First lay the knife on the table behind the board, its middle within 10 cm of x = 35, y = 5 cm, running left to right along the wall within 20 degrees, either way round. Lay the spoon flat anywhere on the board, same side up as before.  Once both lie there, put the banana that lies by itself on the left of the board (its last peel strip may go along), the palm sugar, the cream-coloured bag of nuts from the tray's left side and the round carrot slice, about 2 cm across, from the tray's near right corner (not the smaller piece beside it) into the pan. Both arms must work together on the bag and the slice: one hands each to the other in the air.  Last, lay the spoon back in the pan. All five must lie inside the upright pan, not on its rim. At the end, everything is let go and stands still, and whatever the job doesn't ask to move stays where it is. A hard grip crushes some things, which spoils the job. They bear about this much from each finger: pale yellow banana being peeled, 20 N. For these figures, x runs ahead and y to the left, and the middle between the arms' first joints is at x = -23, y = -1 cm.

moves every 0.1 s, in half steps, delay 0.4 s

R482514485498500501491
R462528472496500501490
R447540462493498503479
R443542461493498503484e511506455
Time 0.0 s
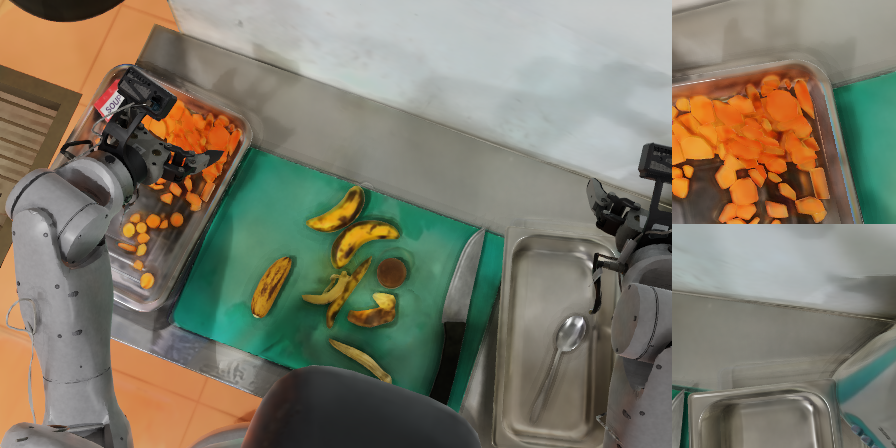C576 R596752322517561577597502477122e580763210 L448774354548558566581500441121e420771241

R446542463494498502490e519500453
R450542459493498498483
R449542459492498501484
R445542461493498503490
R447542460494498502482e513496461
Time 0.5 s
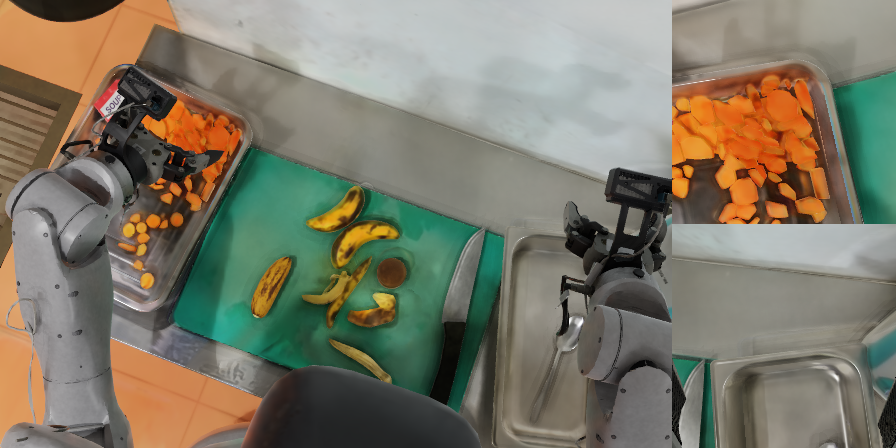C576 R585759314516564575597503477098e580765203 L448774354548558566581500441121e420771241

R445544461493498503483e520492461
R451542461491498499490
R449542461494498500483
R447546460494498502484
R447548460493498503490e504496471
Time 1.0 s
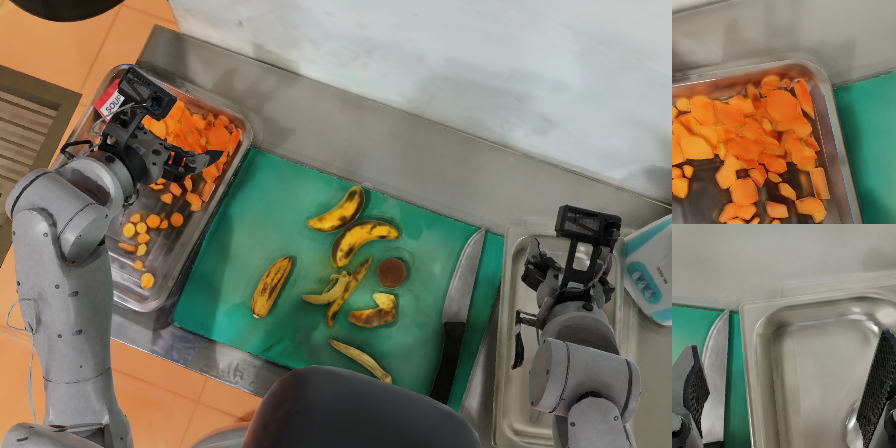C576 R572769304515569571597504477068e580766194 L448774354548558566581500441121e420771241

R447548462493498503500e505496473
R452548462494498500500
R452550462494498500500
R453552464494498502500
R457548469495498504500
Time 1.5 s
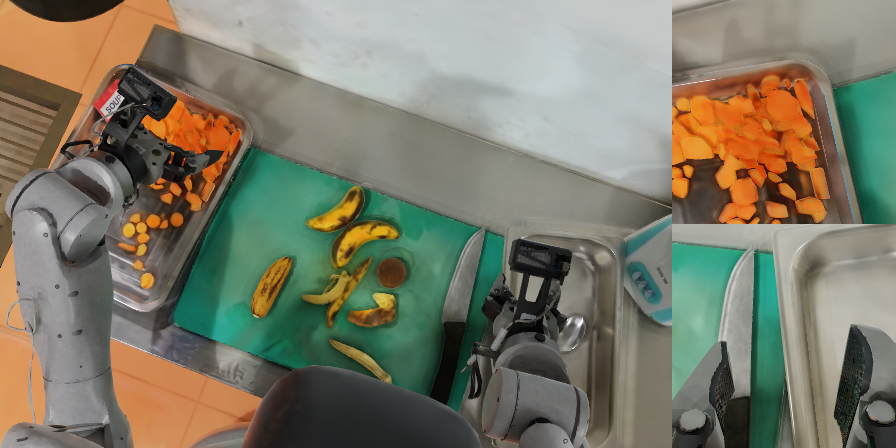C576 R560780295514572568597503477052e580766186 L448774354548558566581500441121e420771241

R462544473494498502500
R471536479e466512476
R482522485e467512480
R484520487497500503500
R488518490
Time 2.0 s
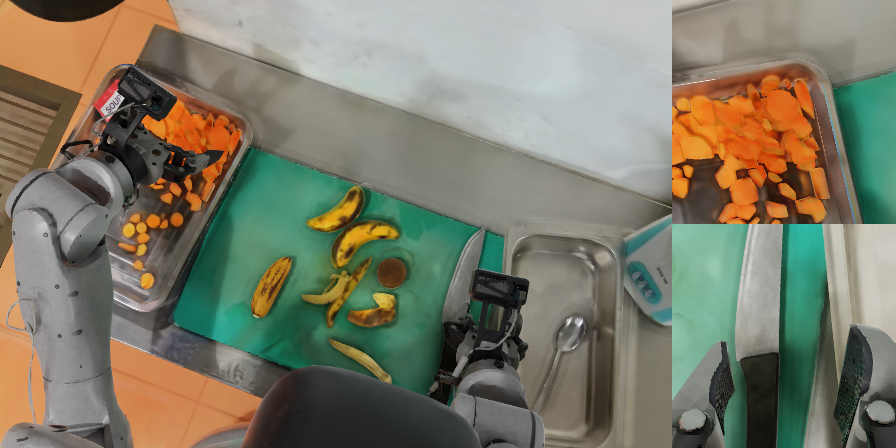C576 R550791287513575565597503477052e576767180 L448774354548558566581500441121e420771241

R486518490
R486516492496500501500e474508488
R489514493e472508487
R491512493
R493512492
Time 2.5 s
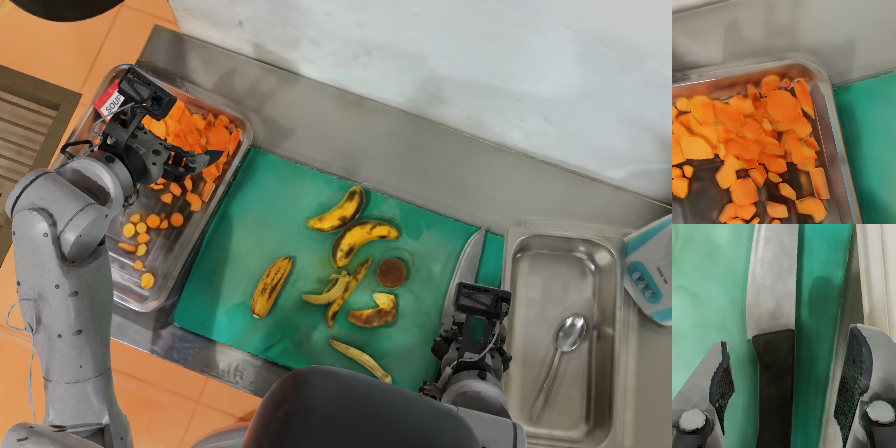C576 R546796285512576564597503478052e571769176 L448774354548558566581500441121e420771241

R491512493
R492508495
R495504498e483504494
Re485504495
hold
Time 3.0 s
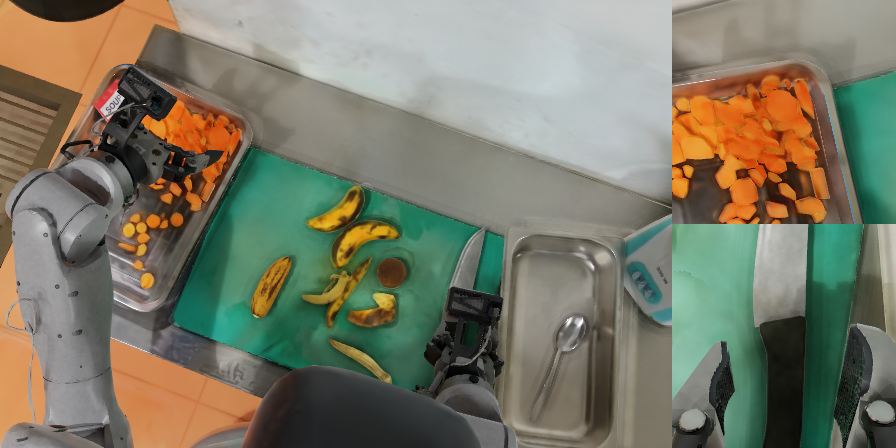C576 R544798283512576563597503478052e568770174 L448774354548558566581500441121e420771241

hold
hold
R500508500496500501500
R500512500
R501510504497500499500
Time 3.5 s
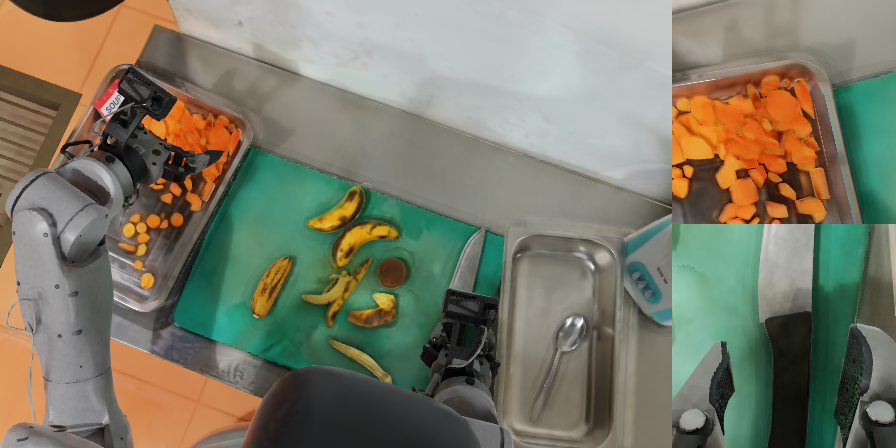C576 R544799283512576563597503478052e566770173 L448774354548558566581500441121e420771241

R501510504497500499500
R497510503496500500500
R497510503
R498508505497498499500
R497512503496498500500e488506507
R497510503e487506505
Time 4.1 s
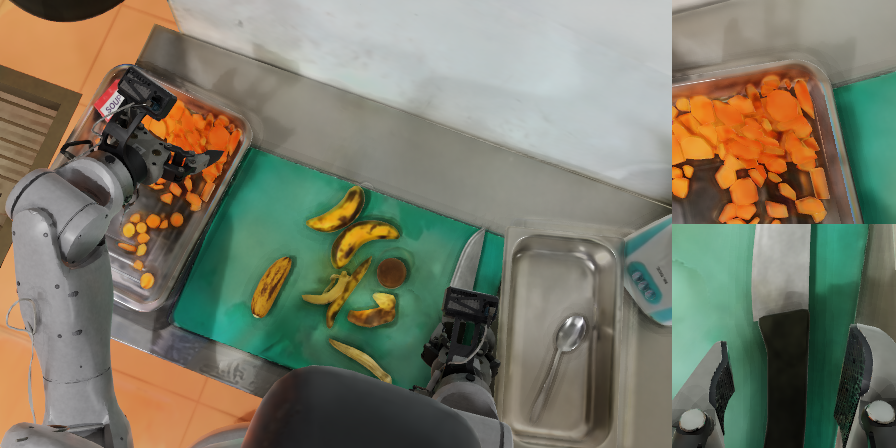C576 R544802283512579560597502477052e565771174 L448774354548558566581500441121e420771241

R499510503498500501500
R501512502496500500500
R499510503
R500508504
R497512503497498499500
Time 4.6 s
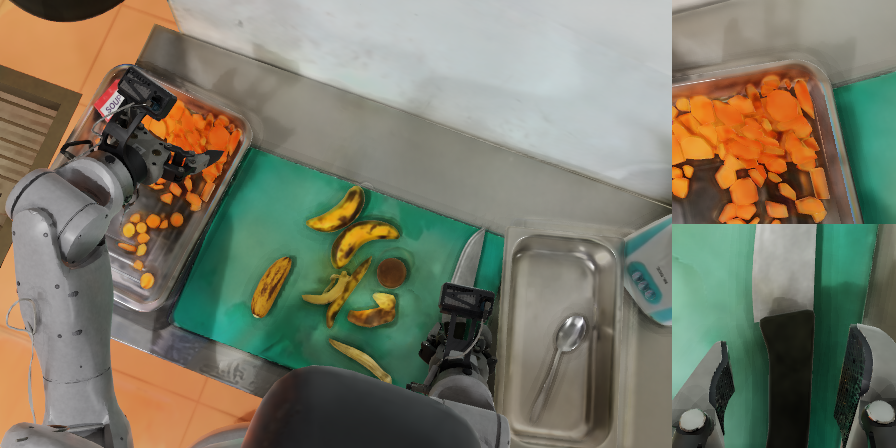C576 R543805283512581558598502478052e564772175 L448774354548558566581500441121e420771241

R496512501
R497510503
R499510503
R498510501
R497512499
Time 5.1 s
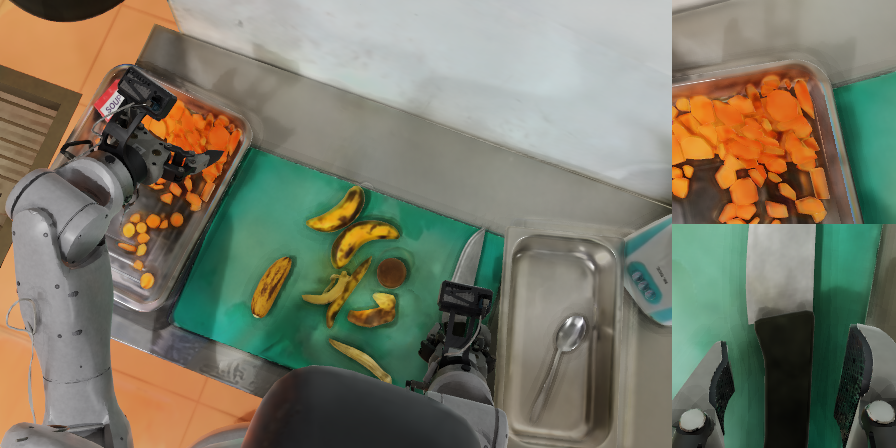C576 R544808283512582555598500478052e563772176 L448774354548558566581500441121e420771241

R497514499
R497512499
R497510499
R498508501
R498508501
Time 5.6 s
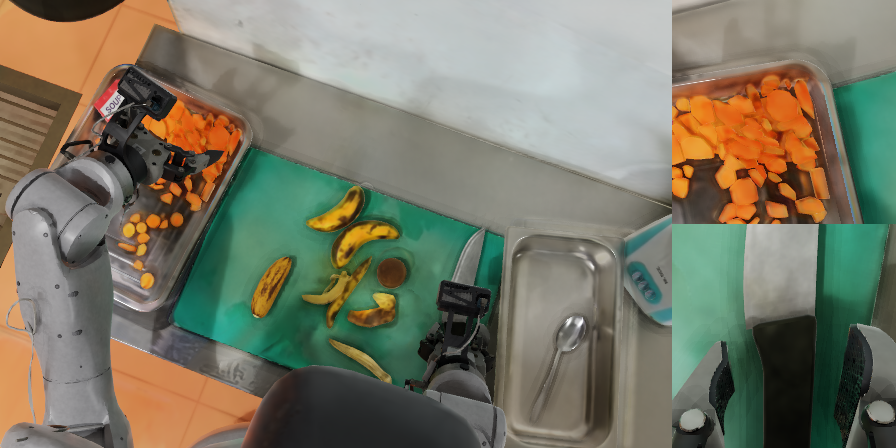C576 R544811284512582556598500478052e563772176 L448774354548558566581500441121e420771241

R498508501
R497508499
R497508499
R497510499
R500500500500500500500
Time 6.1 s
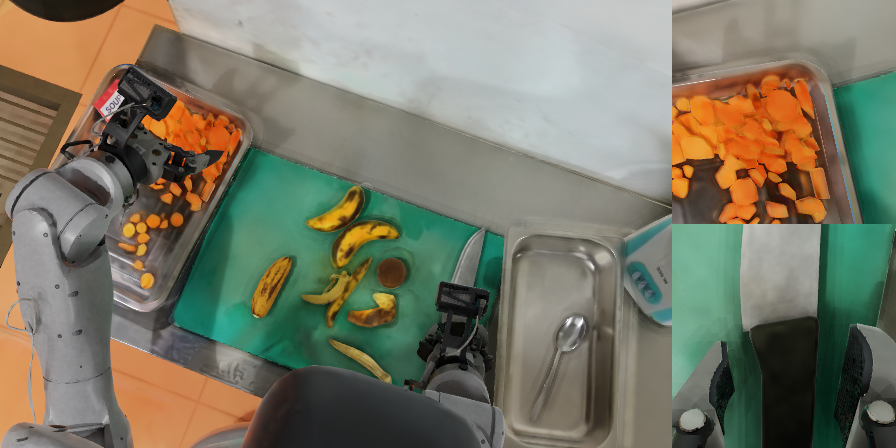C576 R544813284512582556598500478052e563772175 L448774354548558566581500441121e420771241

R500500500
hold
hold
R500500500500500500460
R500500500500500500460
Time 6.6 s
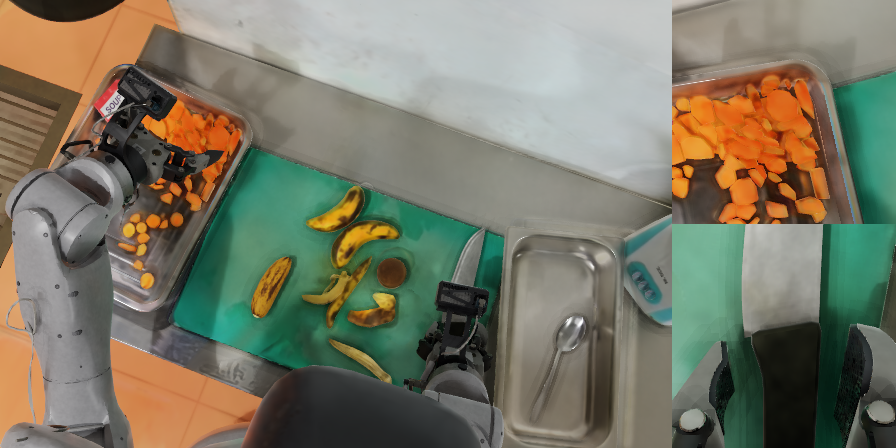C576 R544813285512581557598500478052e563772175 L448774354548558566581500441121e420771241

R498476501500500500462
R498450501500500500465
R495432527504486499465
R494434547503474497465
R500446551505476496490
R503458548505480496490
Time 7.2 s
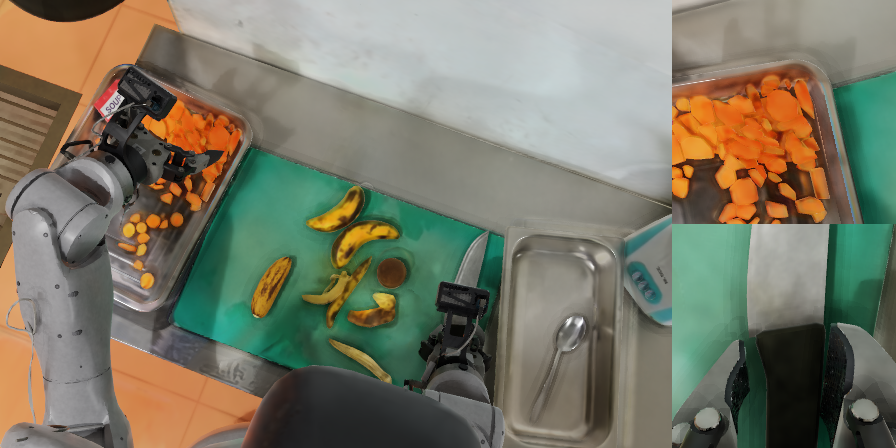C576 R544809284512583555597500478036e564772178 L448774354548558566581500441121e420771241

R505480526501490497490
R507488512
R501494504
R500494504
R501496504
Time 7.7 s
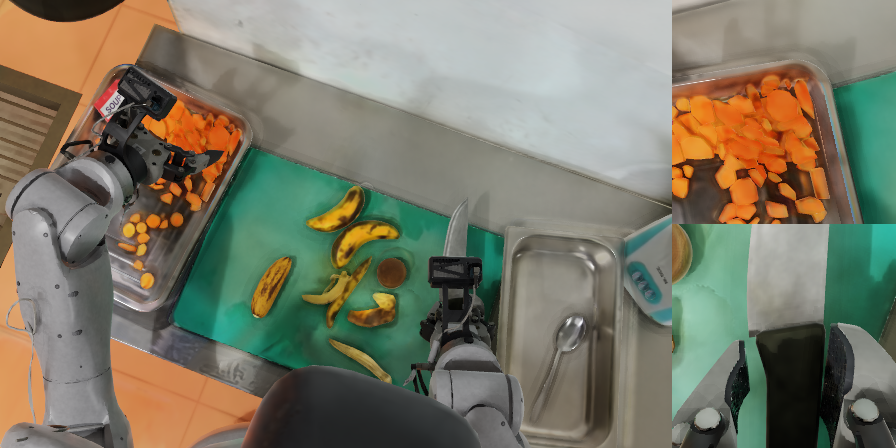C576 R542799293503582557600499496036e567772186 L448774354548558566581500441121e420771241

R501496504e509496501
R501496502
hold
hold
hold
hold
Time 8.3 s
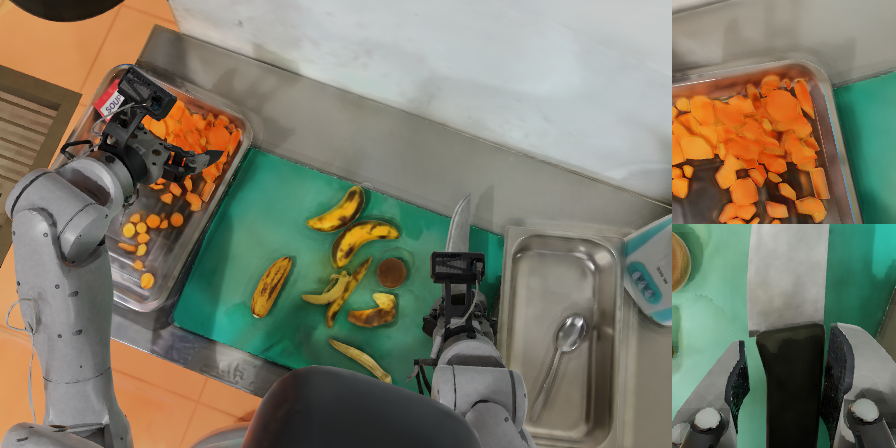C576 R542798293503582557600499496036e568772188 L448774354548558566581500441121e420771241

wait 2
R496500518502490499490
R494502536501478497490
R497504555500470496490
R497502565502466495490
R497500572502464495490e532480563
R494502570502464495490e531476565
R499502573504464494490
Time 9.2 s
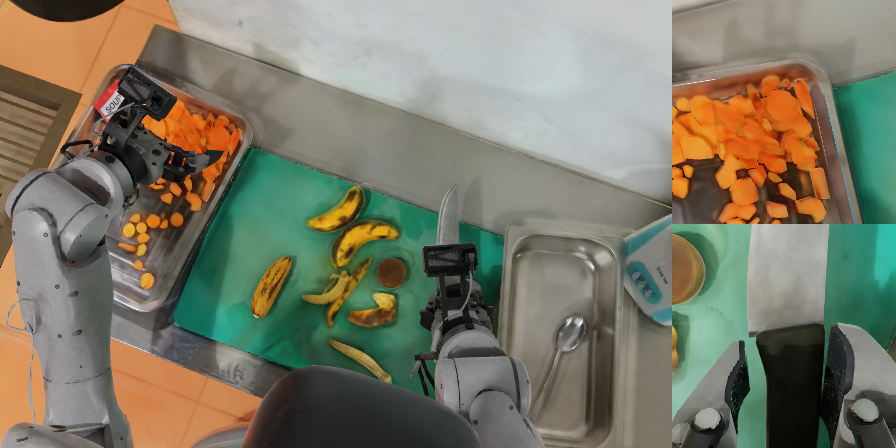C576 R540799299496582558599497511036e571770193 L448774354548558566581500441121e420771241

R497502572502464495490
R494502570502464495490
R492500571502464495490
R492502571500464496490
R491500574502462495490
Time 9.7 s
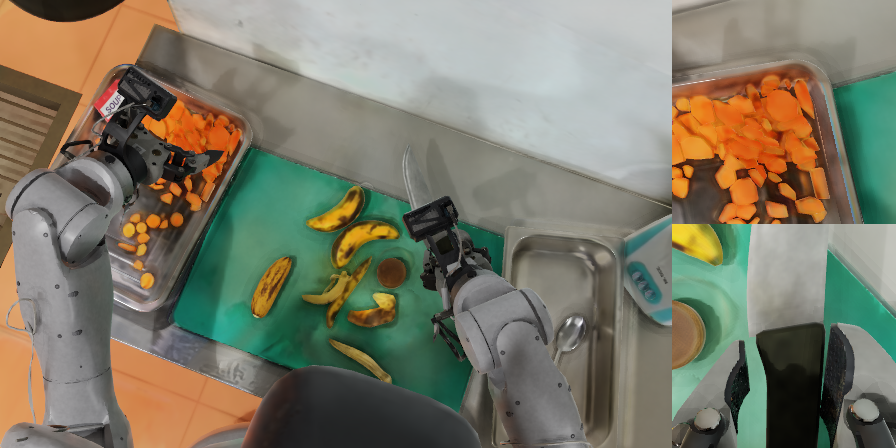C576 R538800317479581555589493545036e576765209 L448774354548558566581500441121e420771241

R492498571502462495490
R492500571501464497490
R493508567501468497490
R494518560502472495490
R496514536501484497490
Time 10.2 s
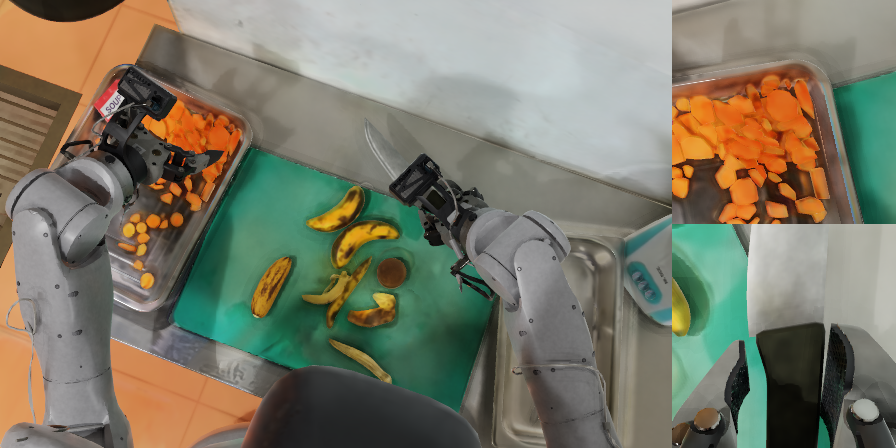C576 R535801334464581546567488574036e575757227 L448774354548558566581500441121e420771241

R498520518499492498490e494468530
R499532509499494498490e496472523
R507536506499496496490
R504520505
R499516503
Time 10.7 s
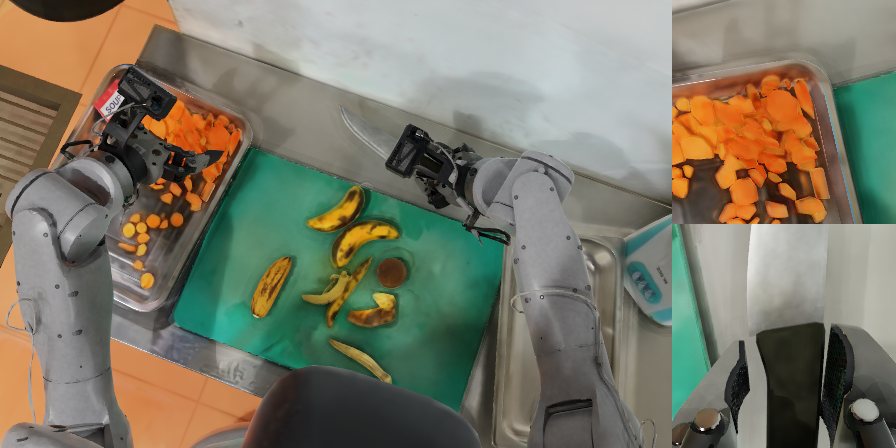C576 R533805345455580539550486586036e570746242 L448774354548558566581500441121e420771241

R498516501
R499518498e497486510
R500516500e500484511
R507516502499498496490
R507516502
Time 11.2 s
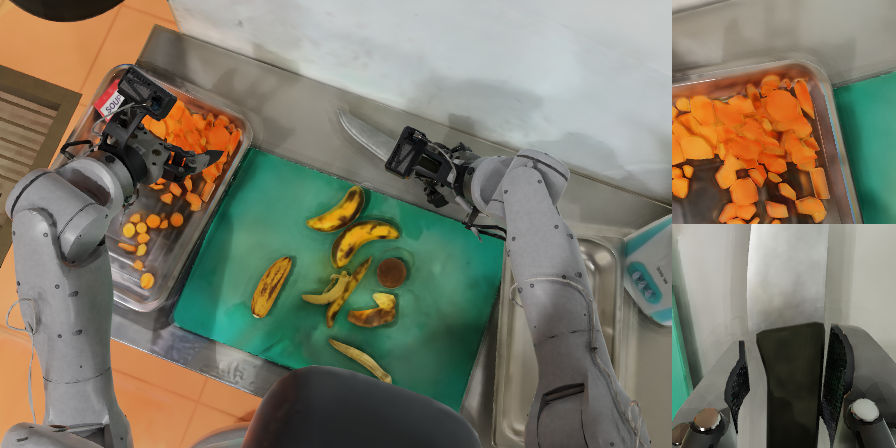C576 R534811346456581538548486586036e569743245 L448774354548558566581500441121e420771241

R498514501
R497508499
hold
hold
hold
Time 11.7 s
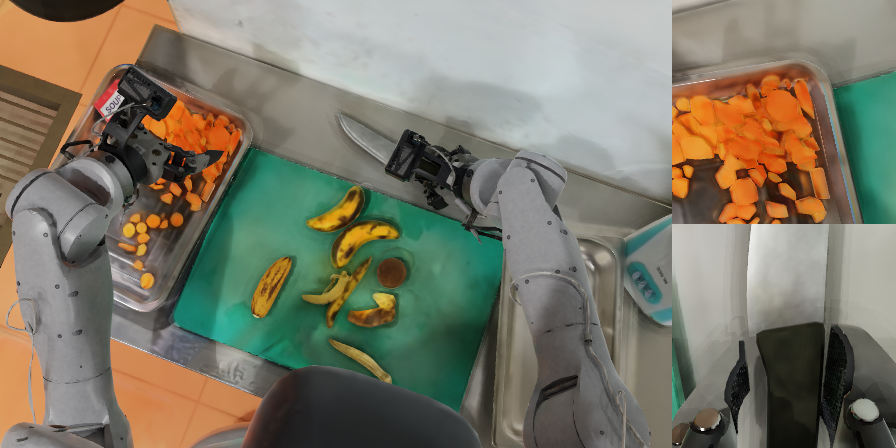C576 R534815346456582538548486587036e568741246 L448774354548558566581500441121e420771241

hold
R500502500500498500514
R500502500501500502514
R500500500500500500512
hold
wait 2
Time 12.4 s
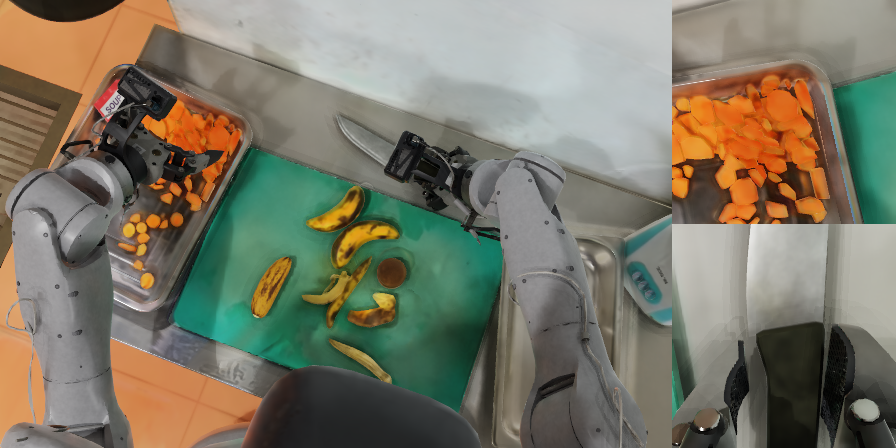C576 R534815347455581538547486587047e568741247 L448774354548558566581500441121e420771241

hold
R504470492
R504440483
R515414471501506502500
R523404459501510502500
R533428451501520502496
R540458447499528503500e566510435
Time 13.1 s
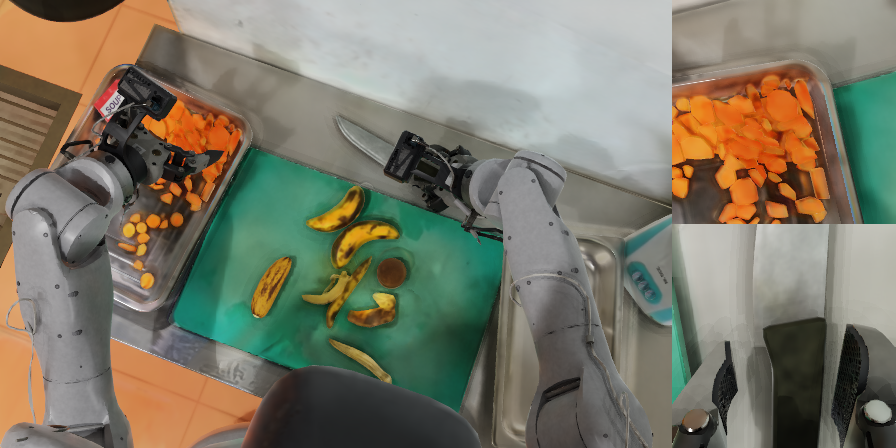C576 R534809345456582537547486587049e572742243 L448774354548558566581500441121e420771241

R529482453497522503500e548506450
R534494453496524501494
R536496446495532504495
R543498439495536504492
R543498439495536504495
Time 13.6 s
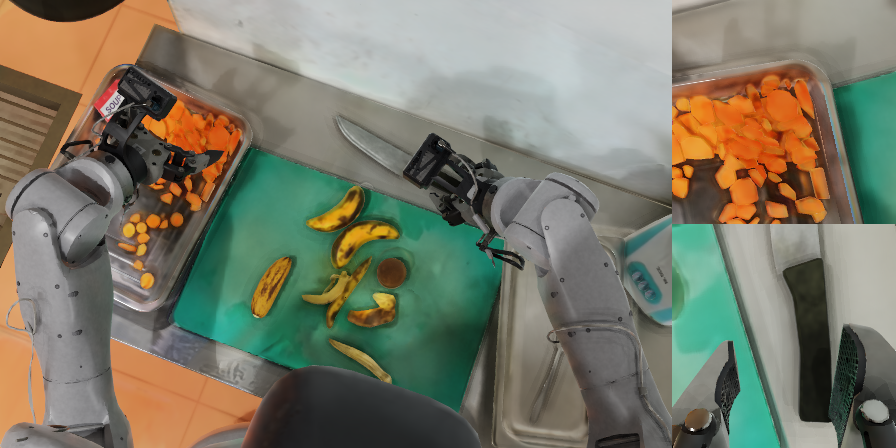C576 R540793334461581544562489577046e587745230 L448774354548558566581500441121e420771241

R541500438494536502493
R539500439494536502495
R539500439495536504492
R541500438495536504494
R541502438497536503492
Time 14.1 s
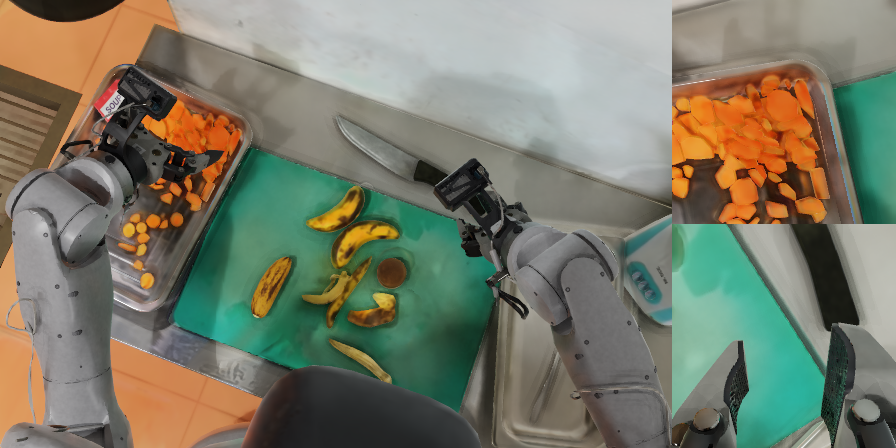C576 R550792321474582551585494553036e595748215 L448774354548558566581500441121e420771241

R541504438497536503495
R540508436496536501494
R542510435496536501500
R540516434497536503500
R540518436498536501500
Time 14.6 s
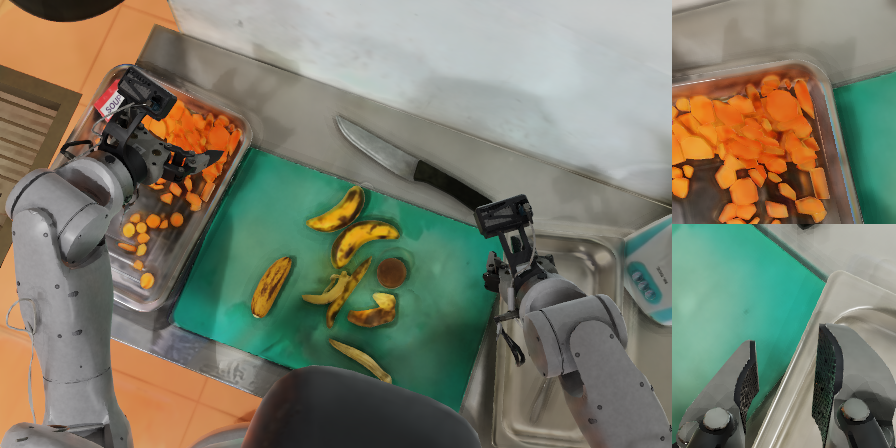C576 R561791306489583555598499521025e600748200 L448774354548558566581500441121e420771241

R524512457498520501500
R523514459498518501500
R534518449500530500500
R524518457500522500500e492506460
R520518461500518500500e489510464
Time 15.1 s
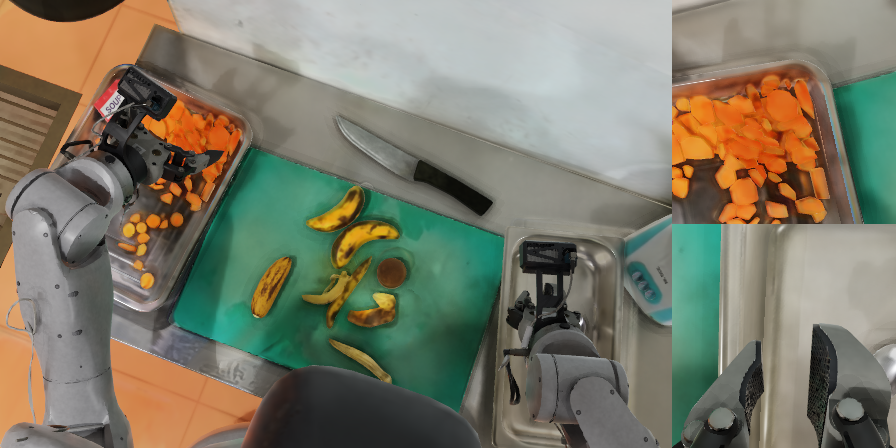C576 R570794292504584555600500492022e602746187 L448774354548558566581500441121e420771241

R518518461498520501500
R518518461498518501500
R517512472500514500500
R510508481500508500500e483514478
R507506485500508500500e480520480
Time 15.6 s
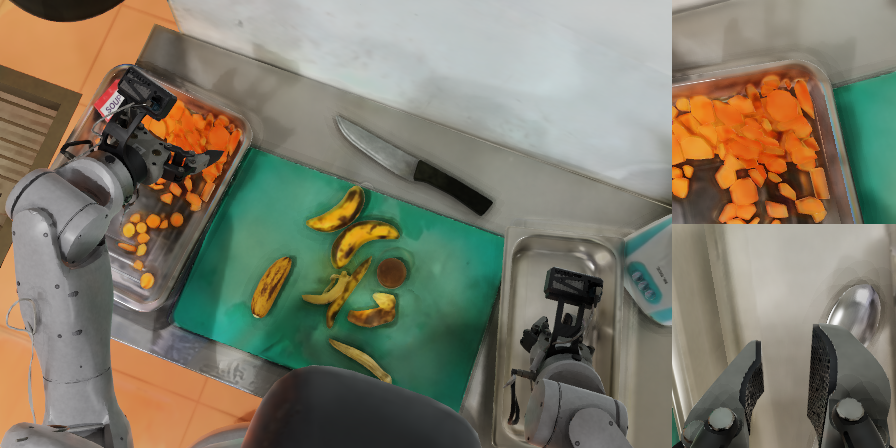C576 R577798282516583553596500471022e601746178 L448774354548558566581500441121e420771241

R503508484499510503500
R503508484499508503500
R506506487500506500500
R506506487500506500500e476520481
R506506487500506500500e471526479
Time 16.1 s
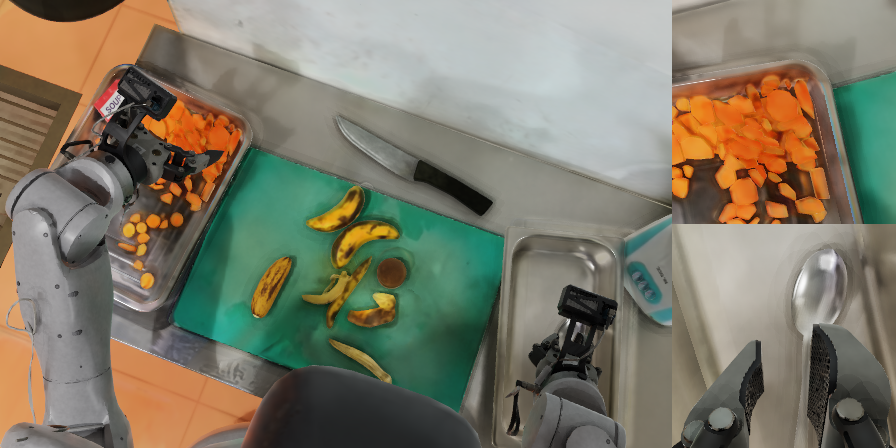C576 R581800277521583551592500461022e598748173 L448774354548558566581500441121e420771241

R501508485499508503500
R499504492
Re492508495
Re492508495
hold
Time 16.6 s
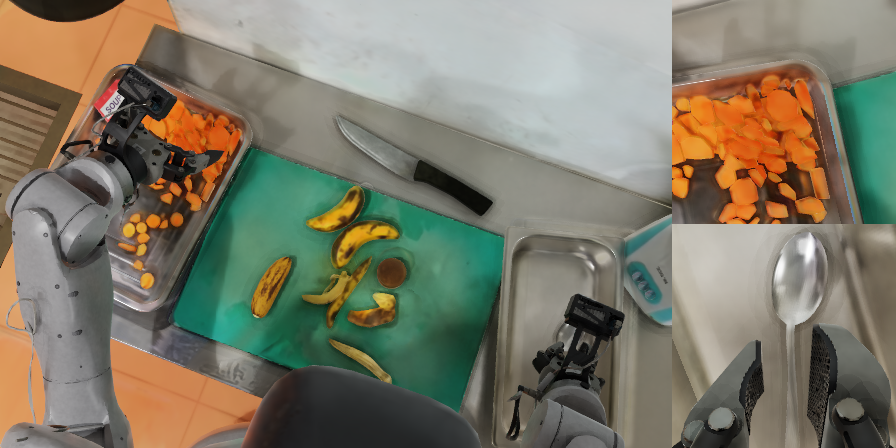C576 R582801274525583550590500456022e595750169 L448774354548558566581500441121e420771241

hold
hold
R497522491499496503500
R494542485495494504500
R496550482494496502500
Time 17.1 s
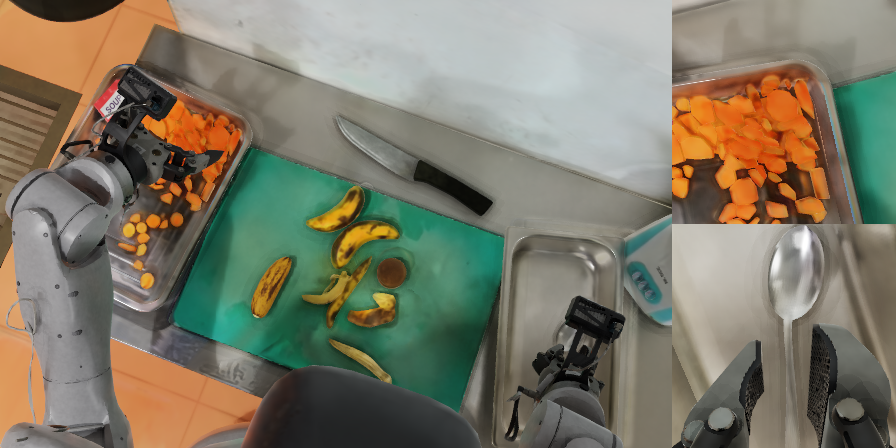C576 R582801274525583550589500455022e593752168 L448774354548558566581500441121e420771241

R496544489496496501500e464526484
R495542491e460530485
R498538494
R499528498
R500520500
R498512501500500500479e484512497
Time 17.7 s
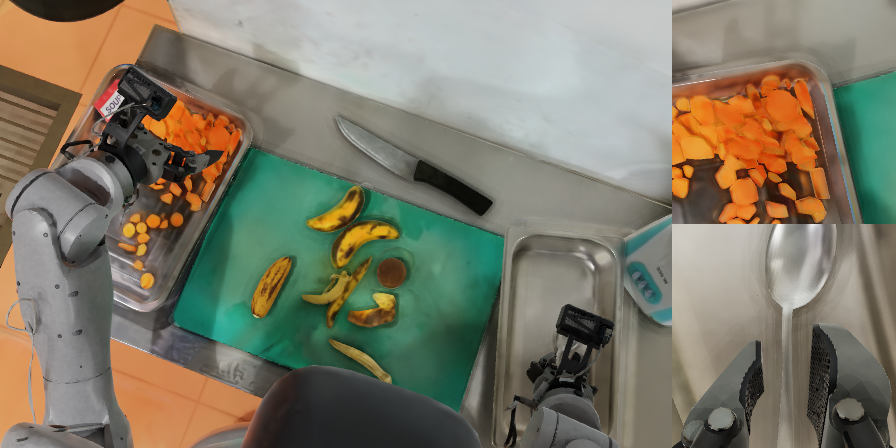C576 R581811272521585548592500460022e589754165 L448774354548558566581500441121e420771241

R497504499500500500479e486510497
R499502498499502503490
hold
hold
hold
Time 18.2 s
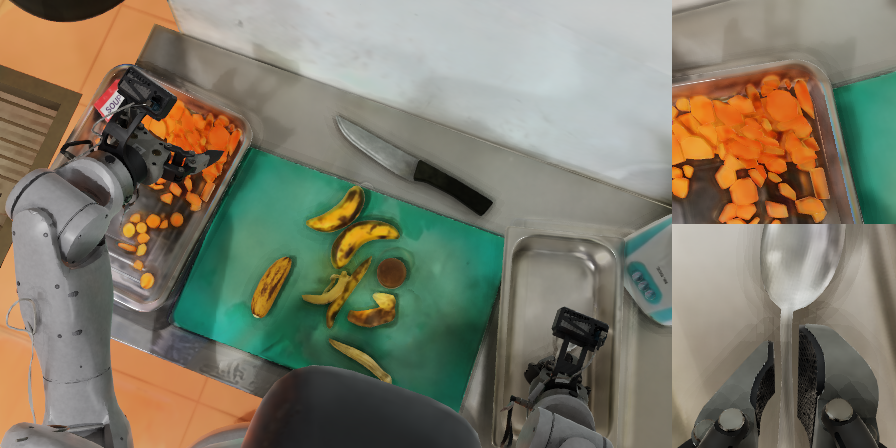C576 R581815272521585549591500459005e585757164 L448774354548558566581500441121e420771241

R499476498
R499452498
R491420510
R480406516e512502526
R473414521505498496496e506508532
R473430521
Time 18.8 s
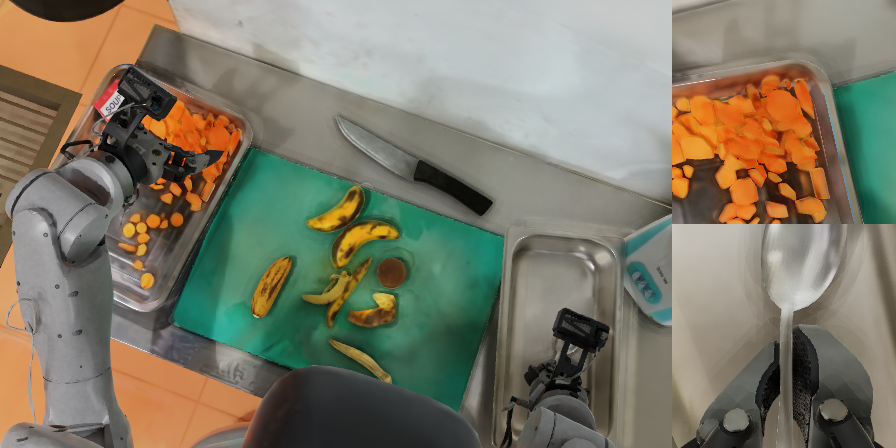C576 R581812271520586547591501459005e586757165 L448774354548558566581500441121e420771241

R481462513
R495482508
R501496502
hold
hold
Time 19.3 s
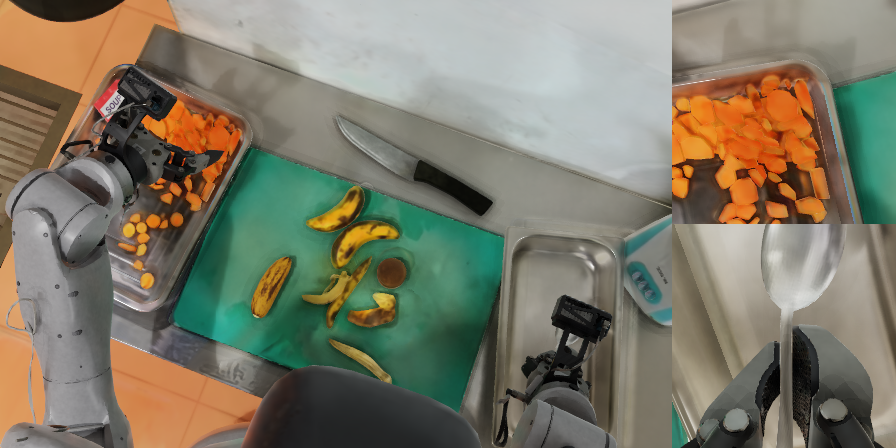C576 R576795274521585548591500459005e589757170 L448774354548558566581500441121e420771241

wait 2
R485498516500488500496 L500500500500500500460
R469498531500478500496 L500500500500500500460
R457498546501470502496 L500500500500500500460
R451498552501466502496 L500500500500500500462
R469498537502480499496 L500500500500500500474e482498498
R465498537502478499496e517494539 L500500500500500500488e480496497
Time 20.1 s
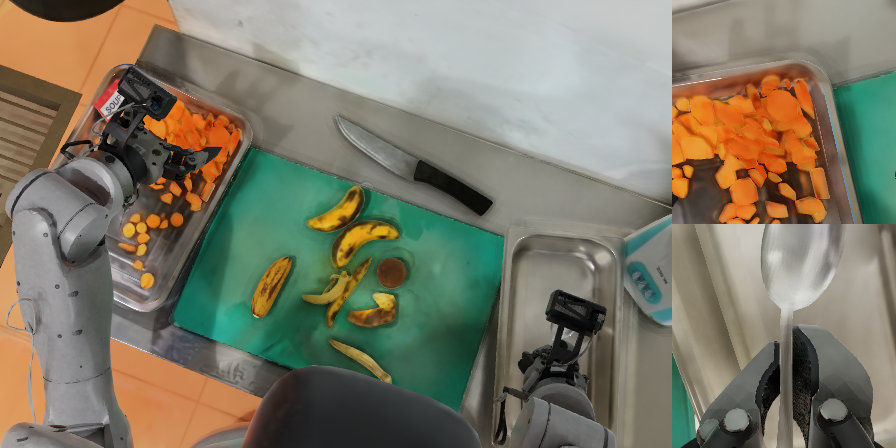C576 R573794276518585549594500466005e589757174 L448774354548558566581500441090e420770241

R454500547500468500496e519490551
R473498536499476498496
R472496538502478499496
R455498546501468502496
R466498534501478502496e509492541
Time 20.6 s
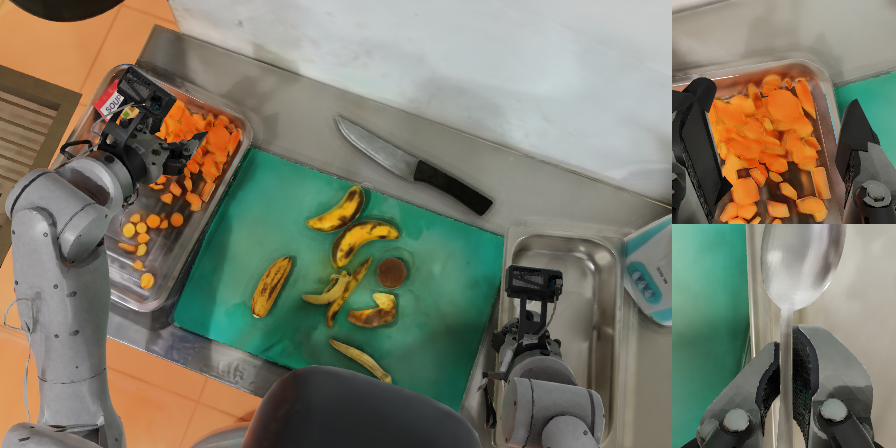C576 R561794287503585552600501493005e590759183 L448774354548558566581500441052e418770240

R467496538502478499496e512488545 Le482496498
R459500545501468497496 Le480496499
R469498537500478500496
R466506536500480500496
R456516542500472500496e495492551
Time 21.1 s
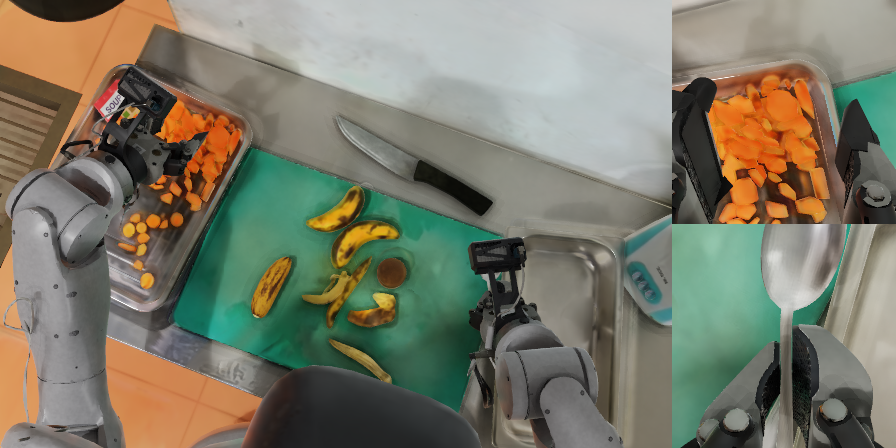C576 R553794296492585552599501515005e591758194 L448774354548557566581500441052e418770240

R460532536501476502496e496494540
R479544525500486500496
R488532509497494499496
R493528503
R495532504 Le487496499
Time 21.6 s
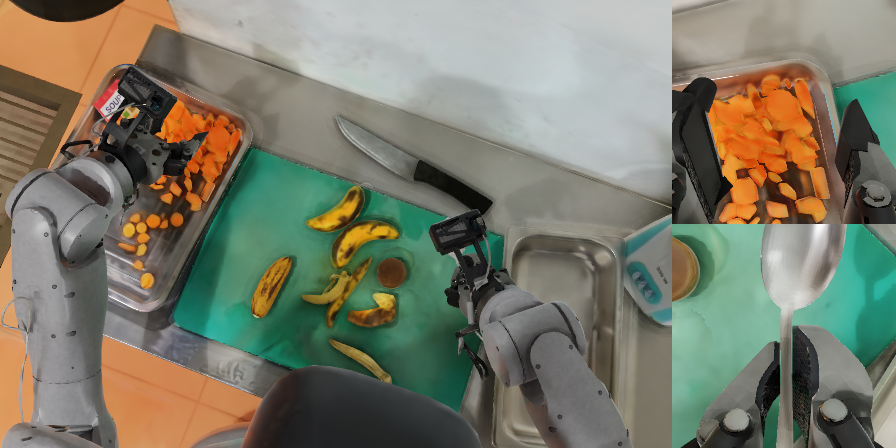C576 R543797306480584550593500538005e590757204 L448774354548558566581500441052e416770240

R495540498 Le485496499
R494526496
R494522496
R496520500
R495522498
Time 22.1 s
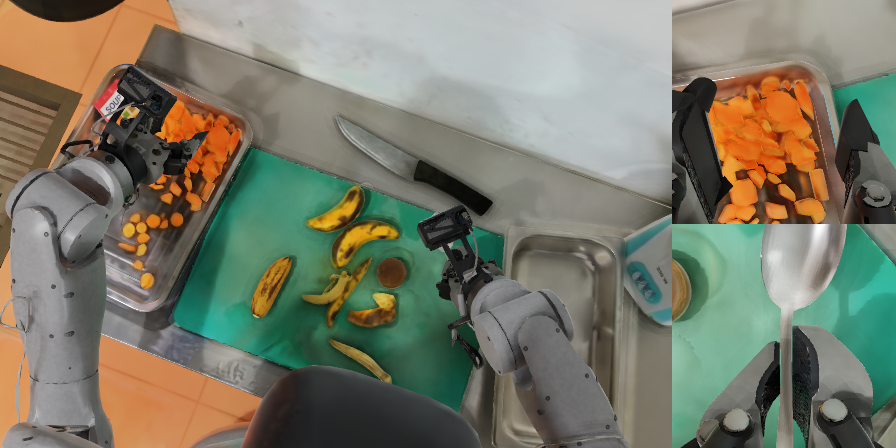C576 R542805308479585549592500540005e589758206 L448774354548558566581500441052e415769240

R495518498
R495518498
R495518498
R495518498
R497514497
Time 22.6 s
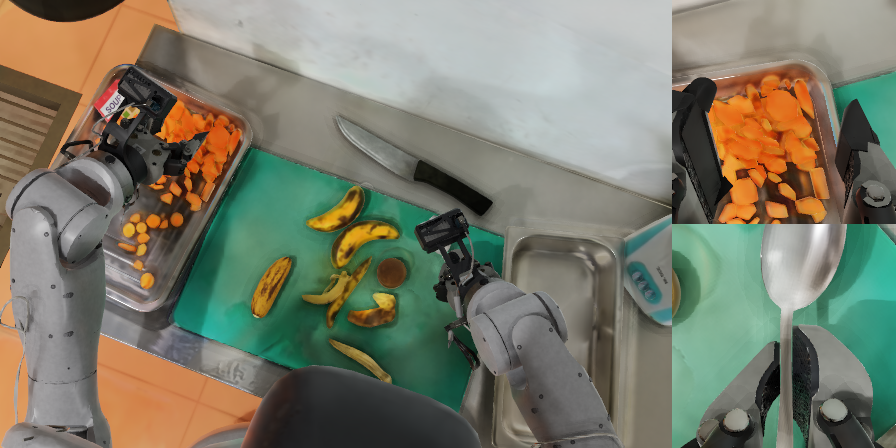C576 R542809308479585548592500540005e588759205 L448774354548558566581500441052e414769240

R497508497
R497504497
R497504497
R497504497
hold
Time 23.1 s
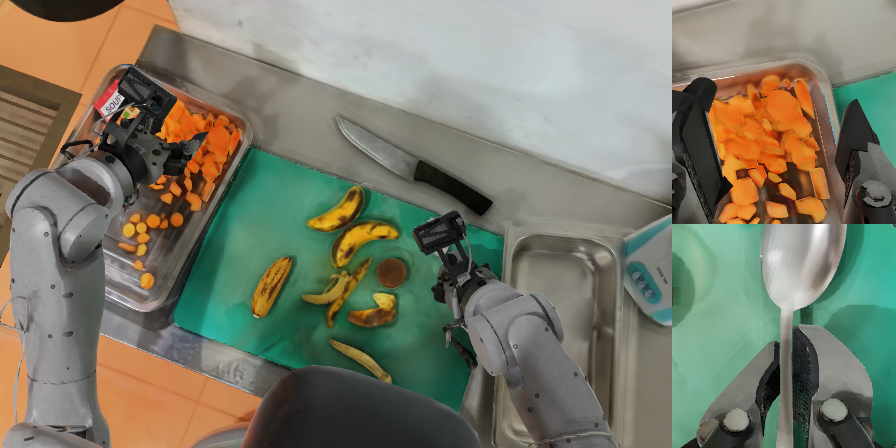C576 R541812308479585548592500540005e587760205 L448774354548558566581500441052e414769240

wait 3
R500500500500500500516
R500500500500500500516
R500500500500500500513
hold
hold
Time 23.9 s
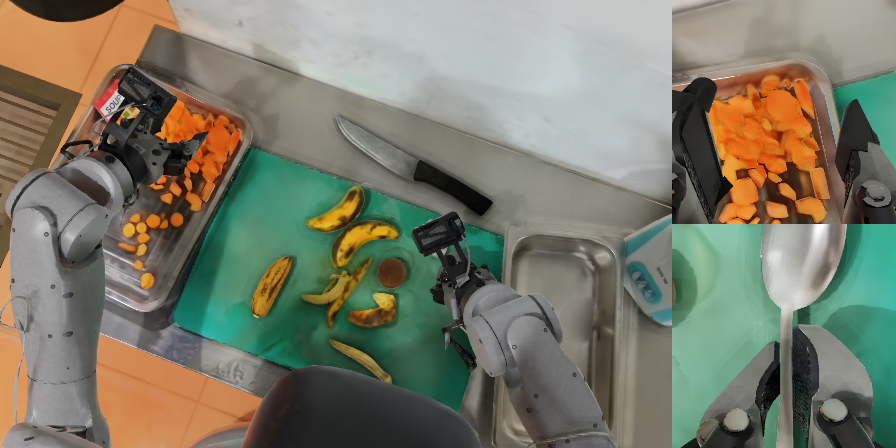C576 R541812308479585548592500540007e587760205 L448774354548558566581500441052e414769240

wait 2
R494468500
R488438502
R464440507503500501525
R446462505503500501525
R439478497500498500516
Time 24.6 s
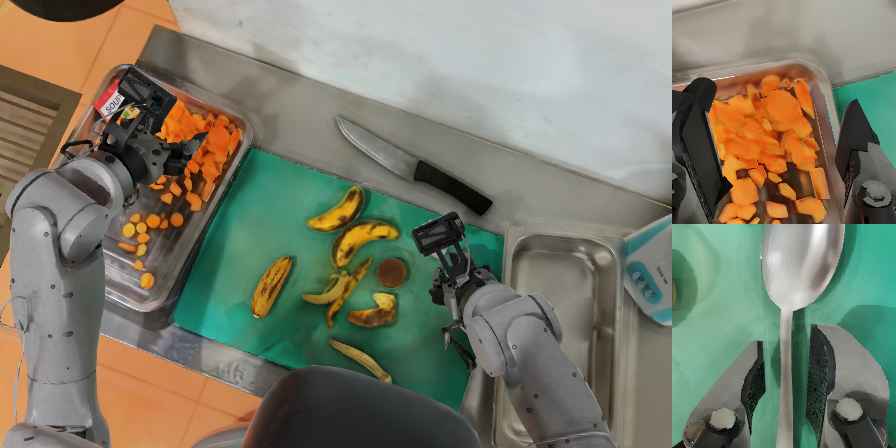C576 R540811307479586547592501540020e586760206 L448774354548558566581500441052e414769240

R450482497
R472488500
R478492499500500500518
R478494499500502500518e503490518
R474494499500500500511e505488519
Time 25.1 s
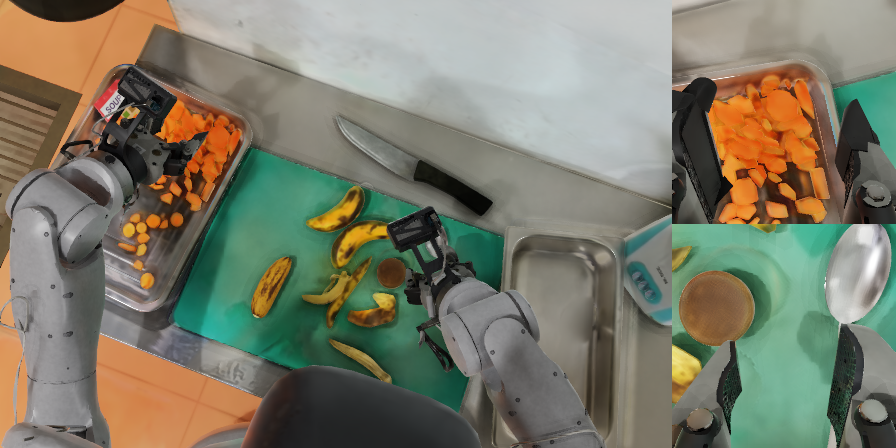C576 R530802307479585548592500540045e584760210 L448774354548558566581500441052e414769240

R483494500
R485494501
R485496501
R487496500
R487496499e506490515
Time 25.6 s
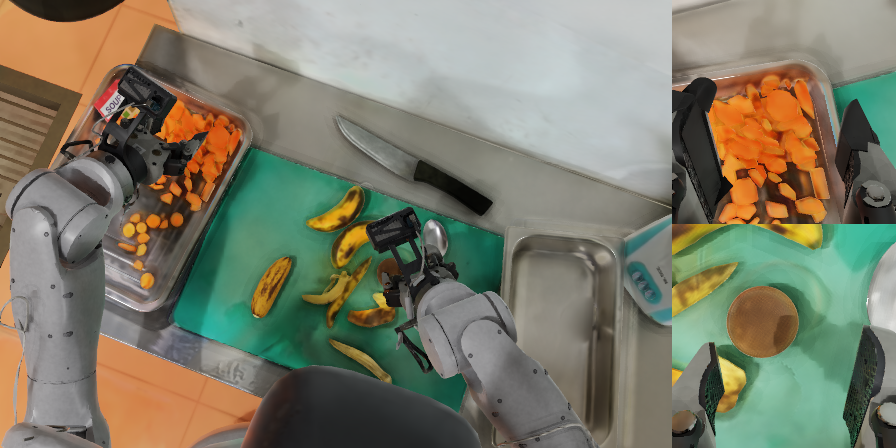C576 R524801307479586547592500540062e583760213 L448774354548558566581500441052e414769240

R489496500e508486516
R497496503
R503498501
R503498501
hold
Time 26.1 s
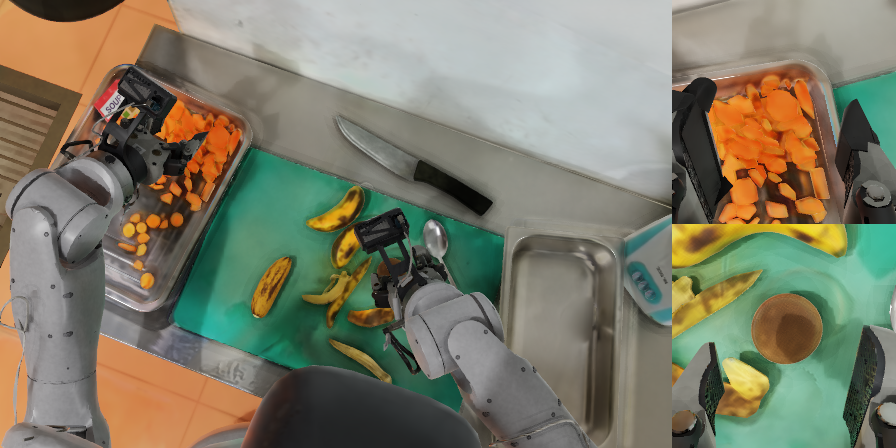C576 R520801306479586547592501540062e582759215 L448774354548558566581500441052e414769240

L504500499e498500501
L514502497499500503500e493498503
L528506494496500508500e487496505
L541510489495498510500e479494508
L552514480494498513500e473492508
L561520469493500515500e469490507
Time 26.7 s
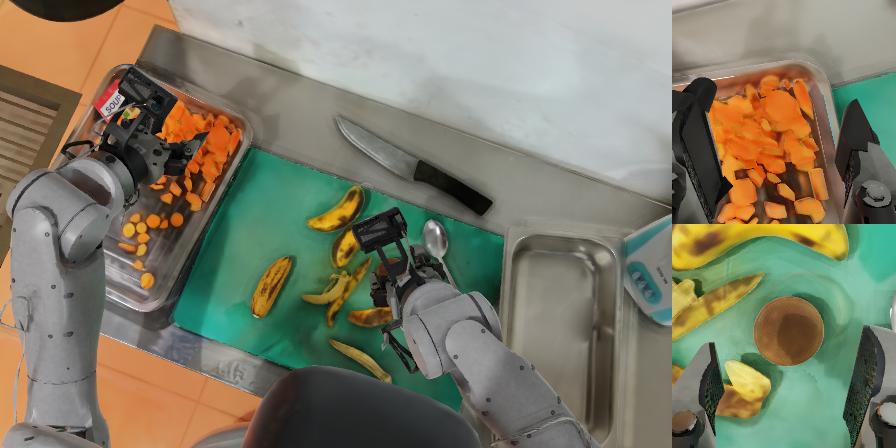C576 R520801306479586547592500540062e583758216 L449774354548558566581500441052e412769240

L566526459493500515500e465486509
L565532446495498515500e462484508
L563536434495498515500e460482506
L561542422495500515500e460480508
L551544413495500515500e460480508
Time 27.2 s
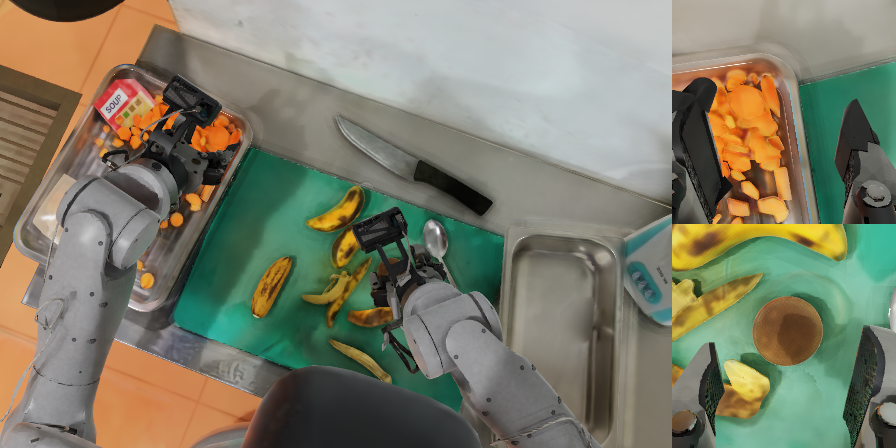C576 R521800307479586548592500540062e583758216 L462779349538567564583505445052e406766242

L541546404493498511500e462478508
L530544403495498508500e463478505
L519544403495500508500e466478506
L510540407494498507500e470478505
L505532415493498505500e474482505
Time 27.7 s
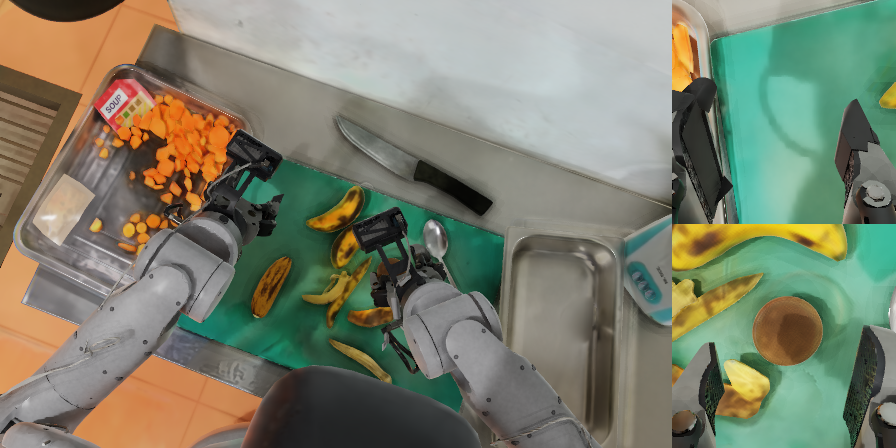C576 R521800306479586547592500540062e583758216 L475789330527573562585512449052e396762244

L501526429494500502500e480484503
L500518449496500501500e484488504
L499510468e493494503
L500502487e498498501
hold
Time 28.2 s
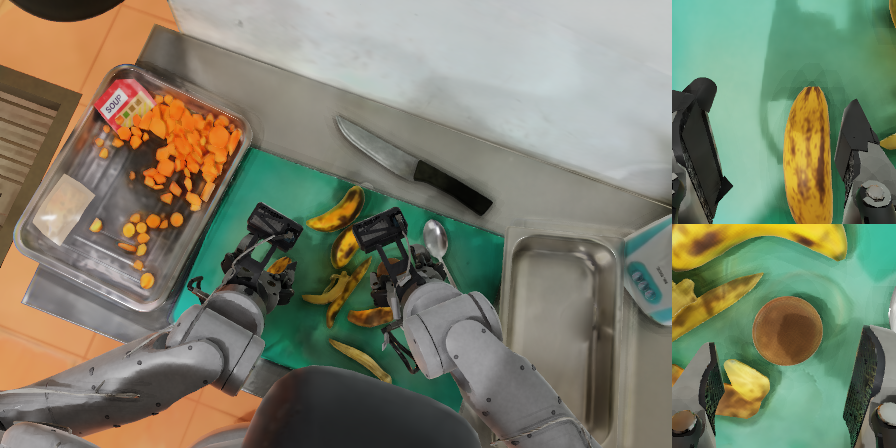C576 R521800306479586547592500540062e583758216 L477798308522577559586513451052e389757245

hold
hold
hold
R499522503497500499500 L498516501495494504500
R498544505495500498500 L496534501489488506500
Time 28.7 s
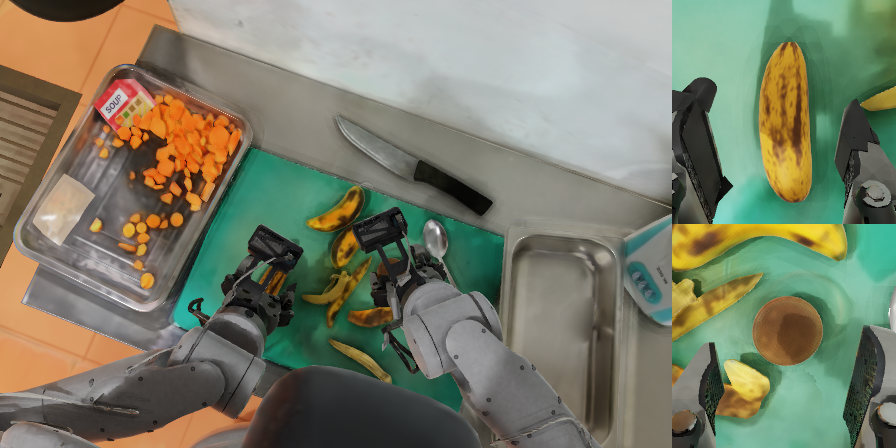C576 R521800306479586547592500540062e583759216 L476799304521578559586513451052e388756245

R497548503 L498542501493492503495
R496542500 L497542503498498501495e515518460
R496538500 L493544498496500501494e515516454
R495536498 L491542499496496501494
R497522497498500501495 L494524502498498501494
R497510497498500501495 L497510499500500500494
R497502499500498500494 L498502501500500500494
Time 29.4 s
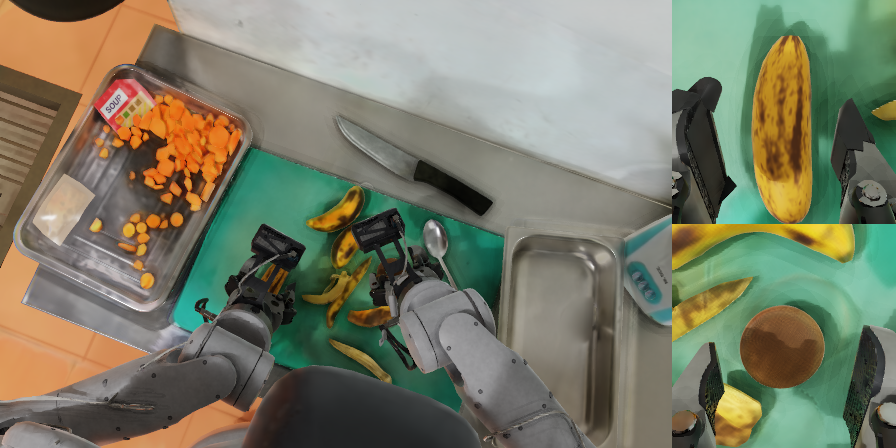C576 R521810308480587546592500539062e581760216 L476809304517581556588513454047e391759242

R497502499500498500494 L498502501500498500494
R498502501500500500494 L498502501500498500494
R498502501500500500494 L498502501500500500494
R497500499500500500494 L498502501500500500494
R499500498500500500494 L498502501500500500494
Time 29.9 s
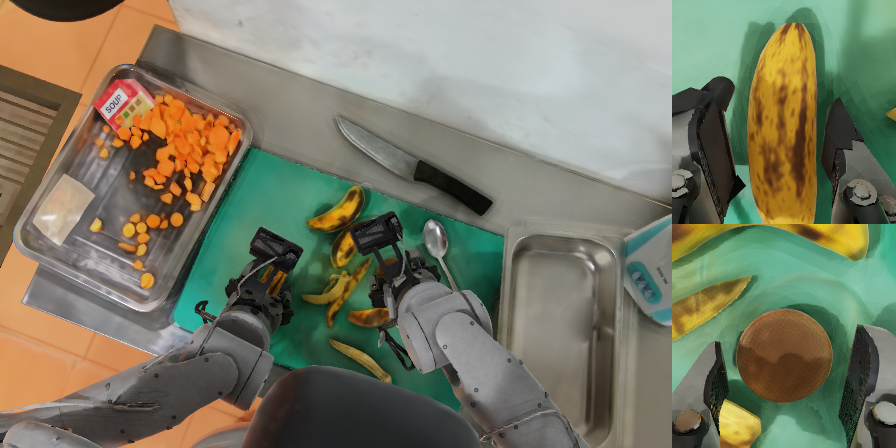C576 R520813307480587545592500540055e580760215 L475811304516581556588513455036e392760239

R500500500500500500494 L500500500500500500494
R500500500500500500494 L500500500498500501495
R500500500500500500494 L500500500498500501495
R500500500500500500494 L500500500500500500507
R500500500500500500495
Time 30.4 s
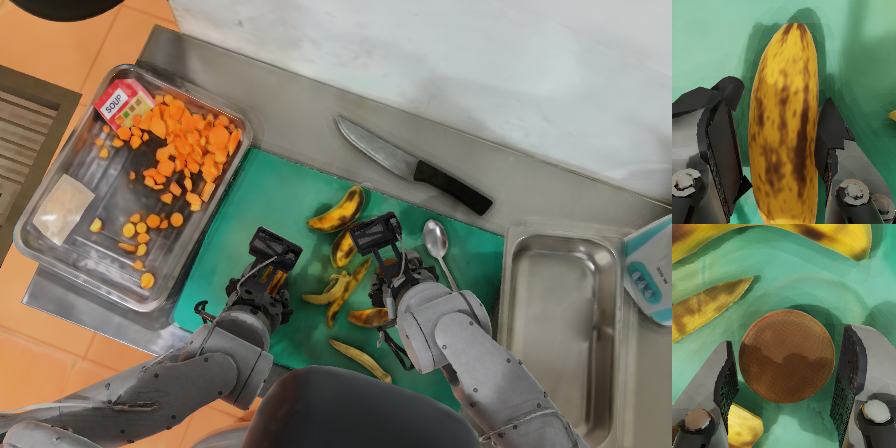C576 R520813307480587545592500540046e580761215 L475811305516581556588513455031e392760239

R500500500500500500495
R506472498500500500507 L504478499
R511444496 L507458497
R542420493 L526432501502508499500e517510511
R568416483 L541422502502516499500e525514521
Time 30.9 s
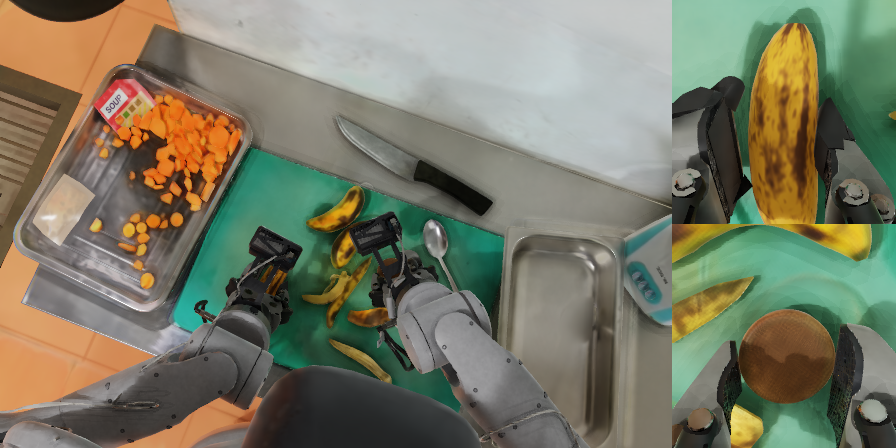C576 R520813307480587545592500540044e582760215 L475812305516581556588513455030e392760239

R575430483 L545430507503514497500
R563442485e556458479 L541444508503514497500
R536466493e537468491 L524468502501508497500
R520486501 L511484502
L504496499
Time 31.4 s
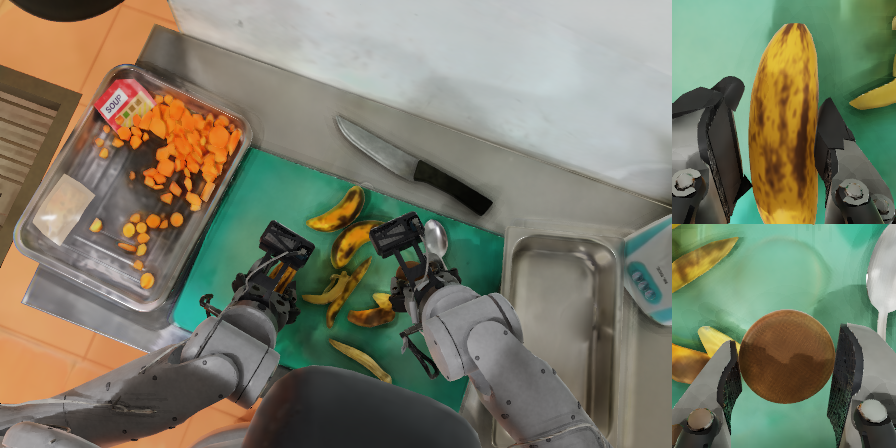C576 R530797303480587544592501540044e588756213 L480798304519582554585514448030e395761242

L504496500
L502498499
hold
R530496493501508502500 L506498500
R559496487500514504500 L510498498502504499500
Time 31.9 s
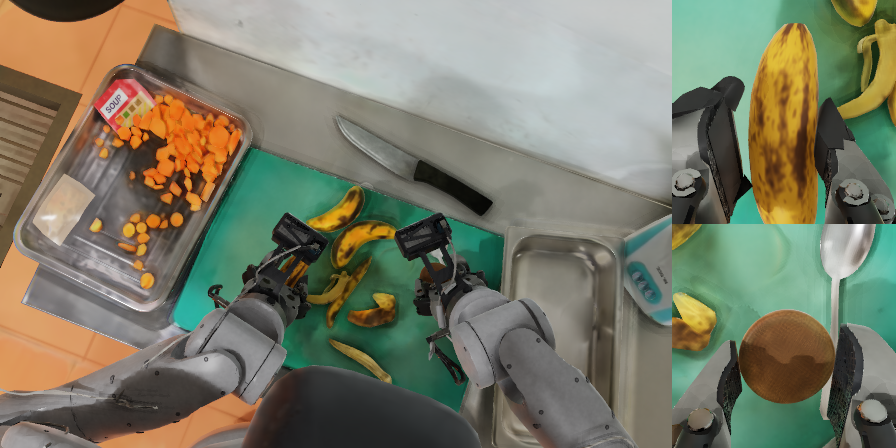C576 R534793301480587545592500540044e595751209 L483794305522582553583513446030e398762246

R577498482499518503500 L511498500
R578500482499520503500 L506502500
R574500481500518504500 L506502500498502501500
R551500488501512502500e523476470 L504500500
R551500488498512501500e521476471 L506500500
R562498483499514503500 L508500499500502500500
R579496483501520502500 L509500501
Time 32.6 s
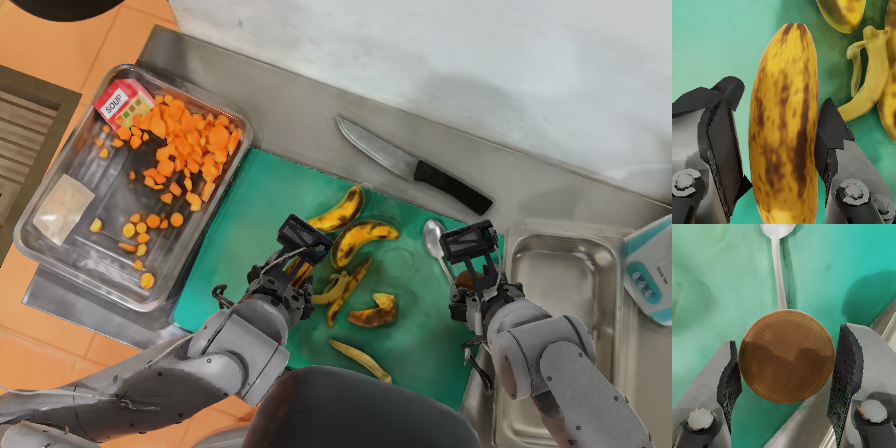C576 R550792298483586547596504526044e600747200 L485794304523582553582513444030e399763246

R552500485498514501500 L504500500
R550504486498512501500 L506502500500504500500
R560508484500514504500 L509502501
R568510483499516503500 L509500501
R552526485498512501500 L513500500500504500500
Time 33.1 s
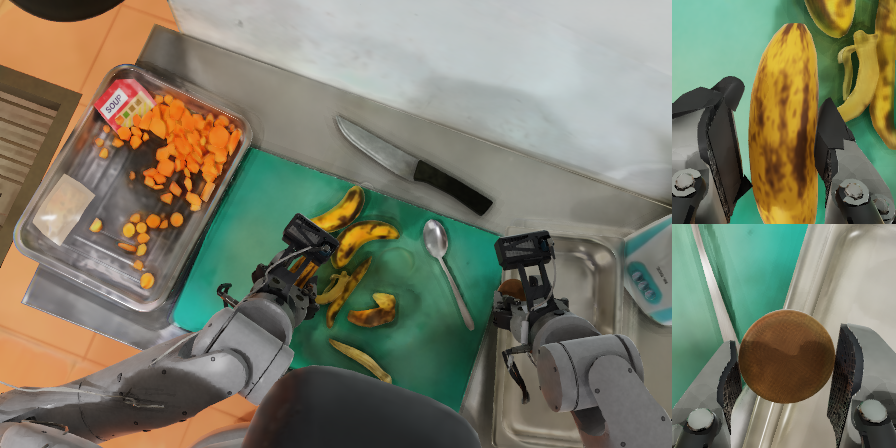C576 R564792294487586549599506514044e605742191 L487794304524582553581513443030e400763247

R537540491498508501500 L517500500500506500500
R521554492 L523500500500508500500
R509558495 L530500500500510500500
R500560494 L538498499500510500500
R499560496 L542498499500512500500
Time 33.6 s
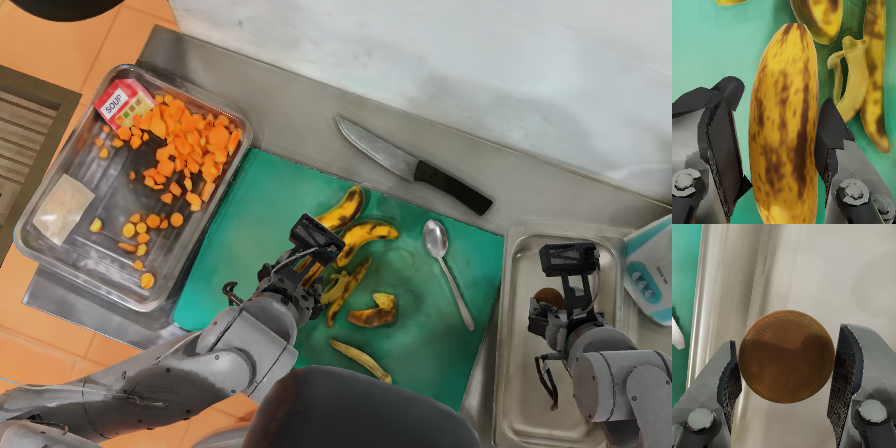C576 R576796292490586550599509505044e606739185 L490794304525582552579513440030e402764248

R499558496 L547498500500514500500
R497558497 L551498500500514500500
R497536497498502501514 L558496500500516500500
R497514497498502501511 L561496499500518500500
R497502499500500500507 L568496500500520500500
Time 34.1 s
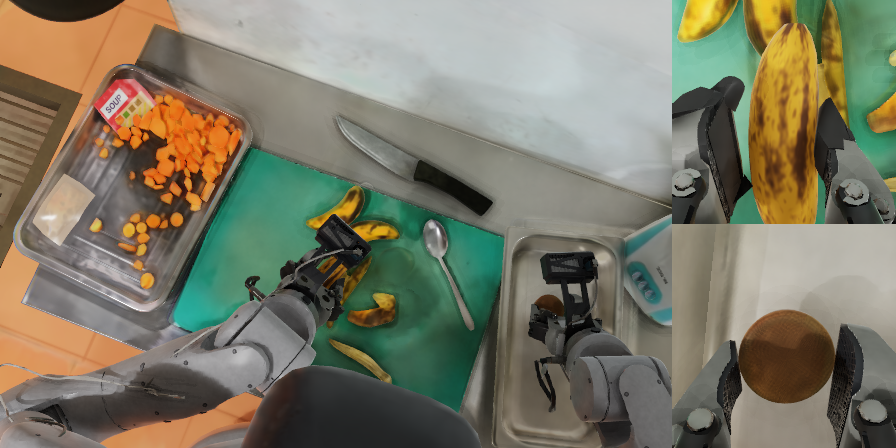C576 R578810291491586550600509504044e605742184 L499794304530582549573513433030e408765252

L575496500500522500500
L545498500502512499500e524494530
R500480496 L545498500502512499500e523492532
R504458492 L559498499500520500500
R509458495 L556494501500516500500
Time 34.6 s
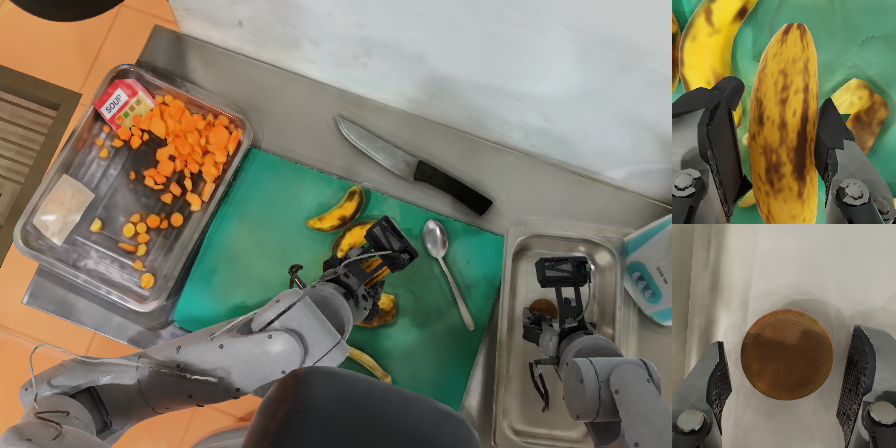C576 R577814291491587549600509503055e604744184 L515793304538582543560513421030e418766258

R512448493 L556496503500516500500
R512436487 L568498498500520500500
R515430488503500501500 L568496500500518500500
R518444474503502507500 L570496498500520500500e546480536
R523454459502502510500e515446449 L572496499500520500500e547476540
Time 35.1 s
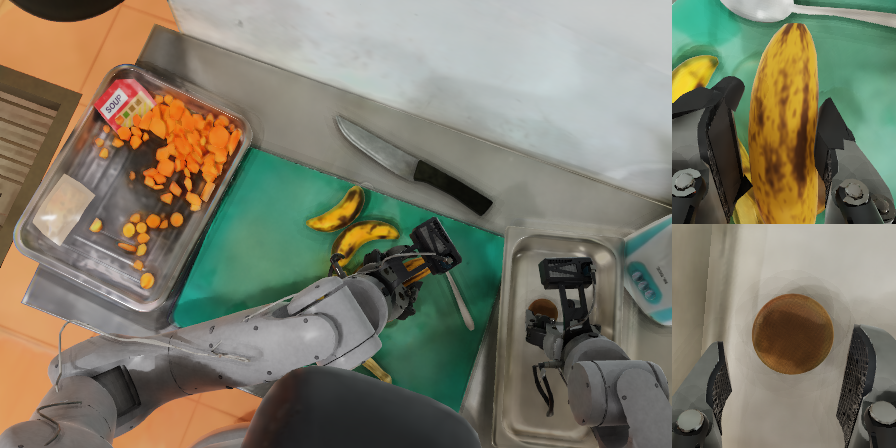C576 R577807289490587548599510503055e606740182 L528792303544582537549513414030e427765265

R527462447498502511500e514432446 L573494503502522499500
R518478468498502507500 L546496502502514499500
R522492462499504509495 L543496501500512500500
R517492447501504519495 L561498499500518500500
R531496433497504516494 L575494500500520500500
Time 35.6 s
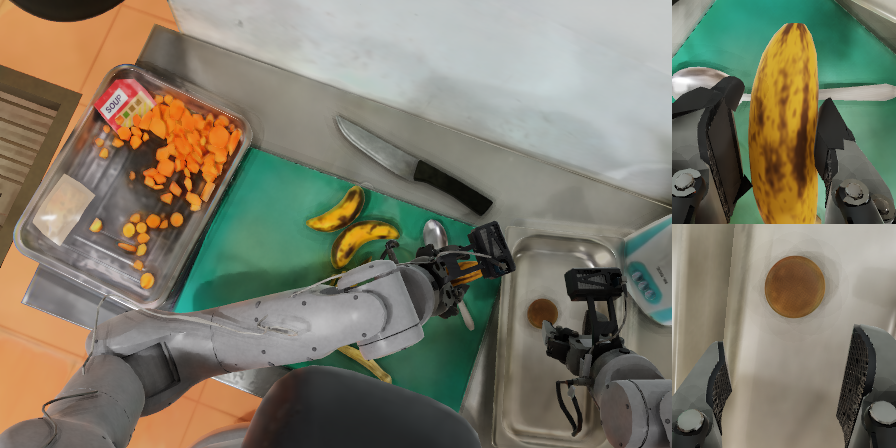C576 R580793281482585550598519503055e610727174 L547791302551581529532513406030e439761271

R525502452496502506494 L545498500500512500500e534474522
R525502452495502508494 L545496500500512500500e534472522
R517496442498502518494 L560500501501518502500
R534500432496506517494 L575494500500522500500
R525504452495504508500 L545496500500512500500
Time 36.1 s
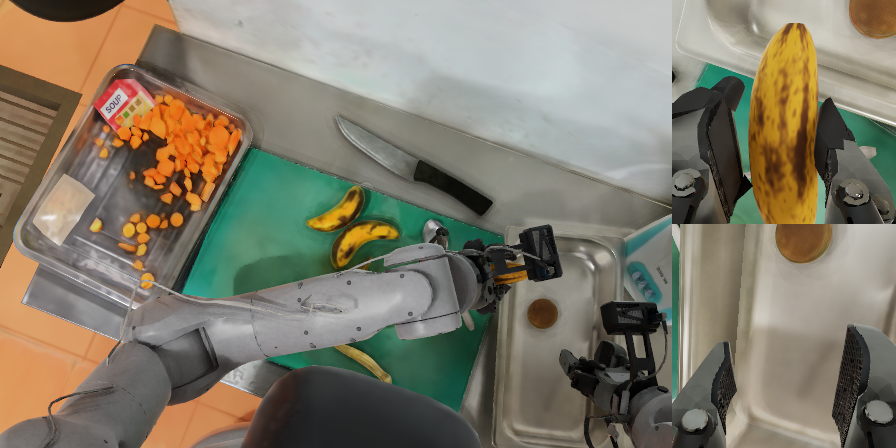C576 R584790271474582551595530500048e612706167 L560790302554581522519513403030e451756275

R522502462496502508495 L542504504500510500500
R515492460501502515500 L559516499500516500500
R522498462499504509500 L551510500500514500500
R516500481 L532522501501508502500
R507500497 L525540504501506502500
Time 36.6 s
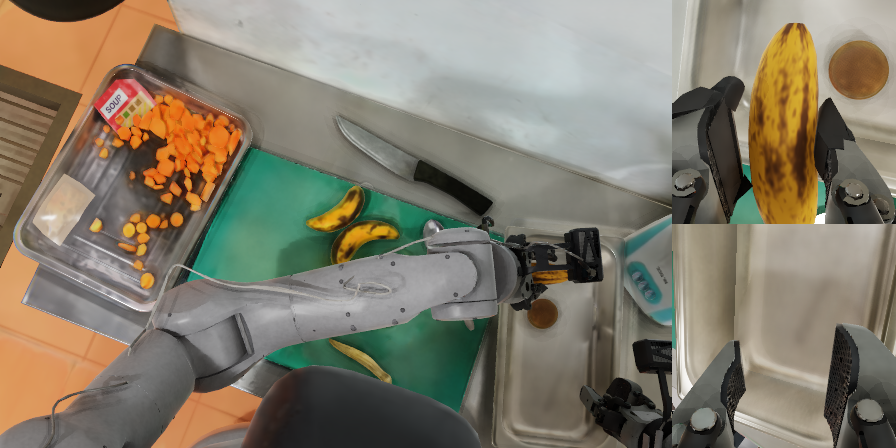C576 R586789259461577551589545499039e610689167 L574791302557581514505513401030e461749277

L518552502
L511552507
L503532503e510488503
L503528501e508488504
L506530504
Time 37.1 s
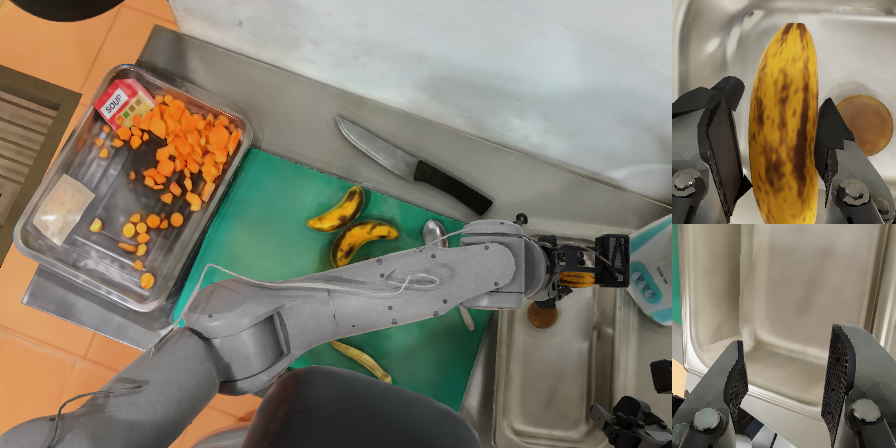C576 R589789255459576551587549497038e609684167 L584798302558581509496514401030e470743276

L503536503
L503520501
L501514502
L503514503
L503516501
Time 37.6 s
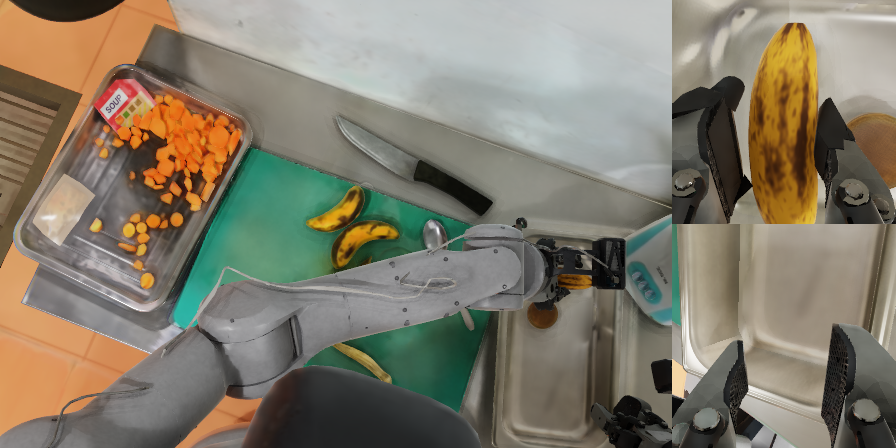C576 R589789255459576551587549497038e609684167 L585807303557581509496514401030e474741275

L503514501
L503514501
L503514501
L502512499
L502506499
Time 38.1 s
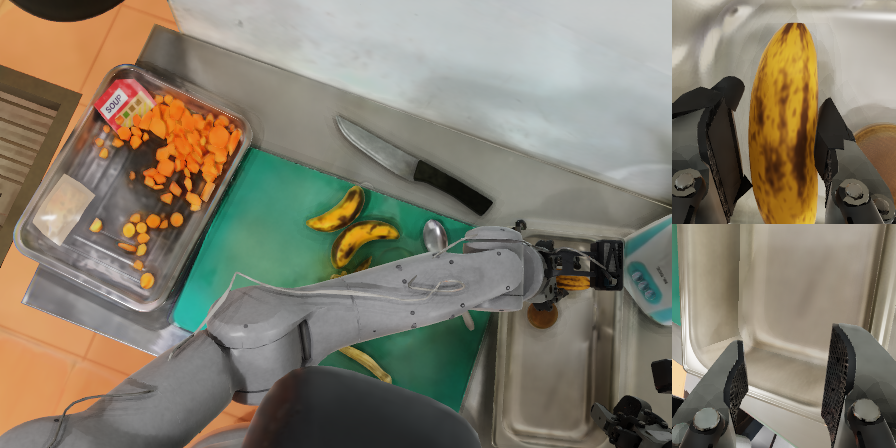C576 R589789255459576551587549497038e609684167 L586811303557581509496514401030e476740273

hold
hold
hold
hold
L500500500500500500514
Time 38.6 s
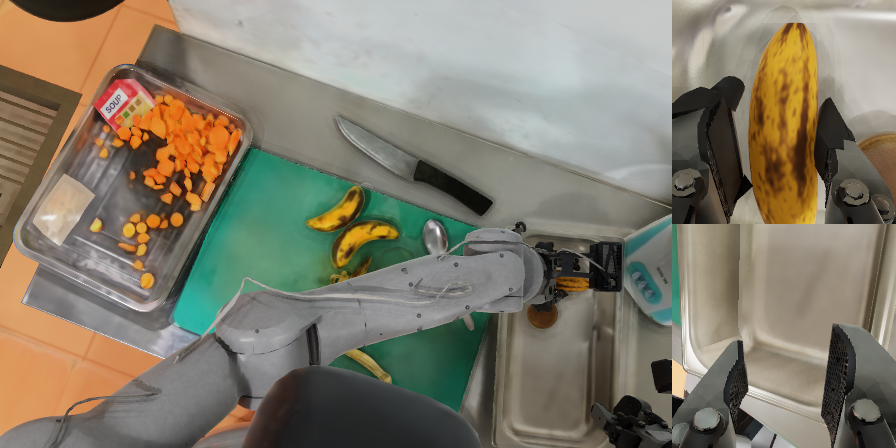C576 R589789255459576551587549497038e609684167 L586813303557581509496514401030e478739272

L500500500500500500510
L500500500500500500506
hold
hold
hold
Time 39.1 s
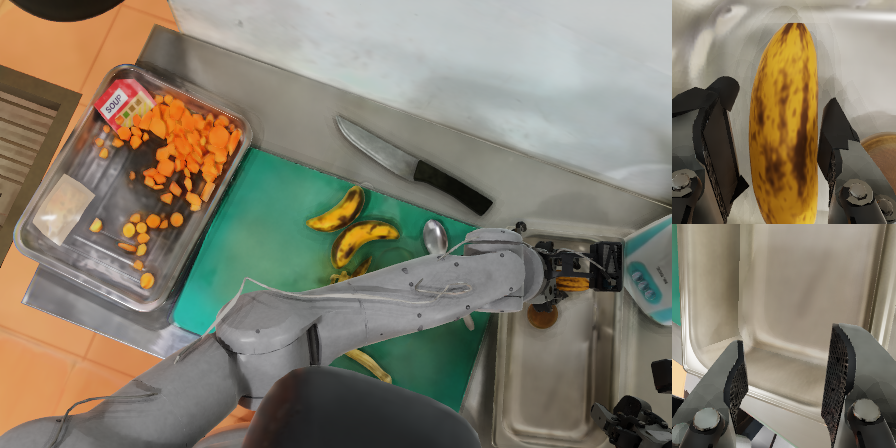C576 R589789255459576551587549497038e609684167 L586813303557581509496514401041e478739272

L496470500
L489440498
L480410499
L470398500
L453426507499502498505
L438462512499502498505
L426482515499502503500
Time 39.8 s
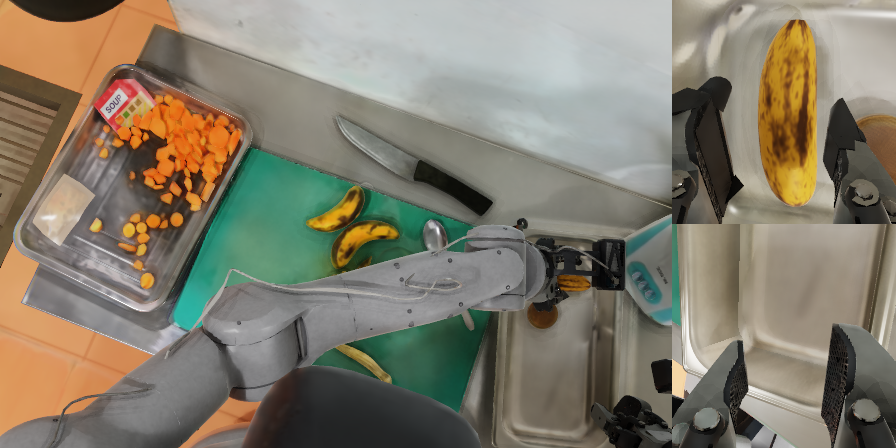C576 R589789255459576551587549497038e609684167 L583803303556582509496514401041e472741276

L456488508
L459492509500502500505
L440498510500502500505
L425500517499502503500
L452500509
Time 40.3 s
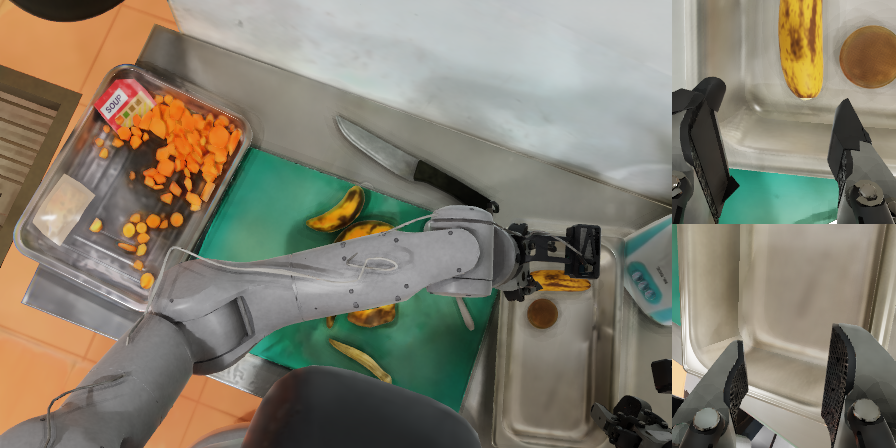C576 R589789255459576551587549497038e609684167 L570792305556583508494514401045e457746283

L455496510500502500505
L440496510500502500505
L423500518501502502500
L450498510
L453498511
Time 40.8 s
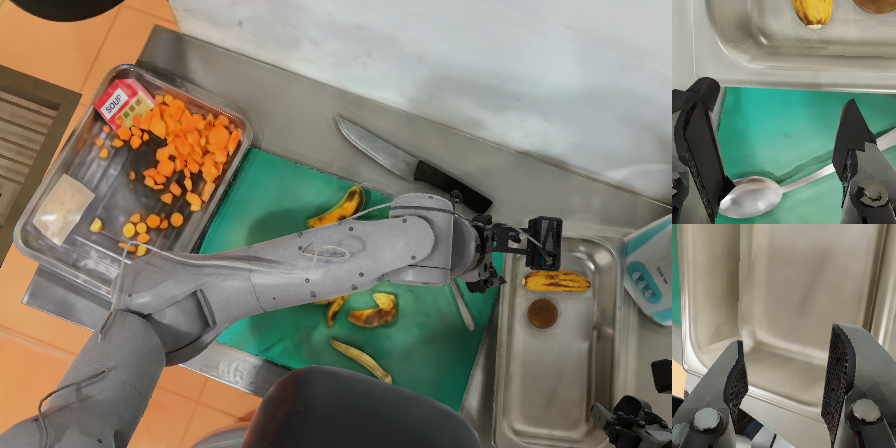C576 R589789255459576551587549497038e609684167 L557791307555583507491514401051e445748285

L440496512499502503500
L423498518e433488510
L453496511501502502500
L452500509501502502509
L440496510501504502509
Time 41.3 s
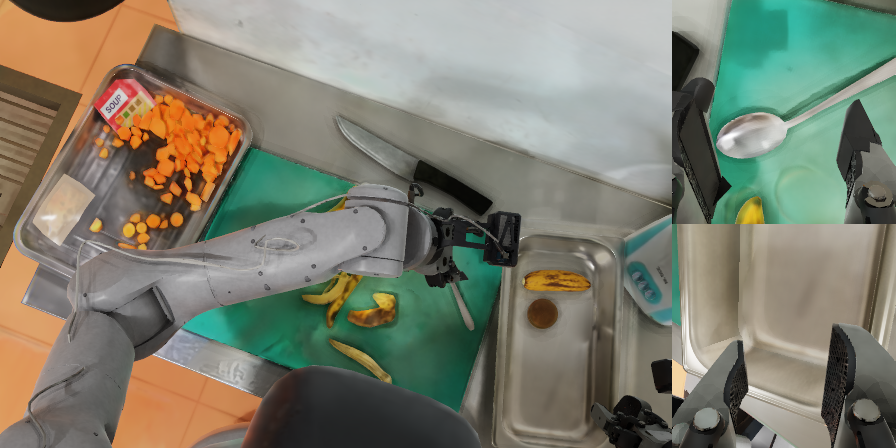C576 R589789255459576551587549497038e609684167 L542791310554584506488514402054e432749287

L423498518501502502505
L453498511
L452498509499502503505
L440496510499504503505
L425496522
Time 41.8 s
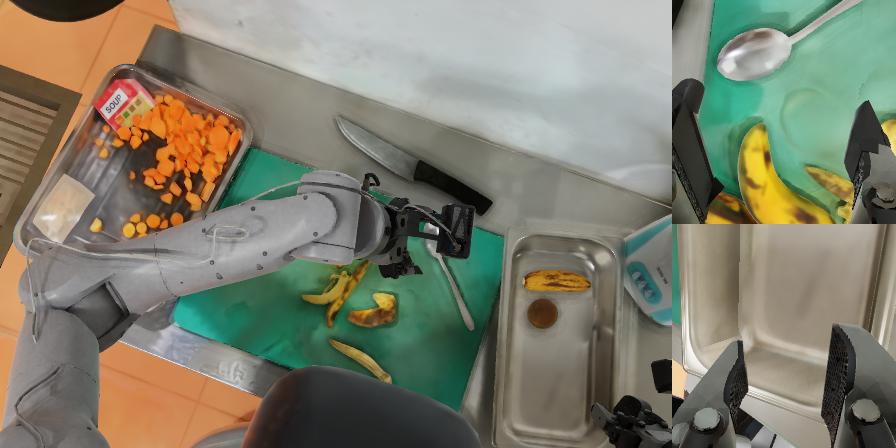C576 R589789255459575551587549497038e609684167 L526790313553585505485514402062e419746288

L453498511
L452498509501502502505
L440496510501504502505
L424496520501502502500
L452496509
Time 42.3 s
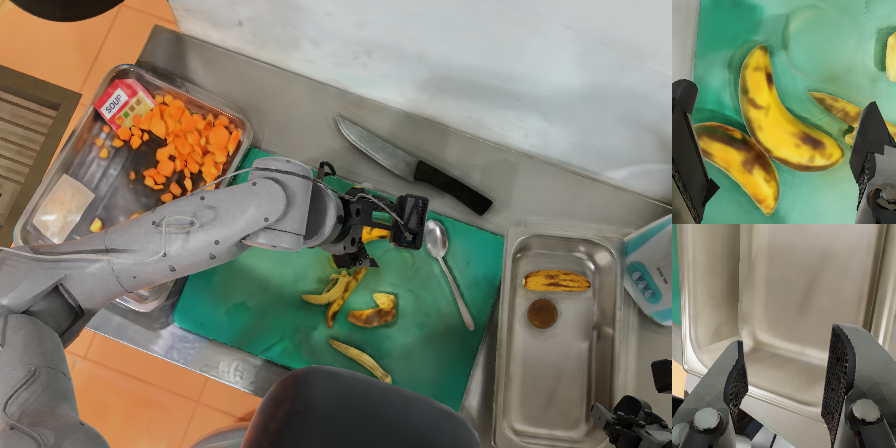C576 R589789255459575551587549497038e609684167 L513790316551586504484514402067e406743286

L450498510501500502505
L440496510501504502505
L425498517
L453498511
L450498510499502503500
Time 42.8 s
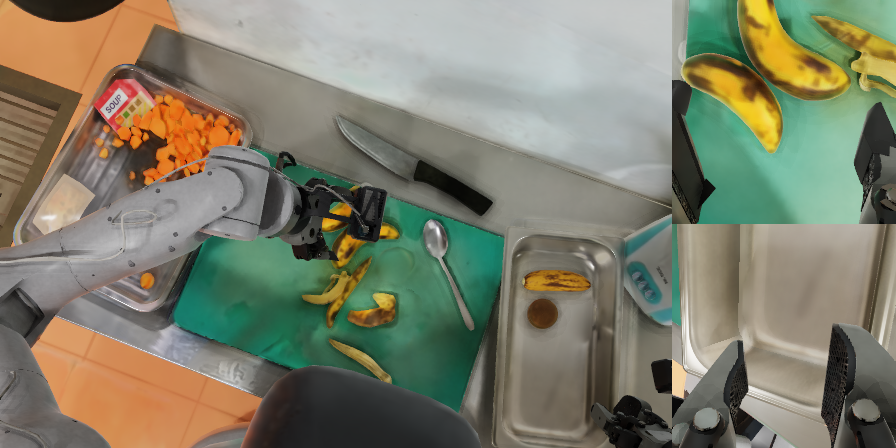C576 R589789255459575551587549497038e609684167 L500789318550586502480514403073e396738284

L440496510
L426496519501500504500
L451498512
L451496512501502502509
L438496510501504502509e465454485
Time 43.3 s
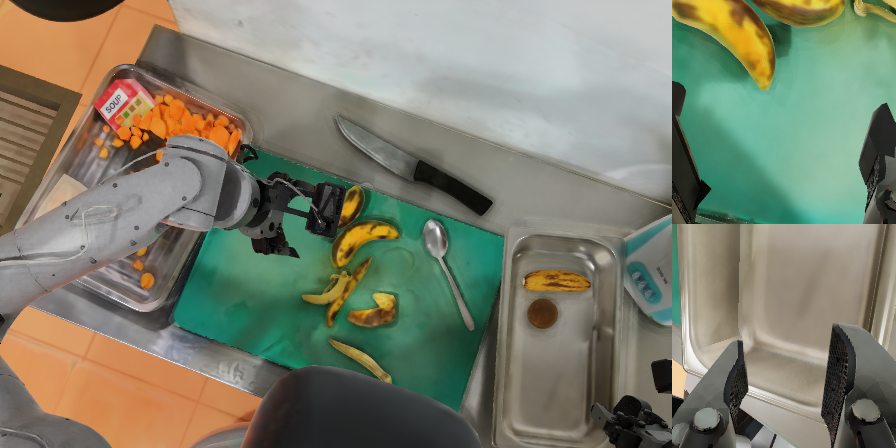C576 R589789255459575551587549497038e609684167 L484789321549587501477514404075e386731280

L422498520501502504505e461446482
L447502511
L449500512501500504505
L438500510501502504505
L424498520
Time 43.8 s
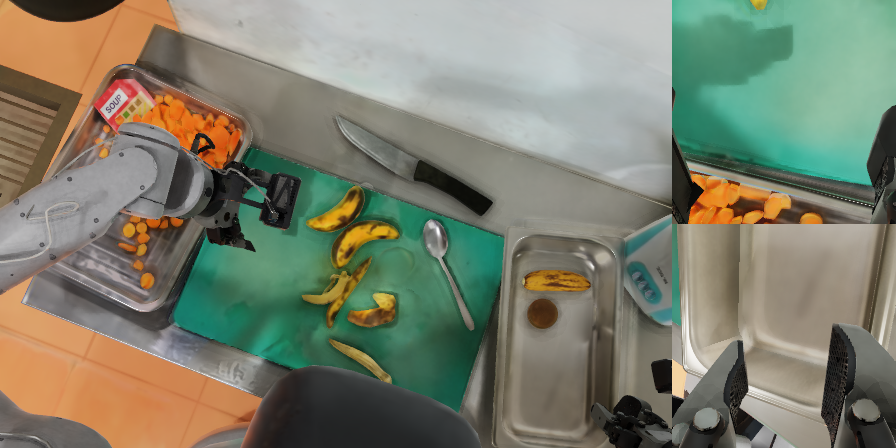C576 R589789255459575551587549497038e609684167 L469788324548588500474514404084e378723276

L449498512
L448500511501502504505
L436500511501504502505
L422500518500502504500e485454488
L449500512e492466495
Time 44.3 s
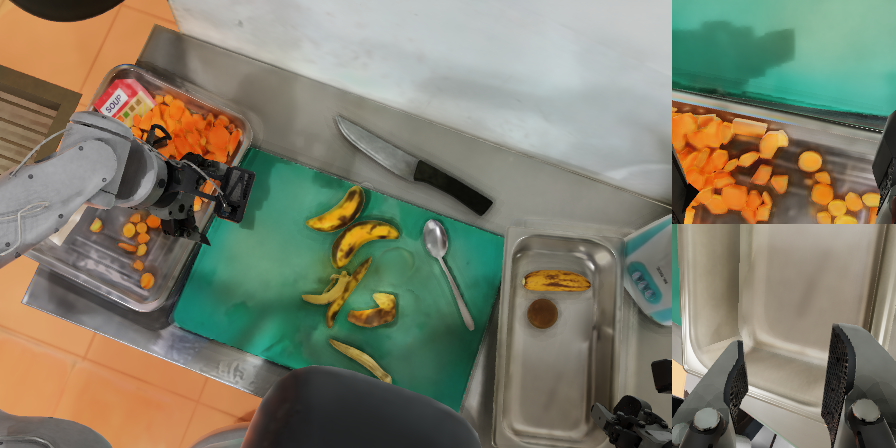C576 R589789255459575551587549497038e609684167 L456788327546589500473514405088e372714272

L449500512501502504506
L438502510501504504506
L418504515502502506500
L448500511
L448504511500502504500
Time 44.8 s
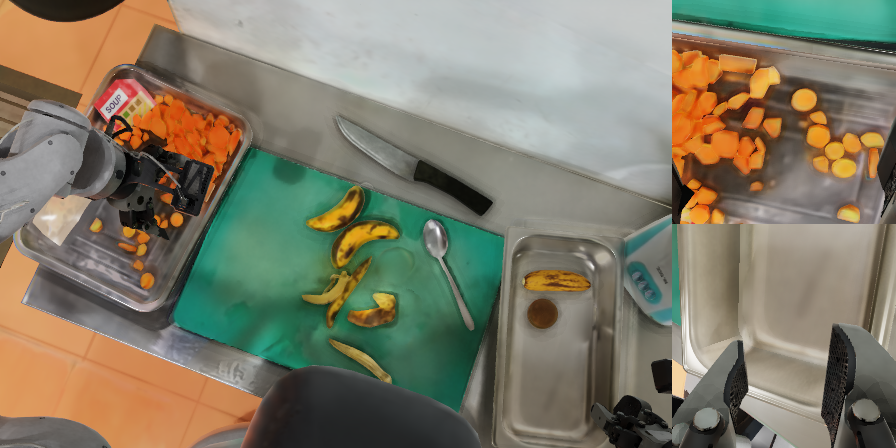C576 R589789255459575551587549497038e609684167 L443788329545589498468514406095e369707270

L440508510500506506500
L421510512499506509500
L452502509
L452506507500504506507
L441512507500508506507
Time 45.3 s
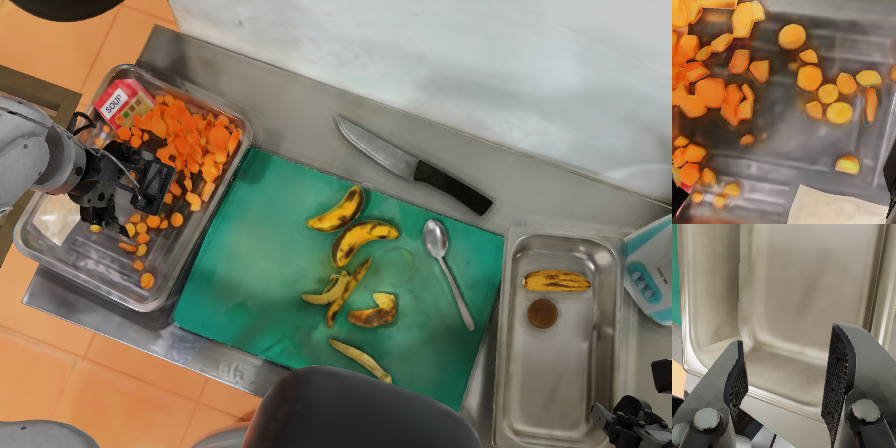C576 R589789255459575551587549497038e609684167 L427790331541591498465514408098e368701268

L428518508500506506505
L453514505
L453518500500504506500
L444522499500508506500
L444524499500508506500
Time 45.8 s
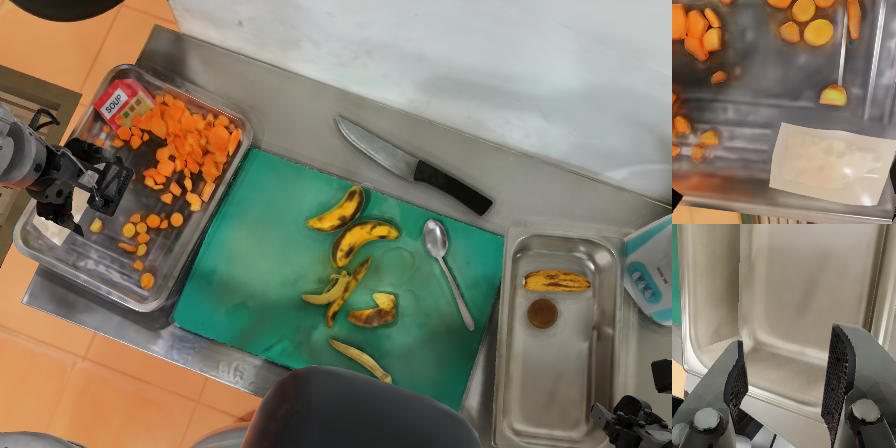C576 R589789255459575551587549497038e609684167 L411793333537593496458513410105e368700268

L455520500500506506500
L474512499
L478508499501502502507
L478510499501504502507
L476510498
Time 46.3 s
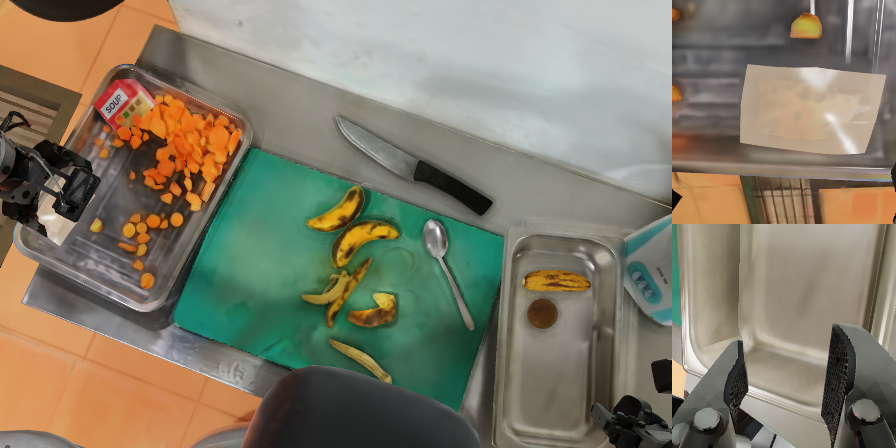C576 R589789255459575551587549497038e609684167 L399797333532595494452511413105e368700268

L482508498501502502500
L483508500
L485506499501502502500
L484506497
L487506499499502503500
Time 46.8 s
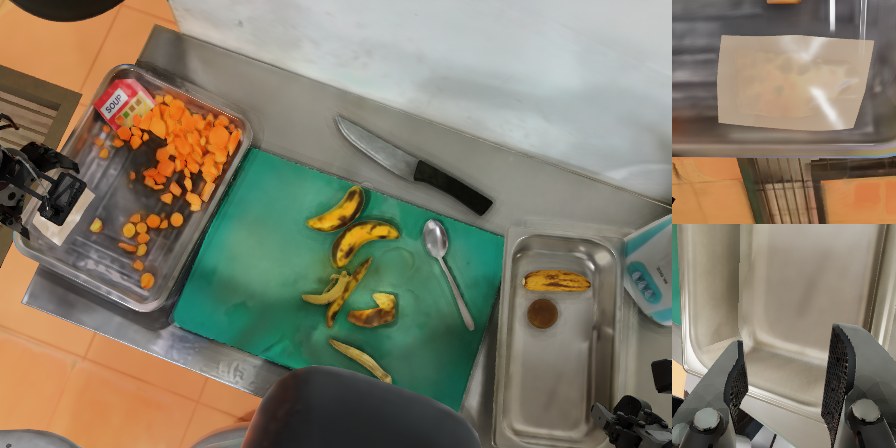C576 R589789255459575551587549497038e609684167 L395799333530595494450511414112e368700269

L489506498
L496504500
hold
hold
hold
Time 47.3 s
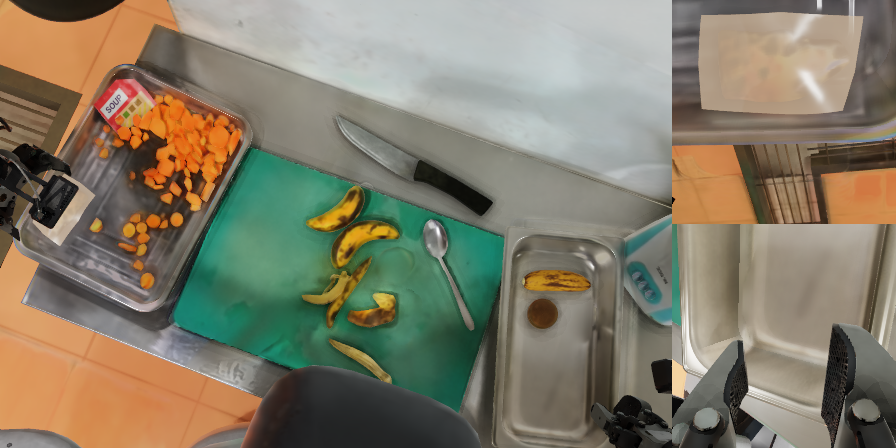C576 R589789255459575551587549497038e609684167 L391800333528596494448510415112e368701269

L507510497499500509500
L518518496498500518500
L530526493497504516500
L528530496497504516500
L518532496498500511500
L514530497
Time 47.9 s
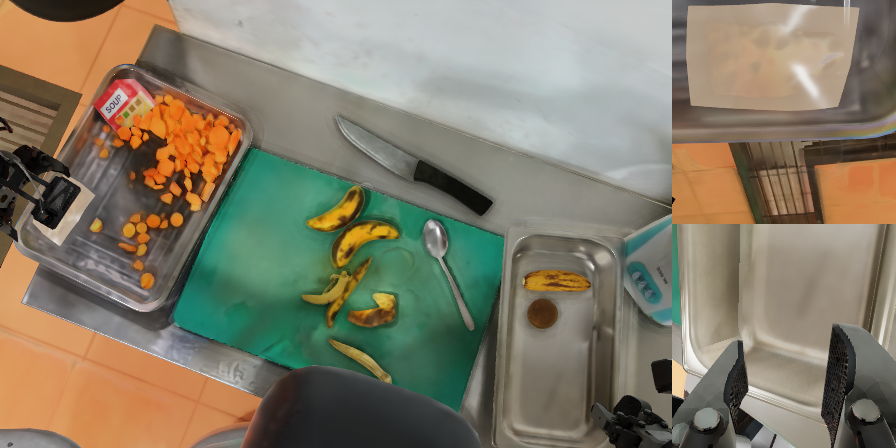C576 R589789255459575551587549497038e609684167 L392803333521598493448505414112e369701270

L506532498
L500534500
L499534498
L497534497
L499520496499500503494
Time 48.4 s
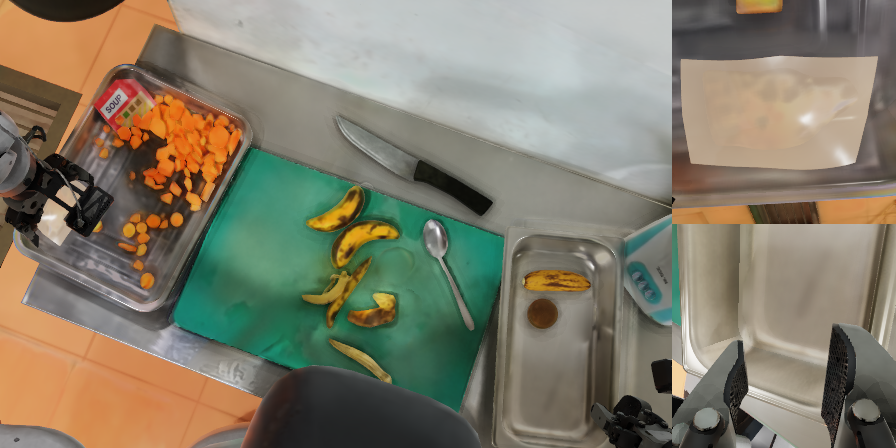C576 R589789255459575551587549497038e609684167 L396811332514599492447501415112e372703274

L497508497499500503494
L503500501500500500488
L503500501500500500488
L500500500500500500488
L500500500500500500488
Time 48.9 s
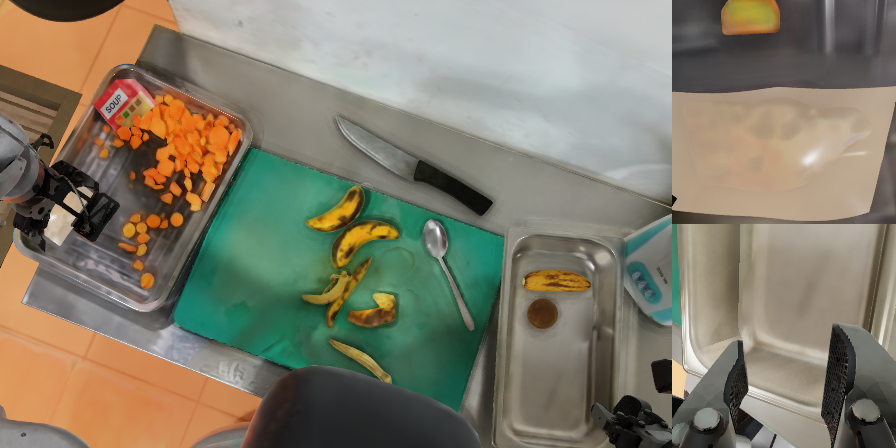C576 R589789255459575551587549497038e609684167 L395817332513599492447500415107e374705277

L500500500500500500488
L500500500500500500488
L500500500500500500488
L500500500500500500488
L500500500500500500488
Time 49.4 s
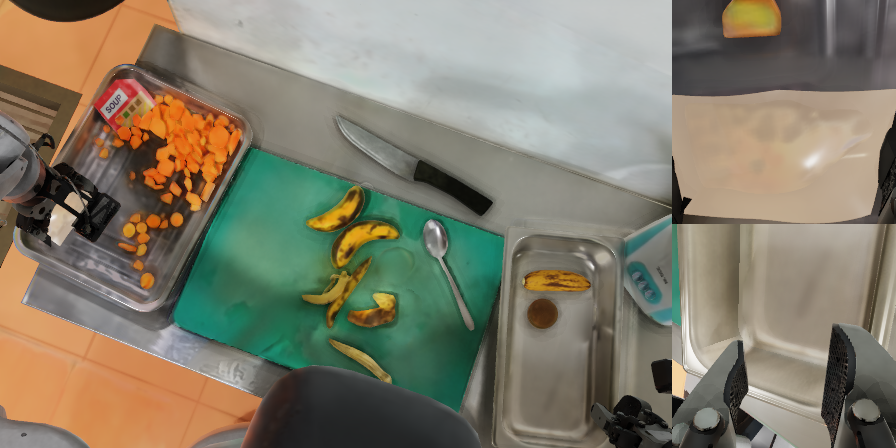C576 R589789255459575551587549497038e609684167 L396817332513599492447500415086e374705277

L500500500500500500488
L500500500500500500488
L500500500500500500494
L500500500500500500494
L501478497500500500494
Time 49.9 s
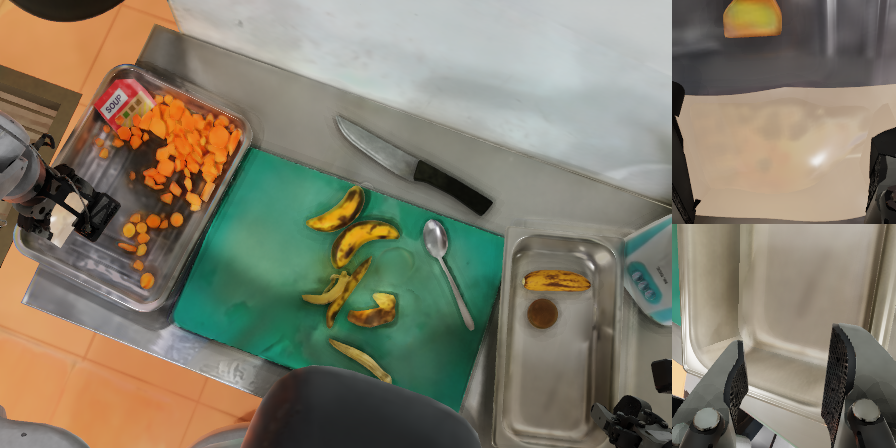C576 R589789255459575551587549497038e609684167 L396817332513599492447500415076e374705277

L503454497500500500504
L526432501
L544422498
L559420497
L562422494
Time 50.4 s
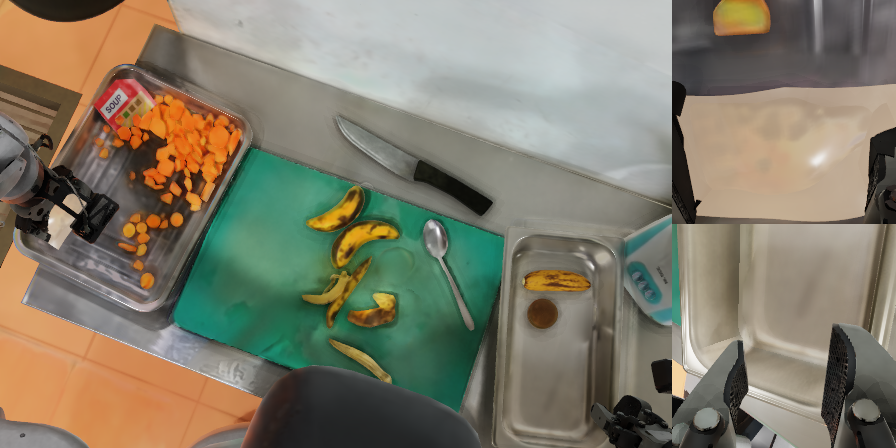C576 R589789255459575551587549497038e609684167 L395813331512599491447498415075e373703276

L555424494e517416511
L550424496e517420506
L525448499e511446500
L506480504
hold
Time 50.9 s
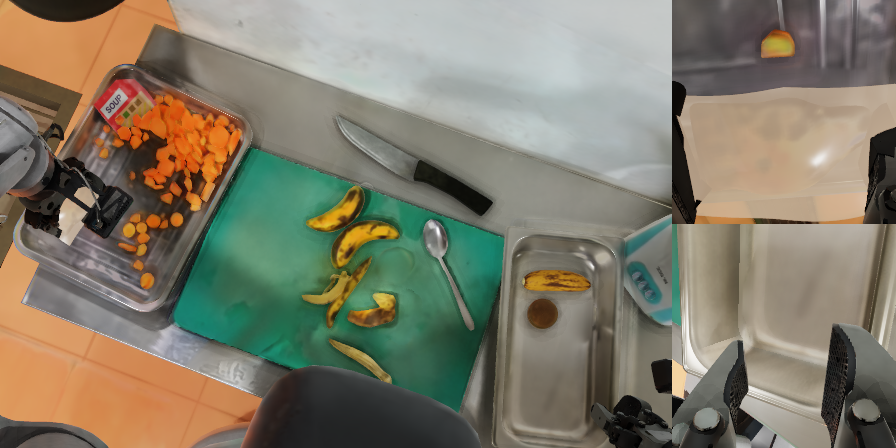C576 R589789255459575551587549497038e609684167 L407798329513599490447499415075e372694274

hold
hold
hold
R478490517499498503500 L532490494500500494500
R457480533496498506500 L560480488500498487500
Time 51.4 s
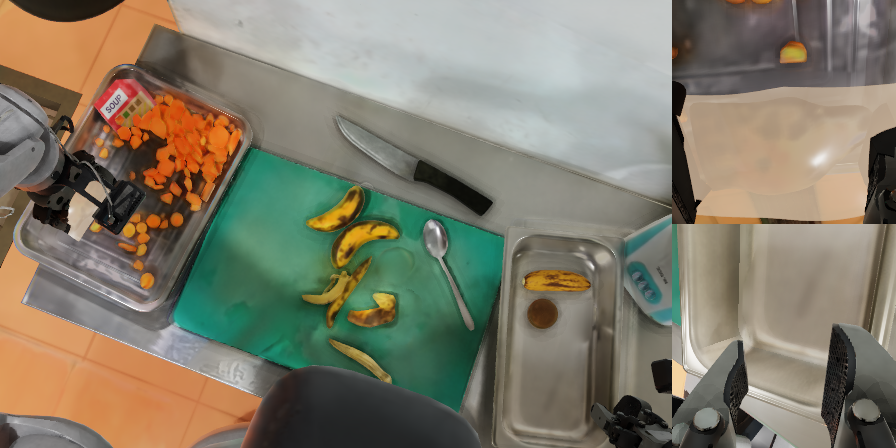C576 R589789255459575551587549497038e609685167 L410792329513599492447499415075e373686275

R462482529500496506500 L547482493500498489500
R461480532502496506500 L547484495500498489500e517470511
R452480537498496507500 L561480492500496487500e523460517
R438472546499494509500 L563478487498498488500
R457480533500496506500 L543486490499500492500
R455478534503496507500 L546486491499500492500
R450478538499496509500 L562482490500498487500e528464517
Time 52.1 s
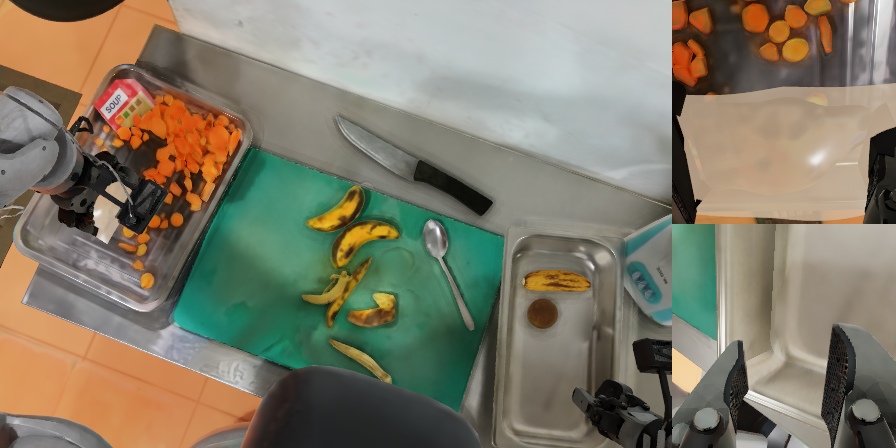C576 R580785262455575548585553498038e611692167 L424787326524597492450505414075e375683276

R440470546502496510500 L572478488499498485500e533458520
R456476538503498507500 L541488489497500493500
R454476536503496507500 L543492490498498490500
R450474542501496508500 L562488490499496485500e520484514
R440466550502496512500 L574484485498498484500e525482516
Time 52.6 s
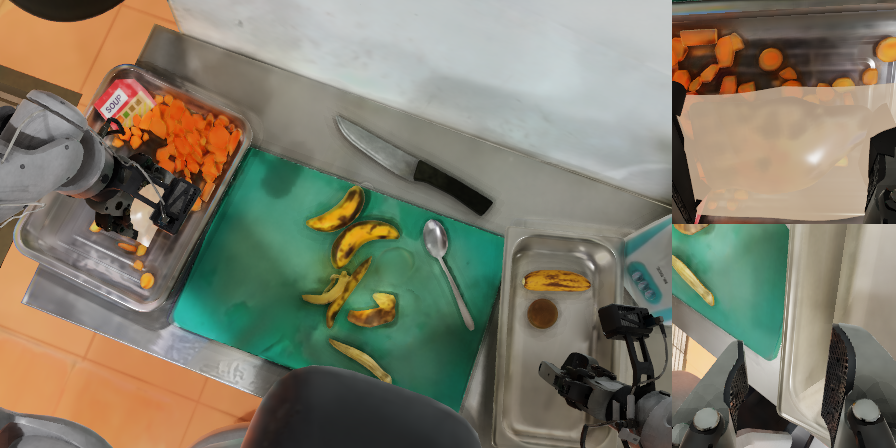C576 R568781270449574544582557499038e612710168 L440783324534593491453509412075e379677279

R456476536501496508500 L546492487498500490500
R456478536501496508500 L549494488498498488500
R451476540498496507500 L564492489499496485500
R440472546501496508500 L574490485498498484500
R458478535502496506500 L551494488498500488500
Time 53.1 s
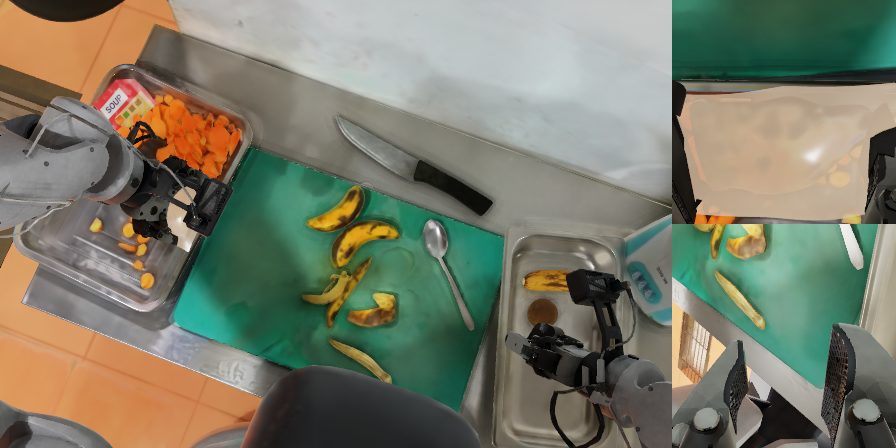C576 R556775279443571542578562501038e609730175 L453780321544589491456513411075e384674282

R458480531500496506500 L549496488498498488500
R452478537498496507500 L563496487498496484500
R441472543499494509500 L573494484497498482500
R457480533500496506500 L550496486498500488500
R456480531500496506500 L551498488498498488500
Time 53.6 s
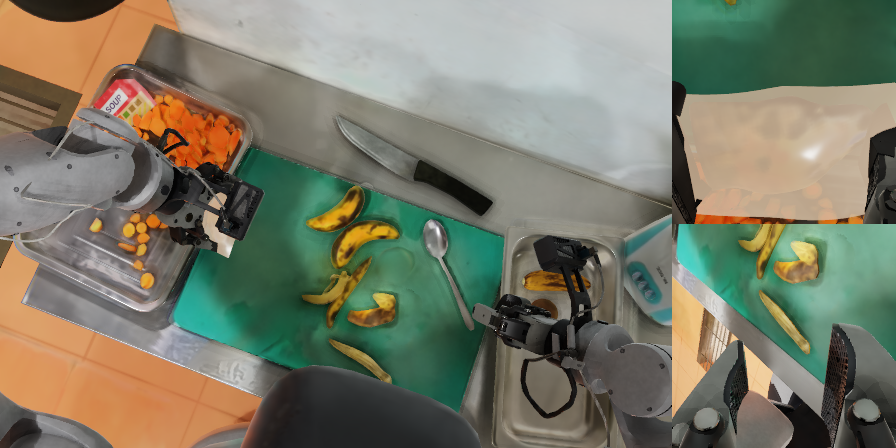C576 R546771288439568540575566502038e605741188 L467778319556583492461517409075e387675285

R449480536498496507500 L566496488498496484500
R441476543498494507500 L574496481497498482500e517526522
R458482531498496505500 L552498485497500486500e507524514
R457496529500498504500 L551498488497498486500
R452510531500498504500 L560496490498496484500
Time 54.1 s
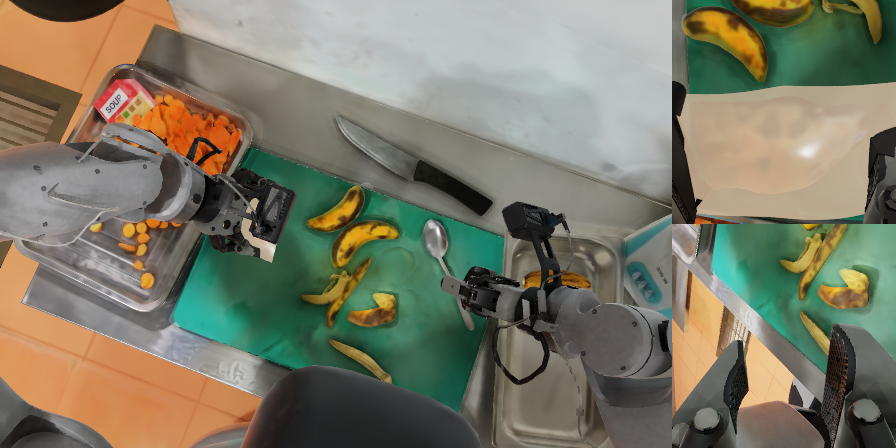C576 R534765297433565537570571503038e601746201 L483777317567574493467521408075e391677289

R447512528 L561496486499498485500
R456510525499498503500 L549498488498498488500
R473504514 L530498493499498492500
R481510511 L523498498500498494500
R483514511 L526498497500500494500
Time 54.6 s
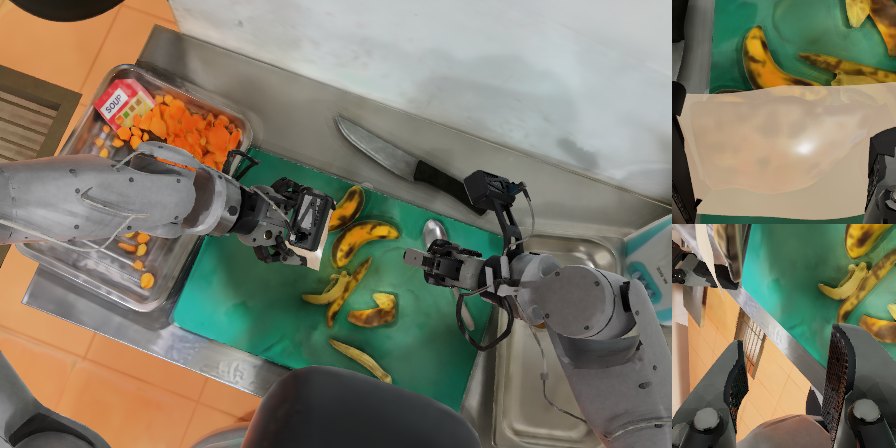C576 R522765305430563535568574504038e595749212 L498776314576564494473524407075e396682294

R481516507 L526498495500500494500
R485514506 L520498497e504514505
R487512505 L516498498499500496500
R489512504 L516496498500500494500
R489512504 L515498501
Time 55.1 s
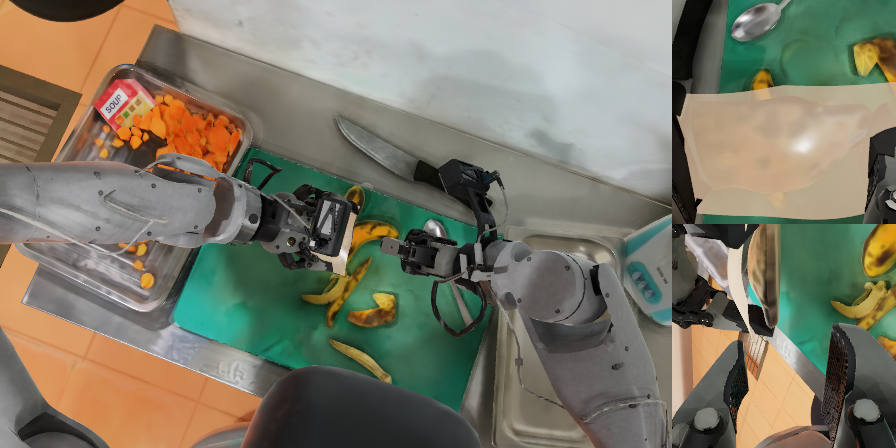C576 R517767308429562534567574504038e591751217 L505776312580559495475525406075e399684297

R489512504 L515498499500498496500
R488512502 L513496501
R494508500 L507498497
R497504499 L506498498
hold
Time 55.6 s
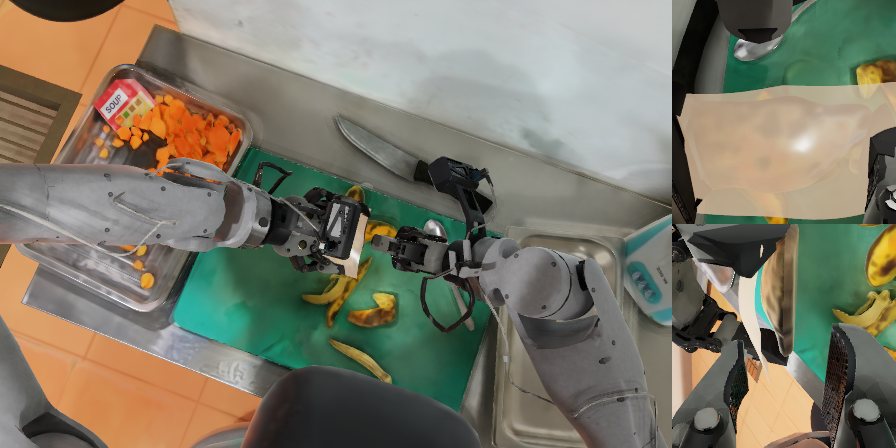C576 R514770309429562534567574504038e590752218 L509776312582556495477526406075e401686298

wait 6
R489510504
R479520508
R474524505
R479520506
R482514504
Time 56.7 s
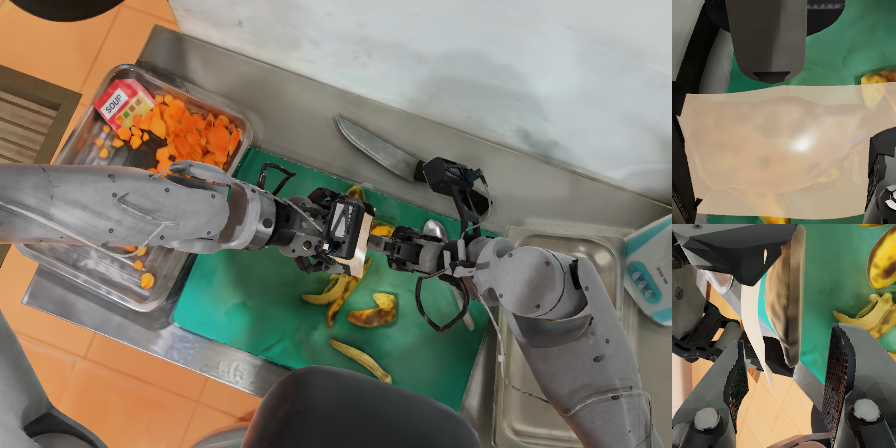C576 R513771310430562534567574504038e589752219 L510776311583556495477526406075e401687298

R488508502
R490506502
R491508503
R491508503
R491508503
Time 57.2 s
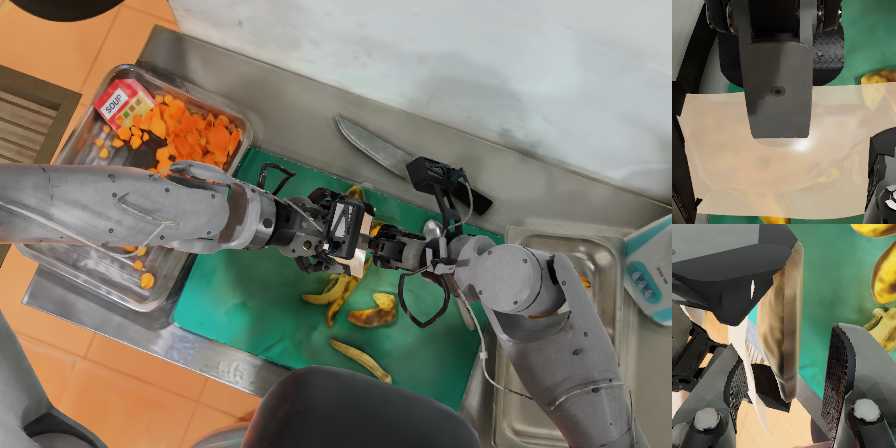C576 R508776311429562534567574504038e586754220 L510776311583556495477526406075e401687298

R488508502
R492506501
R496502500500498500463
R500500500500500500463
R500500500500500500477
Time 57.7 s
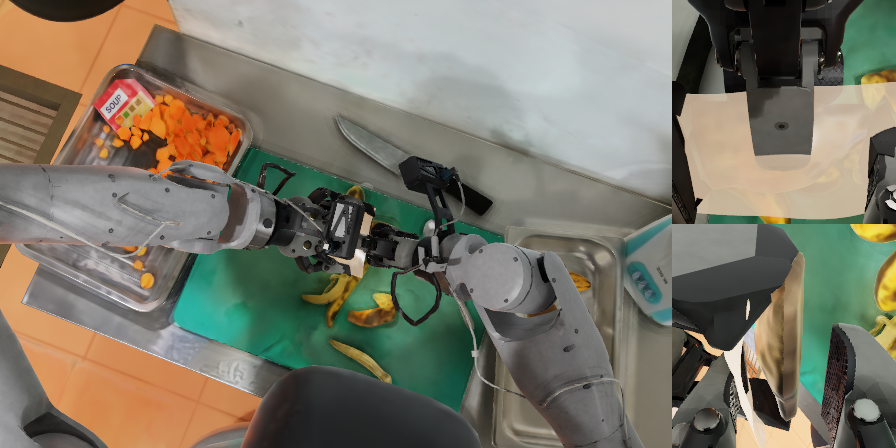C576 R506778312430562534567574504038e584755221 L510776311583556495477526406075e401687298

R500498500500500500493
R500498500500500500494
R500498500500500500494
hold
hold
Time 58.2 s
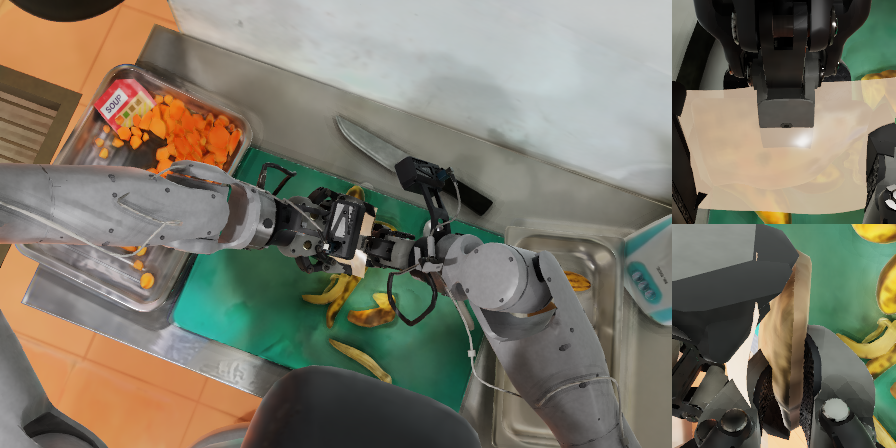C576 R505778312429562534567574504007e584755221 L510776311583556495477526406075e401687298

hold
hold
L500500500500500500525
L500500500500500500525
L500500500500500500517
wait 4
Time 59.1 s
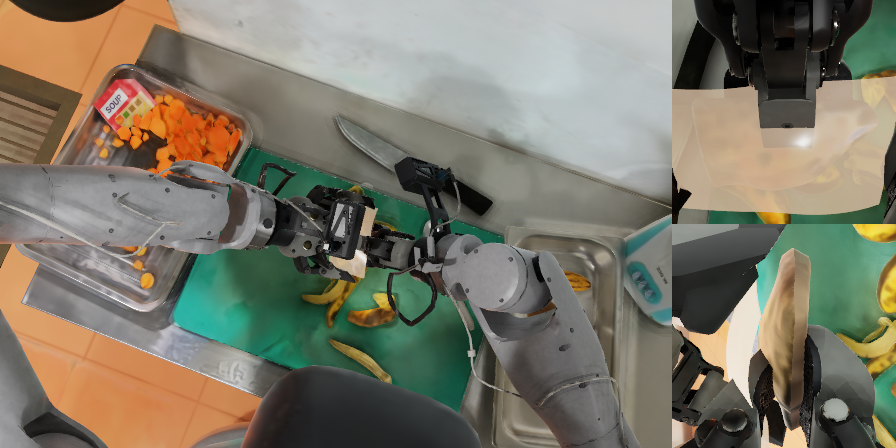C576 R505778312429562534567574504007e584755221 L510776311583556495477526406098e400686298

R522484490 L473484502
R544466480 L448468504
R560476471 L431476504498502507494
R563496464499502496494 L427490499499506513494
R562508455496502495494 L428496501500506517494
R560514454498504494494 L429506499501506519488
R560520454498504494494 L430512496499508520488e460508468
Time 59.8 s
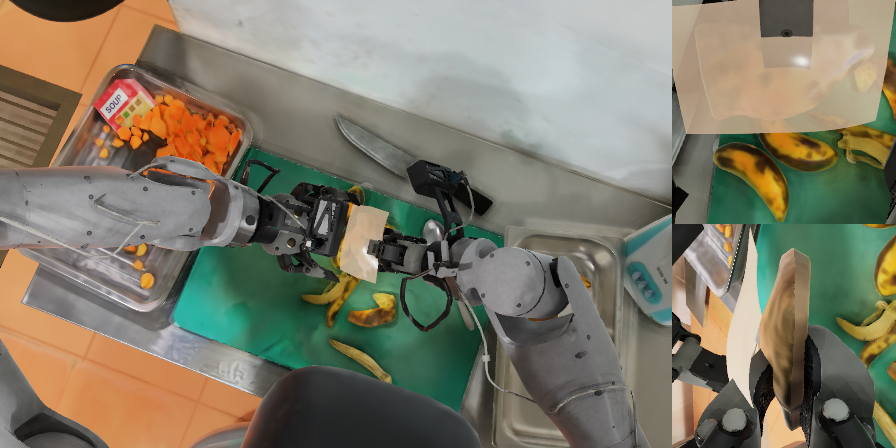C576 R512773308429562534567574505007e588753217 L501772311581558493475524406097e394685293

R559524452496504495494 L428516495498508522492e464512471
R538516471 L461504504502502510500
R536516470497502497494 L461506504502504512488
R545516460496500495494 L440516494499508520494
R560522454495502493494 L428518497498508522492
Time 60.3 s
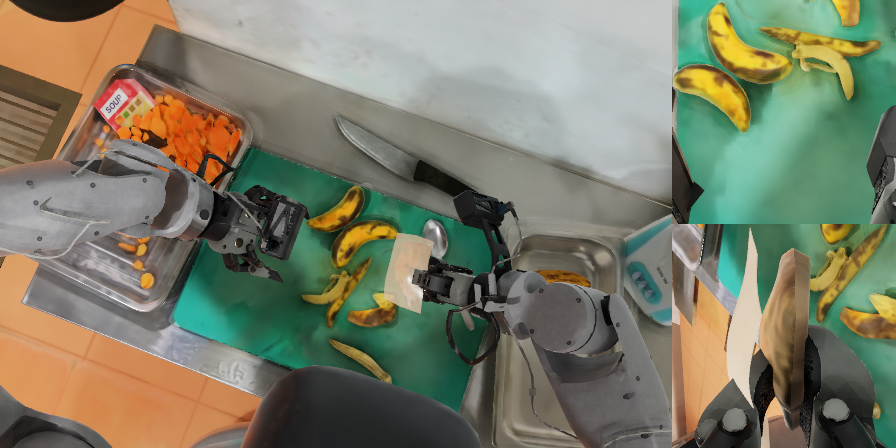C576 R526776297432565534570572502007e597750204 L482774309568572486464516408081e384683286

R538514471e508494463 L456510503500504513500
R538516471497504497494e507494461 L458512503502504512488
R543516461497502497494 L441520496501506519488
R557522453496504495494 L430524496499506522491
R538516471 L458512501500504513500
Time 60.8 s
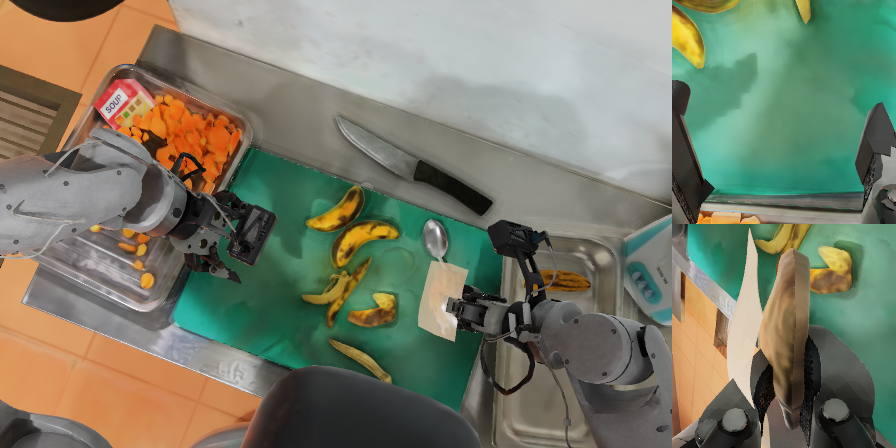C576 R537779289435569533573569499007e602746193 L470777309558580483458511410069e379684281

R538518469496502495494 L460518500502504512489
R545518460496502495494 L444530497502506516494e503486497
R558522455496504495494 L434536495501506519494e506482500
R538516469 L457520499503504514500
R539518468496502495494 L461526499504504511494
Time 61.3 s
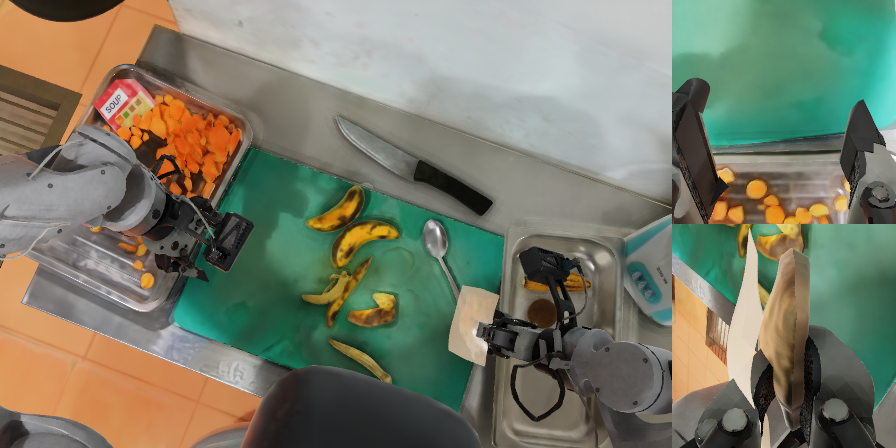C576 R546782281437571533574567497007e605741183 L457782308544588481451505413053e377684279

R547518461498502494494 L452538497505506513493e508488505
R559522452495504493494 L440548493504506516495e514482510
R537516467496502495494 L458528496503504509500
R530524476 L464532496505504509493
R528532479497502499495 L457544499506506511494e513494512
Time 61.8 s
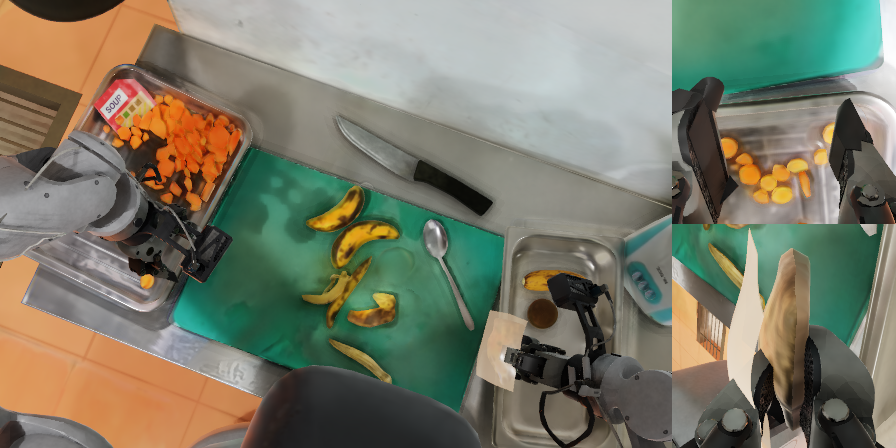C576 R557786272440573533576565495007e608733175 L444790307532593481447501415044e378682279

R534540472494504496494e501486485 L445554490505506513495e517494517
R521526482 L461534493504504511500
R515538488 L463534492503504509495
R514556493 L456544497506506511500
R510570492 L466532494503502509500
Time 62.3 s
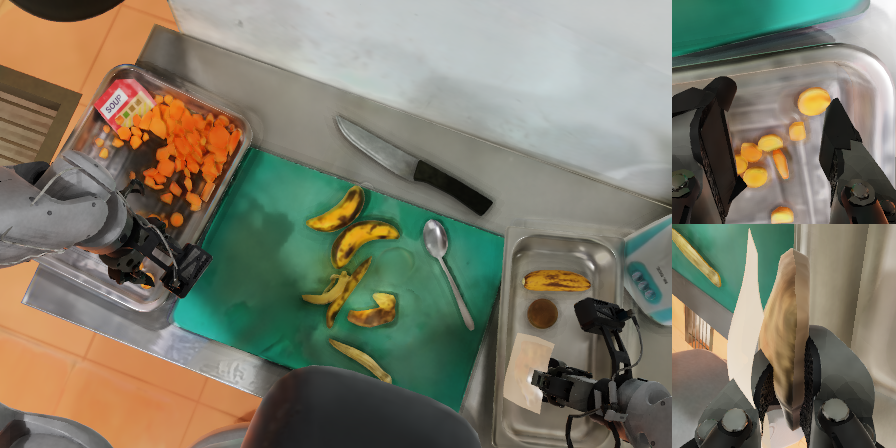C576 R566792265443575532578562492007e609726169 L433800307522597486443501418036e380680281

R505572496 L487512494
R504568499
R504562499
R502540499
R498520501
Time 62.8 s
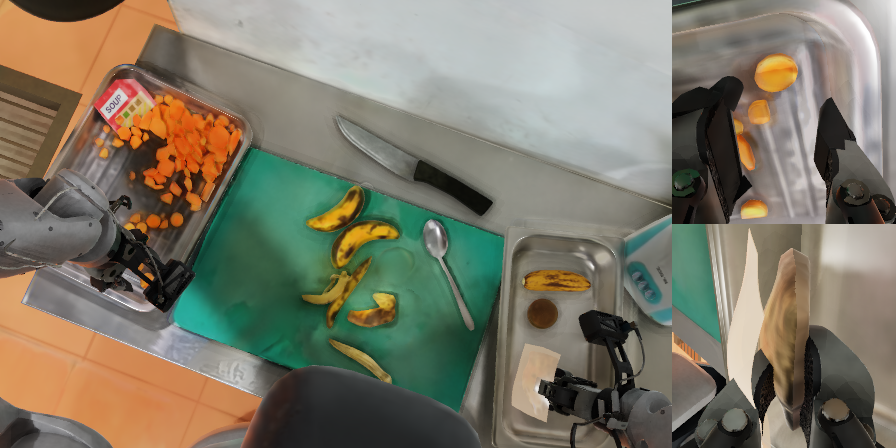C576 R570805264444576531579561492007e608730169 L426807306515598489440500420031e381681282

R499506503500500500519
R500504500500500500519
R499504498500500500515
R499504498
R499502498
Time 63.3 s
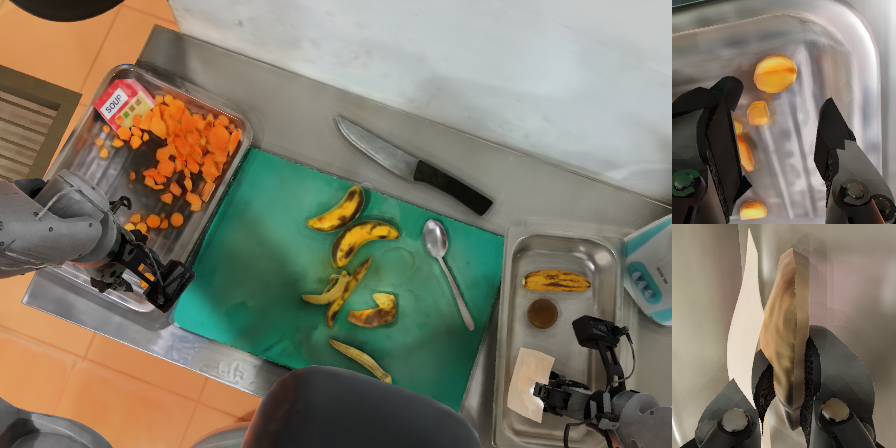C576 R570813264443576532578562491010e605736170 L426807306515598489440500420031e381681282

R499504496
hold
hold
hold
R512474493
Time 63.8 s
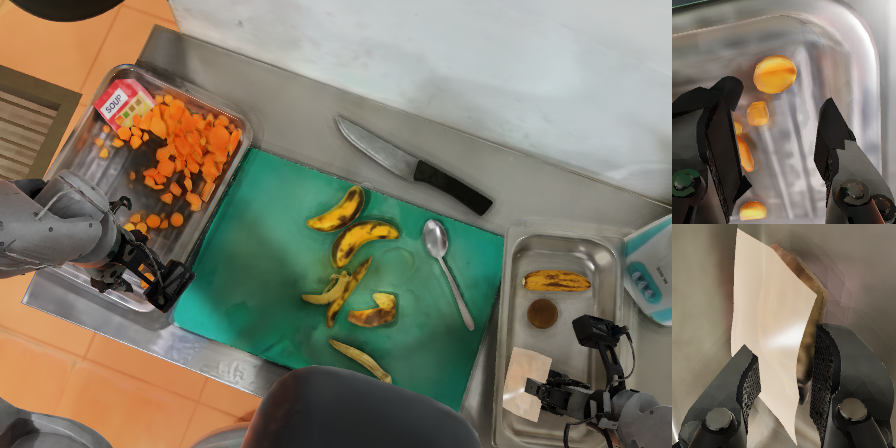C576 R570813264443576532578562492025e605736170 L426807306515598489440500420031e381681282

R523450487
R523434498
R509440507
R502446512
R502454512
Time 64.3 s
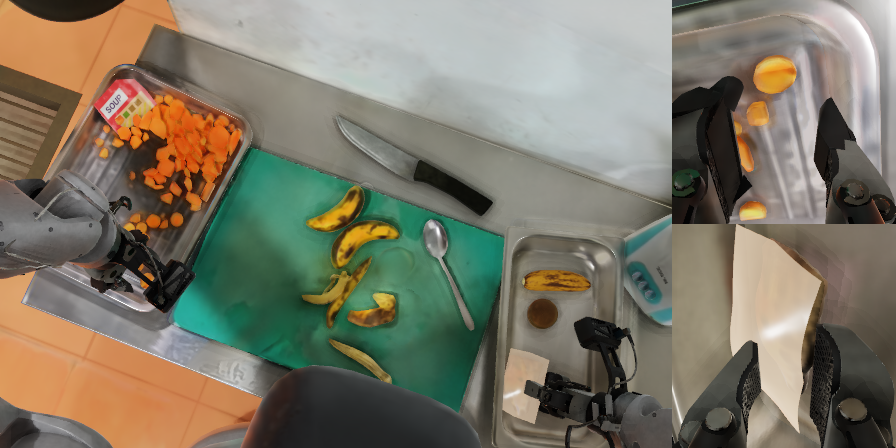C576 R572809263443576532578563491025e606733169 L426807306515598489440500420031e381681282

R503472509
R500478511
R497476510
R496474512
R499480509
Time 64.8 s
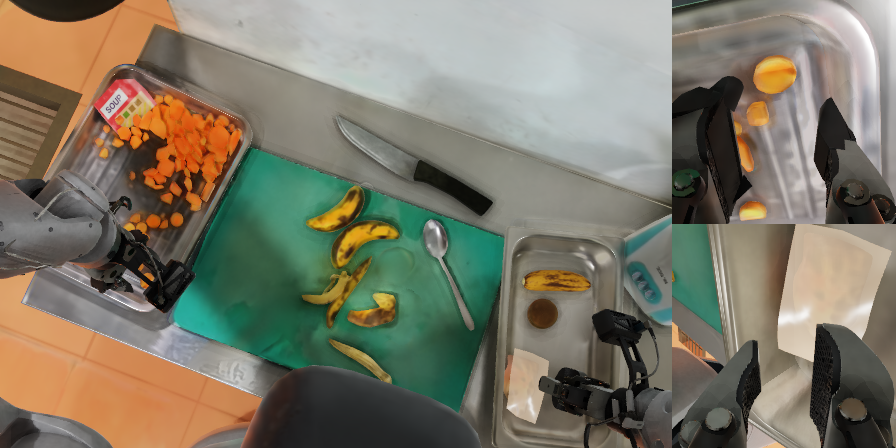C576 R573798264443576531578562491025e609726168 L426807306515598489440500420031e381682282

R499482509
R499482509
R499482509
R497482510
R498486505
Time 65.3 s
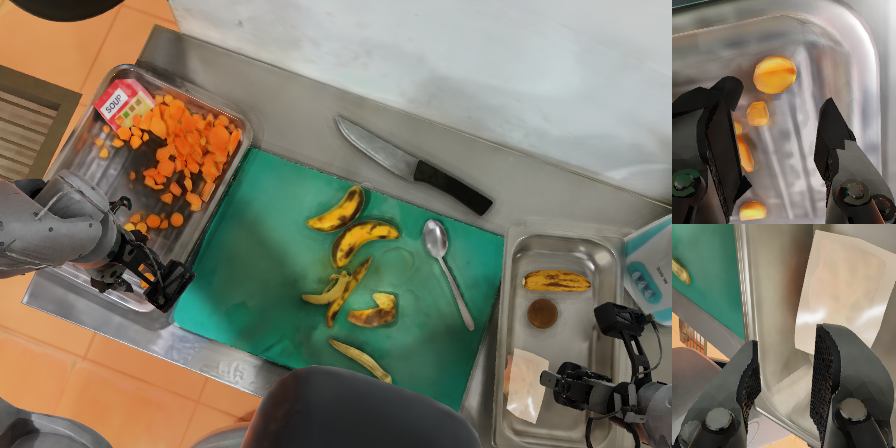C576 R572794265443576531578562491025e609726169 L426807306515598489440500420031e381682282

R498492505
R501496502
R501496502
R501496502
R501496502
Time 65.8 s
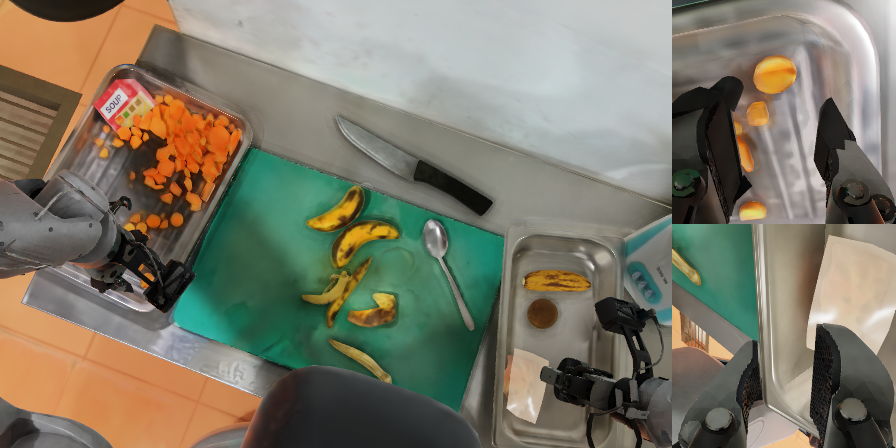C576 R571791267443576531578562491025e609726169 L426807306515598489440500420031e381682282

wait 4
L501506502503504501500
L503512501503510503500
L503510501504510505500
L503510501504510505500
L503512501504512505500
L501512502504510505500
L503512501502508506500
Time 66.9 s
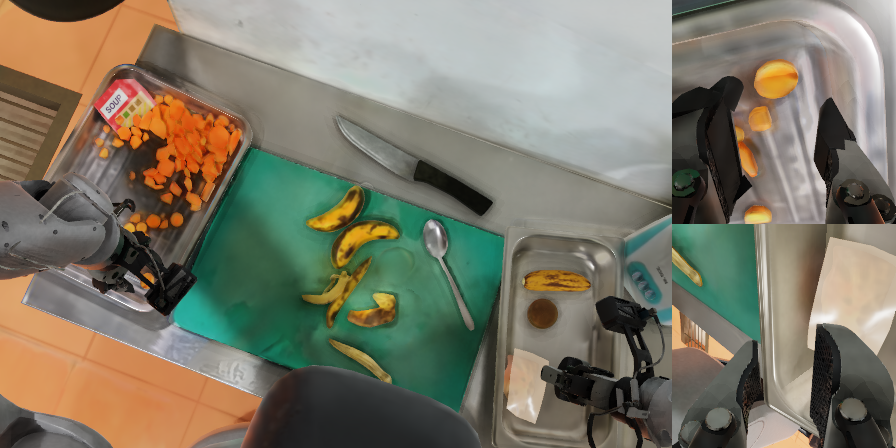C576 R572790267443576532578562491025e609725169 L426809306513599490437500422031e382682284

L503514501501508504500
L501512504503506503500
L499512503
L501512502
L499512503
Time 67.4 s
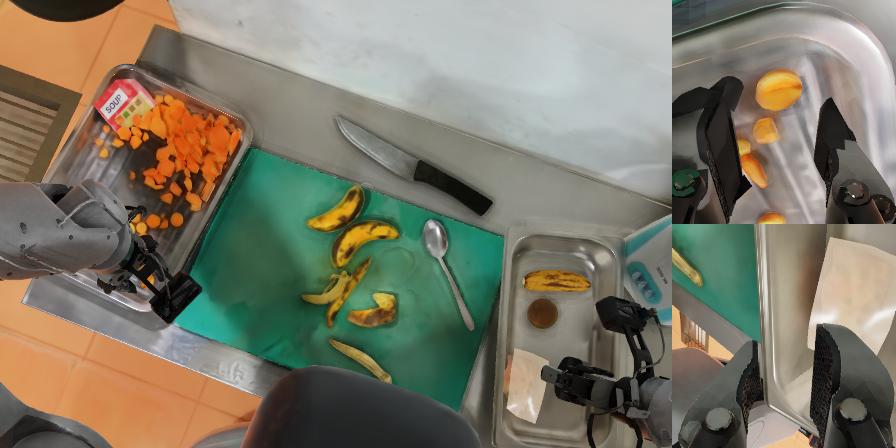C576 R572790267443576532578562491025e609725169 L427812306508599492431500428031e386683287

L498508505
L499506503
L499506503
L500506504
L500504504
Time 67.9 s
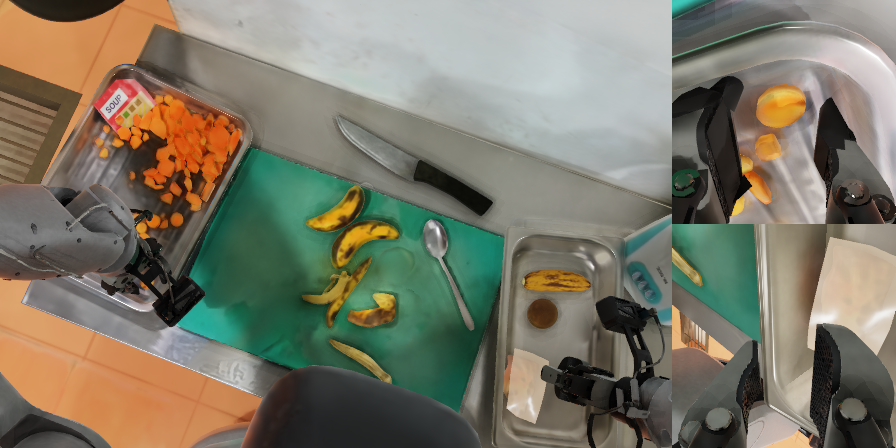C576 R572790267443576532578562491025e609725169 L427815306507599493430500428031e388684289

L500504504
L500500500
hold
L500498500
hold
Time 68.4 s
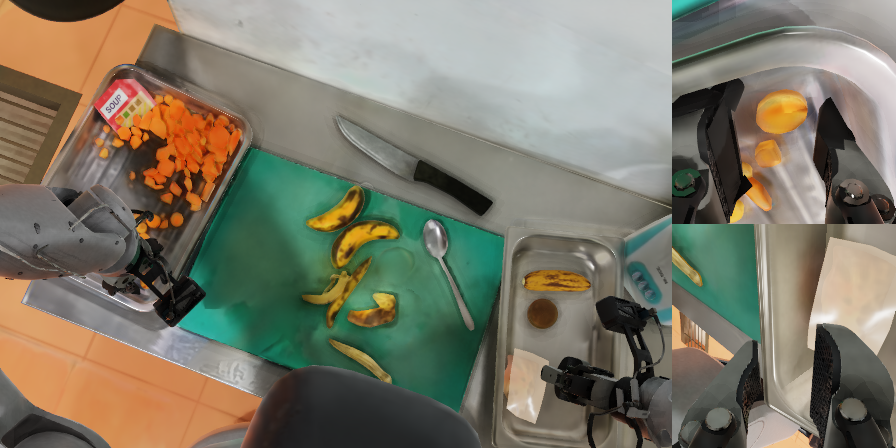C576 R572790267443576532578562491025e609725169 L427816306507599493430500428030e388685290

hold
hold
hold
L498500501500500500494
L498500501500500500494
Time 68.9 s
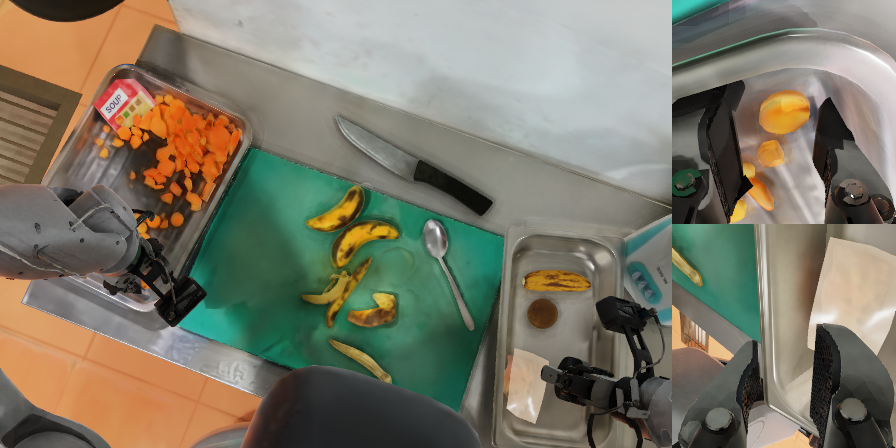C576 R572790267443576532578562491025e609725169 L428816306507599493430500428030e388685290

L498500501500500500488
L500500500500500500488
L500500500500500500488
L500500500500500500489
L500500500500500500494
L500500500500500500494
L500480500500500500494
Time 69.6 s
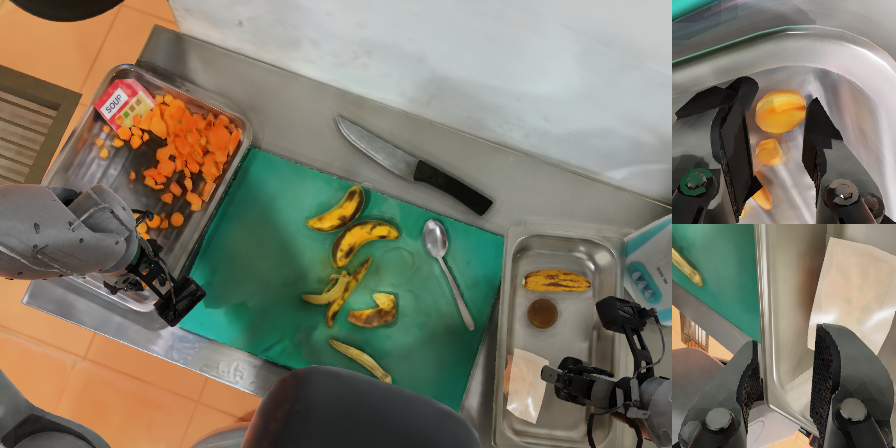C576 R572790267443576532578562491025e609725169 L427816306507599493430500428019e388684290

L500460500500500500504
L509438507
L516424509
L524434512
L525448514
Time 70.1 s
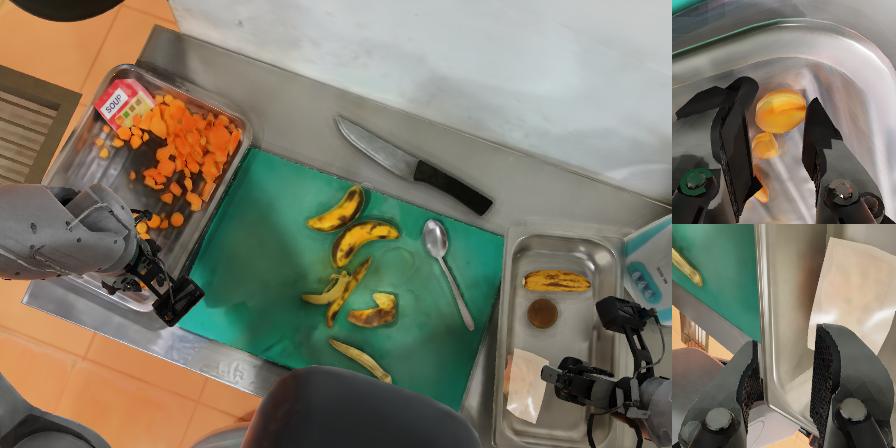C576 R572790267443576532578562491025e609725169 L427812306507599492430499428019e387682288

L514472510
L506492504e510488503
hold
hold
hold
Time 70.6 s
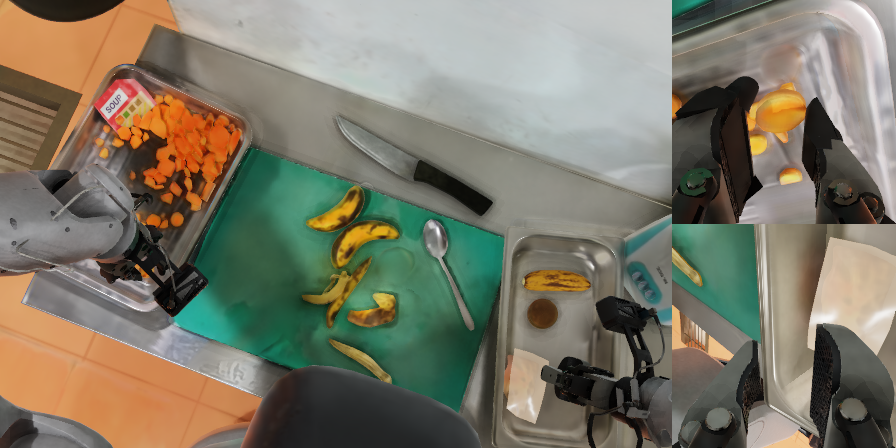C576 R572790267443576532578562491025e609725169 L431798308507599493430500428019e384676283

hold
R478490517503500503500 L528484500497496493500
R456478531507500506500 L555468503496494484500
R462482525507498506500 L541474506500498489500
R465484521507500506500 L540474504498496490500e511484502
R459480528507500506500 L555466503496492484500e514482503
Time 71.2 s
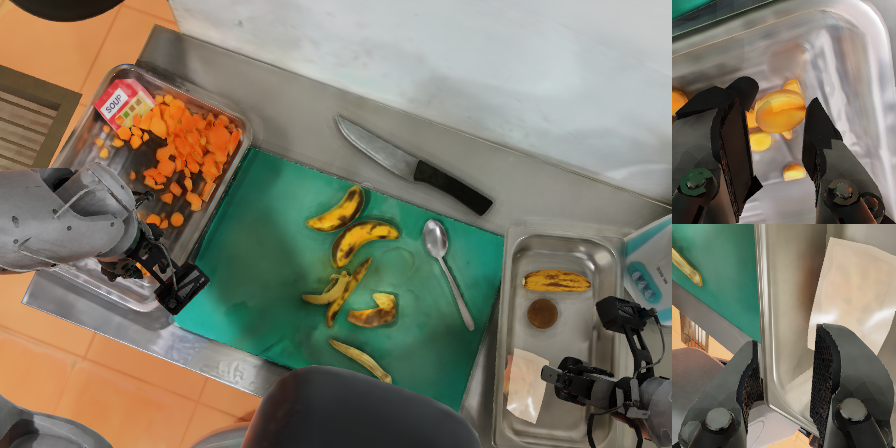C576 R571790268443576532578562491025e609727170 L433797307509599491432500427019e385674283

R449476534507500508500 L563460509498494484500
R464482524505500507500 L543474506498496490500
R464482524507500506500 L546476504498496488500
R457480529507500506500 L559474504497494482500
R448476532507500508500 L567470507497492480500
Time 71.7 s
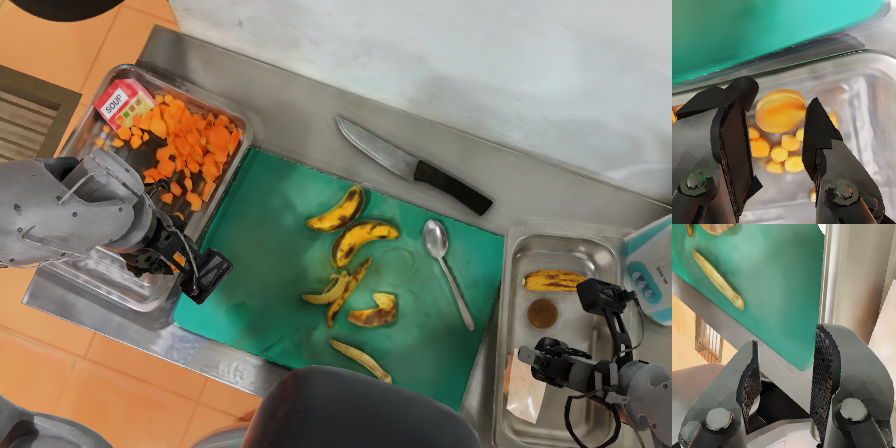C576 R561784275439571536574567495025e608733173 L446789308522597490436507423019e386672283

R464482524507500506500 L543480506498494488500
R464482524507500506500 L545484507500494487500
R456480531507500506500 L562482505497492482500
R447474535507498508500 L572480503494490479500
R464482524507500506500 L544488505497494486500
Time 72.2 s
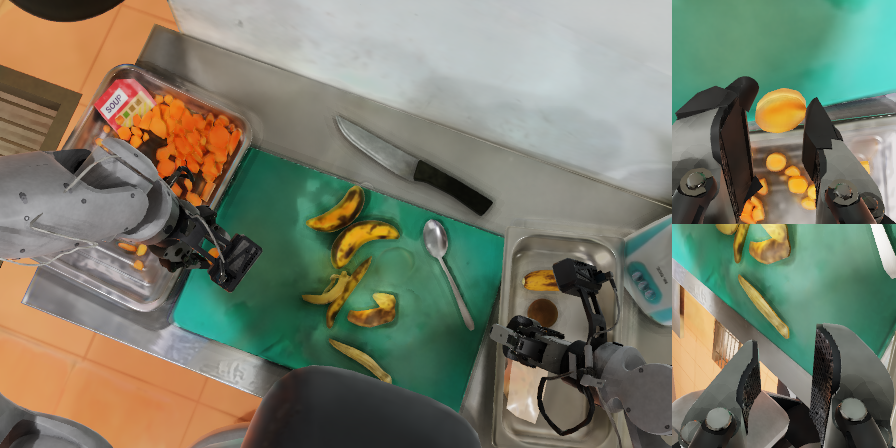C576 R551779281436566540571571498025e605740178 L459783309535593489442512420019e388671284

R464480524507500506496 L544494505497494486500
R454478530507500506500 L562492507497492480500
R445472535507500508500e473538538 L568490505494492479500
R444472538507500508500e470538541 L567492503494490479500
R442472539508500510500 L572496503495488476500e512532521
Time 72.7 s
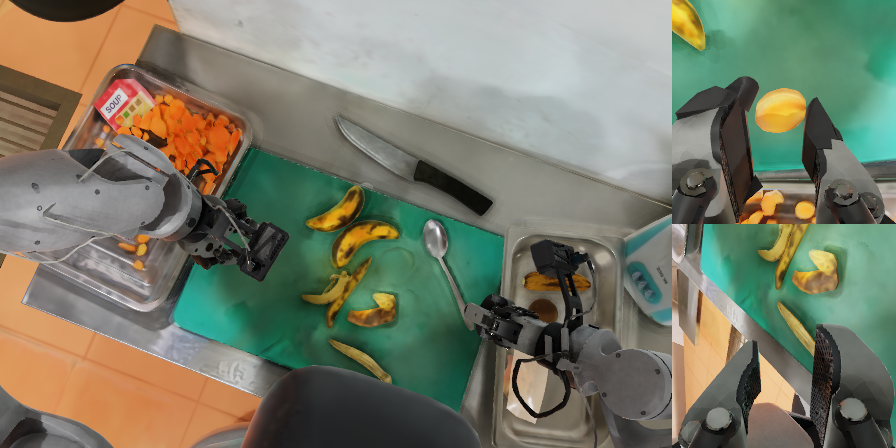C576 R543774288433560544567574501024e602746185 L473779310550586489450518415019e390673287

R446476537510500509500 L566498501494490479500e512534521
R445490535507500506500 L565498503494490477500
R449502534 L562496505494492479500
R451506529503498503500 L551500500494494483500
R462504525 L541500502497494486500
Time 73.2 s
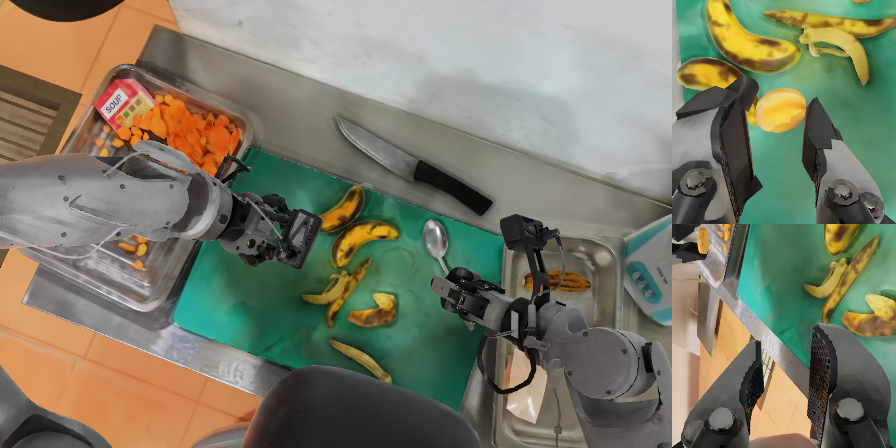C576 R530768297430553548562578506022e596753194 L491777311568573491463523410019e394678292

R470508517 L532500501498494490500
R478510515 L526500501497496493500
R481512511 L522498502498498494500
R483510511 L517500504500498494500
R486510509 L516498503
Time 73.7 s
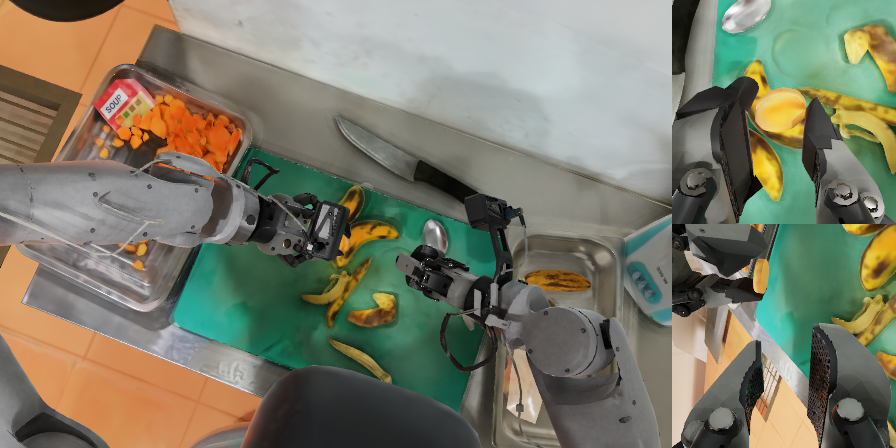C576 R520769304429551549561579508022e591757201 L503776311579562494473525407019e398684296

R488508507 L513500501499498496500
R488508507 L514498503e501514504
R486508507 L512500504499498496500
R489508506 L510500503
R493504503 L505500502
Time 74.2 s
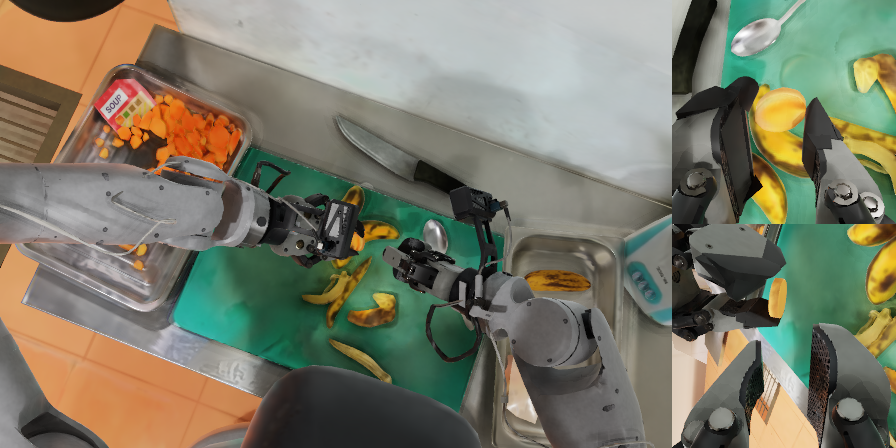C576 R517771307429551549561579507022e589759204 L508776311582558494476525406019e400686298

R496502501
hold
hold
R493504505
R488508507
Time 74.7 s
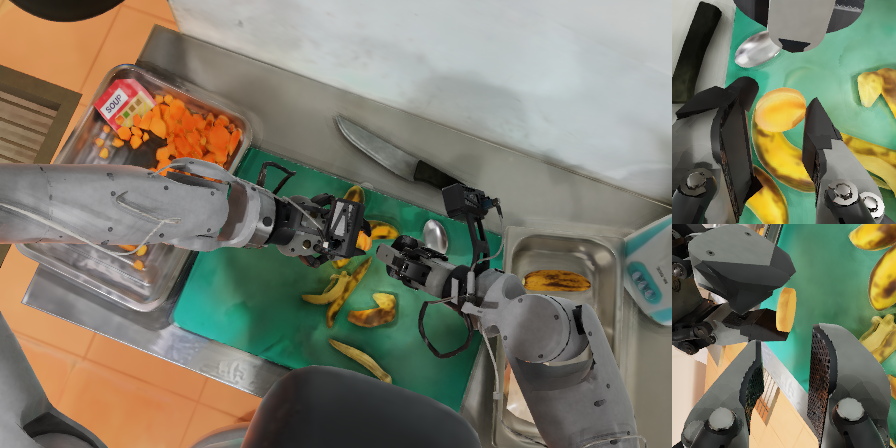C576 R515772307429550549561579507022e587759205 L509776311582556494477524406019e401687298

R486508507
R487508505
R491504503
R491504505
R492506507
R489506506
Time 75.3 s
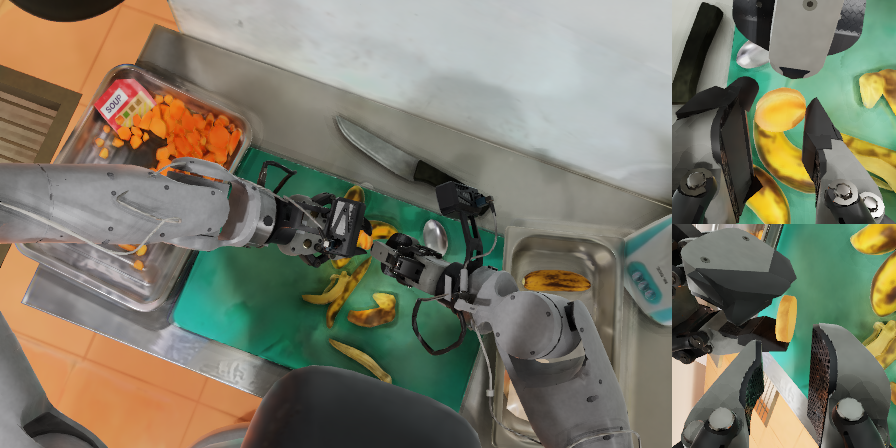C576 R513774309429551549561579507022e586760206 L510776312583556494477525406019e401687298

R491506503
R493504503
R497502503501500502479
R498502501501500502479
R500502500498500501490
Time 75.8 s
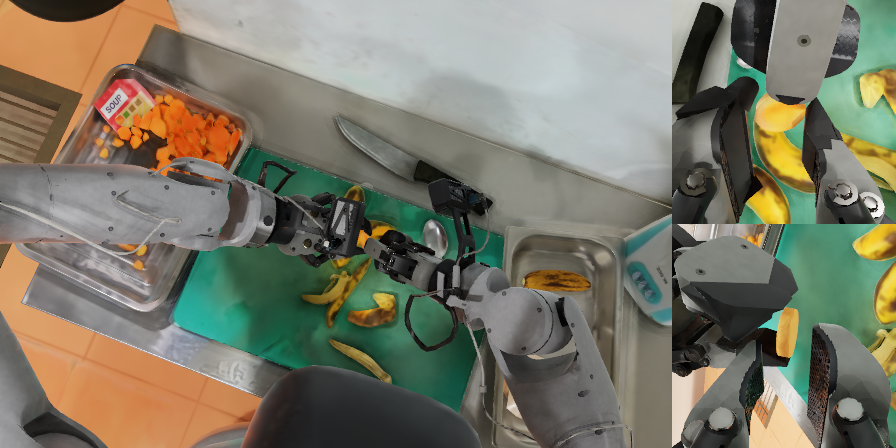C576 R511775310429550549561579507022e585760207 L510776312583556494477525406019e401687298

hold
hold
hold
hold
hold
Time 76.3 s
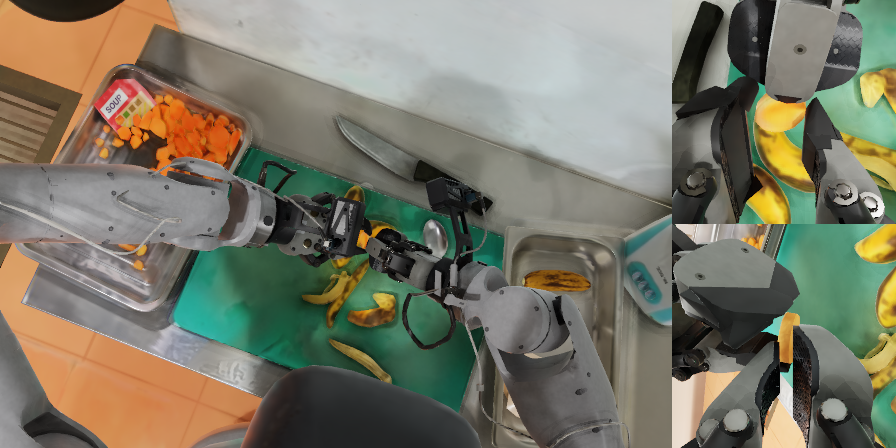C576 R510775310429550549561579508005e585761208 L510776312582556494477525406019e401687298

hold
hold
L500500500501500497517
L500500500501500497517
L498502501500500500512
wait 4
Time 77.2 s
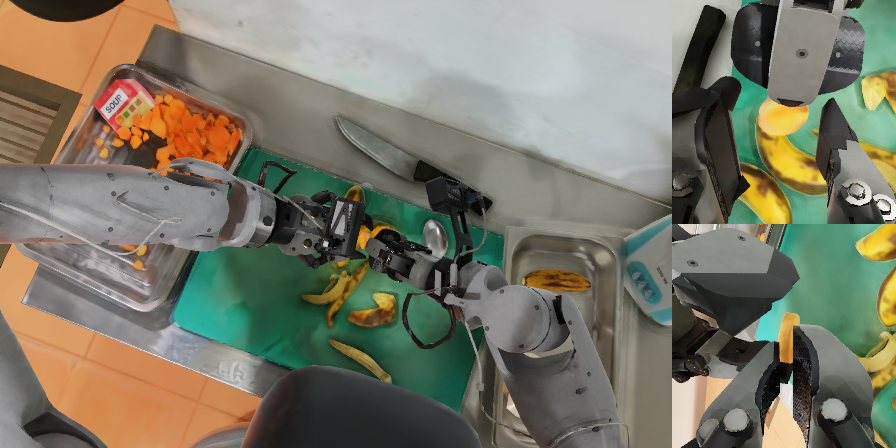C576 R510775310428550549560579507005e585760207 L510775312583555494477525406035e400687298

R524490485 L475486503
R548480469499502498496 L450470504500498500500
R545486477 L461474504
R547504478497502493496 L472484506498496501500
R557516470494500489496 L469488507499496503500
R569518468494502489496 L464488511499494503500
R549512477497502493496 L477492506
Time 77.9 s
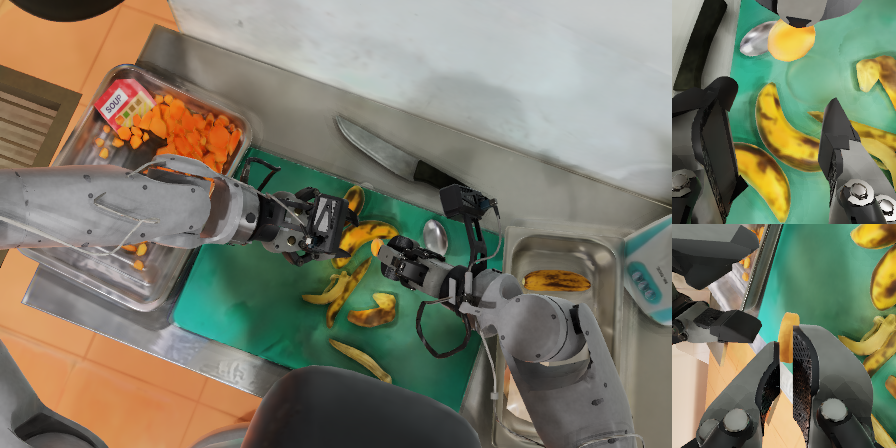C576 R516773307429551549561579507005e589759203 L503772313583555495478525406035e394686294

R549516477497502491496 L479494508498496501500
R558518472494502489496 L472496510498494501500e471512479
R569522468493504488496 L467496514499492503500e467514474
R549516477495502491496 L480494510
R549516476495502491496e512488474 L482492509500496500500
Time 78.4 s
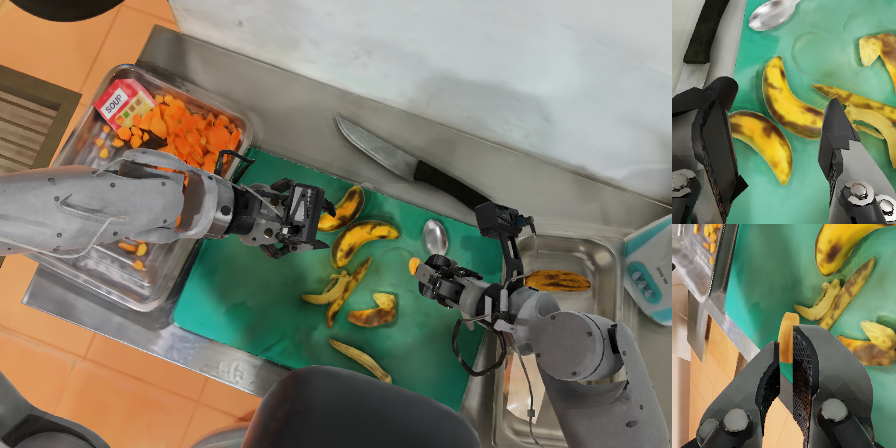C576 R529776300433558547567574503005e595754196 L496770315582557498481523405035e387686289

R558518472494502489496e513484467 L474494512498494501500
R567522469493502488496 L471496513496492501500
R549516477495502491496 L480496510
R551516477495502491496 L478496510501496502500
R560520471494502489496 L471496513499494503500
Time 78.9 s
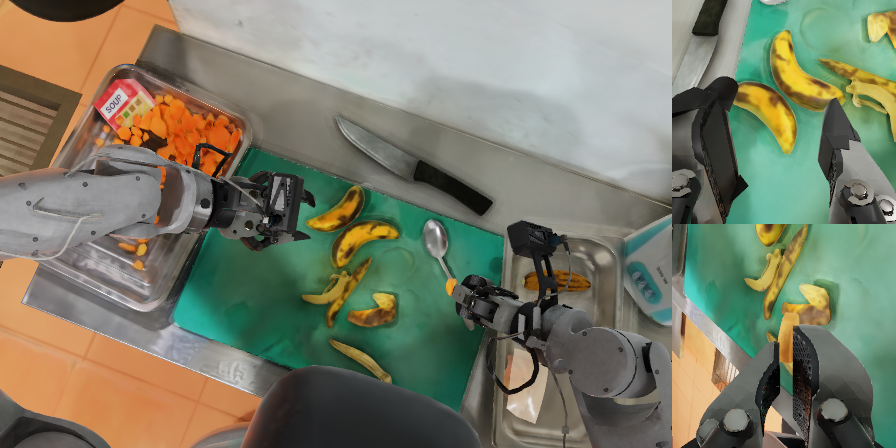C576 R543781293440566545573568498005e600749189 L489769318581558502486522403035e381688284

R569522468493502488496 L470496516498492501500
R549516476495502491496 L479496512498494501500
R547524478495502491496 L475496514499494503500
R552534474495502491496 L466494517499492503500
R555536475495502491496 L466496517498490501500
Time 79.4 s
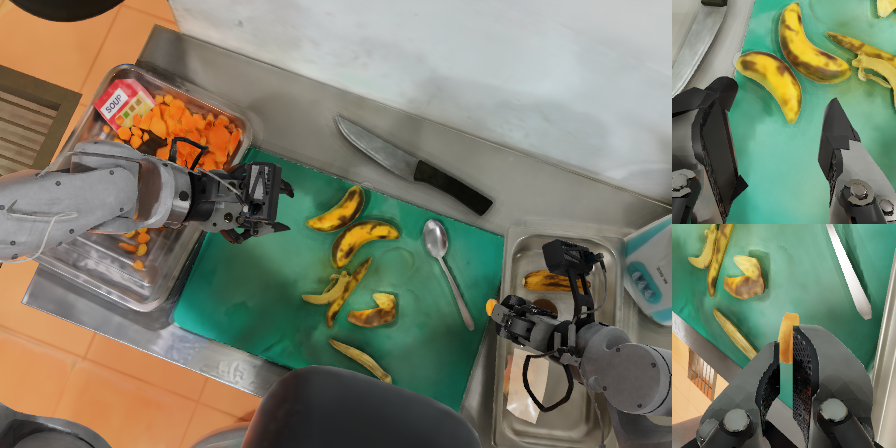C576 R556785286446573542579561495005e604743182 L482768321580559505491520403035e376689279

R541548483497502493496 L461494521499490503500
R530562489 L453494524497488503500
R517574489 L451490529497486503500
R511576494e479534501 L450492527497488503500
R505572496e478536504 L472492517500494500500
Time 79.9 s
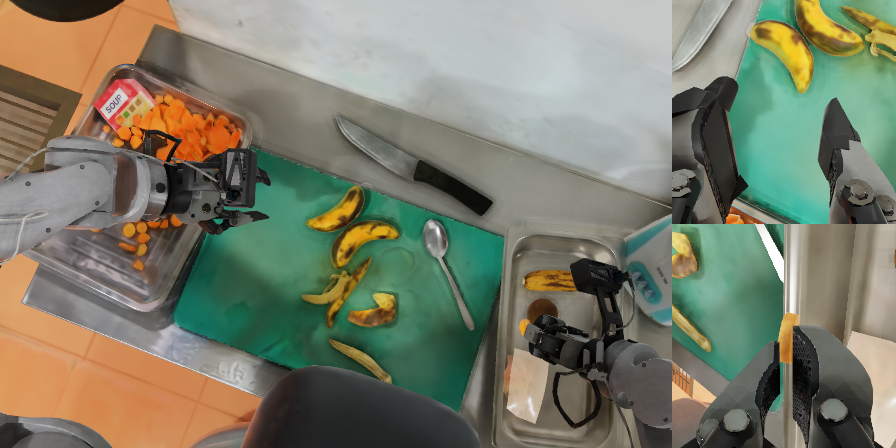C576 R568793282452578540583555492005e605740178 L474767325578562509497519402035e371693273

R504568499 L493494509
R502544499 L503496501
R499522498
R500506500500500500516
R500504500498500501516
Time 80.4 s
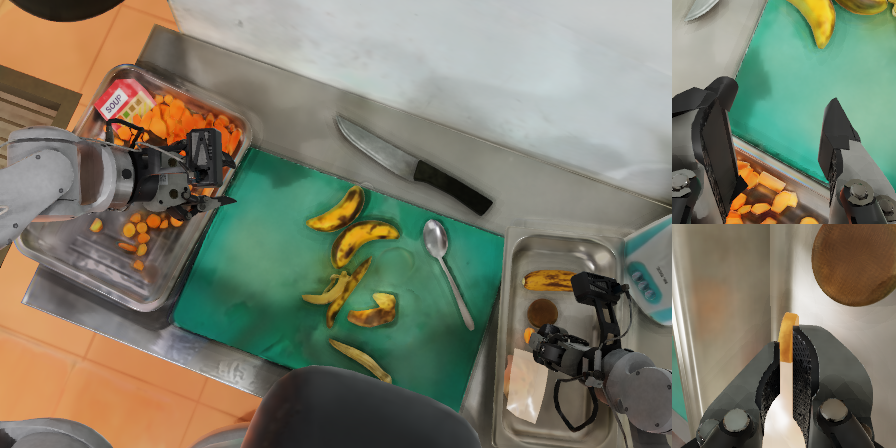C576 R571811280453578540583554492005e602744177 L465766330576564514504517402035e367697267

R499504498498500501512
hold
hold
hold
hold
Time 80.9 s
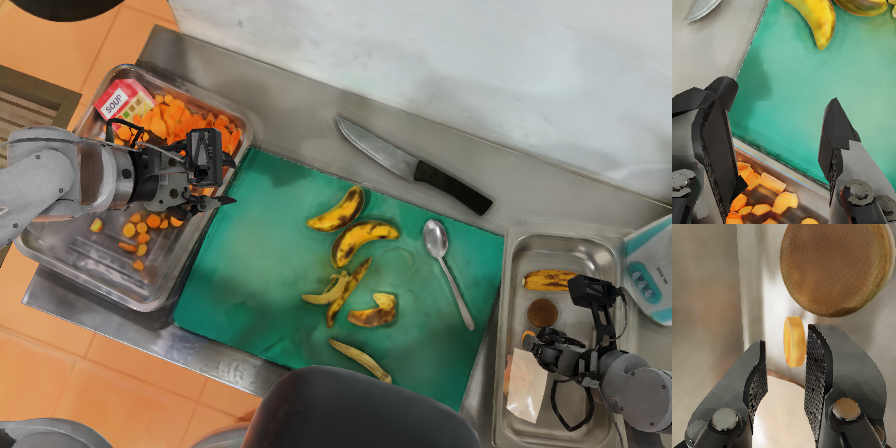C576 R571814280452579539583555491019e601746178 L465766330576563514504517402035e367697267

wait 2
R510472492
R520446484501500497500
R524458489
R515456501503498486500
R508442510505496479500
R506434517507494478500
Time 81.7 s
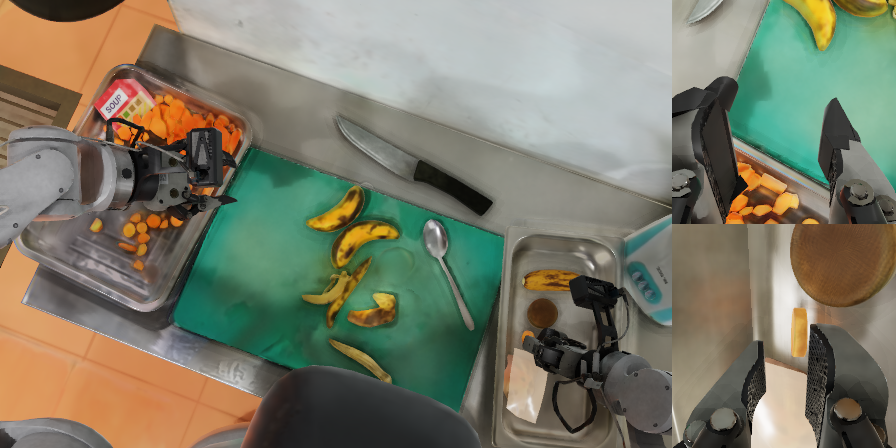C576 R572809279452578539583555491019e602744177 L465766330576563514504517402035e367697267

R488448530511490477500
R469456543514484474500
R465470532509486484500
R458482537510486488500
R451494542512484485500
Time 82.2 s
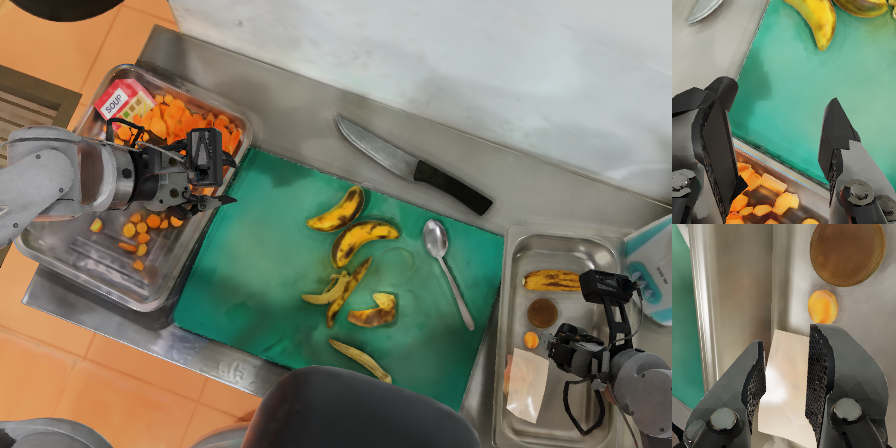C576 R575797281465584541591540496019e605739177 L465766330576563514504517402035e367697267

R439494544510482488500
R442496545510482488500
R439498548512480485500
R439500544512480485500
R439508544510482488500
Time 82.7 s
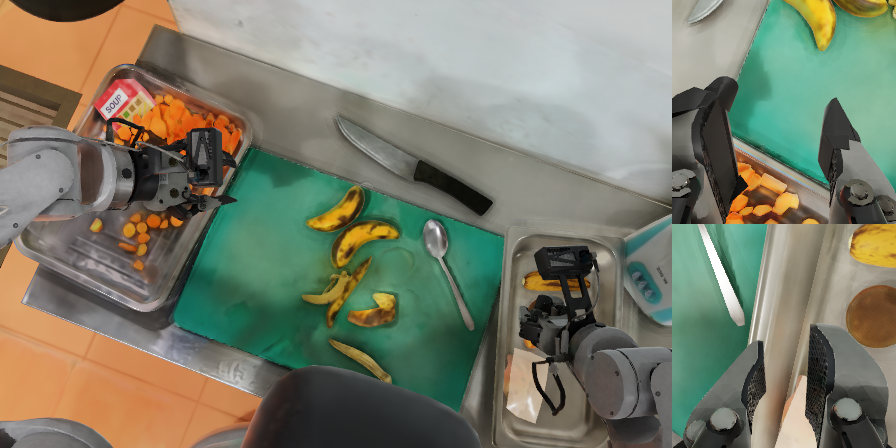C576 R564794291472585544596526512019e603744187 L465766330576563514504517402035e367697267

R446516539510484488500
R453516535509486490500
R461512527506488493500
R470512524504490494500
R477512519504492494500
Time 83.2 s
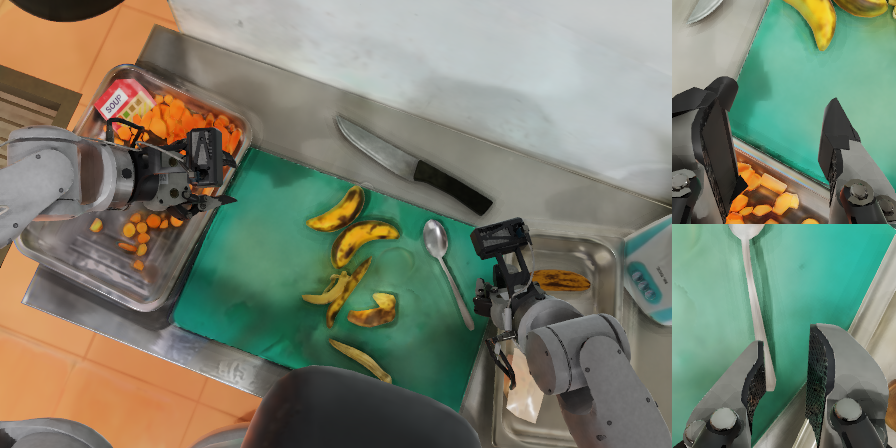C576 R550796302476584548595510529020e598750199 L465766330576563514504517402035e367697267

R482510515505494496500
R487508511503496497500
R490508508501496497500
R490506508503496497500
R491506510
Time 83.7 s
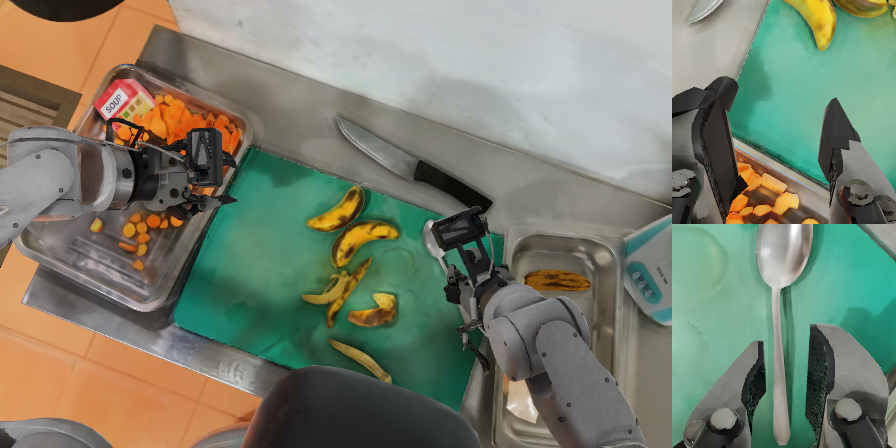C576 R543799307477583550593504537020e594753205 L465766330576563514504517402035e367697267

R488506509501498497500
R492504507
R496502506
hold
hold
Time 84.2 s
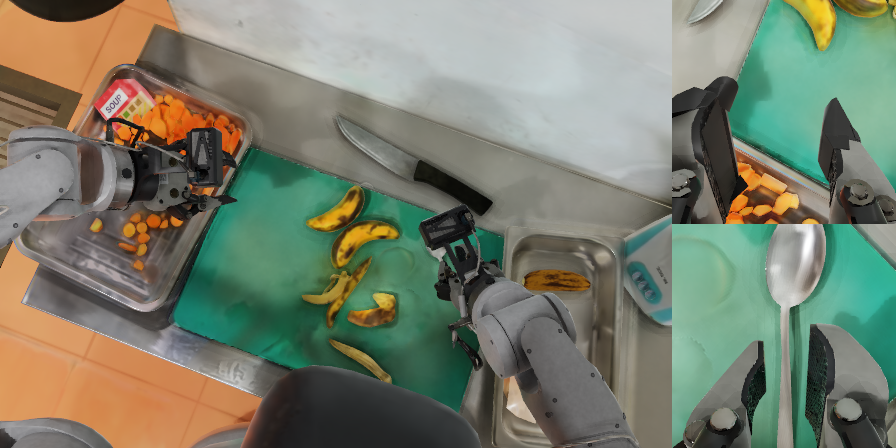C576 R541801309478583551592501539020e593754207 L465766330576563514504517402035e367697267

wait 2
R502520495499500498500
R506542487494500496500
R503552486492500496500
R500546494
R499534496
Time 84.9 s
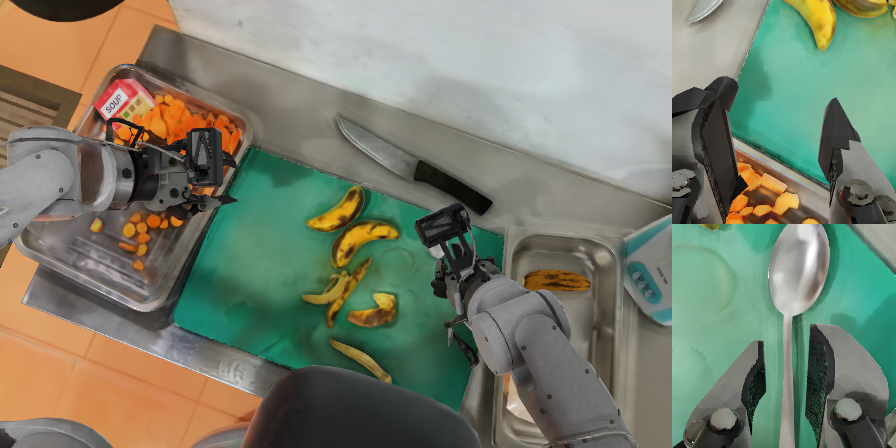C576 R541802310478583551592500539020e592755207 L465766330576563514504517402035e367697267

R499528496
R499514498500502500481
R499506496500500500481
R497502497501500502491
hold
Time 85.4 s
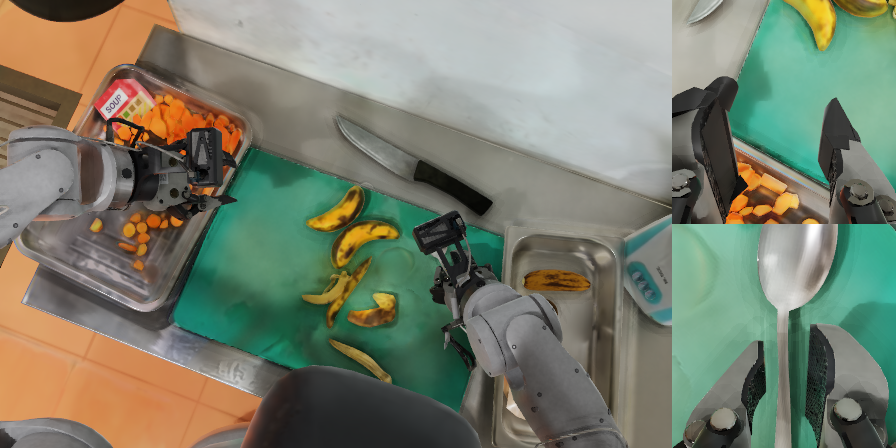C576 R541812308480585549592500539020e591756207 L465766330576563514504517402035e367697267

hold
hold
R501478497
R501452497
R513422501
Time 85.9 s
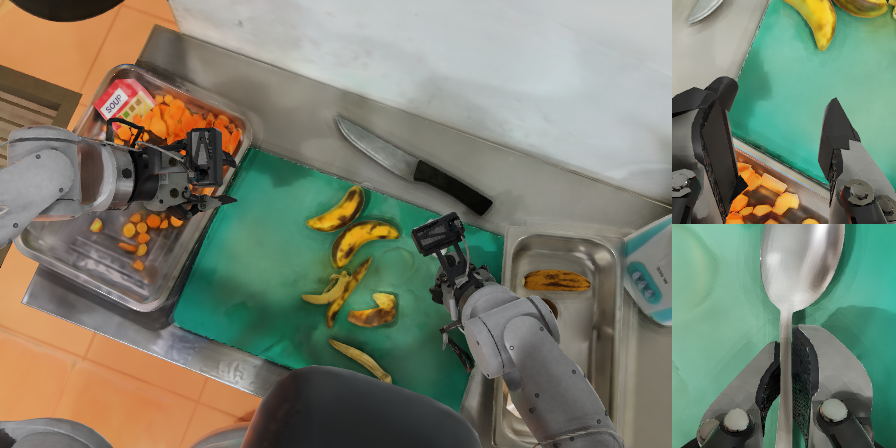C576 R541813308479585549592500539005e591756206 L465766330576563514504517402035e367697267

R523406500
R528414500
R525430499
R517462500
R508484504
R501496502
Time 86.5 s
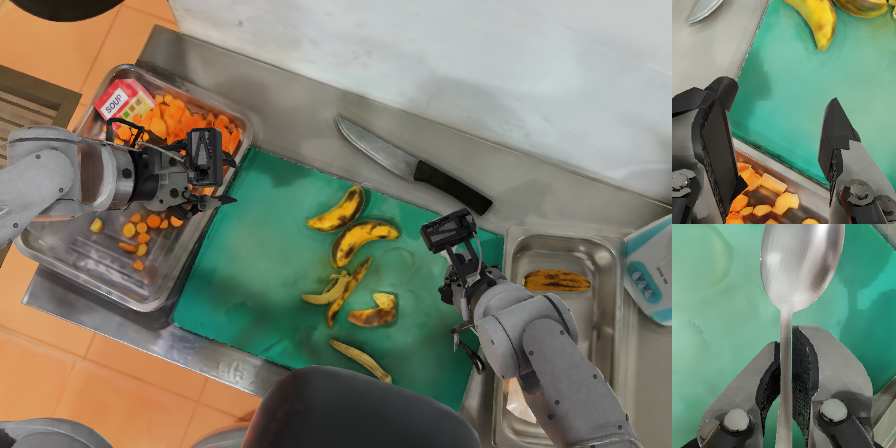C576 R544797306479585548592501539005e594753206 L465766330576563514504517402035e367697267

R501496502
R501496502
R501496502
R501496502
hold
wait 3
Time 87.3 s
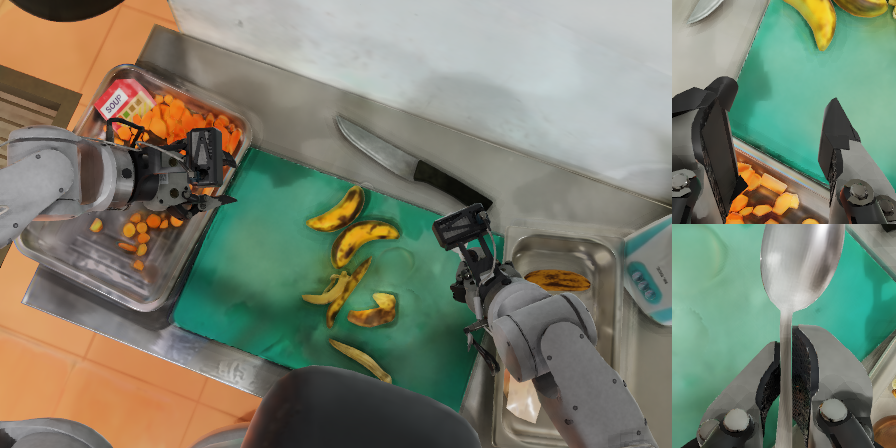C576 R546792306479585549592500538005e597750205 L465766330576563514504517402035e367697267

R523500481499508496496
R545500460500516494496
R536504465500512496496
R535506463500512496496
R546504457500516496496
R555506447500518494496
R539506462500512496496
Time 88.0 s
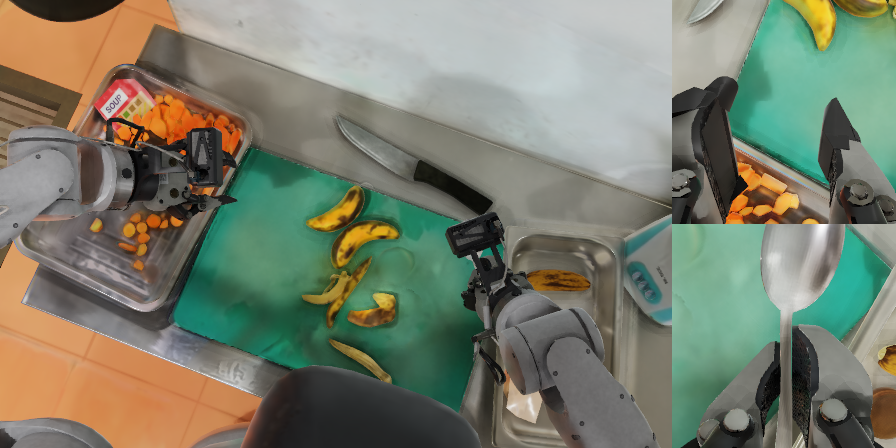C576 R552791301485585550595498531005e599748200 L465766330576563514504517402035e367697267

R537506463500512496496
R547506455500516494496
R554506446500518494496
R537506463499512496496
R539508462498512494496
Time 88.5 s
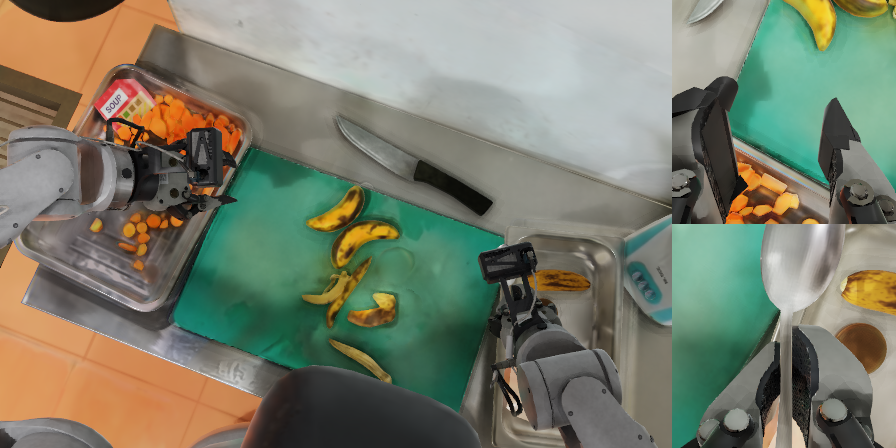C576 R562791291496585553598494518005e604744189 L465766330576563514504517402035e367697267

R547508455500516494496
R554510446500518494496
R534508464499512496496
R528524472499508496496
R531538474499508498496
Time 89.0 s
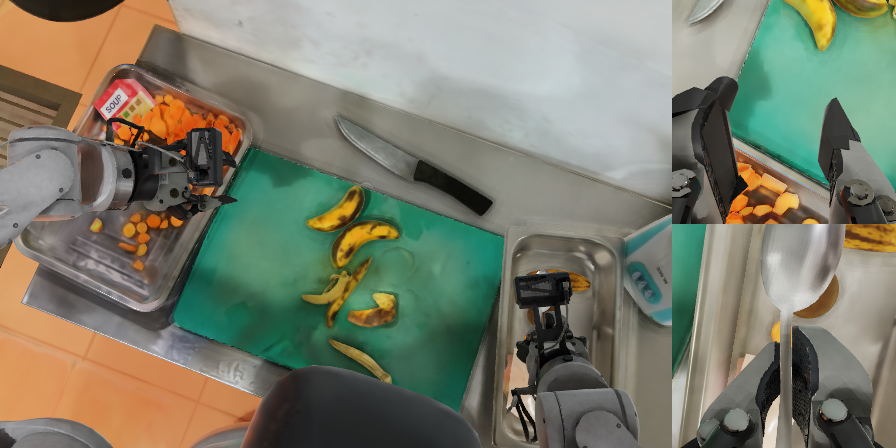C576 R574792281507584553599489504005e607736179 L465766330576563514504517402035e367697267

R529554474497506497496
R522558483
R505540490
R502536493
R504538499
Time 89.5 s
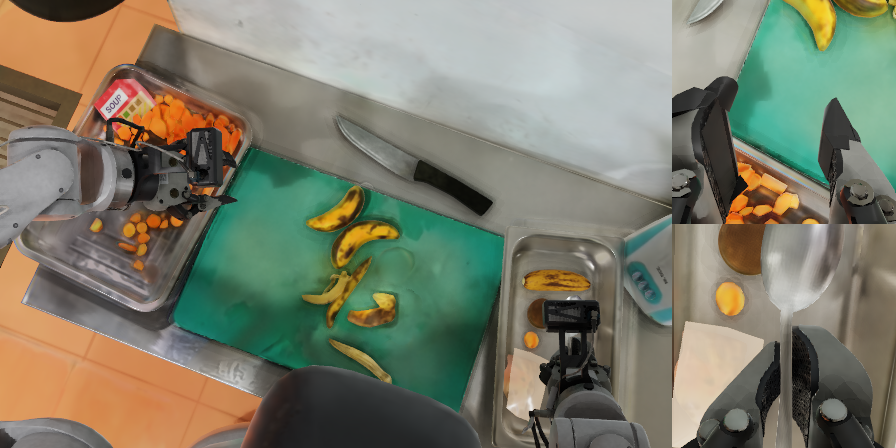C576 R583798274515584553599486495005e608730172 L465766330576563514504517402035e367697267

R504540494
R500526494
R500522496
R499522498
R500522496
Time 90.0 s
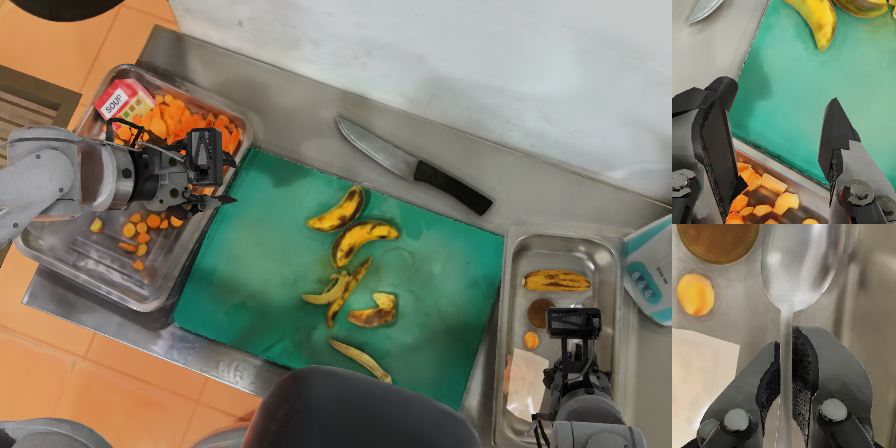C576 R585807273515584552599486495005e607732171 L465766330576563514504517402035e367697267

R499520496
R499520496
R499520496
R499520496
R499514496
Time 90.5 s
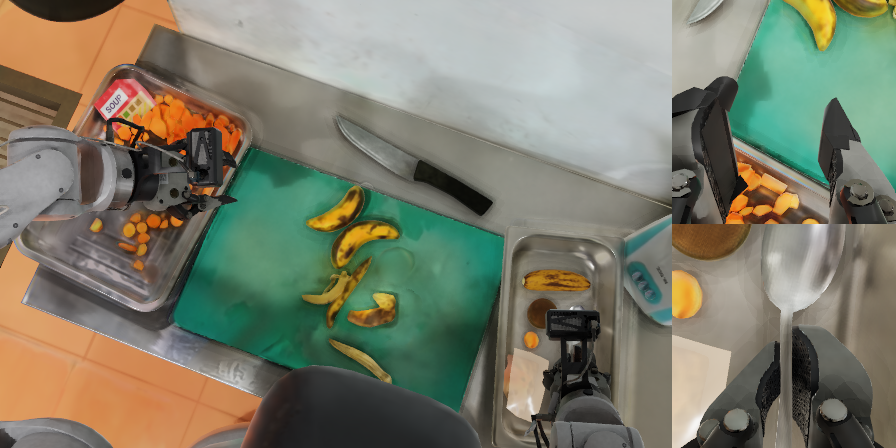C576 R586811273515584552599486495005e607734171 L465766330576563514504517402035e367697267

R497508497
R497506497
R497506497
R497504497
R497502497
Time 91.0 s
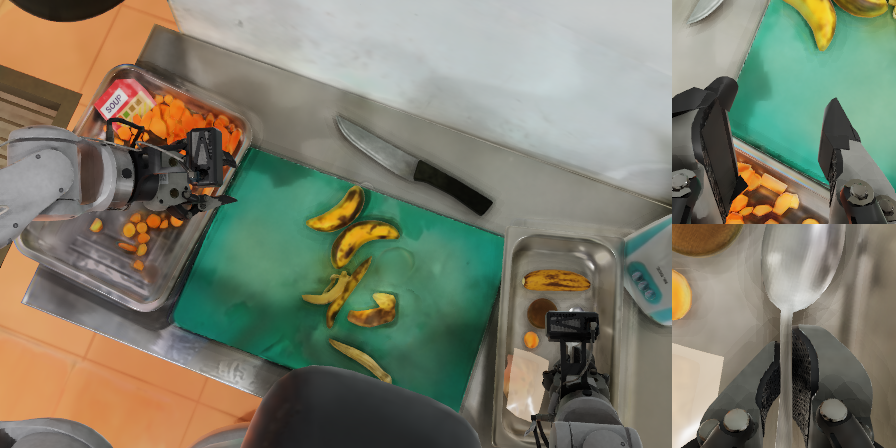C576 R586814273515584552599486494005e606735171 L465766330576563514504517402035e367697267

hold
hold
hold
R500500500500500500516
R500500500500500500516
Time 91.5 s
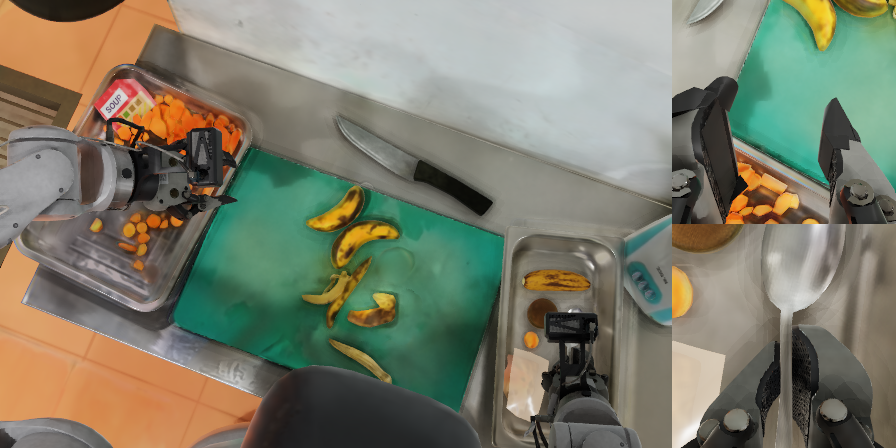C576 R586814273515584552599486495005e606735171 L465766330576563514504517402035e367697267

R500500500500500500512
hold
hold
hold
hold
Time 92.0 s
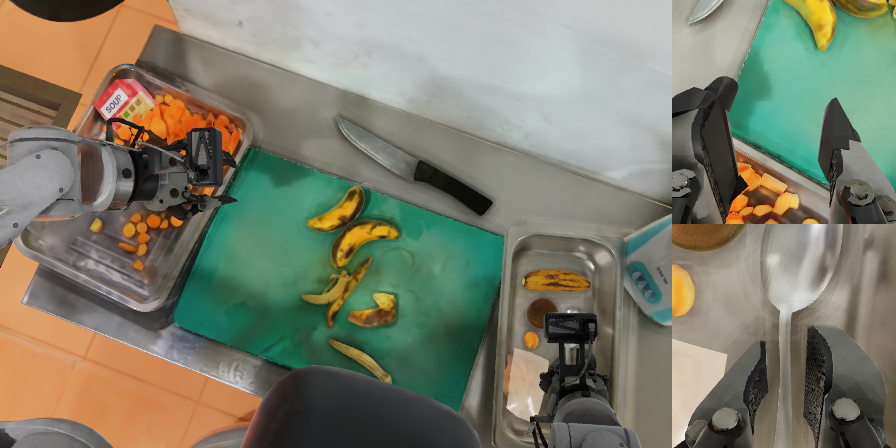C576 R586814273515584552599486495019e606735171 L465766330576563514504517402035e367697267

R496476500
R494450500
R494418500503500503500
R493400498506500504500
R496396489507500508514
R497400480509500514514
R505414479508498510516
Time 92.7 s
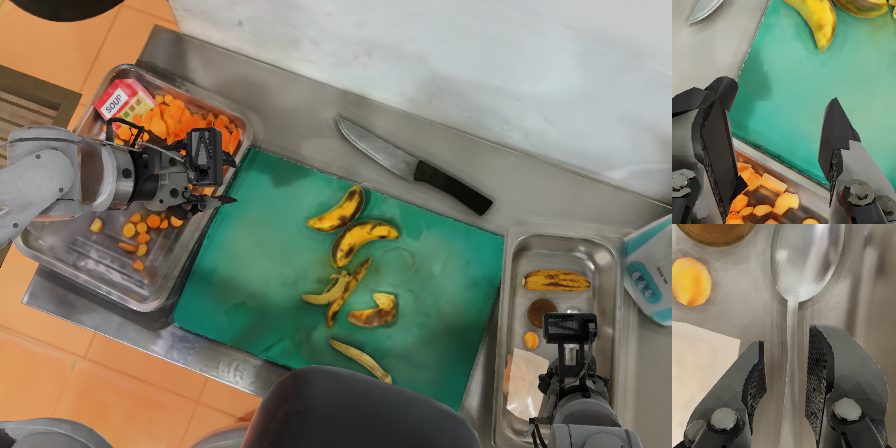C576 R584806272513585552599488495019e608728170 L465766330576563514504517402035e367697267

R509432478507498506509
R510464486503500503506
R512488493
hold
hold
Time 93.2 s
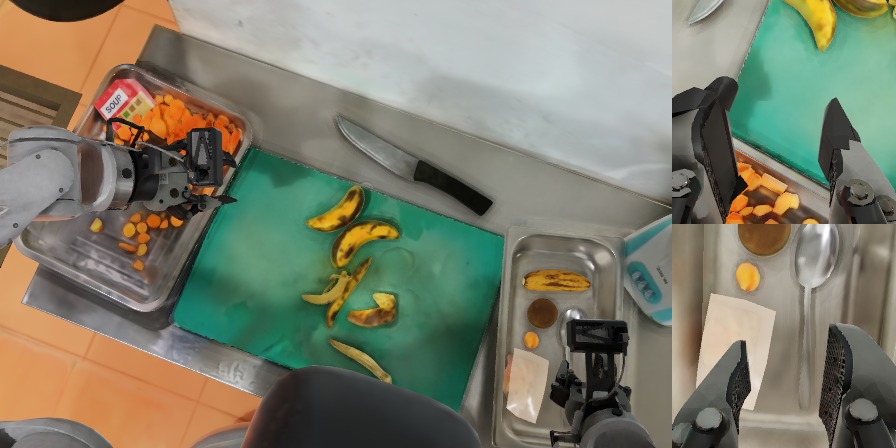C576 R581783268502581559600502494039e612705167 L465766330576563514504517402035e367697267

hold
hold
hold
hold
hold
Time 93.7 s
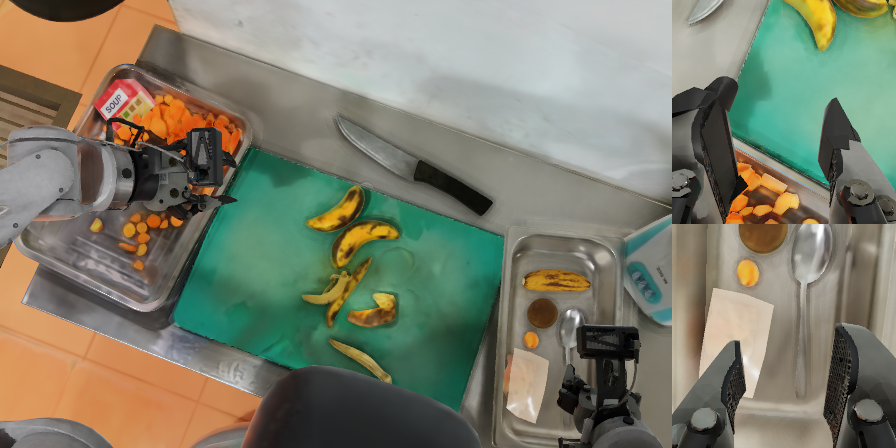C576 R582782267503581558600501494040e611696166 L465766330576563514504517402035e367697267

hold
hold
hold
hold
hold
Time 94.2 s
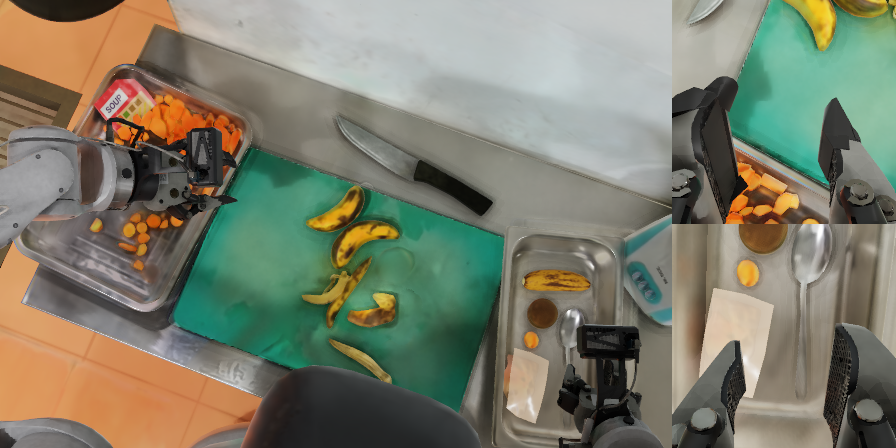C576 R582782267503581558600501494040e611696166 L465766330576563514504517402035e367697267

hold
hold
hold
hold
hold
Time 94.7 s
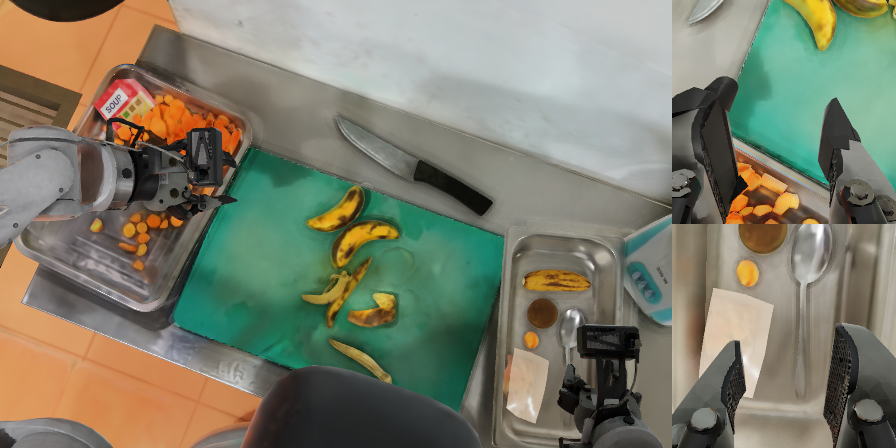C576 R582782267503581558600501494040e611696166 L465766330576563514504517402035e367697267

done
